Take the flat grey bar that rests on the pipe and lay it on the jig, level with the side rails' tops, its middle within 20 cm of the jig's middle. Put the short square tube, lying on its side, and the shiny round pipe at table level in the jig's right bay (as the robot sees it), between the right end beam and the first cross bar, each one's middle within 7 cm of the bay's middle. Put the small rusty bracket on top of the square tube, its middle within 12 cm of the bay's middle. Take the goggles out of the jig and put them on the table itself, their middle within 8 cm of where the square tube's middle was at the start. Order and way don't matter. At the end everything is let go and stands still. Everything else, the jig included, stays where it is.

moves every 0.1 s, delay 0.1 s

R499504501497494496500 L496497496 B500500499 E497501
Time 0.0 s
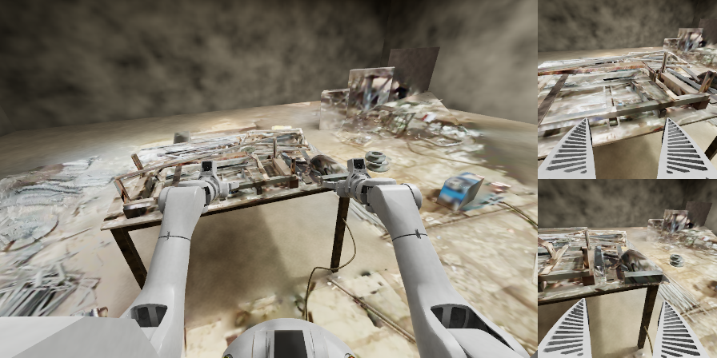C528 R563612441502543590600500498119e550592284 L444611444501542591600500499118e433592287 E500527

R498507501495488492500 L491494492501498500500
R504506501494486489495 L487493489501497500500
R506506500493485488495 L486493487501497500500
R509504498491483486495 L485491485501497501500
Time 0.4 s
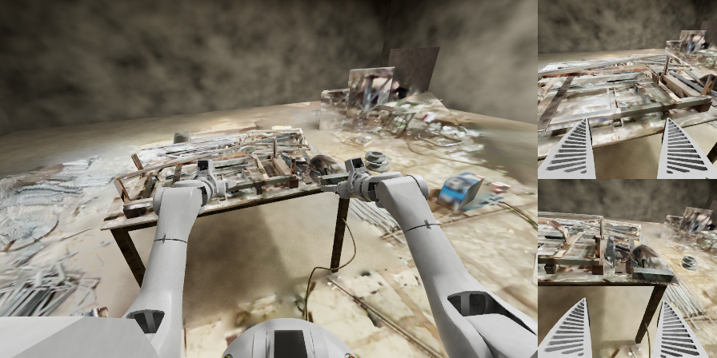C528 R561615441491550586598490516116e561590288 L441607441498541591600500502118e433593285 E500527

R512502497491483485500 L484491484501497501500
R517497495491483484495 L481490483502496501500
R518496492489483484500 L479490482502496501500
R524491489489483483494 L479489481501496500500
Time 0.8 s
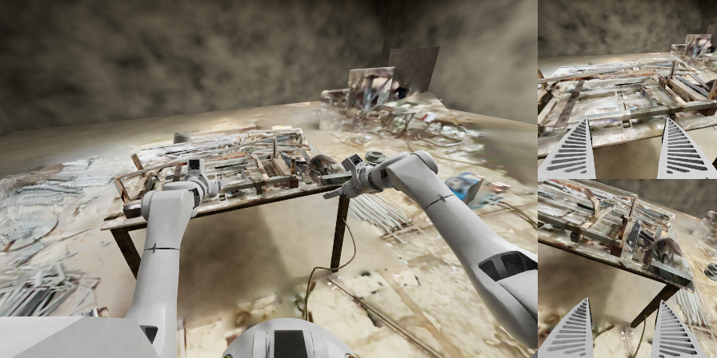C528 R560619437480565573586476546109e578582296 L434602435494538592600501506118e433595280 E500527

R528486489489483483495 L479488480501496500500
R529483486489484483494 L479487480502496501500
R530478485489484483500 L478488479502496501500
R529477480489484484494 L477487479502495501500
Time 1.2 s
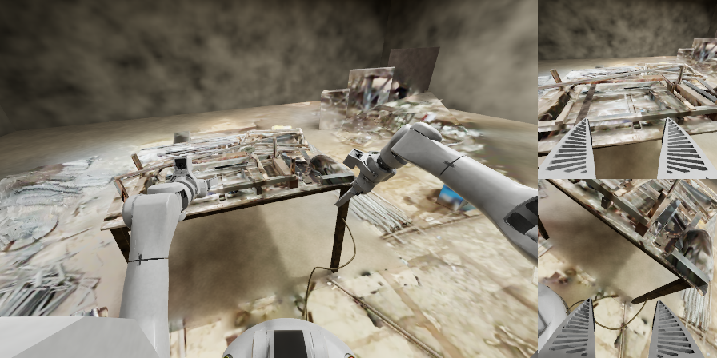C528 R566619427480583551563471572101e592566304 L426596428489535593599501511118e432597275 E500527

R529475478489485485495 L476487478502495501500
R529477473488485486493 L477486478502495500500
R529478471488486486495e518455508 L477486478502495500500
R530480468489487488493e525445502 L477486478502496501500
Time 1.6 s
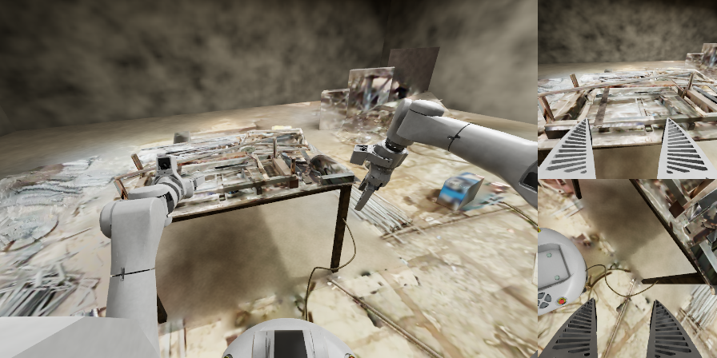C528 R575616413489595528538478590092e599550309 L416590420483532593598501518118e431598269 E500527

R530472469490488490500 L476487478502496501500
R530471470491488492494 L477486478502496501500
R526474468492488494500 L479486479502496501500
R525478467493490495494 L479486479502496500500
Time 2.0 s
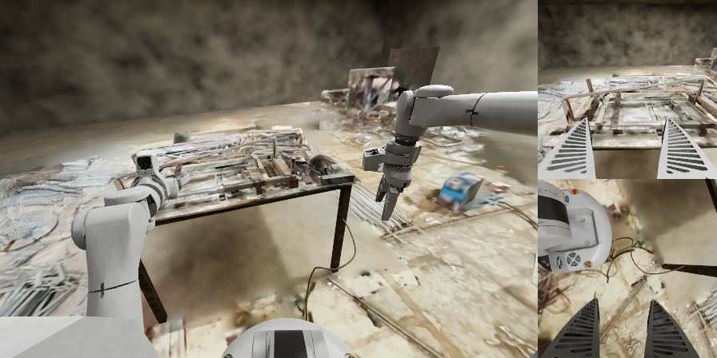C528 R587614395500600507518493598083e607530308 L406583412477528593597502524118e431599264 E500527

R523483465494490496495 L479487479502495500500
R522490464495490498494 L481487480502496500500
R521495463495491500500 L480488481501496501500
R520501462496492502494 L481488482501496501500
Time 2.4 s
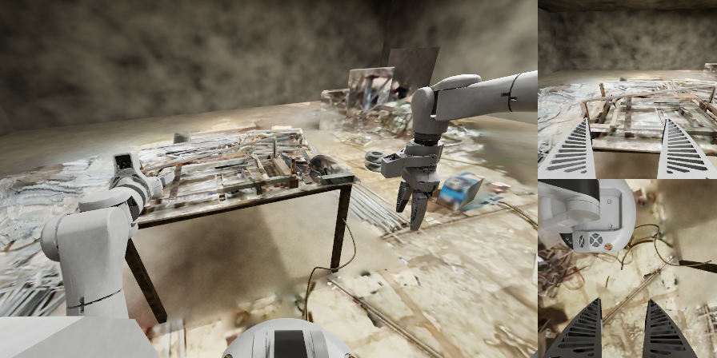C528 R597612378506600496504503600075e615518300 L398577404471525592595501530118e431600261 E500527

R519504464497492503500 L482487482502496501500
R520510464498493503495e519498468 L482488483502497500500
R519512467500494503500 L484490484501497500500
R516511474502494504500 L487491486501497500500
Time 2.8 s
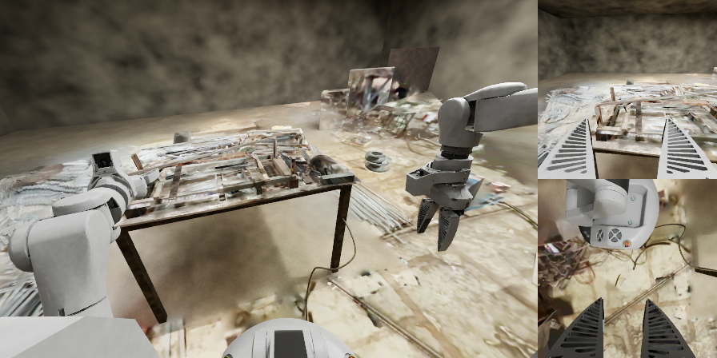C528 R605616361503600491493509599067e622517287 L390572397465523591594501535118e430600258 E500527

R514515473502495504500 L487491487502497500500
R512517475502496504495e510509467 L488493488
R510517478503496505495e508508469 L490493489501498500500
R505503495504497503500 L495496494
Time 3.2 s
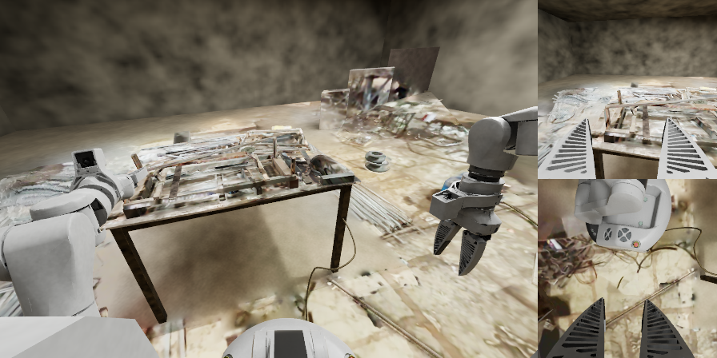C528 R611624348498600492486508599063e627521274 L384568392462521590592501539118e430600257 E500527

R500496504502499502500 L498500497
R500498504 L499502498
R500499502
hold
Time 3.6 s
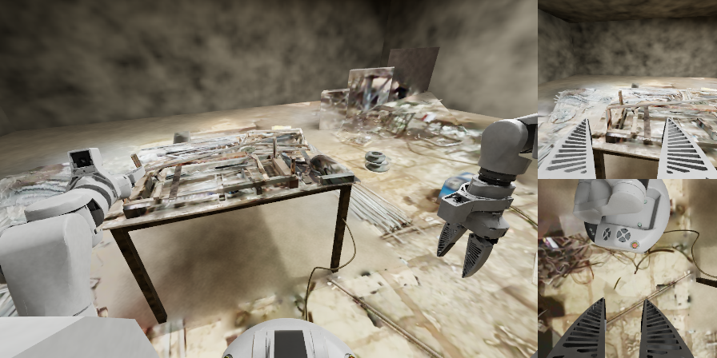C528 R612624348497600494484505599062e628522271 L384568391462520590592501539118e430600257 E500527

B505501499
B510501500
B515502500
B518503500
B520504500
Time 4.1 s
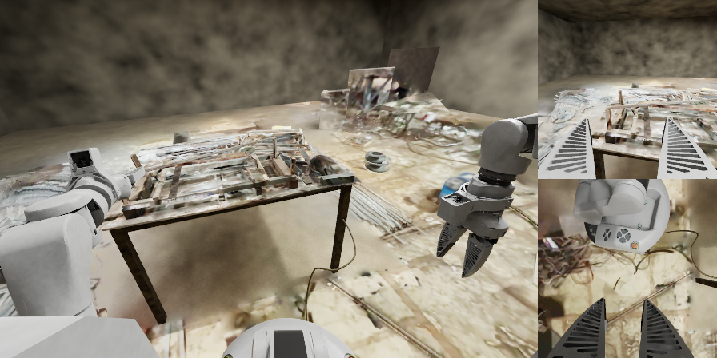C529 R618626351496600494483505598062e634523273 L390569393461520590592500539118e436602259 E500527

B521505500
B521505500
B522505500
B522505500
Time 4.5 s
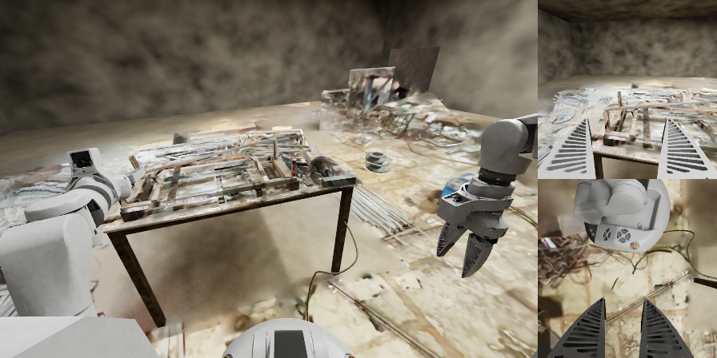C528 R621624348496600494483505598062e637521271 L393568390461520590592500540118e440600256 E500527

B522505500
B522505500
B522506500
B521506500
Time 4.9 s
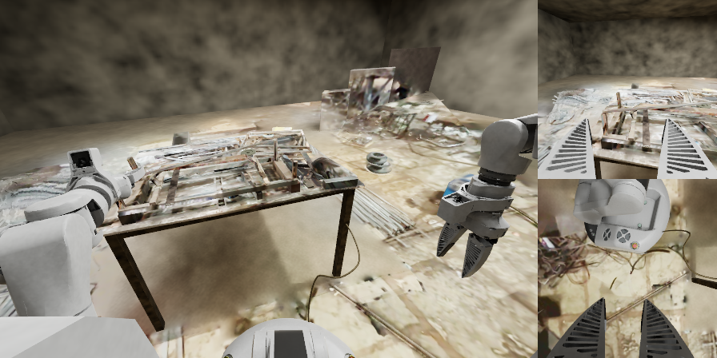C529 R613625351496600494483505598062e629523274 L384569392461520590592500540118e432602258 E500527

B521506500
B521506500
B522505500
B522505500
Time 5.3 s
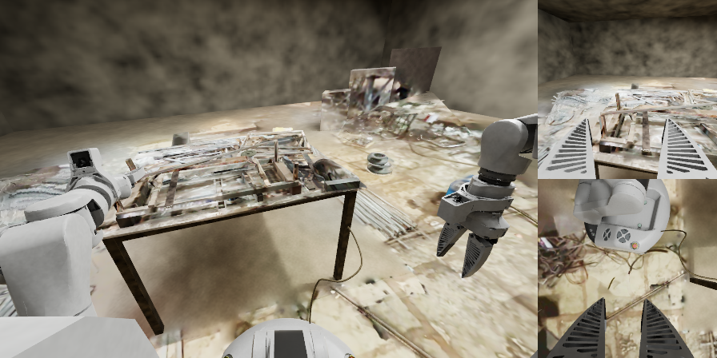C529 R616622354496600494482505598062e634520276 L387566392460520589591500541118e436598258 E500527

B522505500
B522505500
B522505500
B521506500
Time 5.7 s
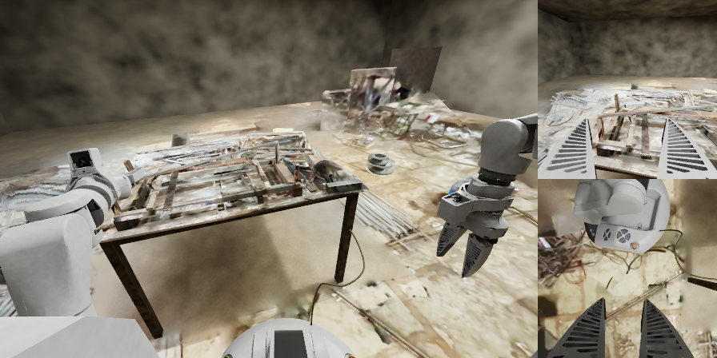C529 R616625350496600494483505598062e632523273 L387569391461520590592500540118e435602257 E500527

B521506500
B521506500
B522505500
B522505500
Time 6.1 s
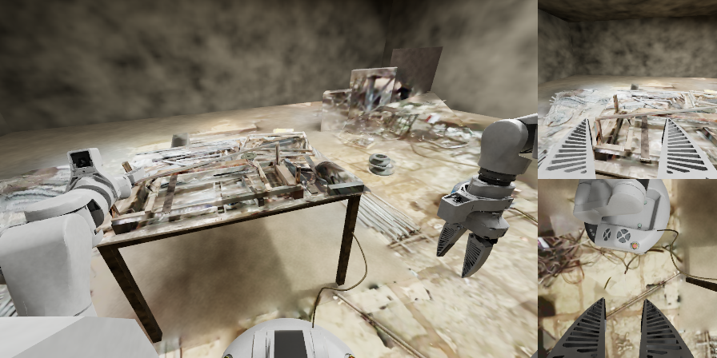C529 R620622347496600494483505598062e636519270 L391565389461520590592500540118e438598254 E500527

B522505501
B522505500
B522506500
B521506500
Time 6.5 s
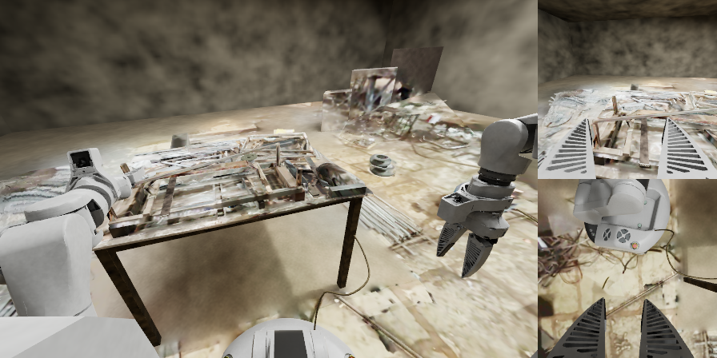C529 R617623352496600494483505598062e633521274 L388567392461520590592500540118e436600258 E500527

B521506500
B521506500
B522505500
B522505500
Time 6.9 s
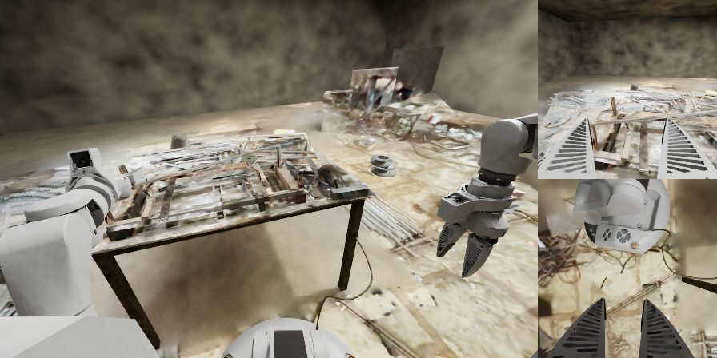C530 R611626346496600494485505599062e626523268 L384570392463520590592500538118e428602257 E500527

B522505500
B522505500
B522505500
B521506500
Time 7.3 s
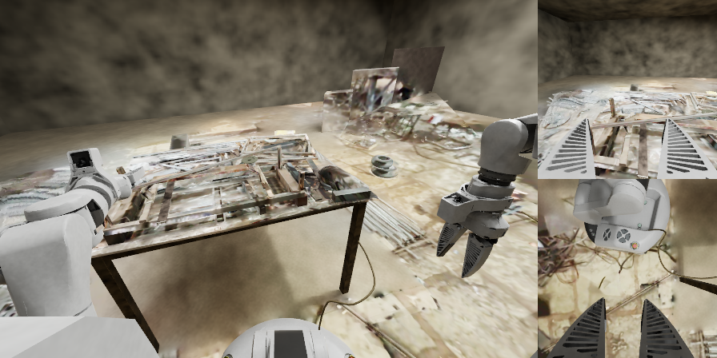C529 R618624350496600494484505599062e633521272 L390568393462520590592500539118e436600259 E500527

B521506500
B521506500
B522505500
B522505500
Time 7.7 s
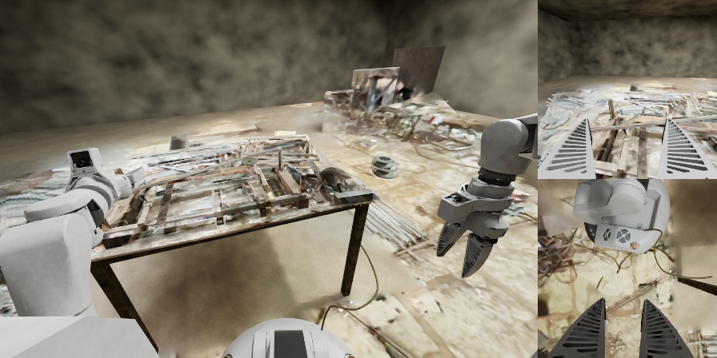C529 R612624352496600494483505598062e628521275 L383568393461520590592500540118e430600259 E500527

B522505501
B522505501
B522506500
B521506500
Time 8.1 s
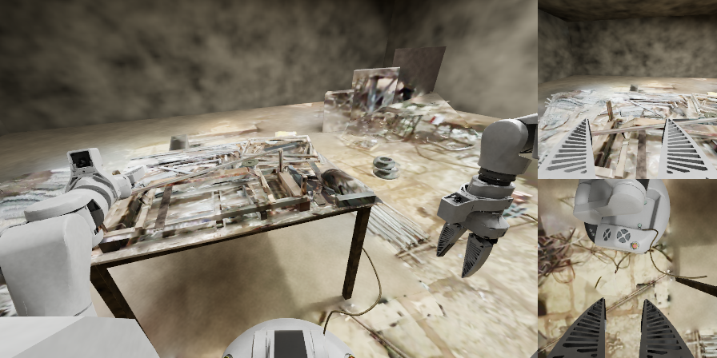C529 R617627349496600494484505599062e633524271 L389570392462520590592500539118e435603257 E500527

B521506500
B521505500
B522505500
B522505500
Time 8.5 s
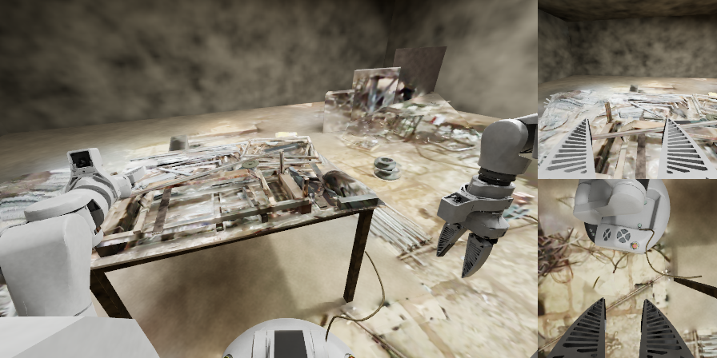C529 R615625350496600494483505598062e631523273 L386569390460520590592500540118e434602256 E500527

B522505500
B522506500
B522506501
B522506500
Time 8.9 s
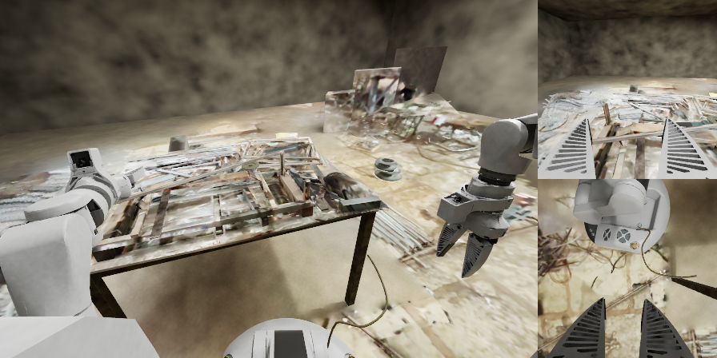C529 R615624351496600494482505598062e632522274 L387568391460520589591500541118e435601257 E500527

B521505500
B521505500
B521505500
B521505500
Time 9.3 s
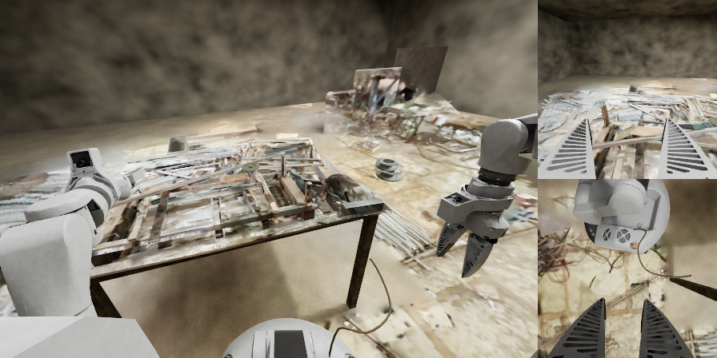C529 R617627349496600494482505598062e634525272 L388571389460520589591500541118e436604255 E500527

B522506500
B522506500
B522506501
B522506501
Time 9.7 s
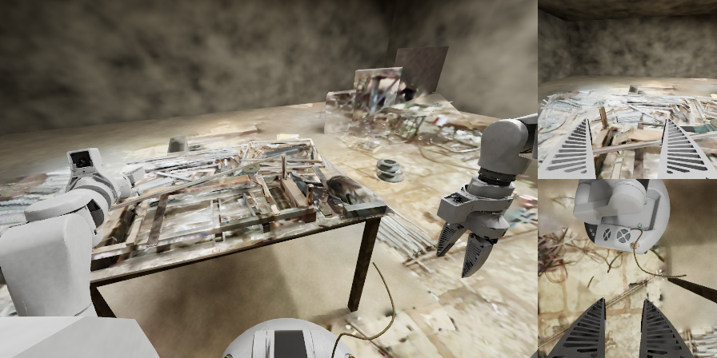C529 R615626349496600494483505598062e632524272 L387570389460520590591500540118e435603255 E500527

B522505500
B522505500
B522505500
B521505500
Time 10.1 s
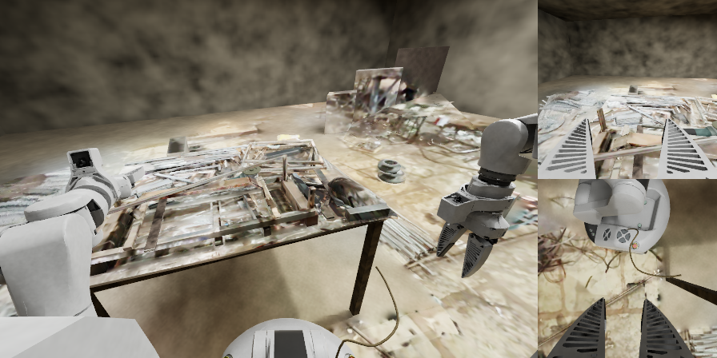C529 R615624347496600494483505598062e631521269 L386567389461520590592500540118e433600255 E500527

B521506501
B521506500
B521506500
B522505501
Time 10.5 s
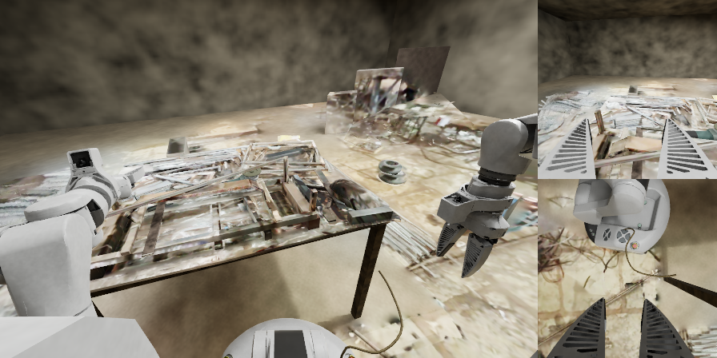C529 R616624350496600494483505598062e632522273 L388568392461520590592500540118e434601258 E500527

B522505501
B522505500
B522505500
B522506500
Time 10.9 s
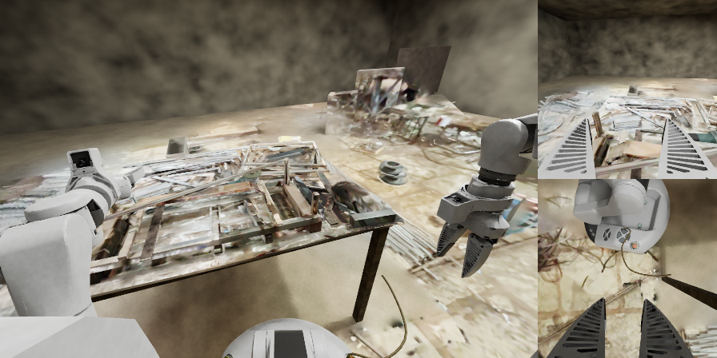C528 R615624349496600494482505598062e632522272 L386568389460520589591500541118e434601255 E500527

B522506500
B522506501
B521505501
B521505500
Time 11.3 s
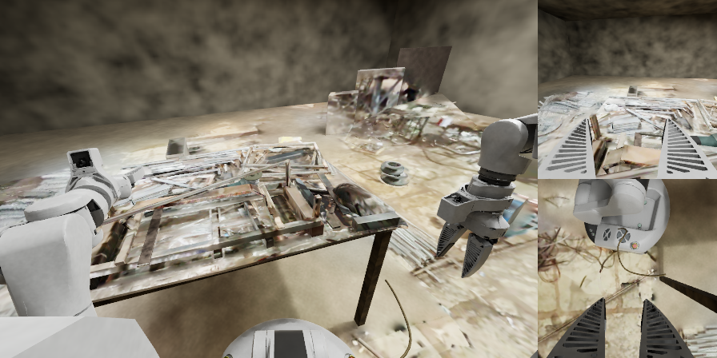C528 R617621353496600494482505598062e634518276 L389565393460520589591500540118e436597259 E500527

B521505500
B521505500
B522506500
B522506500
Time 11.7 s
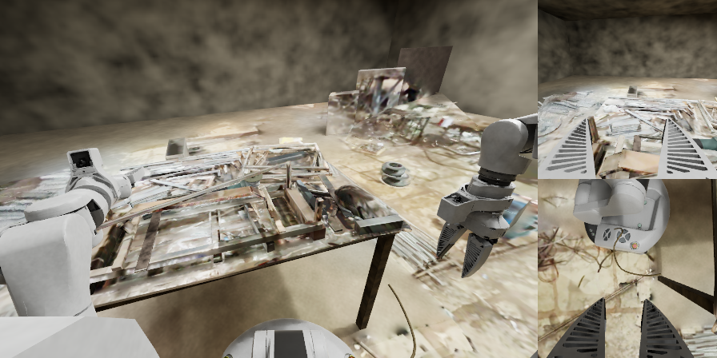C529 R620622352496600494482505598062e637519275 L391565392460520589591500541118e440598258 E500527

B522506500
B522506501
B522505501
B522505500
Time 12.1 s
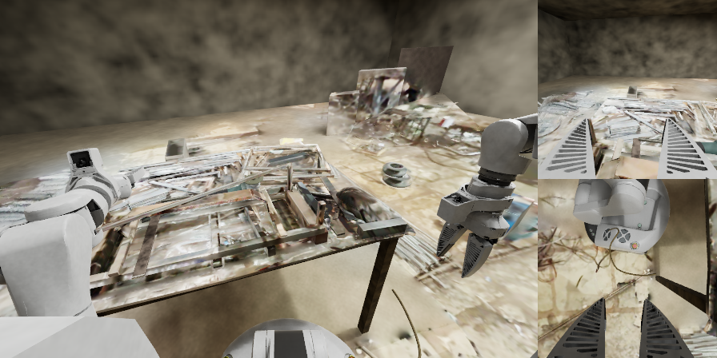C529 R615624351496600494483505598062e631522273 L387568392461520590592500540118e434600258 E500527

B522505500
B521505500
B521505501
B521506500
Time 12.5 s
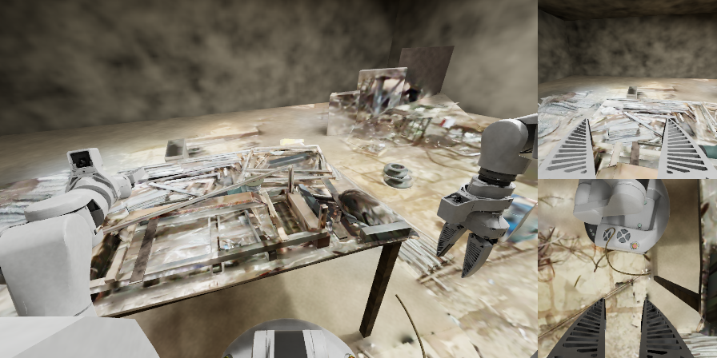C528 R617624352496600494483505598062e633521274 L388568393461521590592500540118e435600259 E500527

B521506500
B522506500
B522505500
B522505501
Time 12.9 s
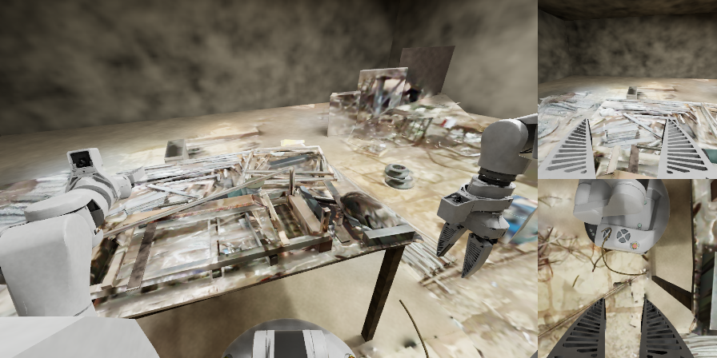C529 R614624351496600494483505598062e630522273 L385568392461521590592500540118e433601258 E500527

B522505501
B522505500
B522506500
B522506500
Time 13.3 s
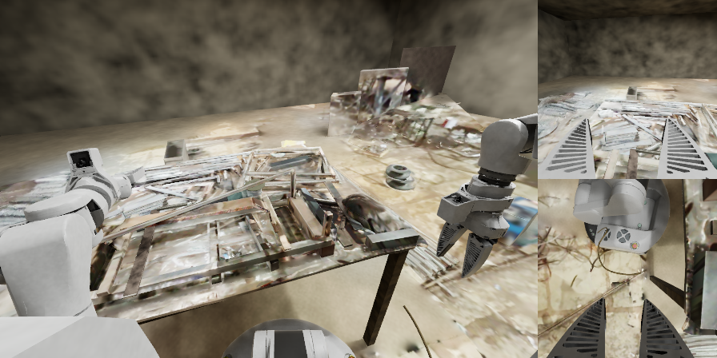C529 R614624349496600494482505598062e631521271 L385567388460521589591500541118e433600254 E500527

B521506501
B521506500
B521505500
B521505500
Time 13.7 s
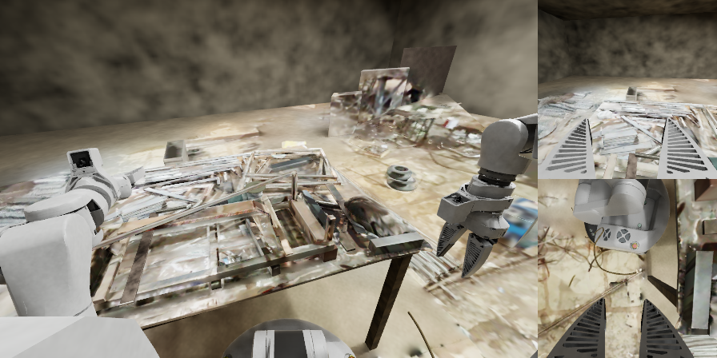C528 R617621346496600494483505598062e633519269 L389565389461521590592500540118e435598254 E500527

B522505500
B522505501
B522505501
B522506500
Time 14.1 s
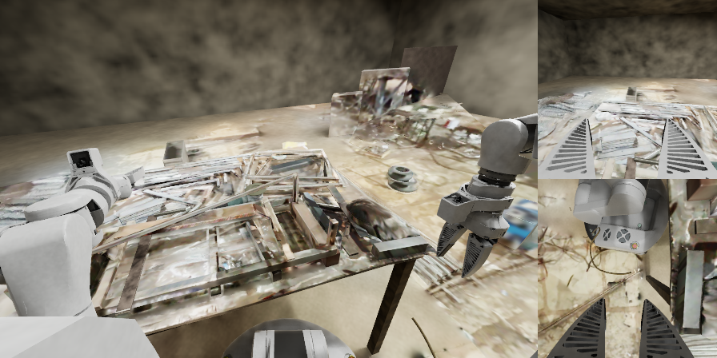C528 R617617351496600494483505598062e633515273 L389561393461521590592500540118e435594258 E500527

B522506500
B522506500
B522505500
B521505500
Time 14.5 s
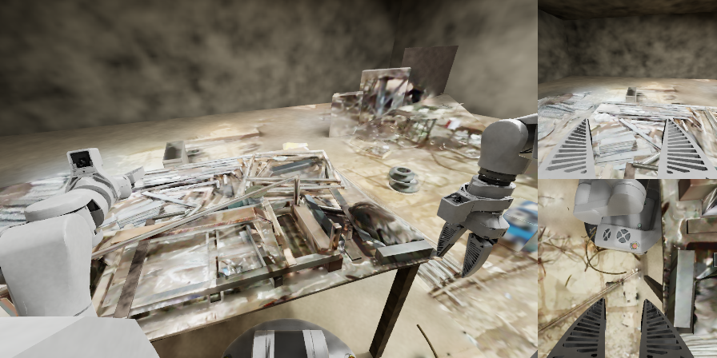C528 R614622344496600494484505599062e630520267 L386566387461521590592500539118e432599253 E500527

B521505501
B521505501
B521506500
B522506500
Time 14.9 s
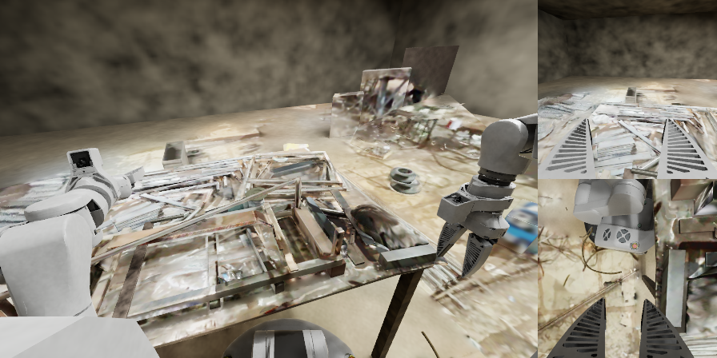C529 R615624350496600494483505598062e631522272 L387568392461521590592500540118e434601257 E500527

B522506501
B522505500
B522505500
B522505500
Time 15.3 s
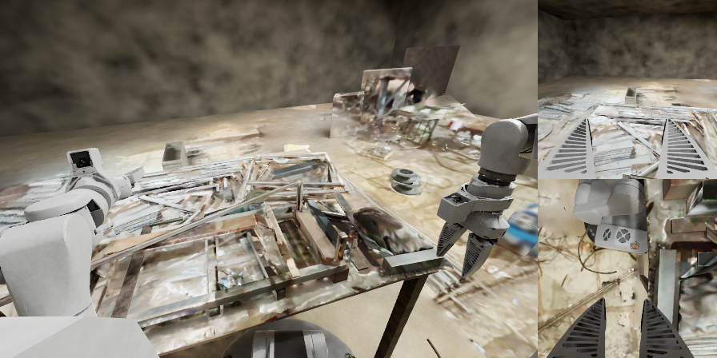C529 R613627349496600494483505598062e629524272 L385571391461521590592500540118e432603257 E500527

B522505500
B522506501
B521506500
B521506500
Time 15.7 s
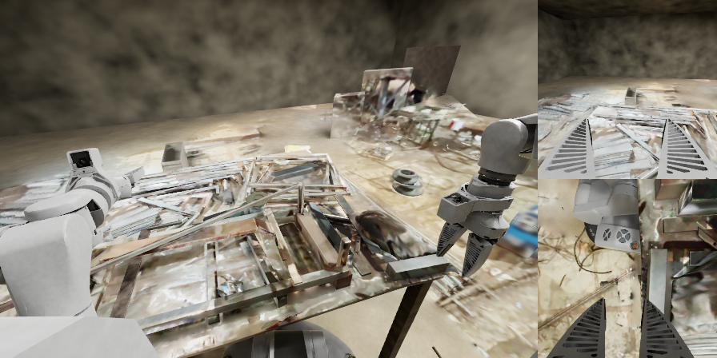C528 R616623352496600494482505598062e633520275 L387566392460521589591500541118e435599258 E500527

B521506501
B521505500
B522505500
B522505501
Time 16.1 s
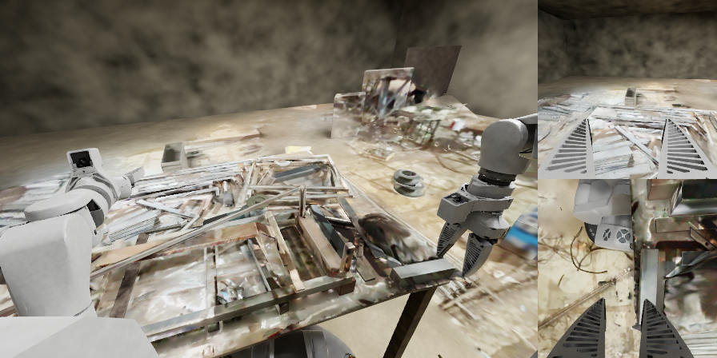C530 R616627350496600494483505598062e632525273 L387571391461521590592500540118e435604257 E500527

B522505501
B522505500
B522506500
B522506500
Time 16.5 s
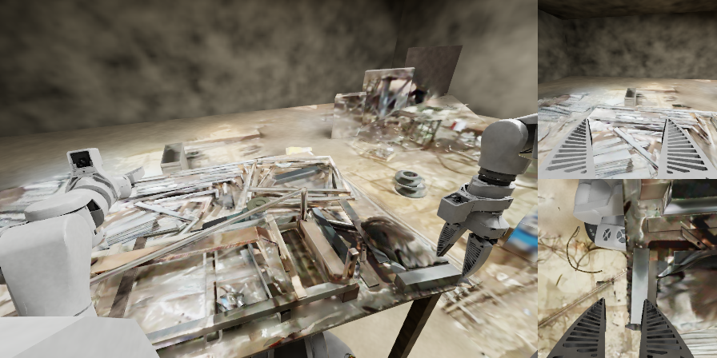C529 R617625351496600494483505598062e633523273 L388569393461521590592500540118e435601259 E500527

B522506500
B521505500
B521505500
B521505501
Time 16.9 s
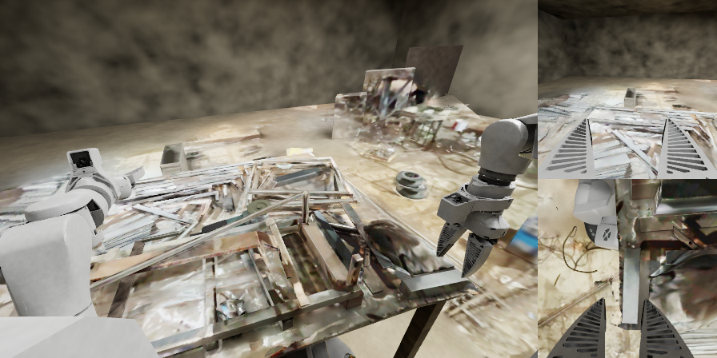C529 R615624349496600494485505599062e629522271 L387568394462521590592500538118e432601259 E500527

B521505501
B522506500
B517505500
B512504500
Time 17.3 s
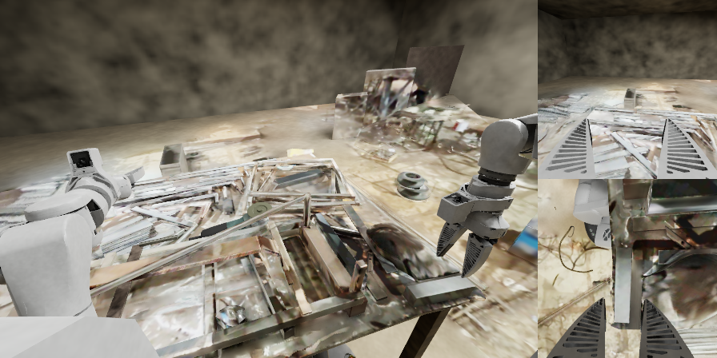C529 R613624348496600494485505599062e628522270 L386568393462521590592500538118e431601258 E500527

B507503500
hold
hold
hold
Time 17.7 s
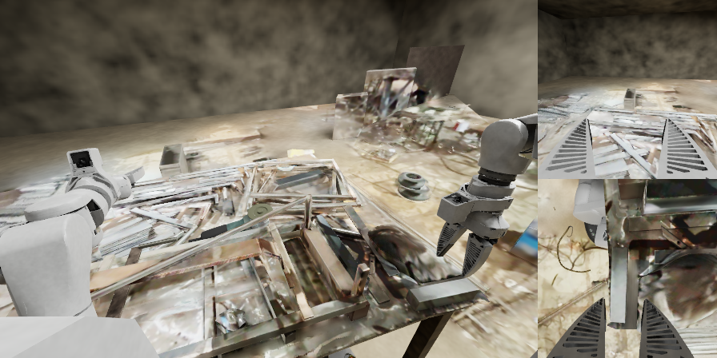C529 R616620350496600494482505598062e633518272 L387564389460521589591500541118e435596255 E500527

hold
R498509496502500499500
R495517491503501498500
R493528488504502497500
R493535488505502497500
R495536490503501498500e501500495
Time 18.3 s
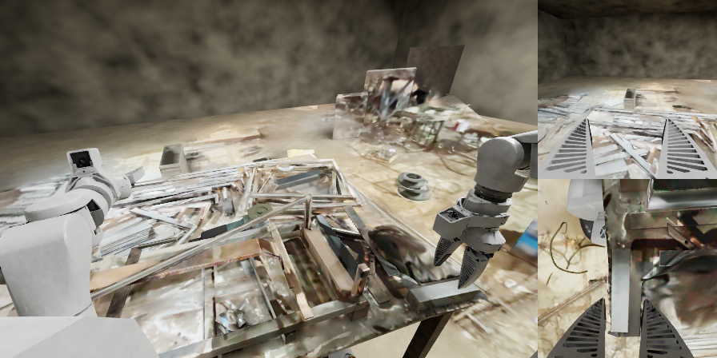C529 R614629346500600499483501599062e633521268 L387564389460521589591500541118e435596255 E500527

R497534494e500492507
R501519505
R501517499
R501510497
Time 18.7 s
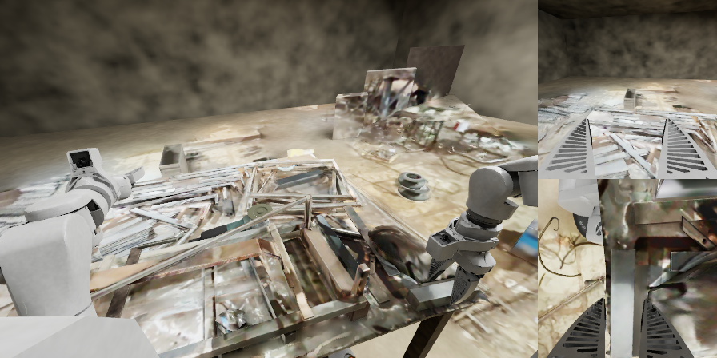C529 R613641345501600501484499599062e633521268 L387564389460521589591500541118e435596255 E500527

R501504498
hold
hold
R500500500500501500464
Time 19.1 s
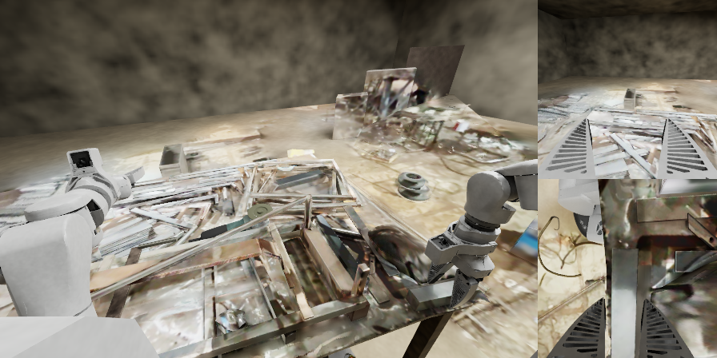C529 R613642344501600500483500599062e633521269 L387564389460521589591500541118e435596255 E500527

R500500500500501500464
R500500500501500500484
R500499500500500500487
R500499500500500500488
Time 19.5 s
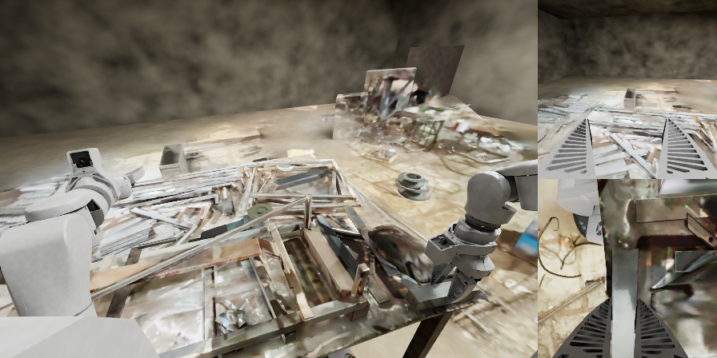C529 R613642344501600501484499599039e633521269 L387564389460521589591500541118e435596255 E500527

R500500500500500500488
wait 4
R500486500500499500490
R500473500500497500490
R496454508502491500490
R492441513503487501490
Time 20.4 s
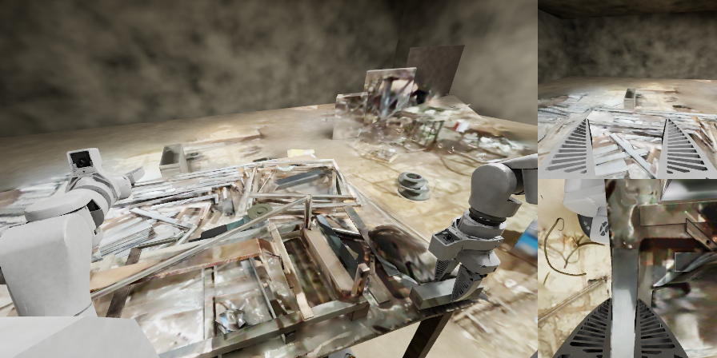C529 R613635343501600499481501598039e634521267 L387564389460521589591500541118e435596255 E500527

R480447526504478502490
R473455539506470501490
R470476535504467500490
R468493529502467501490
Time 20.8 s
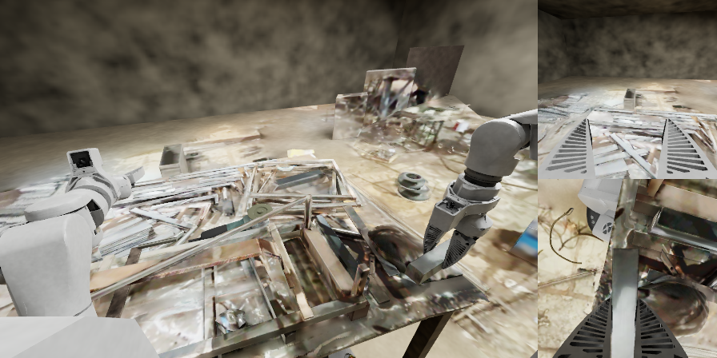C529 R604616354498600505449495586039e633514271 L387564389460520589591500541118e435596255 E500527

R467501527501467502490e484474547
R465503526500467502490e479482548
R461501526500467502490
R458504523500467502490
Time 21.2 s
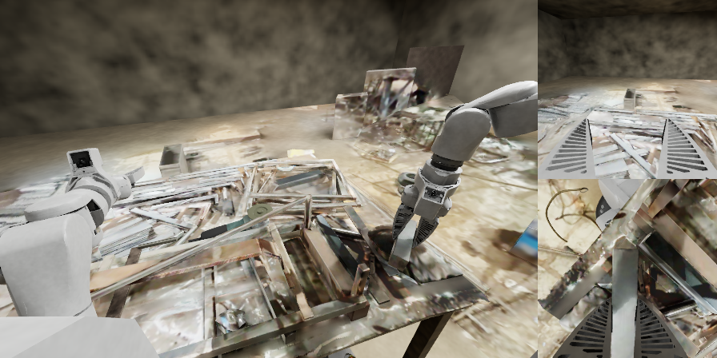C529 R589613367491599507416489554039e626505289 L387564389460520589591500541118e435596255 E500527

R451506518500467503490
R444506515500468504490
R439508507499472504490
R437509502499476505490
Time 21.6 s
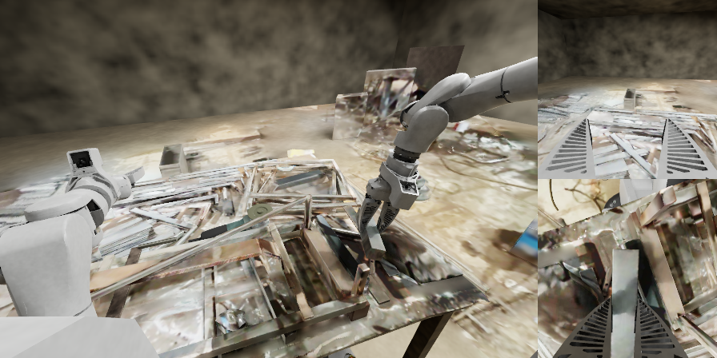C529 R567613377483598504402482511039e614506307 L387564389460520589591500541118e435596255 E500527

R436508496498480505490e469518527
R436508491498484505490e470517523
R438510487498486505490
R441508488498488505490
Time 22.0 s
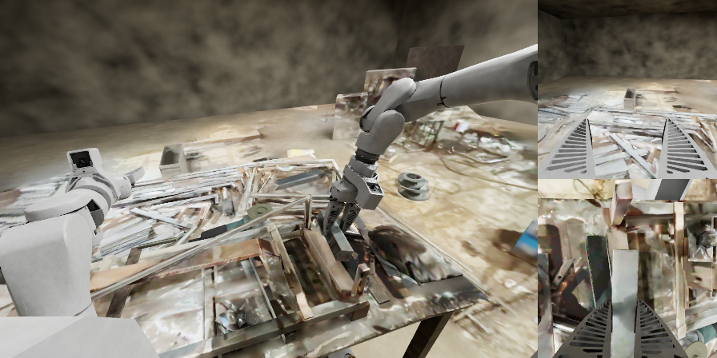C529 R541615376474597498404474486039e601511317 L387564389460520589591500541118e435596255 E500527

R455506492498491503490
R470506494499493502490
R486504496499496501490
R496502497
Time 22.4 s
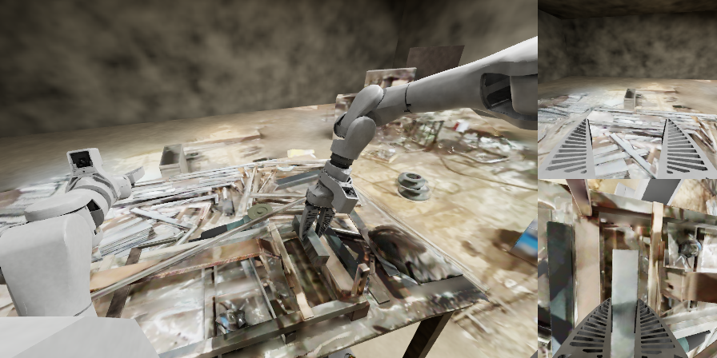C529 R524616374470595493408469476039e593514322 L387564389460520589591500541118e435596255 E500527

hold
hold
hold
R496510499
R492520500
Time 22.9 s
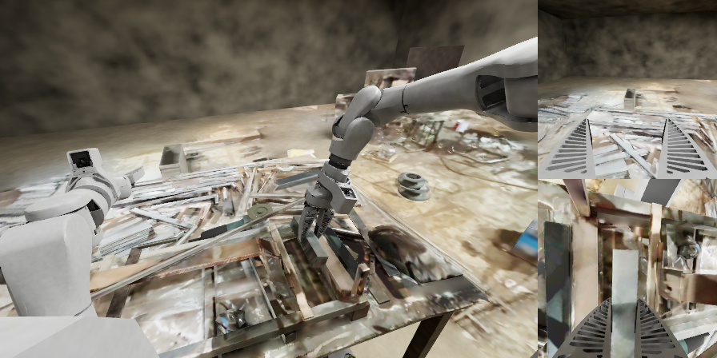C529 R524617373470595492408469475039e591516323 L387564389460520589591500541118e435596255 E500527

R488532500
R486539500
R486539498
R487536498
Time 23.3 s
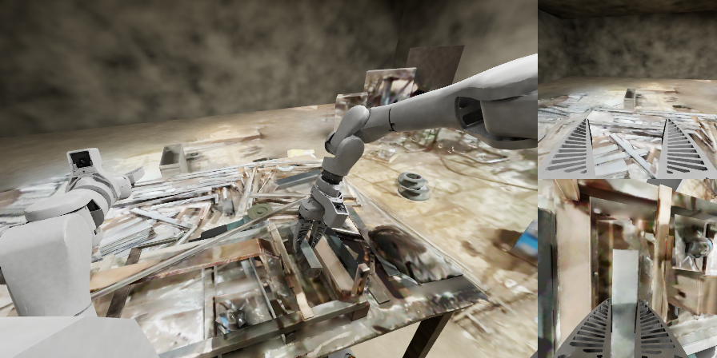C529 R520630373470595492408469475039e588522324 L387564389460520589591500541118e435596255 E500527

R490526498
R493518498
R496511500
R498507501
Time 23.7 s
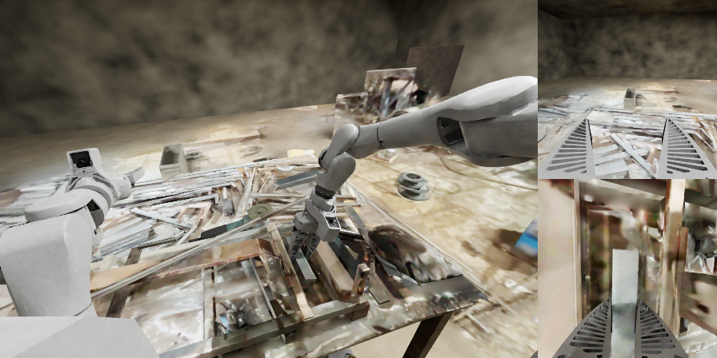C529 R516639373470595492408469475039e584528325 L387564389460520589591500541118e435596255 E500527

R498503501
R499501501
hold
hold
R499500501501501500514
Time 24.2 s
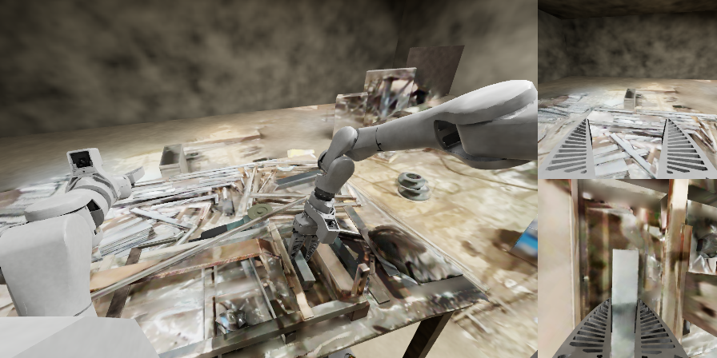C529 R516640372470595492408469475039e584529325 L387564389460520589591500541118e435596255 E500527

R499500501501501500510
R500499501500500500507
hold
hold
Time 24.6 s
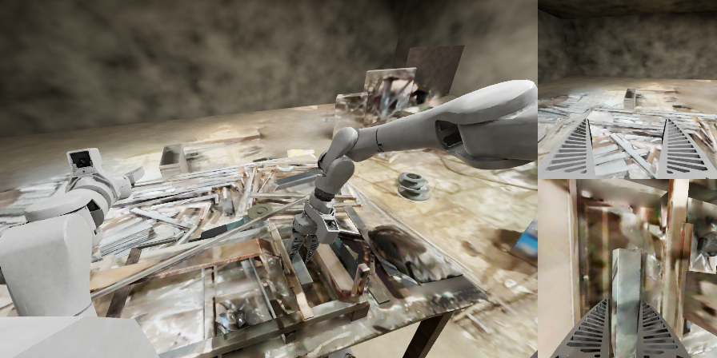C529 R516640373470595493408469475048e584529325 L387564389460520589591500541118e435596255 E500527

hold
hold
hold
hold
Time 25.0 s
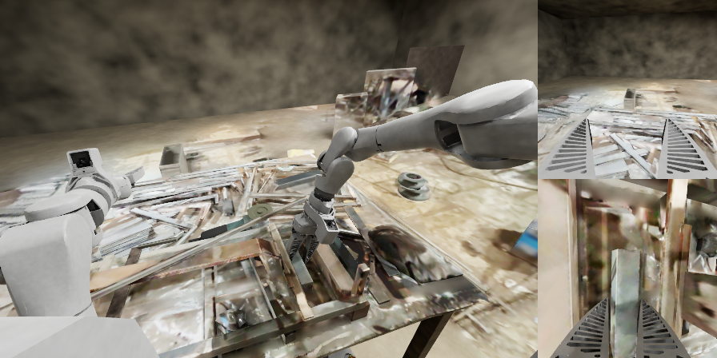C529 R516640373470595492408469475048e584528325 L387564389460520589591500541118e435596255 E500527

hold
R504489501
R507478502
R510463498
R513454495500500499500
R513460479502500495505
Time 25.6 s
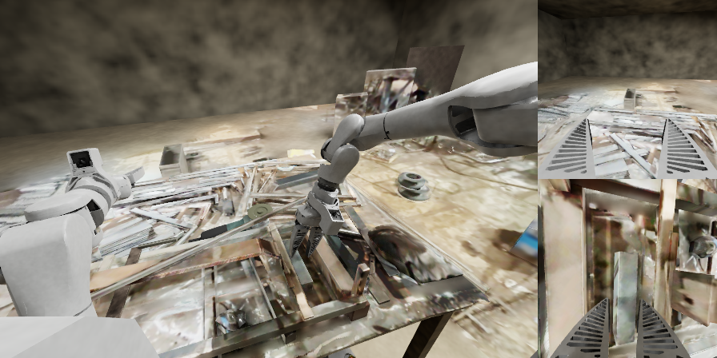C529 R519630373471595493408470475048e588522324 L387564389460520589591500541118e435596255 E500527

R509468463503500491505
R495479451503502490510
R484487448503502490509
R469494451502503492514
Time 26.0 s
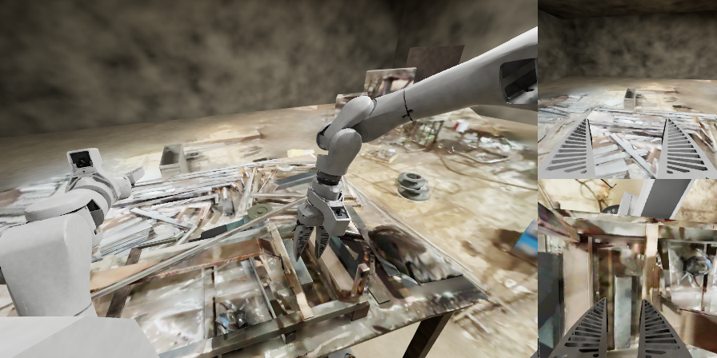C529 R520620356484599496405484475057e595508321 L387564389460520589591500541118e435596255 E500527

R457498458502504495510e476493510
R448502467501504497513e467504514
R444507471499505499510
R442509474499505499513
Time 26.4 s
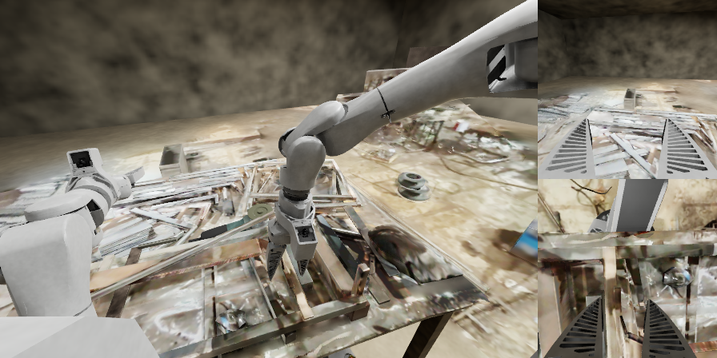C529 R502619343490600500402490481074e586504324 L387564389460520589591500541118e435596255 E500527

R442509475499505499510
R444509477499504500512
R447509478499504500508
R461507482499503500507
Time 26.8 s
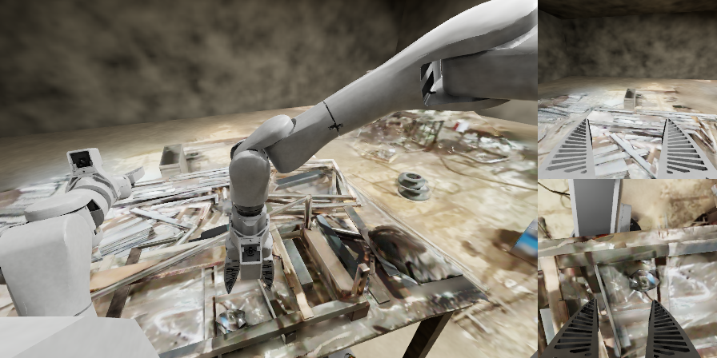C529 R479621335490600501401491488089e568508328 L387564389460520589591500541118e435596255 E500527

R473506485498502500505
R487504491
R495502495
R499501496
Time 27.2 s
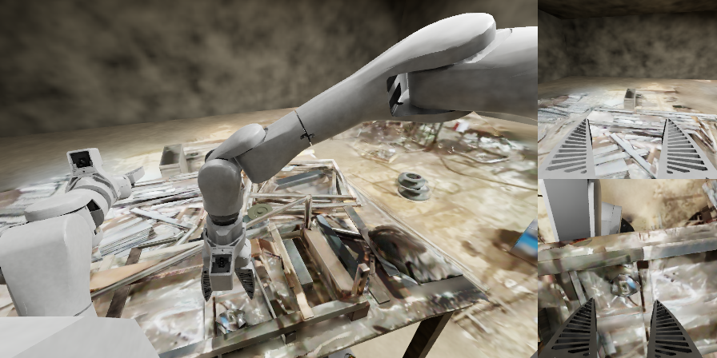C529 R470622332490600500401490491095e559511328 L387564389460520589591500541118e435596255 E500527

R499501496
R500502496
R500501496
R500501497
hold
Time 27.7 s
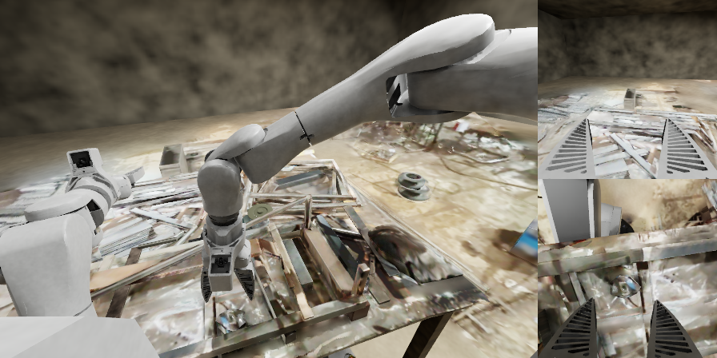C529 R470622331490600500401490491095e559511328 L387564389460520589591500541118e435596255 E500527

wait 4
R499513499
R498527498
R497541499
R495548498
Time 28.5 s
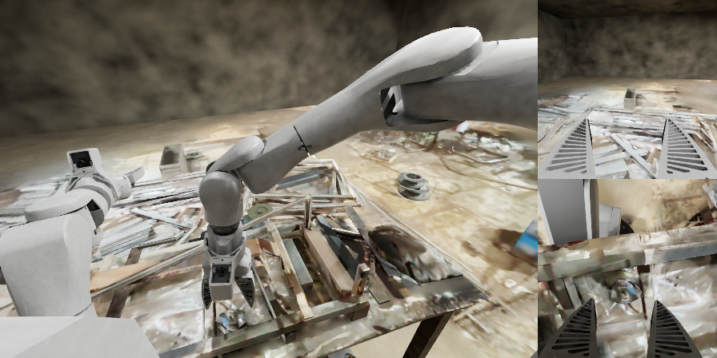C529 R469630330490600499401490492095e558515328 L387564389460520589591500541118e435596255 E500527

R496540498
R496529499
R498517501
R499510501
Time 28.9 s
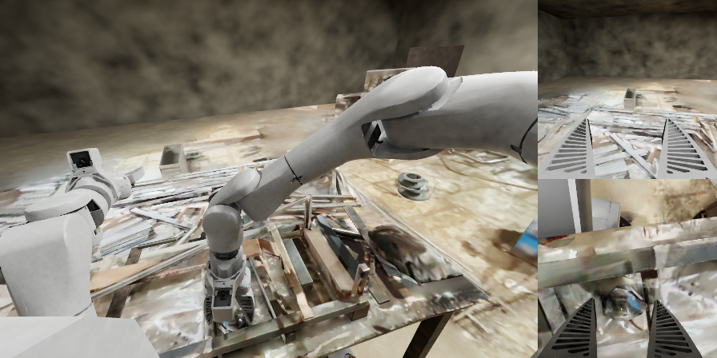C529 R468644329490600499401490492095e554524327 L387564389460520589591500541118e435596255 E500527

R499505502
R500502503
R500501503
R500501504
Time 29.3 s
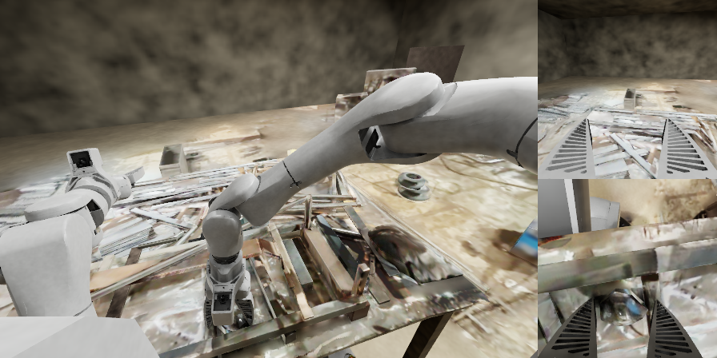C529 R468645328490600498401490492095e554525327 L387564389460520589591500541118e435596255 E500527

R501501504502500500464
R501501503501500500464
R500500502500500500481
R500500501500500500482
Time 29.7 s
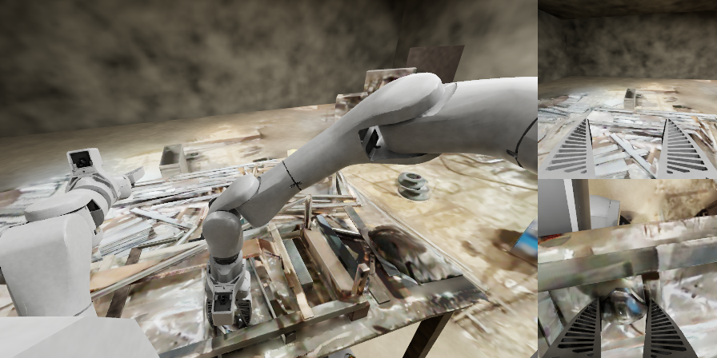C529 R468645329490600499401490492078e554525327 L387564389460520589591500541118e435596255 E500527

R500500500500500500482
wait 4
R501490500
R502481501
R506461505
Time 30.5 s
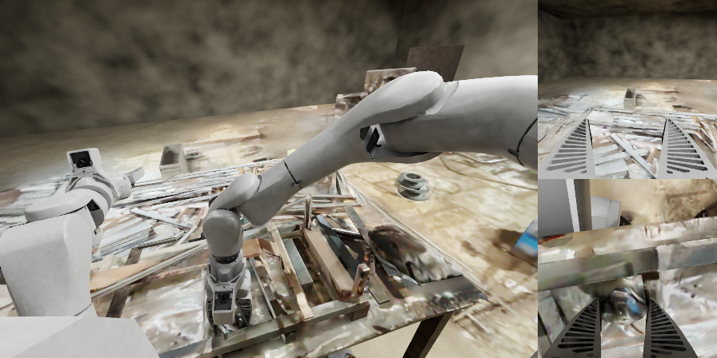C529 R468644329490600499401490491078e555524327 L387564389460520589591500541118e435596255 E500527

R511446507
R527444513501498500490
R541449517501497500490
R554466520501497500490
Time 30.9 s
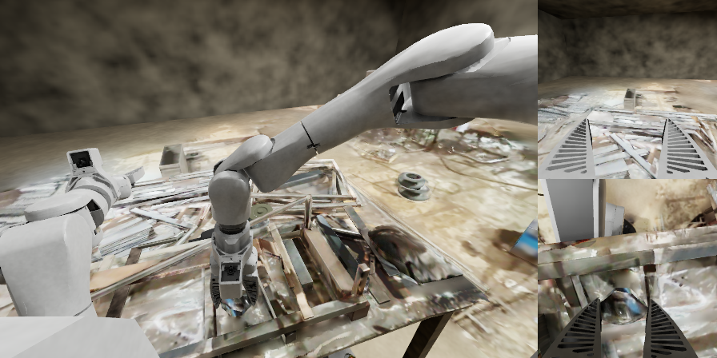C529 R476625332491600499401491489078e564512328 L387564389460520589591500541118e435596255 E500527

R561482522500496500490
R565492523500495500490
R564494522501494501490
R564495521501495501490
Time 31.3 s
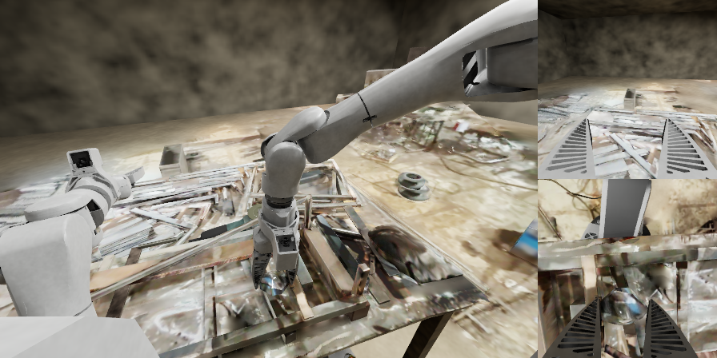C529 R501619339491600499402491482078e584505324 L387564389460520589591500541118e435596255 E500527

R564495521500497500490
R564497521e545509477
R565498522e543513474
R566502519500503501490
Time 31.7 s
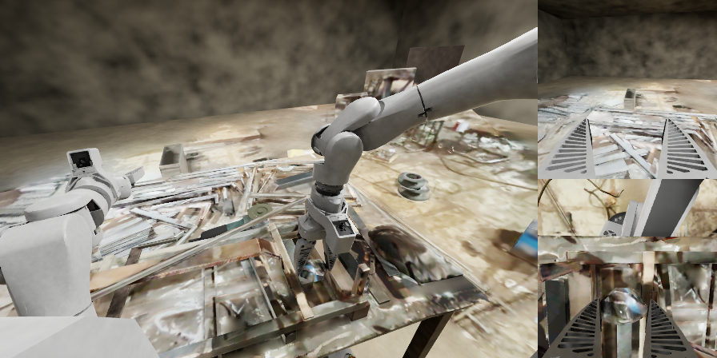C529 R527619347492600499403492477078e603505316 L387564389460520589591500541118e435596255 E500527

R566504517499505501490
R566505514500507501490
R567507511500508501490
R566509503500507501490
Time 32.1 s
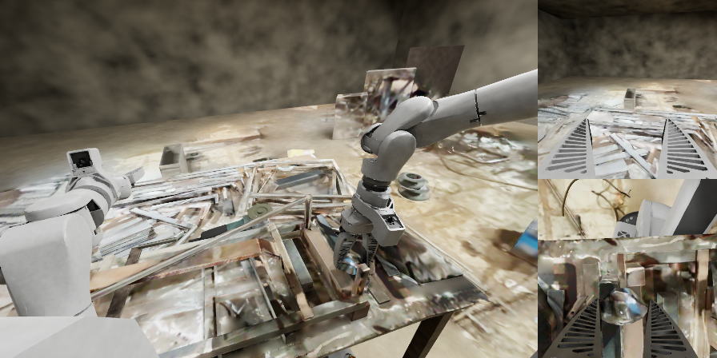C529 R554622353491600499402491483078e617510304 L387564389460520589591500541118e435596255 E500527

R567511497500507500490
R564513488500507500490
R563515483501507501490e523522457
R559515480500507501490e519522457
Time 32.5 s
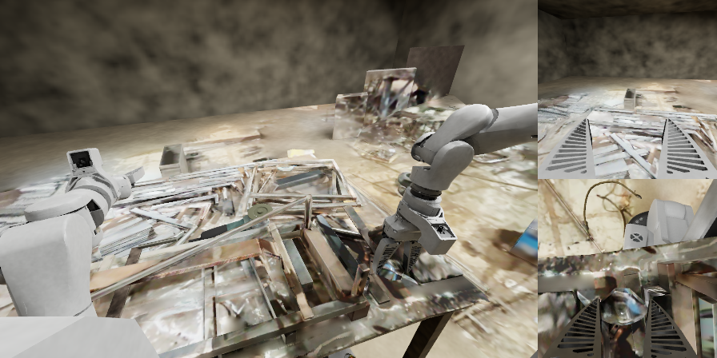C529 R581627351491600500401492491078e626516291 L387564389460520589591500541118e435596255 E500527

R555517476499507501490
R542513481500505501490
R529508487500504501490
R514503494
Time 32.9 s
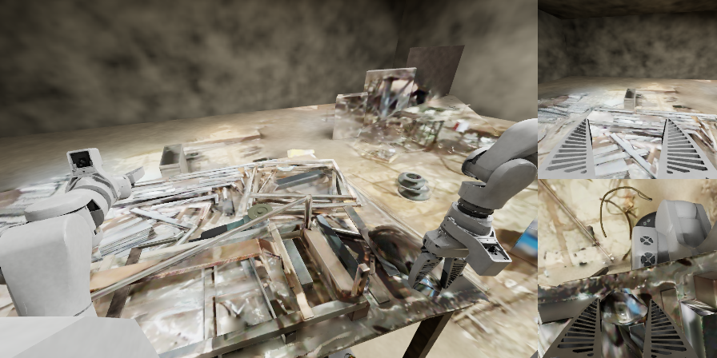C529 R601633343491600501400491499078e632523277 L387564389460520589591500541118e435596255 E500527

R504501498
hold
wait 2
R500510500
R501522499
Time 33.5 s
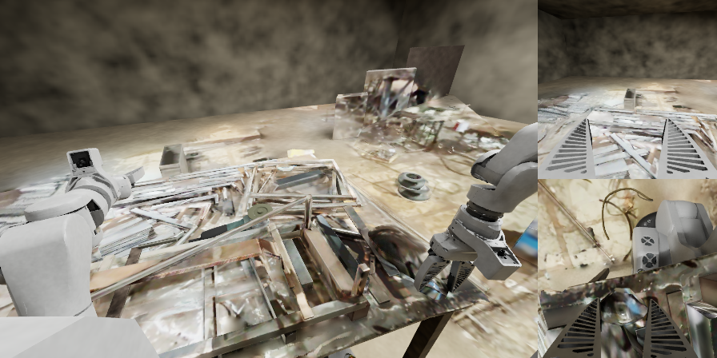C529 R603634342490600501400490500078e632524275 L387564389460520589591500541118e435596255 E500527

R501525498
R501524497
R501517497
R501510498
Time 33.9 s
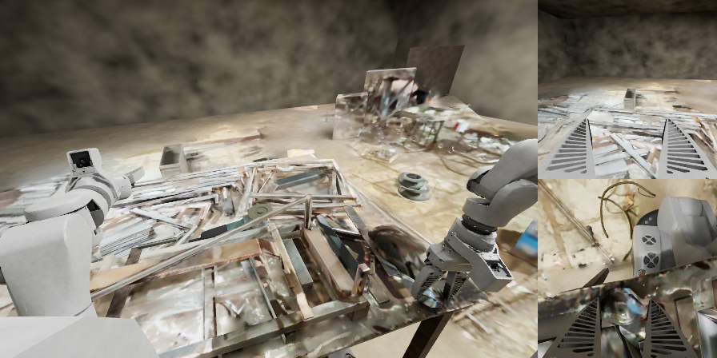C529 R603643341490600501400490500078e632526275 L387564389460521589591500541118e435596255 E500527

R500505500e499495504
R500502500e499494504
R501496508
R500500500 B500500500
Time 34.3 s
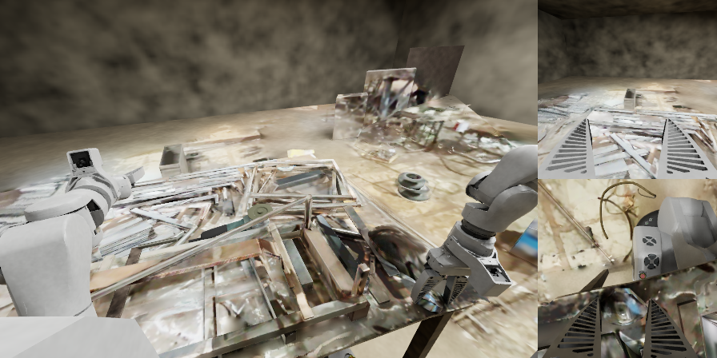C529 R603645340490600501400490500078e632526275 L387564389460520589591500541118e435596255 E500527

R500500500
hold
R501500502
hold
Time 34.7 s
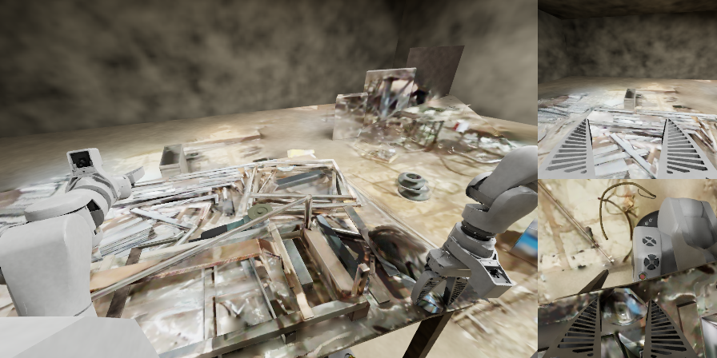C529 R603645340490600501400490500078e632526275 L387564389460520589591500541118e435596255 E500527

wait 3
R501500500500500500514
R501500500499500500514
R500500500499500500512
R498500499
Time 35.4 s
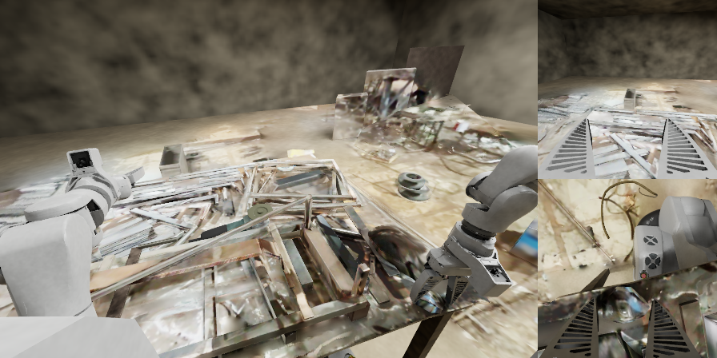C529 R604645341491600501400491500089e632526275 L387564389460520589591500541118e435596255 E500527

R497500498
R498500498
hold
hold
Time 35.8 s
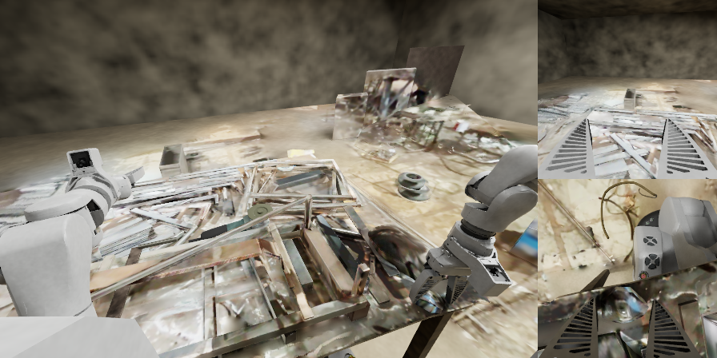C529 R604645341491600501400491500090e632526276 L387564389460520589591500541118e435596255 E500527

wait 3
R501486500
R502473500
R500454511502499500500
R497442519504498499500
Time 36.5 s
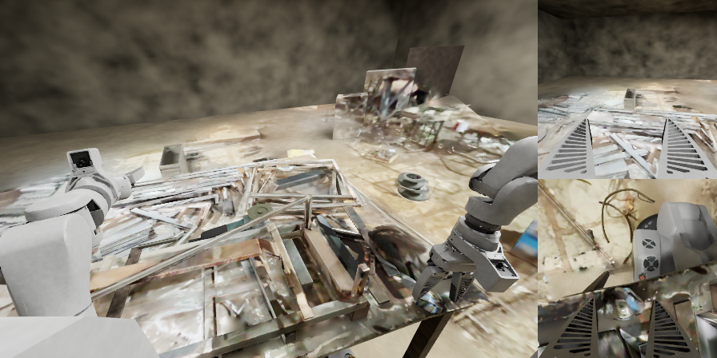C529 R604638340490600499400490500090e632524276 L387564389460520589591500541118e435596255 E500527

R486451538506496497500
R476464553508494496500
R472478561509493496500
R471486562509493496500
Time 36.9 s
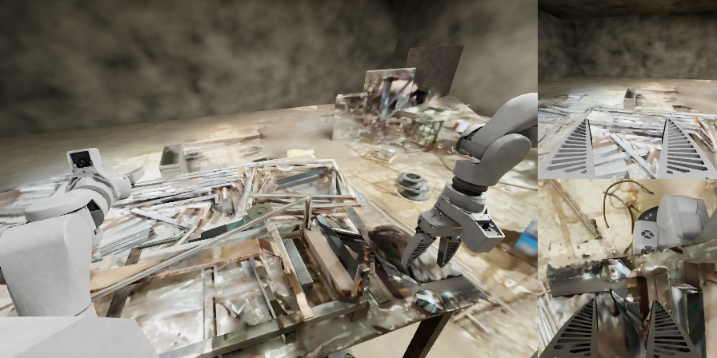C529 R597621355493600506400493494090e630518283 L387564389460520589591500541118e435596255 E500527

R474493562509493495491e478485541
R476496564510494496491e476489539
R479497566510495497486
R481500567511495497491
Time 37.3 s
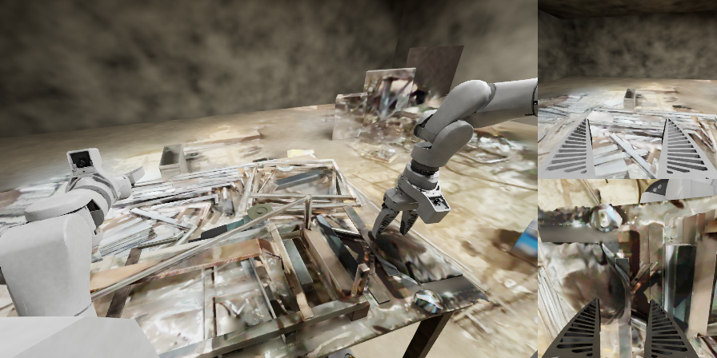C529 R586617380496598519401499485078e622513299 L387564389460520589591500541118e435596255 E500527

R484504564511496498485
R485505560510496499489
R491504546507497498491
R493503532505498498500
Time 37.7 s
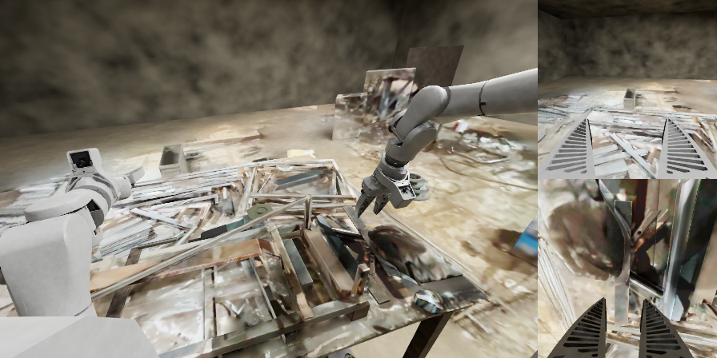C529 R579618405496595532402503480059e613514309 L387564389460520589591500541118e435596255 E500527

R497502517503499499500e494508506
R500500507e499506501
R504502500
R505501501
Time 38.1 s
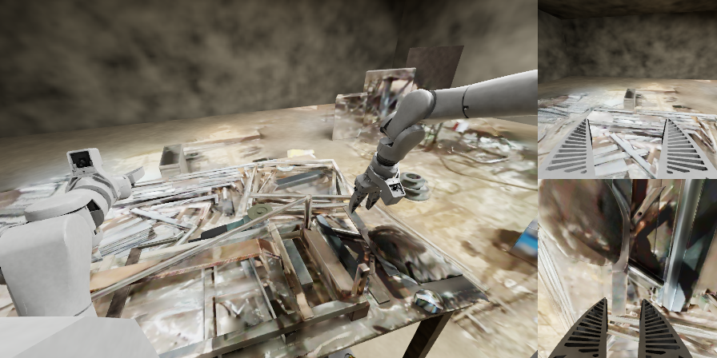C529 R577619410496594535402504478056e609517312 L387564389460520589591500541118e435596255 E500527

R504500502
R504499502
R503499502
R502499502
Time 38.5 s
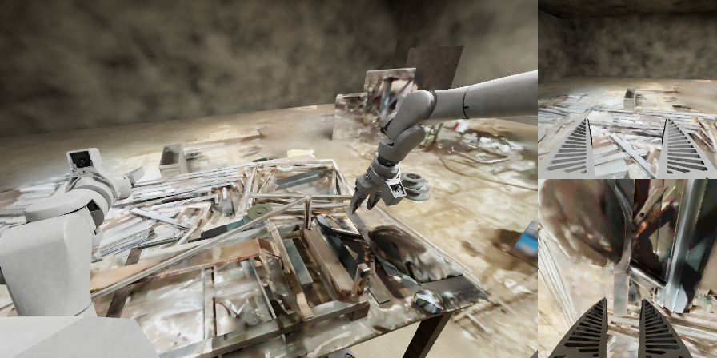C529 R578619411497594535402505478056e609517312 L387564389460520589591500541118e435596255 E500527

hold
hold
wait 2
R501510500500500499500
R502520499501500498500
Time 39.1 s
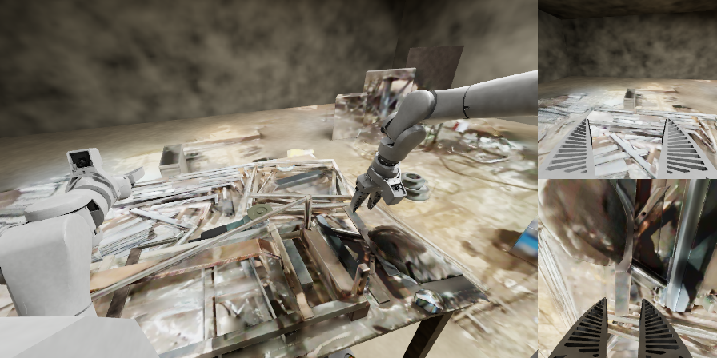C529 R578619411497593536402505479056e609517312 L387564389460520589591500541118e435596255 E500527

R503533501501500497500
R505542501500501497500
R503541504
R501537507
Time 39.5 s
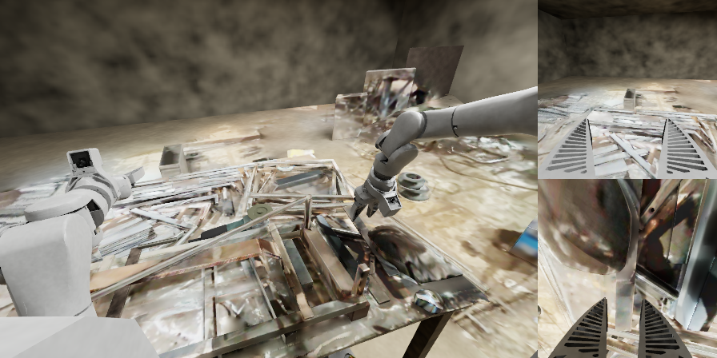C529 R580631412501593537403509479056e608523313 L387564389460520589591500541118e435596255 E500527

R500527506
R500520504
R499511502
R499505500
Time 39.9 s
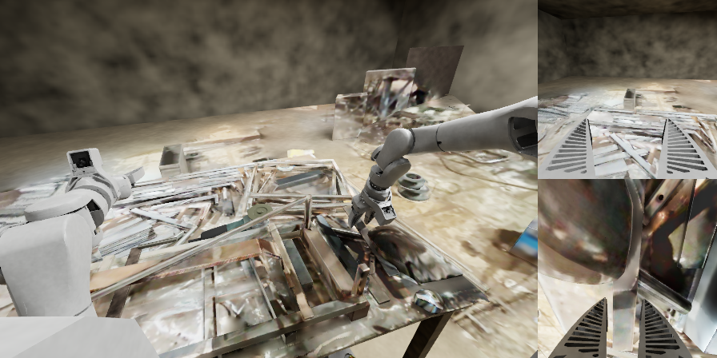C529 R580640415501593536403509480056e604528316 L387564389460520589591500541118e435596255 E500527

R500502500
hold
R500502500500500499469
R500501500500500499469
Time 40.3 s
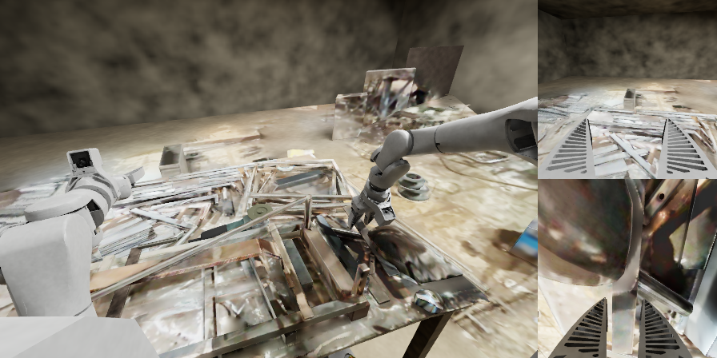C529 R580641415501593536403509479047e603528316 L387564389460520589591500541118e435596255 E500527

R500500499500500500487
R500501499500500500487
R500501499500500500487
hold
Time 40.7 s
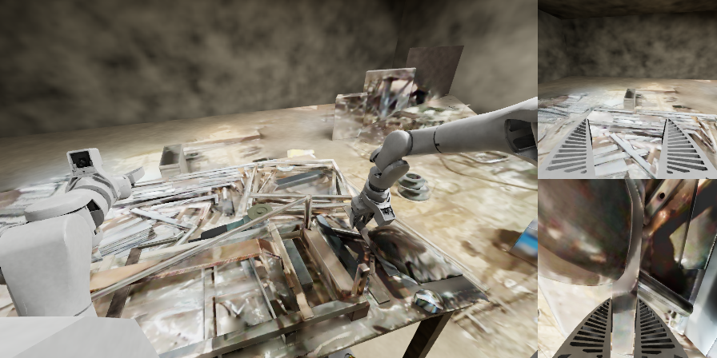C529 R580641415501593537403509479039e603528316 L387564389460520589591500541118e435596255 E500527

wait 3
R494496497498500500490
R488492495497500500490
R480487493496500501490
R475482495497500502490
R479465495497500503490
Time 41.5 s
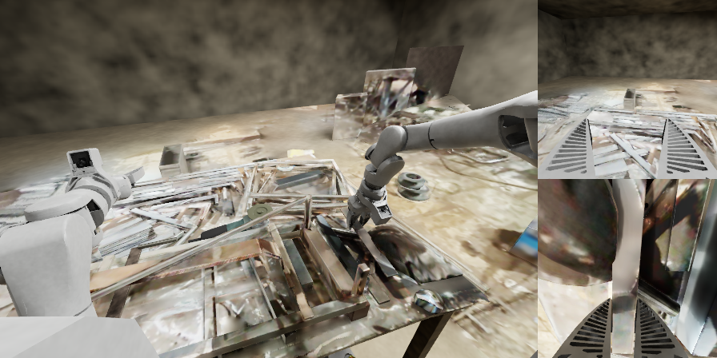C529 R575639412501595532403508479039e601526317 L387564389460520589591500541118e435596255 E500527

R484451494496501503490
R489440486496504502490
R491438477496506502490
R490442467497508502490
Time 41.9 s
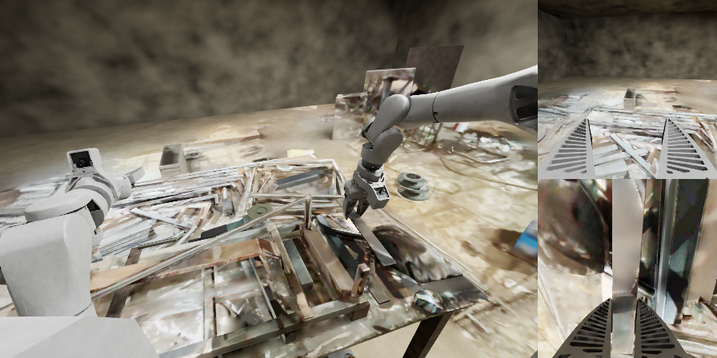C529 R569621406499597526402503483039e602518317 L387564389460520589591500541118e435596255 E500527

R490446462498510501490
R483454457498513502490
R477458456499515502490
R469467454499518501490
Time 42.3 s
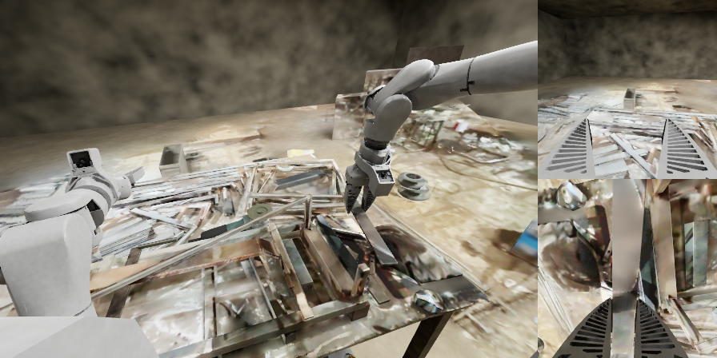C529 R563603388501598521400501499039e610507311 L387564389460520589591500541118e435596255 E500527

R463474454500520501490
R459484454501521501490
R457492455501521500490
R456496456500521500490e476471513
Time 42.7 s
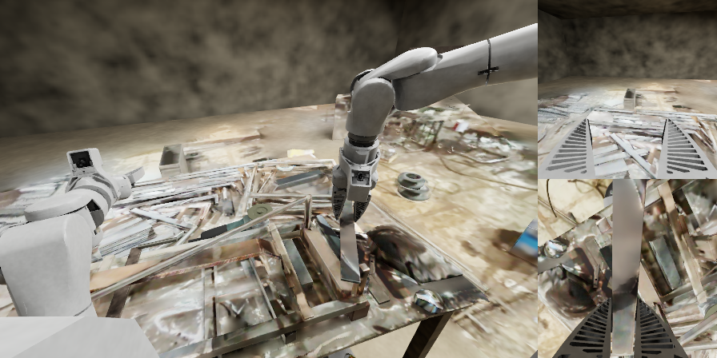C529 R547596369505598519404499528039e612499307 L387564389460520589591500541118e435596255 E500527

R455497456500520500490e465467518
R457496459501520499490
R456498458501520499490
R456503456500520498490
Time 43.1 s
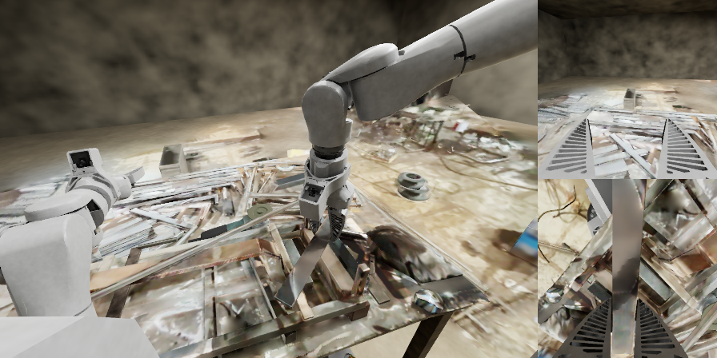C529 R529594352510598517418498557039e598490314 L387564389460520589591500541118e435596255 E500527

R455508453499520498490e430495524
R453512454499520499490e425505521
R453511458500520498490
R463512466499515498490
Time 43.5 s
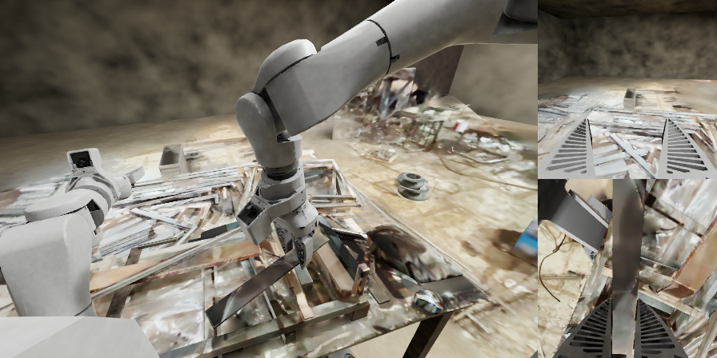C529 R509596335514598513439498579039e573490323 L387564389460521589591500541118e435596255 E500527

R473513472499510499490
R473511475499510499490e455493493
R470509476500510499490
R461512478501511500490
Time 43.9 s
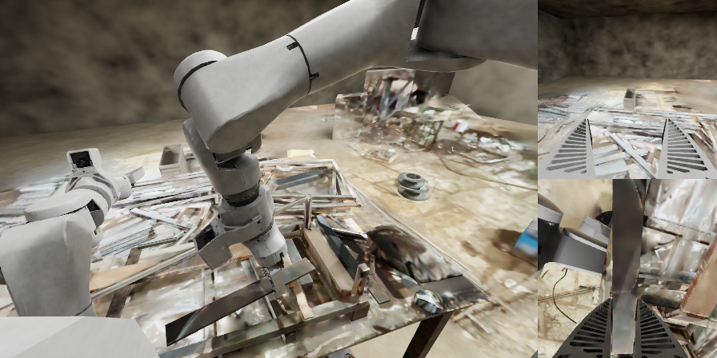C529 R496602324517598509454500589039e551496324 L387564389460521589591500541118e436596255 E500527

R458519474500513500490
R466534479501511500490e454513484
R475546484501509500490e464521487
R485540488499505500490
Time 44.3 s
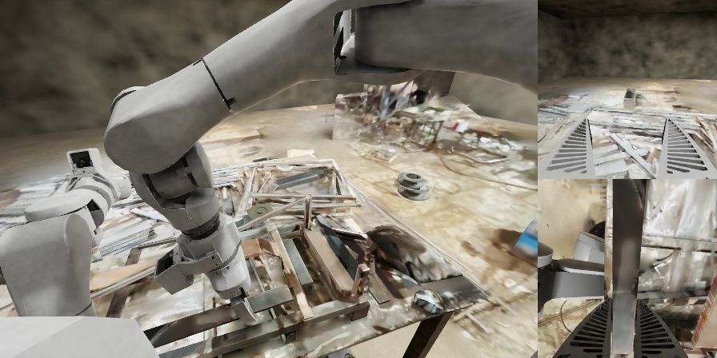C529 R483612317519598507470499595039e533497319 L387564389460521589591500541118e436596255 E500527

R491529491
R497515494e494500496
R497505497e497494497
R497499497
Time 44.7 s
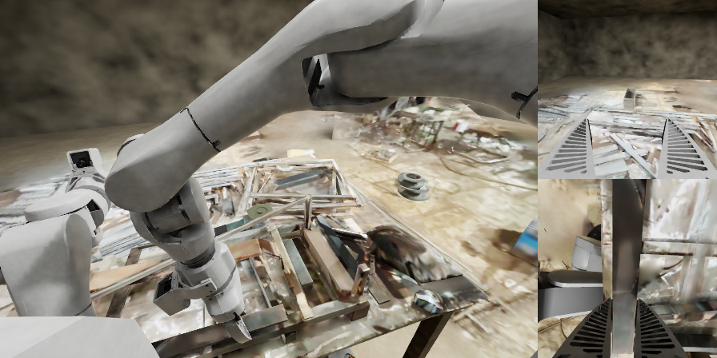C529 R481623315519598506473499596039e528503317 L387564389460521589591500541118e436596255 E500527

R499499497
R499499497
R498499497
R499499497
R499499498
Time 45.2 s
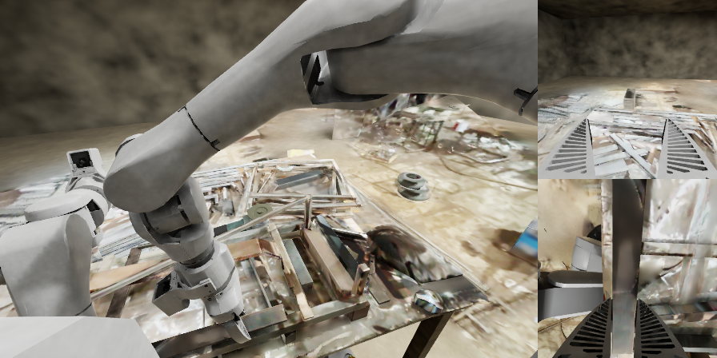C529 R480623315519598506473499596039e527502317 L387564389460521589591500541118e436596255 E500527

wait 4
R499509499
R499517499
R500518499
R499515499
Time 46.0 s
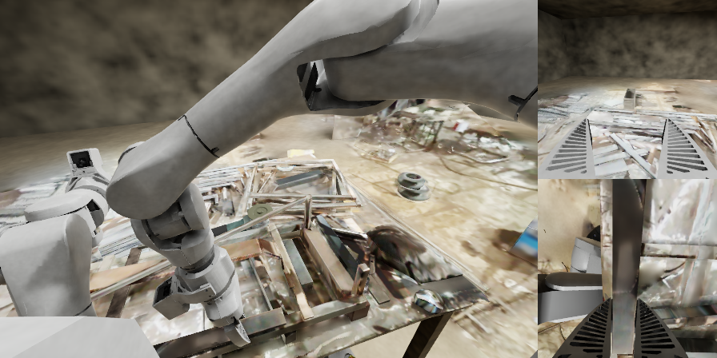C529 R480626314519598506473500596039e527504317 L387564389460521589591500541118e436596255 E500527

R499511500
R500508501
R501505503
R501503503
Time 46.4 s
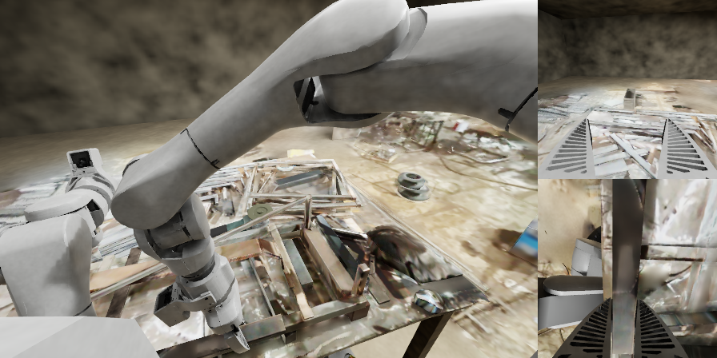C529 R480629313519598505473501596039e526507317 L387564389460521589591500541118e436596255 E500527

R500502503
R500501504
R501501504
R501501503
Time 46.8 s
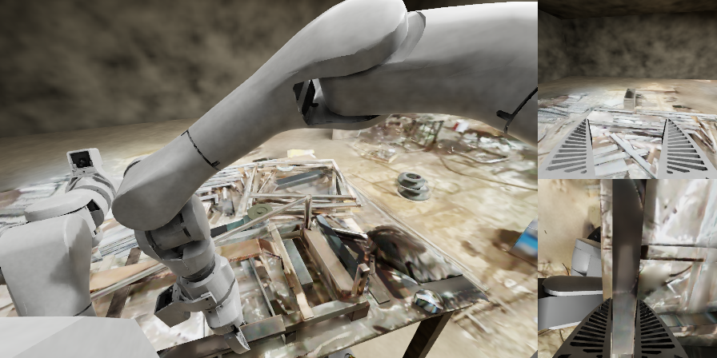C529 R480630313519598505473500596039e526507317 L387564389460521589591500541118e436596255 E500527

R501500502
R501500502
hold
hold
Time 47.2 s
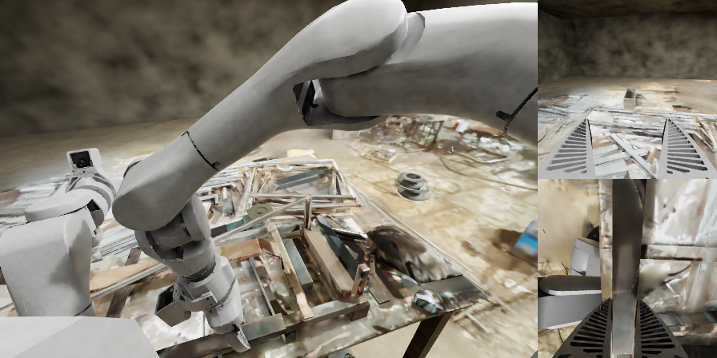C529 R480630314519598505473500596039e526508317 L387564389460521589591500541118e436596255 E500527

R500500500501501500516
R500500500501501500516
R500500496499501500512
R500500498
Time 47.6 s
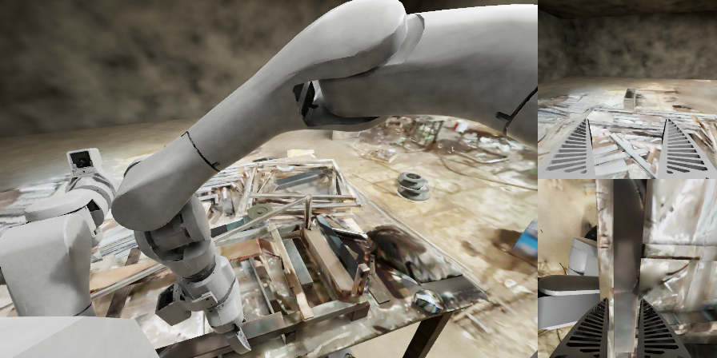C529 R480630314519598507473499596052e526508317 L387564389460521589591500541118e436596255 E500527

hold
hold
hold
hold
hold
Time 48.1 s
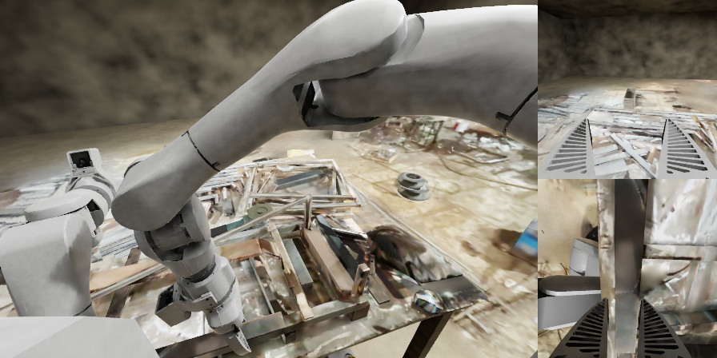C529 R480630314519598506473499596052e526508317 L387564389460521589591500541118e436596255 E500527

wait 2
R498487499
R495473498
R506464508500493501500
R517462517500486502500e530453506
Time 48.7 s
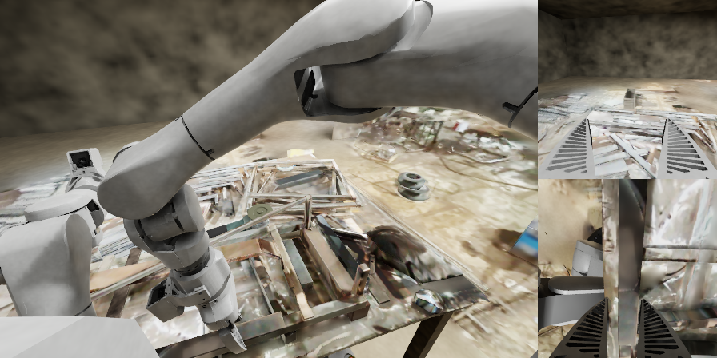C529 R478623313518598505472500596052e529503317 L387564389460521589591500541118e436596255 E500527

R535476531499477504500e556452514
R545490541499471507500
R553496537496469506500
R551495534495469506500
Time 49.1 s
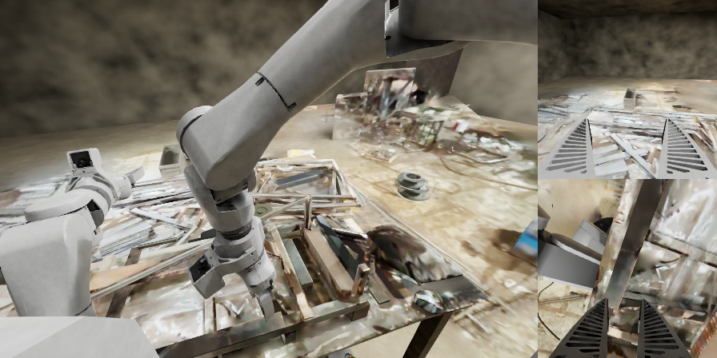C529 R493617325510599508440500580052e550489321 L387564389460521589591500541118e436596255 E500527

R549495535495468505500
R548496535494468503500e571496490
R547496535495468502500e558507490
R547499536496469501500
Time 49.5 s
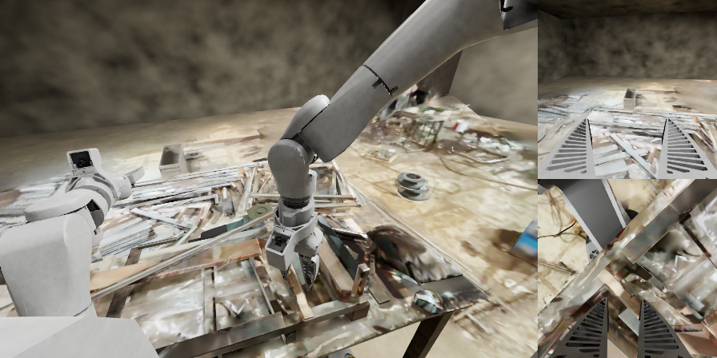C529 R514616340503600503410501544052e579483319 L387564389460521589591500541118e435596255 E500527

R548501535497468499500
R549502537497468498500
R549504535498469497500
R548505534499469497500e512524503
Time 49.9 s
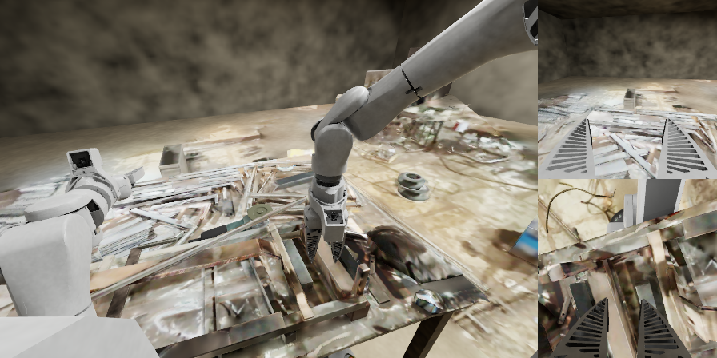C529 R534617355503600502400503499052e592489318 L387564389460521589591500541118e435596255 E500527

R546506533499469497500e509528505
R545507533499470497500
R539508530500474496500
R534508526500477497500
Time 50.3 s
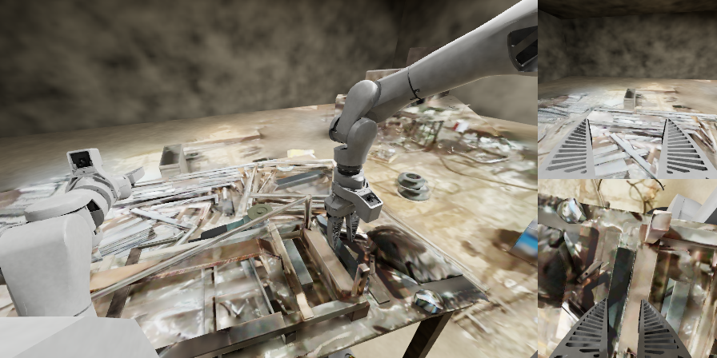C529 R551618371505600505411507455052e595499319 L387564389460521589591500541118e435596255 E500527

R529508524499479498500
R528508523499481497500
R526508526500479497500e498501501
R524507530501478498500e498494500
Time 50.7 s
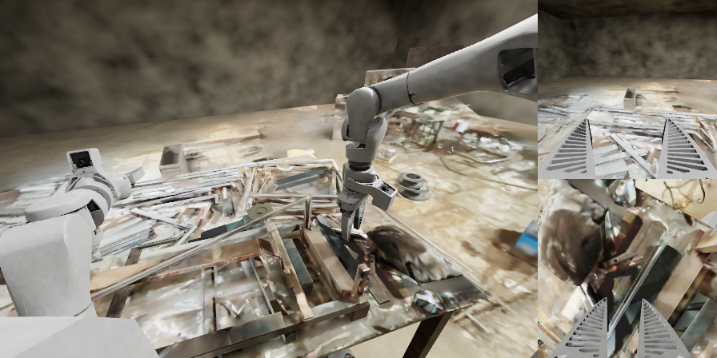C529 R562621382506600507429509430052e595506321 L387564389460521589591500541118e435596255 E500527

R520502540503474499494
R520501545503472499494
R516501536503479499496
R511501527502485499500
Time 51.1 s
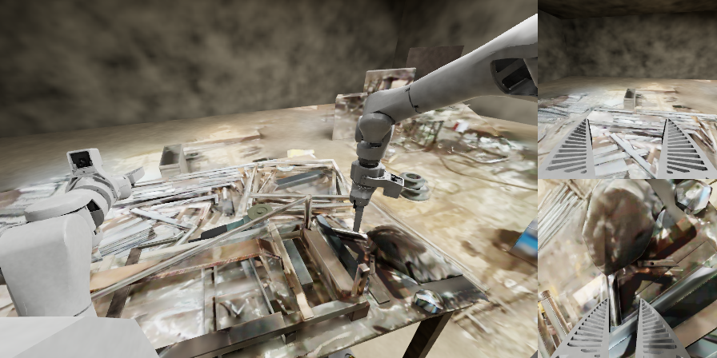C529 R571623397504599511458512410047e595505321 L387564389460521589591500541118e435596255 E500527

R506502512501492499500
R503501505501497499500
R502500501
R503499501
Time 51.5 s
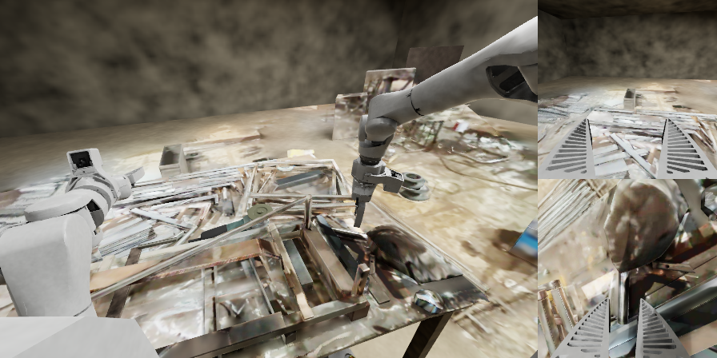C529 R572624401503599513467513407047e595506321 L387564389460521589591500541118e435596255 E500527

R504500501
R504499502
R503499502
R502499501
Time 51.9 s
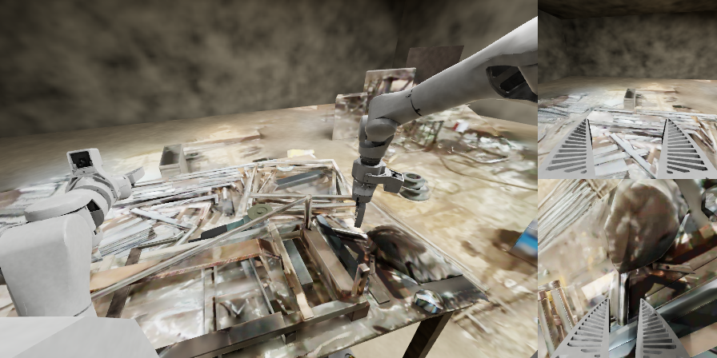C529 R573624401503599513467513406047e595506321 L387564389460521589591500541118e435596255 E500527

hold
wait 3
R505512501
R509525502
R511541501
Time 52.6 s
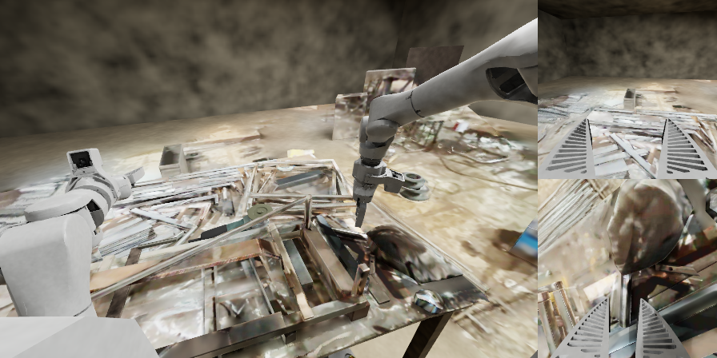C529 R574626402504599514467514407047e595508321 L387564389460521589591500541118e435596255 E500527

R510550501
R506543499
R501533498
R499520500
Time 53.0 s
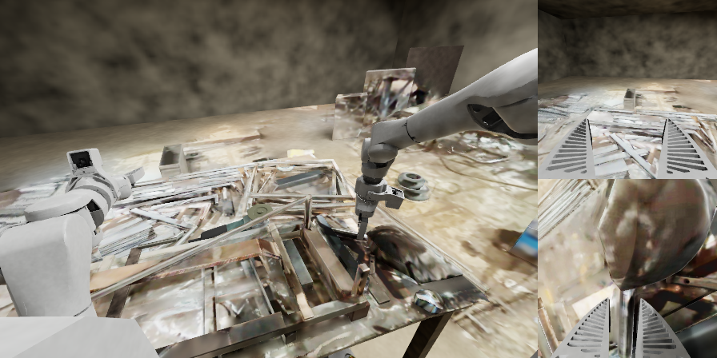C529 R579641403504599513467514407047e594518322 L387564389460521589591500541118e435596255 E500527

R498513500
R497506499
R496503498
R496502499
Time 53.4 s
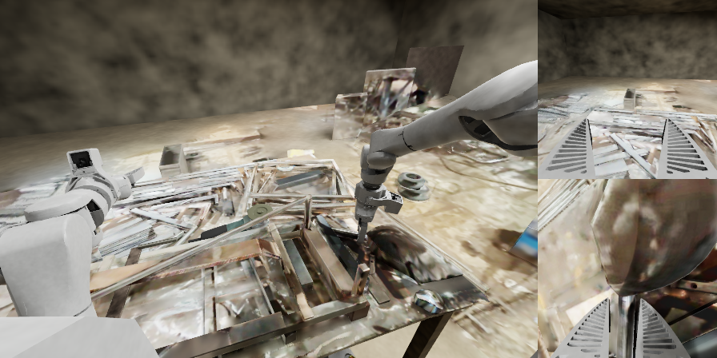C529 R579645404504599513467514407047e593521322 L387564389460521589591500541118e435596255 E500527

R497501499
R497501499
R498501499
hold
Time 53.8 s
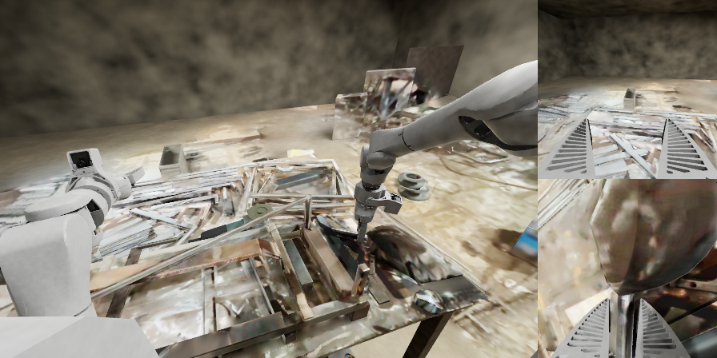C529 R579645403504599513467514407047e593521322 L387564389460521589591500541118e435596255 E500527

hold
R499501500500500500467
R499501500500500500467
R500500500500500500487
R500500500500500500488
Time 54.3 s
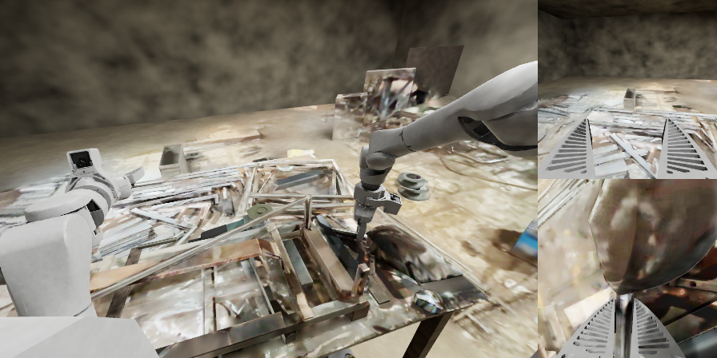C529 R578646403504599513467514406027e593521322 L387564389460521589591500541118e435596255 E500527

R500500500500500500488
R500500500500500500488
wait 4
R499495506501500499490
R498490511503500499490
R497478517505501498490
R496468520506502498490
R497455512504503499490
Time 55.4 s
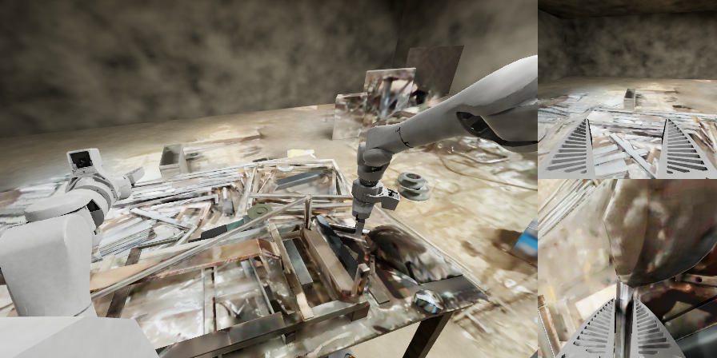C529 R577641408506598517468519407027e592519323 L387564389460521589591500541118e435596255 E500527

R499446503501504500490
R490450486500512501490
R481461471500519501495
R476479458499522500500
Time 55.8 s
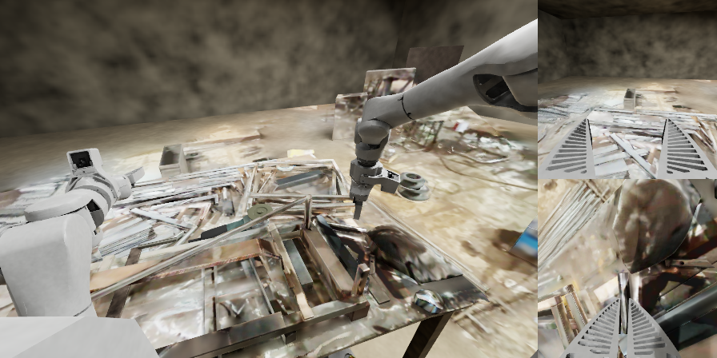C529 R573623405508598518456520412011e592508322 L387564389460521589591500541118e435596255 E500527

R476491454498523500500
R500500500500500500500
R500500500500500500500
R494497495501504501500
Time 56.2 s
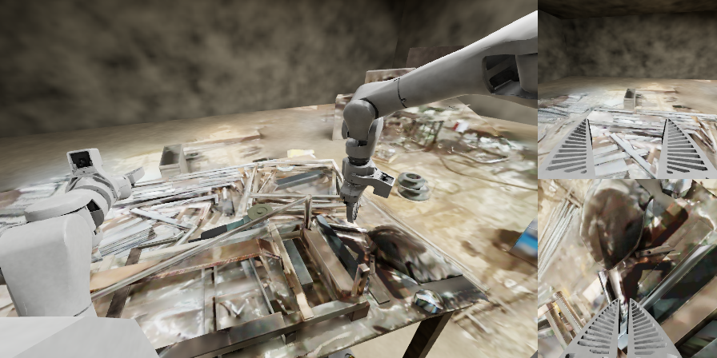C529 R566619397510598517441520422012e592506322 L387564389460521589591500541118e435596255 E500527

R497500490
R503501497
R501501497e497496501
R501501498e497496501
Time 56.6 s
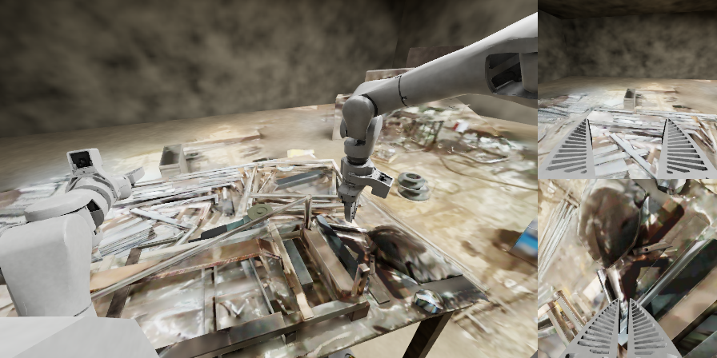C529 R565619396510598517439520423012e592507322 L387564389460521589591500541118e435596255 E500527

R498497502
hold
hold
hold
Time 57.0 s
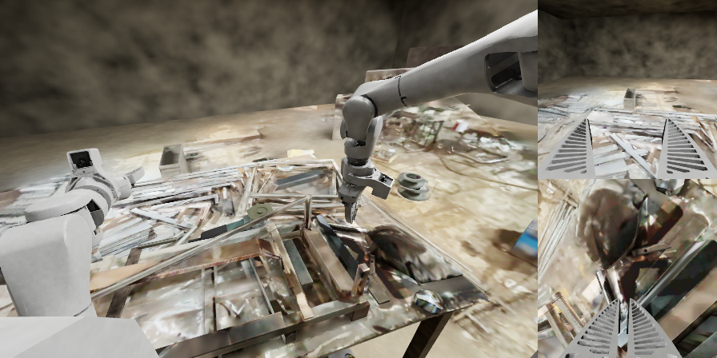C529 R564619396510598517439520423012e592506322 L387564389460521589591500541118e435596255 E500527

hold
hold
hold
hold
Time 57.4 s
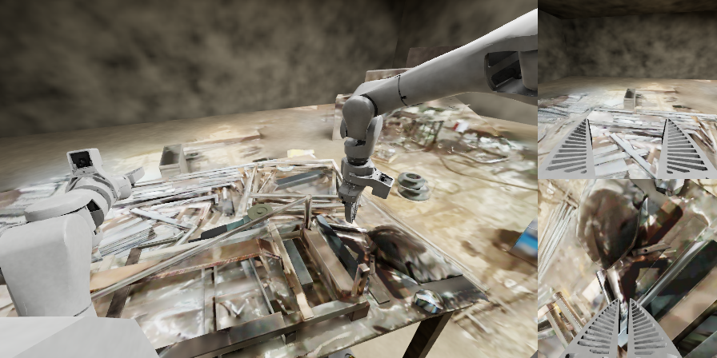C529 R564618396510598517439520423012e592506322 L387564389460521589591500541118e435596255 E500527

R503502503498497500505
R505504507497494501505
R509505518497488501514
R512507523496484502512
R513509526495482502519
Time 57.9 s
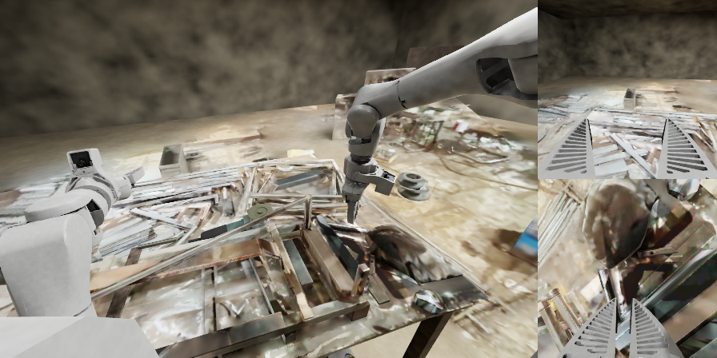C529 R567620399506599513448514415024e590507323 L387564389460521589591500541118e435596255 E500527

R513512526494480501514
R509510519495485500512
R505509511497491500506
R503507504499496500500
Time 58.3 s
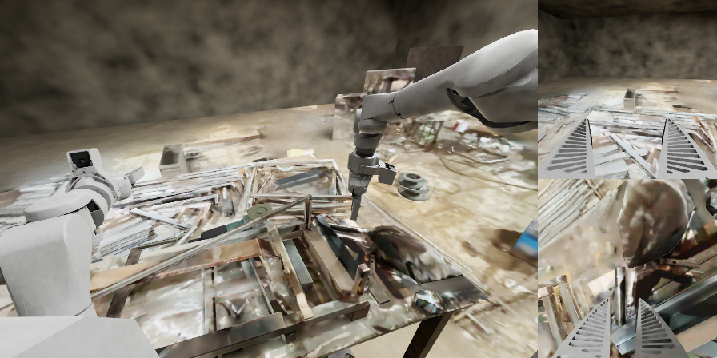C529 R572622408501600507468507405043e586514325 L387564389460521589591500541118e435596255 E500527

R503505500
R503503499
R503503499
R503503499
R503502500
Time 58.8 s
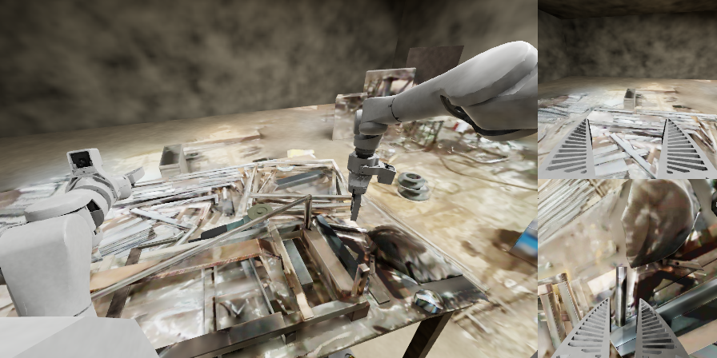C529 R572624409501600506471506405044e585516325 L387564389460521589591500541118e435596255 E500527

hold
hold
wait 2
R503509501
R507519503
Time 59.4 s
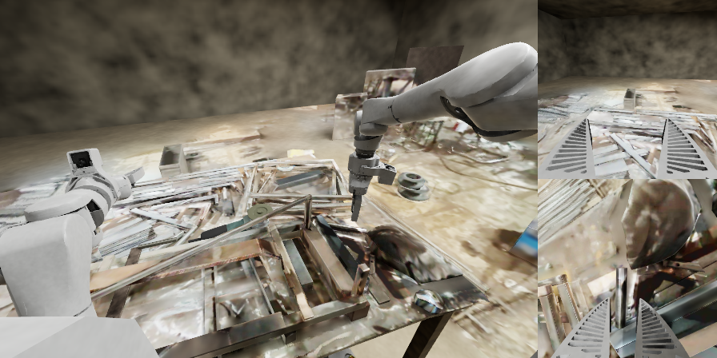C529 R573624409502600506471506405044e584518325 L387564389460521589591500541118e435596255 E500527

R509532504
R508541503499501500500
R503539500
R499534499
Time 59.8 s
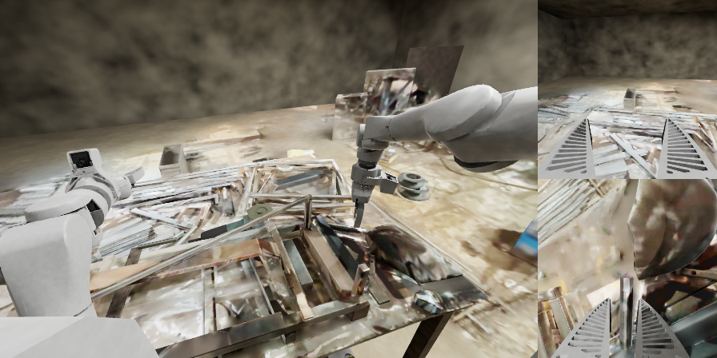C529 R577636411502600506469507405044e581530325 L387564389460521589591500541118e435596255 E500527

R497525498e484531495
R496519498
R497512498
R497508499
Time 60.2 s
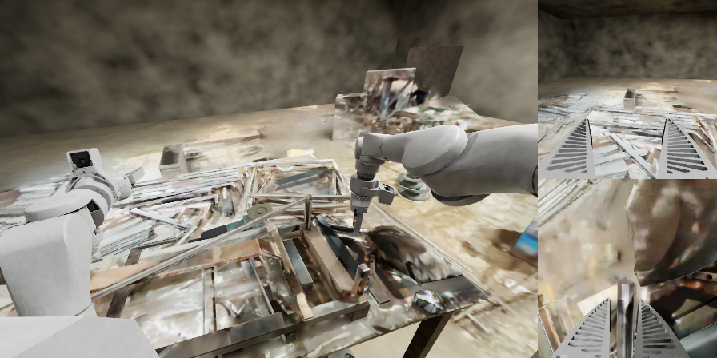C529 R577645411502600507470507405044e575542323 L387564389460521589591500541118e435596255 E500527

R497504500
R498501500
R498500500
R498500500
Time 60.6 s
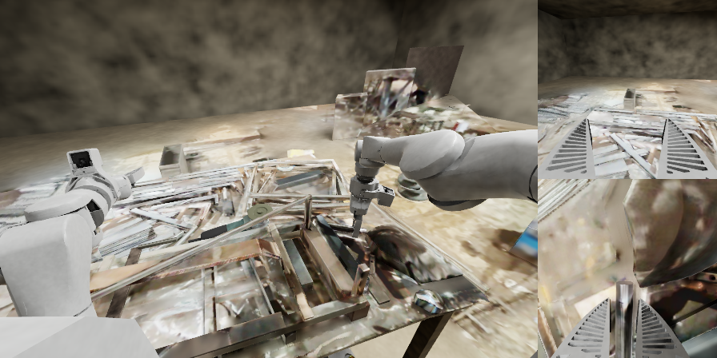C529 R577646411502600507470507405044e574544323 L387564389460521589591500541118e435596255 E500527

hold
hold
R499499500500500500469
R500500500500500500469
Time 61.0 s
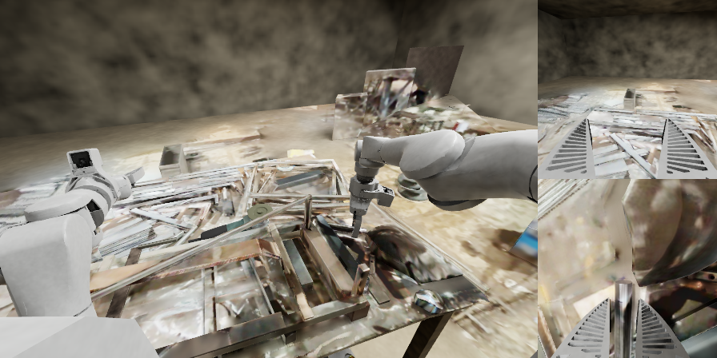C529 R577646411502600507470507405036e574544323 L387564389460521589591500541118e435596255 E500527

R501499501500500500487
R501499501500500500487
R500499501500500500487
R500500500
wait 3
R500498501501500500490
R499496502502500499490
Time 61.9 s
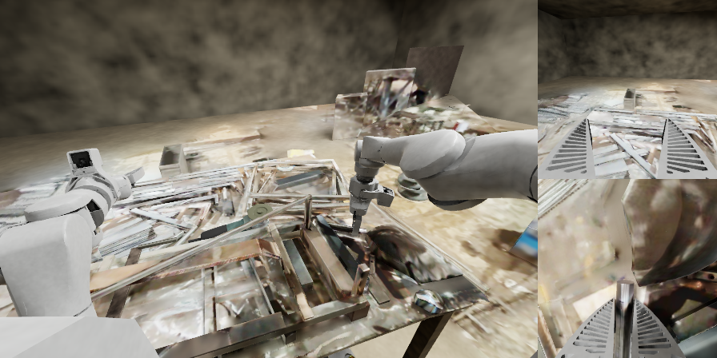C529 R577646411502600507470507405028e575542323 L387564389460521589591500541118e435596255 E500527

R500488507506500498490e534452506
R500480510508501498490e530454503
R502463508506502499490
R501453503504501499490
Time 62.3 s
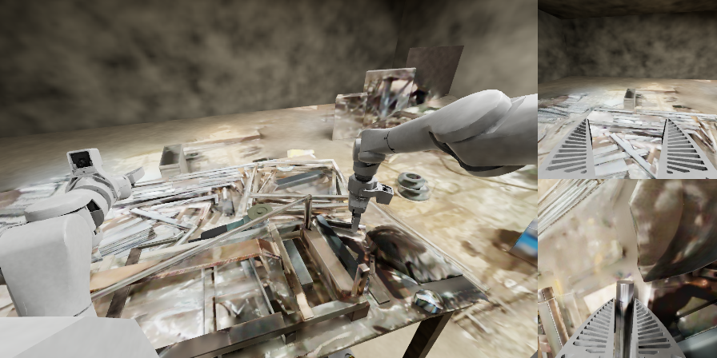C529 R576641413505599514471515406027e585528324 L387564389460521589591500541118e435596255 E500527

R499446499504503499490
R496445494504506500490
R485462475502515500490
R474478457501523500490
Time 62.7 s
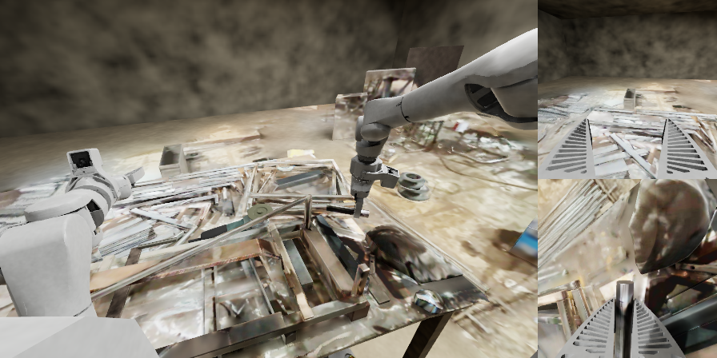C529 R574623411507598519464520409027e591512323 L387564389460521589591500541118e435596255 E500527

R474493447498523500490
R480499449498522500490
R484504456498519500490
R487507458497516500490e498494500
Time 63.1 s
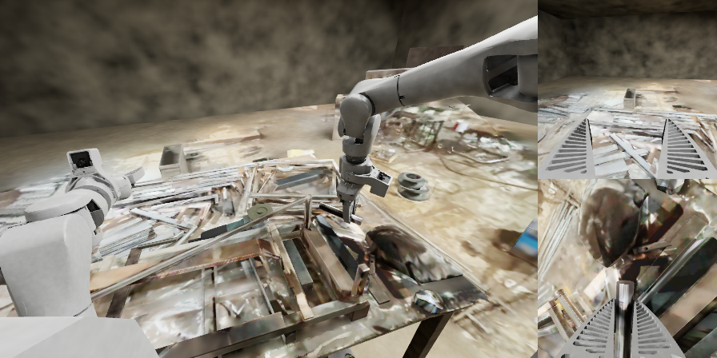C529 R562617394511598517437520425027e592508322 L387564389460521589591500541118e435596255 E500527

R487507463497514500490e497484499
R480497475501513500490
R474498469501514500490
R471502461500516500490
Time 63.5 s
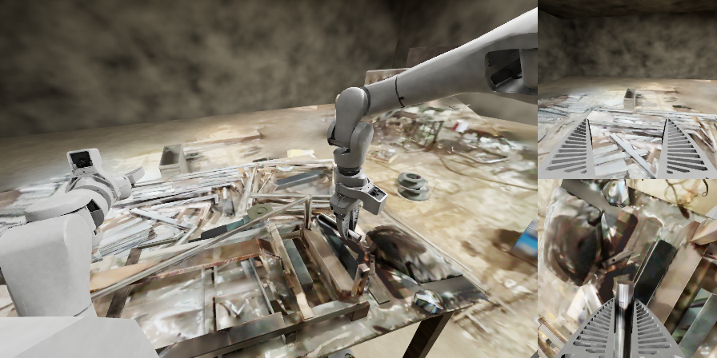C529 R556620378514598511421518441027e591505322 L387564389460521589591500541118e435596255 E500527

R464505457500517500490
R460507454501517499490
R460509455501515499490
R462511457501513499490
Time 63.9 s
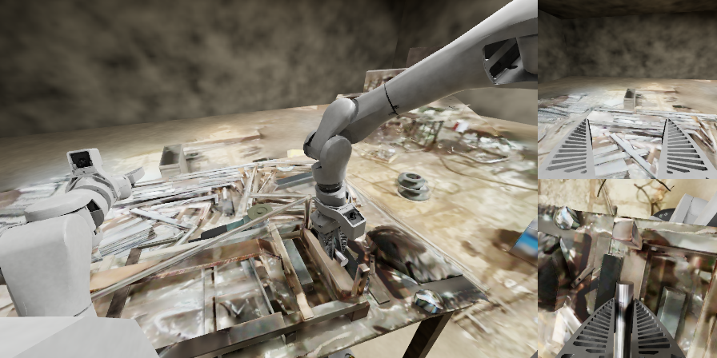C529 R541623361516598508409518462027e589500322 L387564389460521589591500541118e435596255 E500527

R471509467500509499490
R479507476499506499490
R491505487499503499490
R497503493
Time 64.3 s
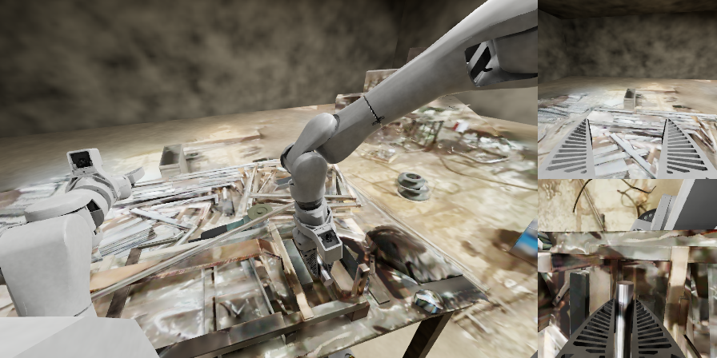C529 R530625350518598506406519473027e583499324 L387564389460521589591500541118e435596255 E500527

R500501496
R500501496
R500501496
R500501497
hold
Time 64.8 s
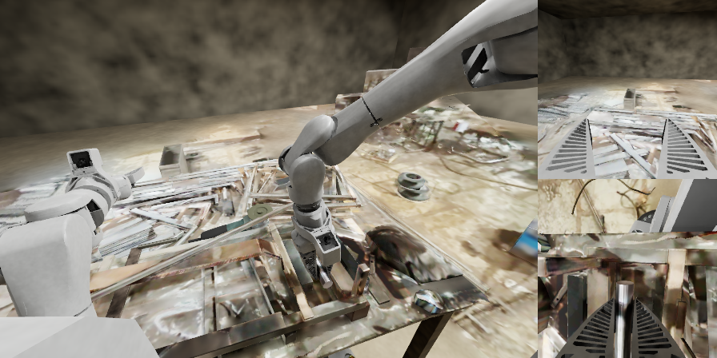C529 R530626349518598506406519473027e582500324 L387564389460521589591500541118e435596255 E500527

hold
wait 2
R502513501
R505525502
R506535503
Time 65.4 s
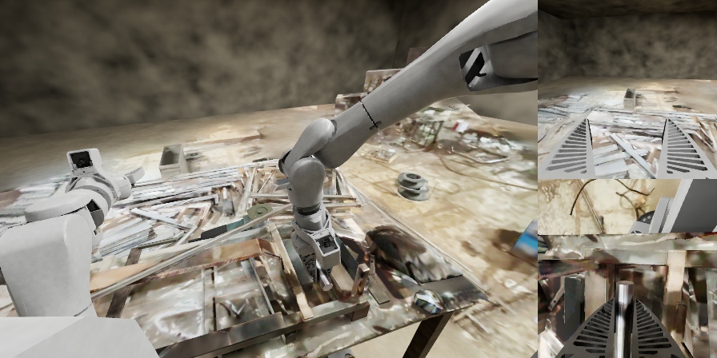C529 R530629348518598505405519474027e582502325 L387564389460521589591500541118e435596255 E500527

R505539503
R503534501
R501526500
R500516501
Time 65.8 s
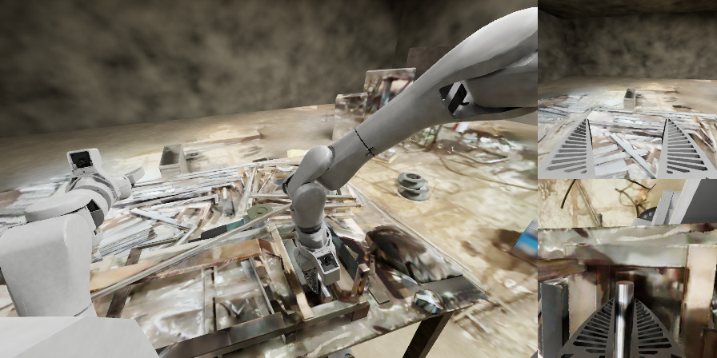C529 R531642349518598505405519474027e581509326 L387564389460521589591500541118e435596255 E500527

R501510502
R502505503
R502502503
R501501503
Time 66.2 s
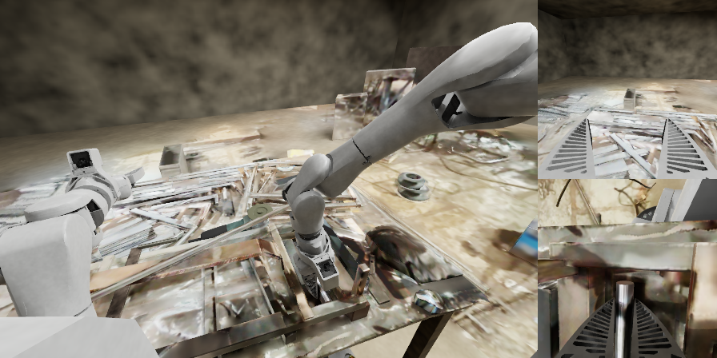C529 R531645348518598505405519474027e580512326 L387564389460521589591500541118e435596255 E500527

R501501503
R501501503
R501501502
hold
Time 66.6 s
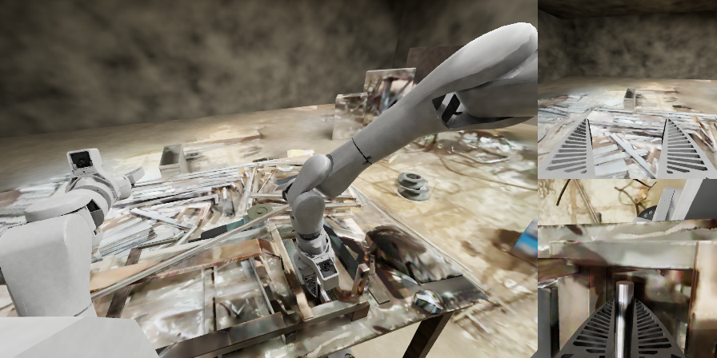C529 R531646349518598505405519473027e580512326 L387564389460521589591500541118e435596255 E500527

R501500501500500501514
R500500501500500501507
hold
hold
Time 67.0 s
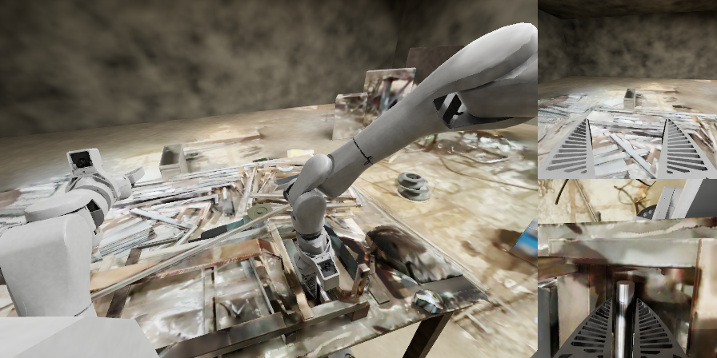C529 R532646349518598505405518474035e581512326 L387564389460521589591500541118e435596255 E500527

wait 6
R498487499
R496474498
R496458500500502500500
R498448502500504501500
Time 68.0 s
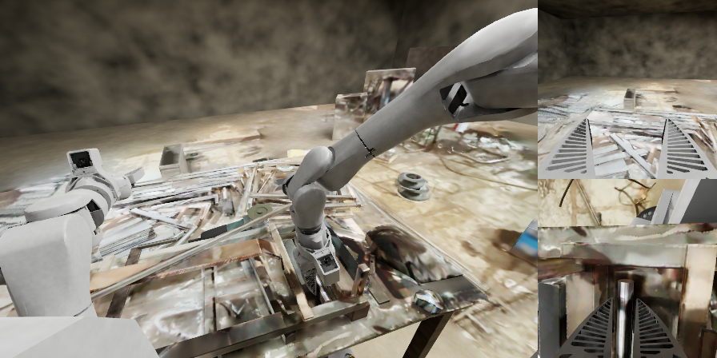C529 R531639349518598505405518473034e583508325 L387564389460521589591500541118e435596255 E500527

R516454515500513504500
R534464525500520507500
R548480532500525508500
R551492534500527509500
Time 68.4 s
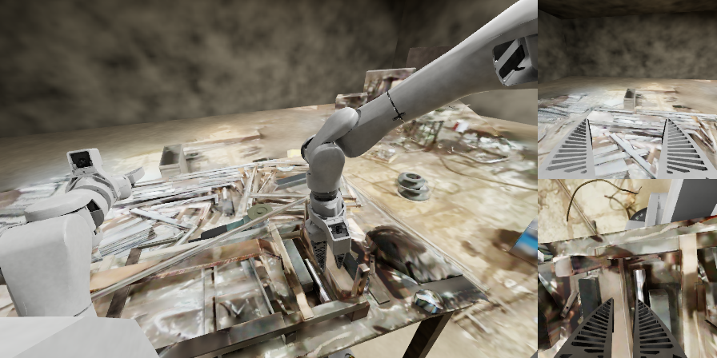C529 R540624355512599502401512492034e593500320 L387564389460521589591500541118e435596255 E500527

R555498532500526509500
R556500529501524508500
R554502524501521505504
R552503521501518503500
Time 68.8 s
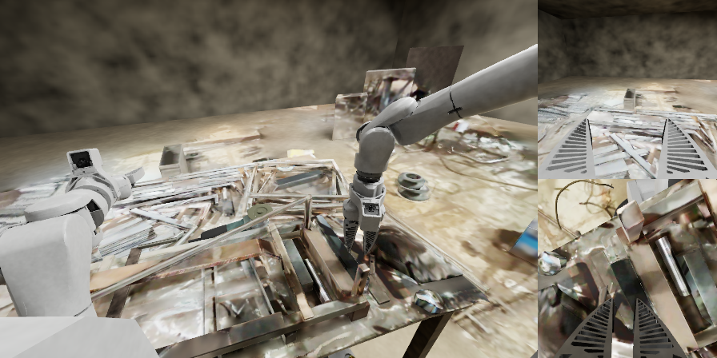C529 R562623368503600501403502526035e609503311 L387564389460521589591500541118e435596255 E500527

R539503514500513502500
R528504507499509502500e510513492
R512503501499504501500e506510496
R504503498
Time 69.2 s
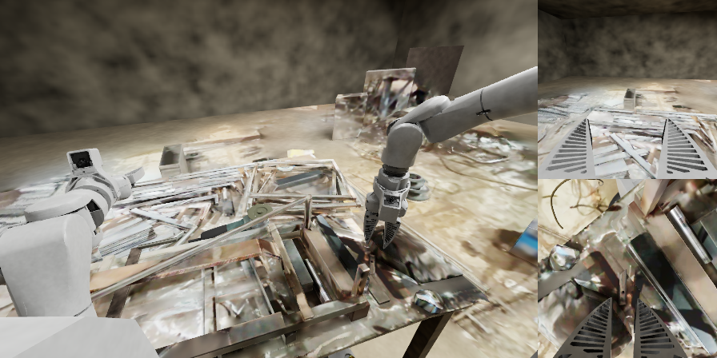C529 R577623373500600501409500541037e614507307 L387564389460521589591500541118e435596255 E500527

R501502498
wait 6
R501513501
R501526502500498500500
R501540501
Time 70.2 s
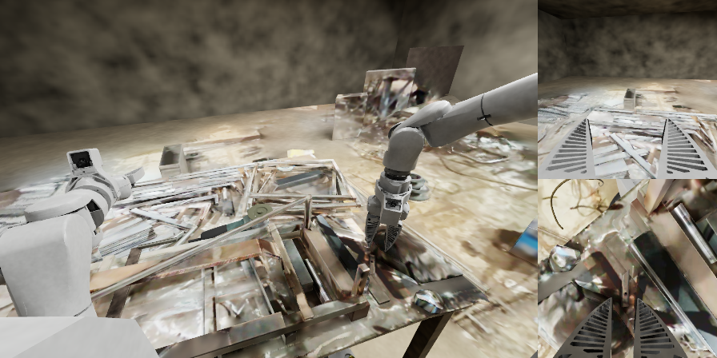C529 R578627373500600501409500541037e614509307 L387564389460521589591500541118e435596255 E500527

R500548499499498501500
R500541498
R500530497
R499518498
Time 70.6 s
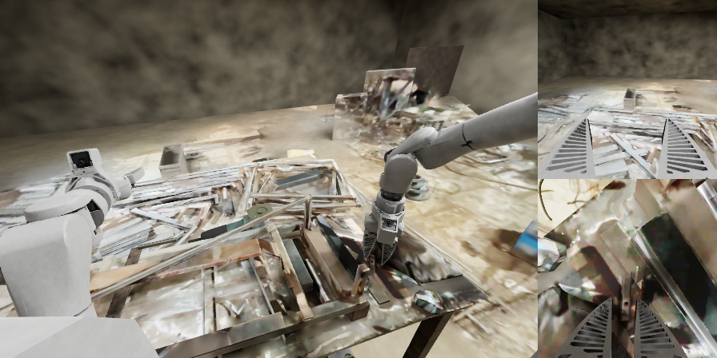C529 R579643373500600500408499539037e612517310 L387564389460521589591500541118e435596255 E500527

R499510499
R499504501
R499501502
R499500502
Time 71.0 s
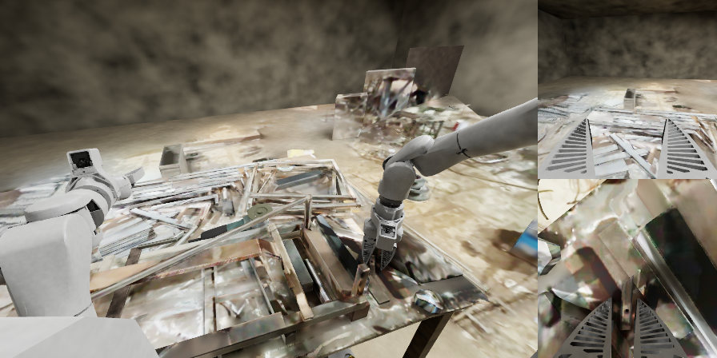C529 R579647373500600500408500539037e611519311 L387564389460521589591500541118e435596255 E500527

hold
hold
R499500501501500500473
R500500501501500500473
R499500500500500500488
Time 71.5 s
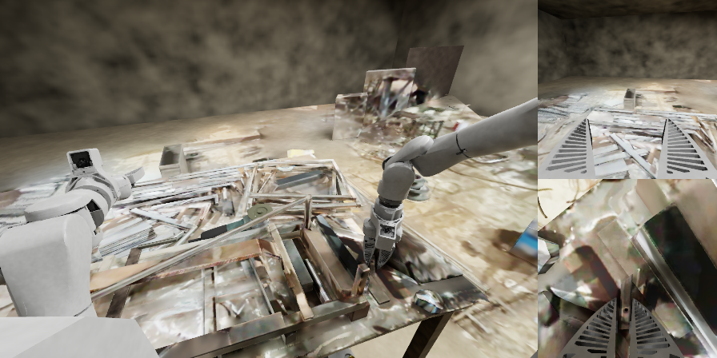C529 R578647373500600501408499539019e611519311 L387564389460521589591500541118e435596255 E500527

R500499500500500500494
R500499500500500500494
R500500499500500500494
hold
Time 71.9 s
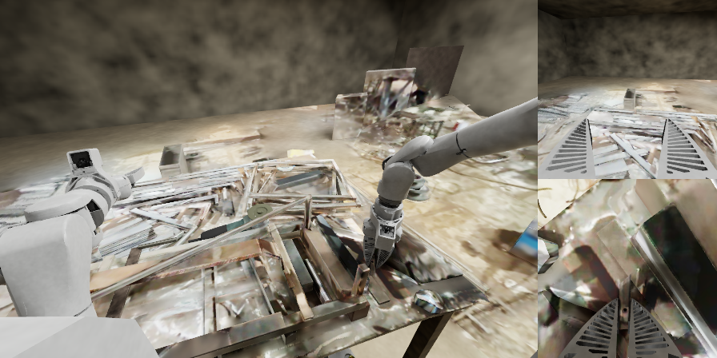C529 R578647373500600501408499539017e611519311 L387564389460520589591500541118e435596255 E500527

R501500500500500500504
R501500500500500500490
hold
R499492500500500499504
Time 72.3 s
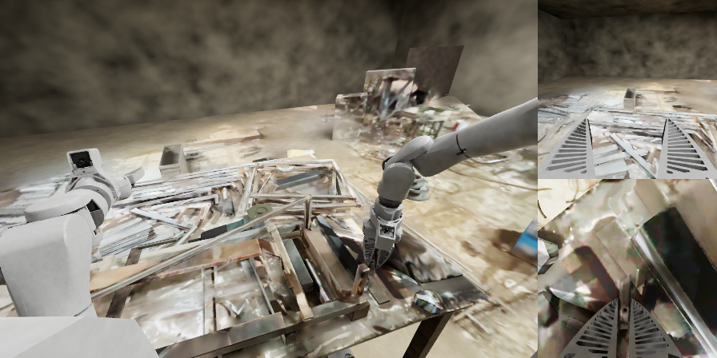C529 R578647373499600501408499539017e611519311 L387564389460520589591500541118e435596255 E500527

R496484500
R494467502500497500500
R495454503500494501500
R480451503501489501500
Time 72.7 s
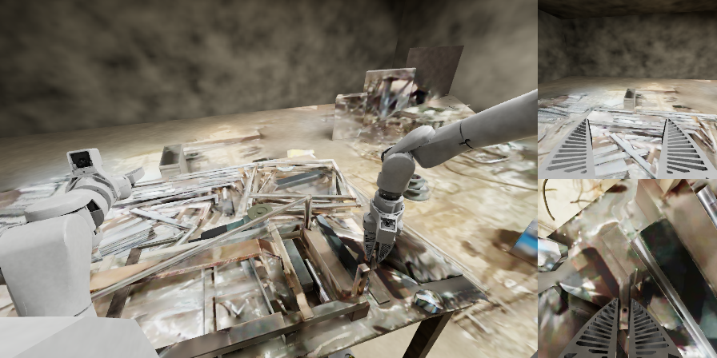C529 R578638373501600500407501536017e611515310 L387564389460520589591500541118e435596255 E500527

R466453503502485501500
R449472501502483502500
R441490499503482502500e483499514
R437499496503482502500e480505516
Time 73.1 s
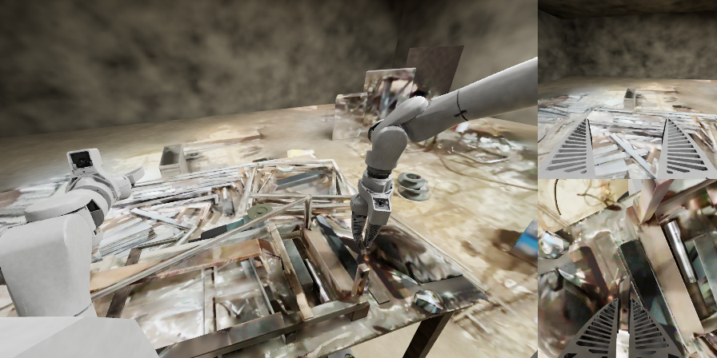C529 R562624375498600504401498516017e608507312 L387564389460521589591500541118e435596255 E500527

R439504493502483501500
R438504494502482501500
R436503494502482502500
R441505493501483502500
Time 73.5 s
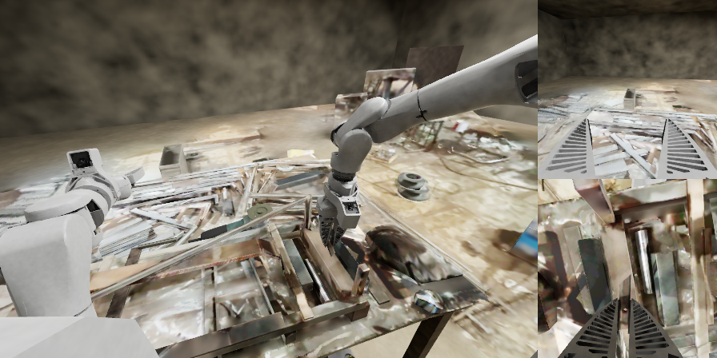C529 R537623374494600507401495491017e599508319 L387564389460521589591500541118e435596255 E500527

R446507493501485502500
R461511492500490501500e479514510
R474514490500495500500e487515506
R490511492
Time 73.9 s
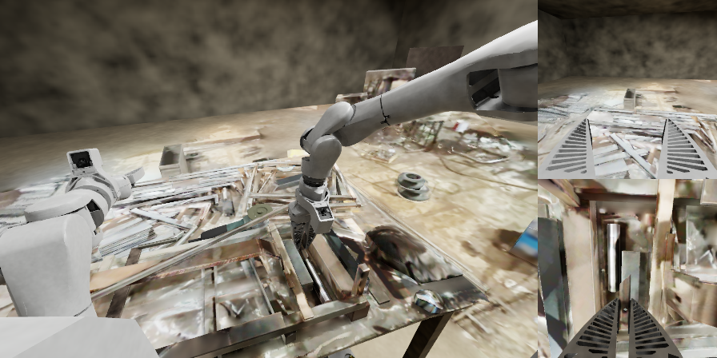C529 R518625372491599508404493474017e589511324 L387564389460521589591500541118e435596255 E500527

R496505496
hold
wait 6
R499509501
R498518501
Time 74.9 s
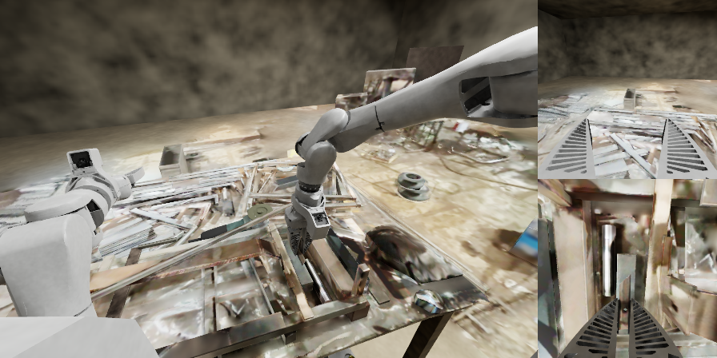C529 R517628371491599508404493473017e587514324 L387564389460521589591500541118e435596255 E500527

R497519499
R498516498
R500511499
R501508499
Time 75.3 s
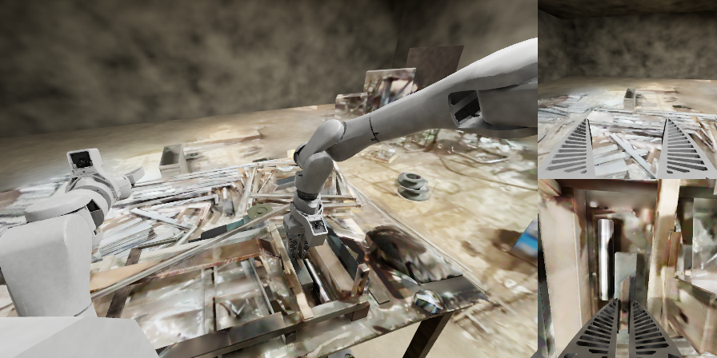C529 R516634371491599508404493473017e586517325 L387564389460521589591500541118e435596255 E500527

R501505499
R500502499
hold
hold
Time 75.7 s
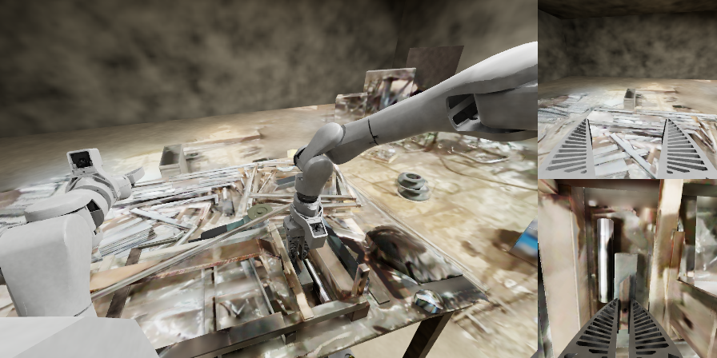C529 R516635371491599508404493473017e586518325 L387564389460521589591500541118e435596255 E500527

R501501500499500501514
R501501500499500501511
R501501499500500500506
hold
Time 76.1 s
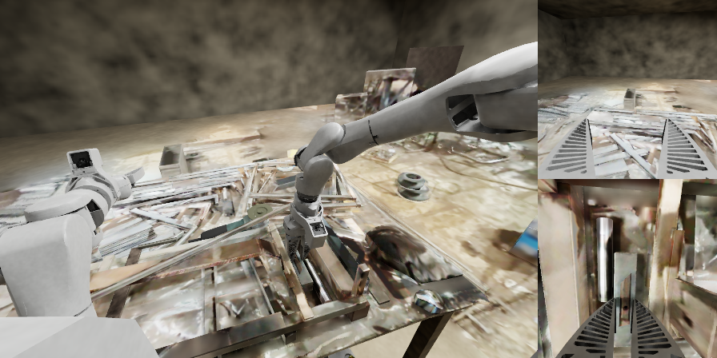C529 R516635371490599508404493473026e586518325 L387564389460521589591500541118e435596255 E500527

hold
hold
R502489500
R502478499
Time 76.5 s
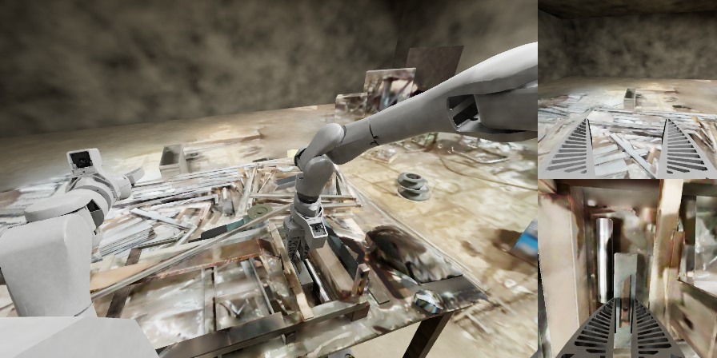C529 R516635371490599508404493473026e586517325 L387564389460521589591500541118e435596255 E500527

R502464497
R501455497
R502452499
R502453499
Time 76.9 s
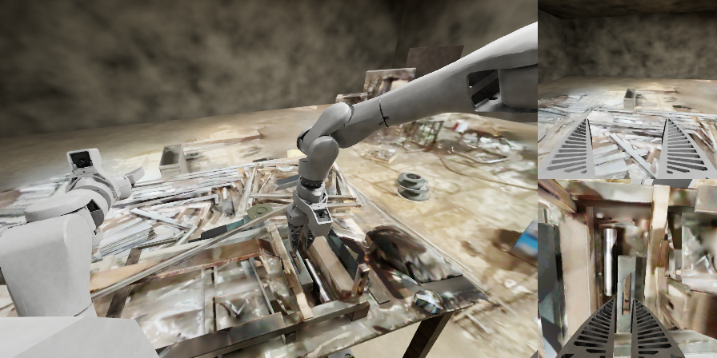C529 R518622370491599507404493473026e589510324 L387564389460521589591500541118e435596255 E500527

R501462499
R500471499
R499485499
R498493500e500502500
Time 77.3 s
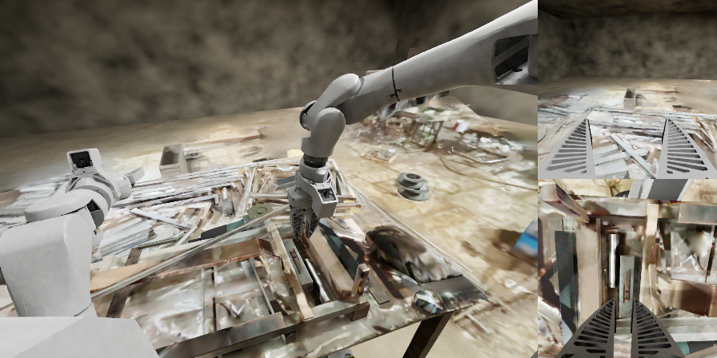C529 R519610369491599508404493473026e591503322 L387564389460521589591500541118e435596255 E500527

R498497499
R499500497
R499500498
R498500498
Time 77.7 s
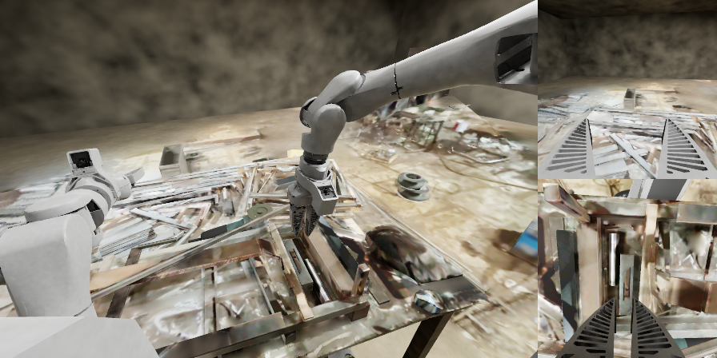C529 R519608370491599508404493473026e592503322 L387564389460521589591500541118e435596255 E500527

R498500498
R499500498
hold
hold
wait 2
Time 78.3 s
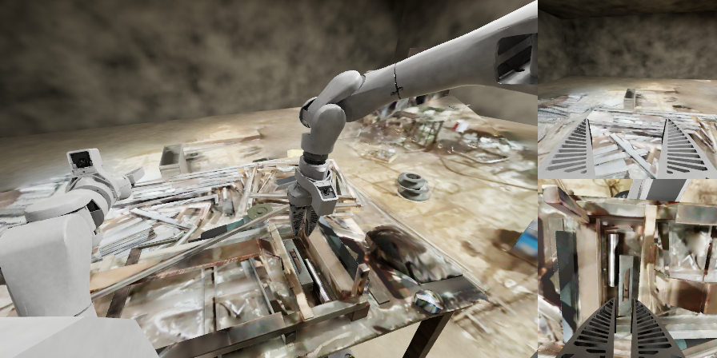C529 R518608369490599508404493473026e592503322 L387564389460521589591500541118e435596255 E500527

hold
hold
hold
hold
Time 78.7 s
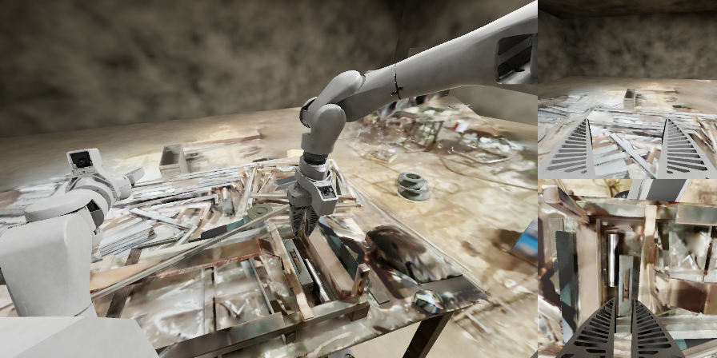C529 R518608369490599508404493473026e592504322 L387564389460521589591500541118e435596255 E500527

hold
hold
hold
hold
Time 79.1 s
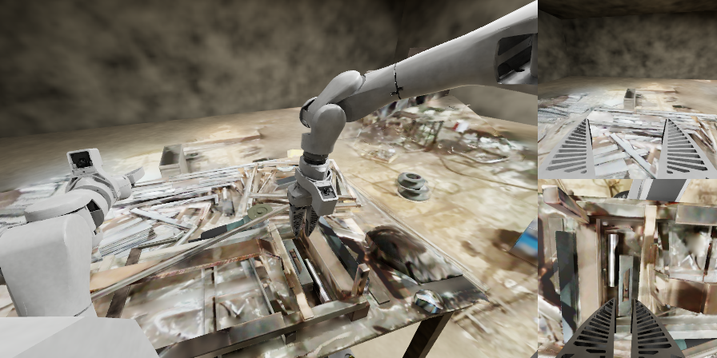C529 R518608369490599508404493473026e592504322 L387564389460521589591500541118e435596255 E500527

hold
hold
hold
hold
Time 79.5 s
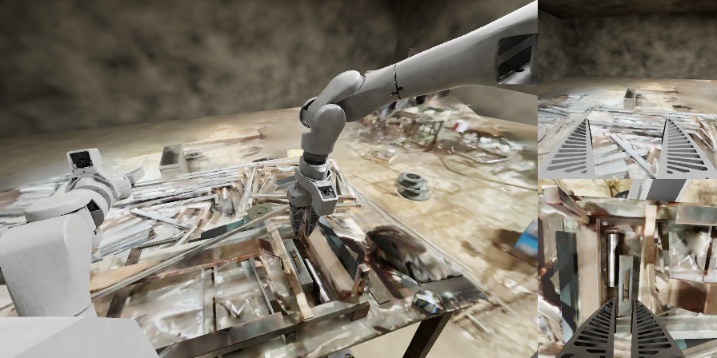C529 R518608369490599508404493473026e592504322 L387564389460521589591500541118e435596255 E500527

done
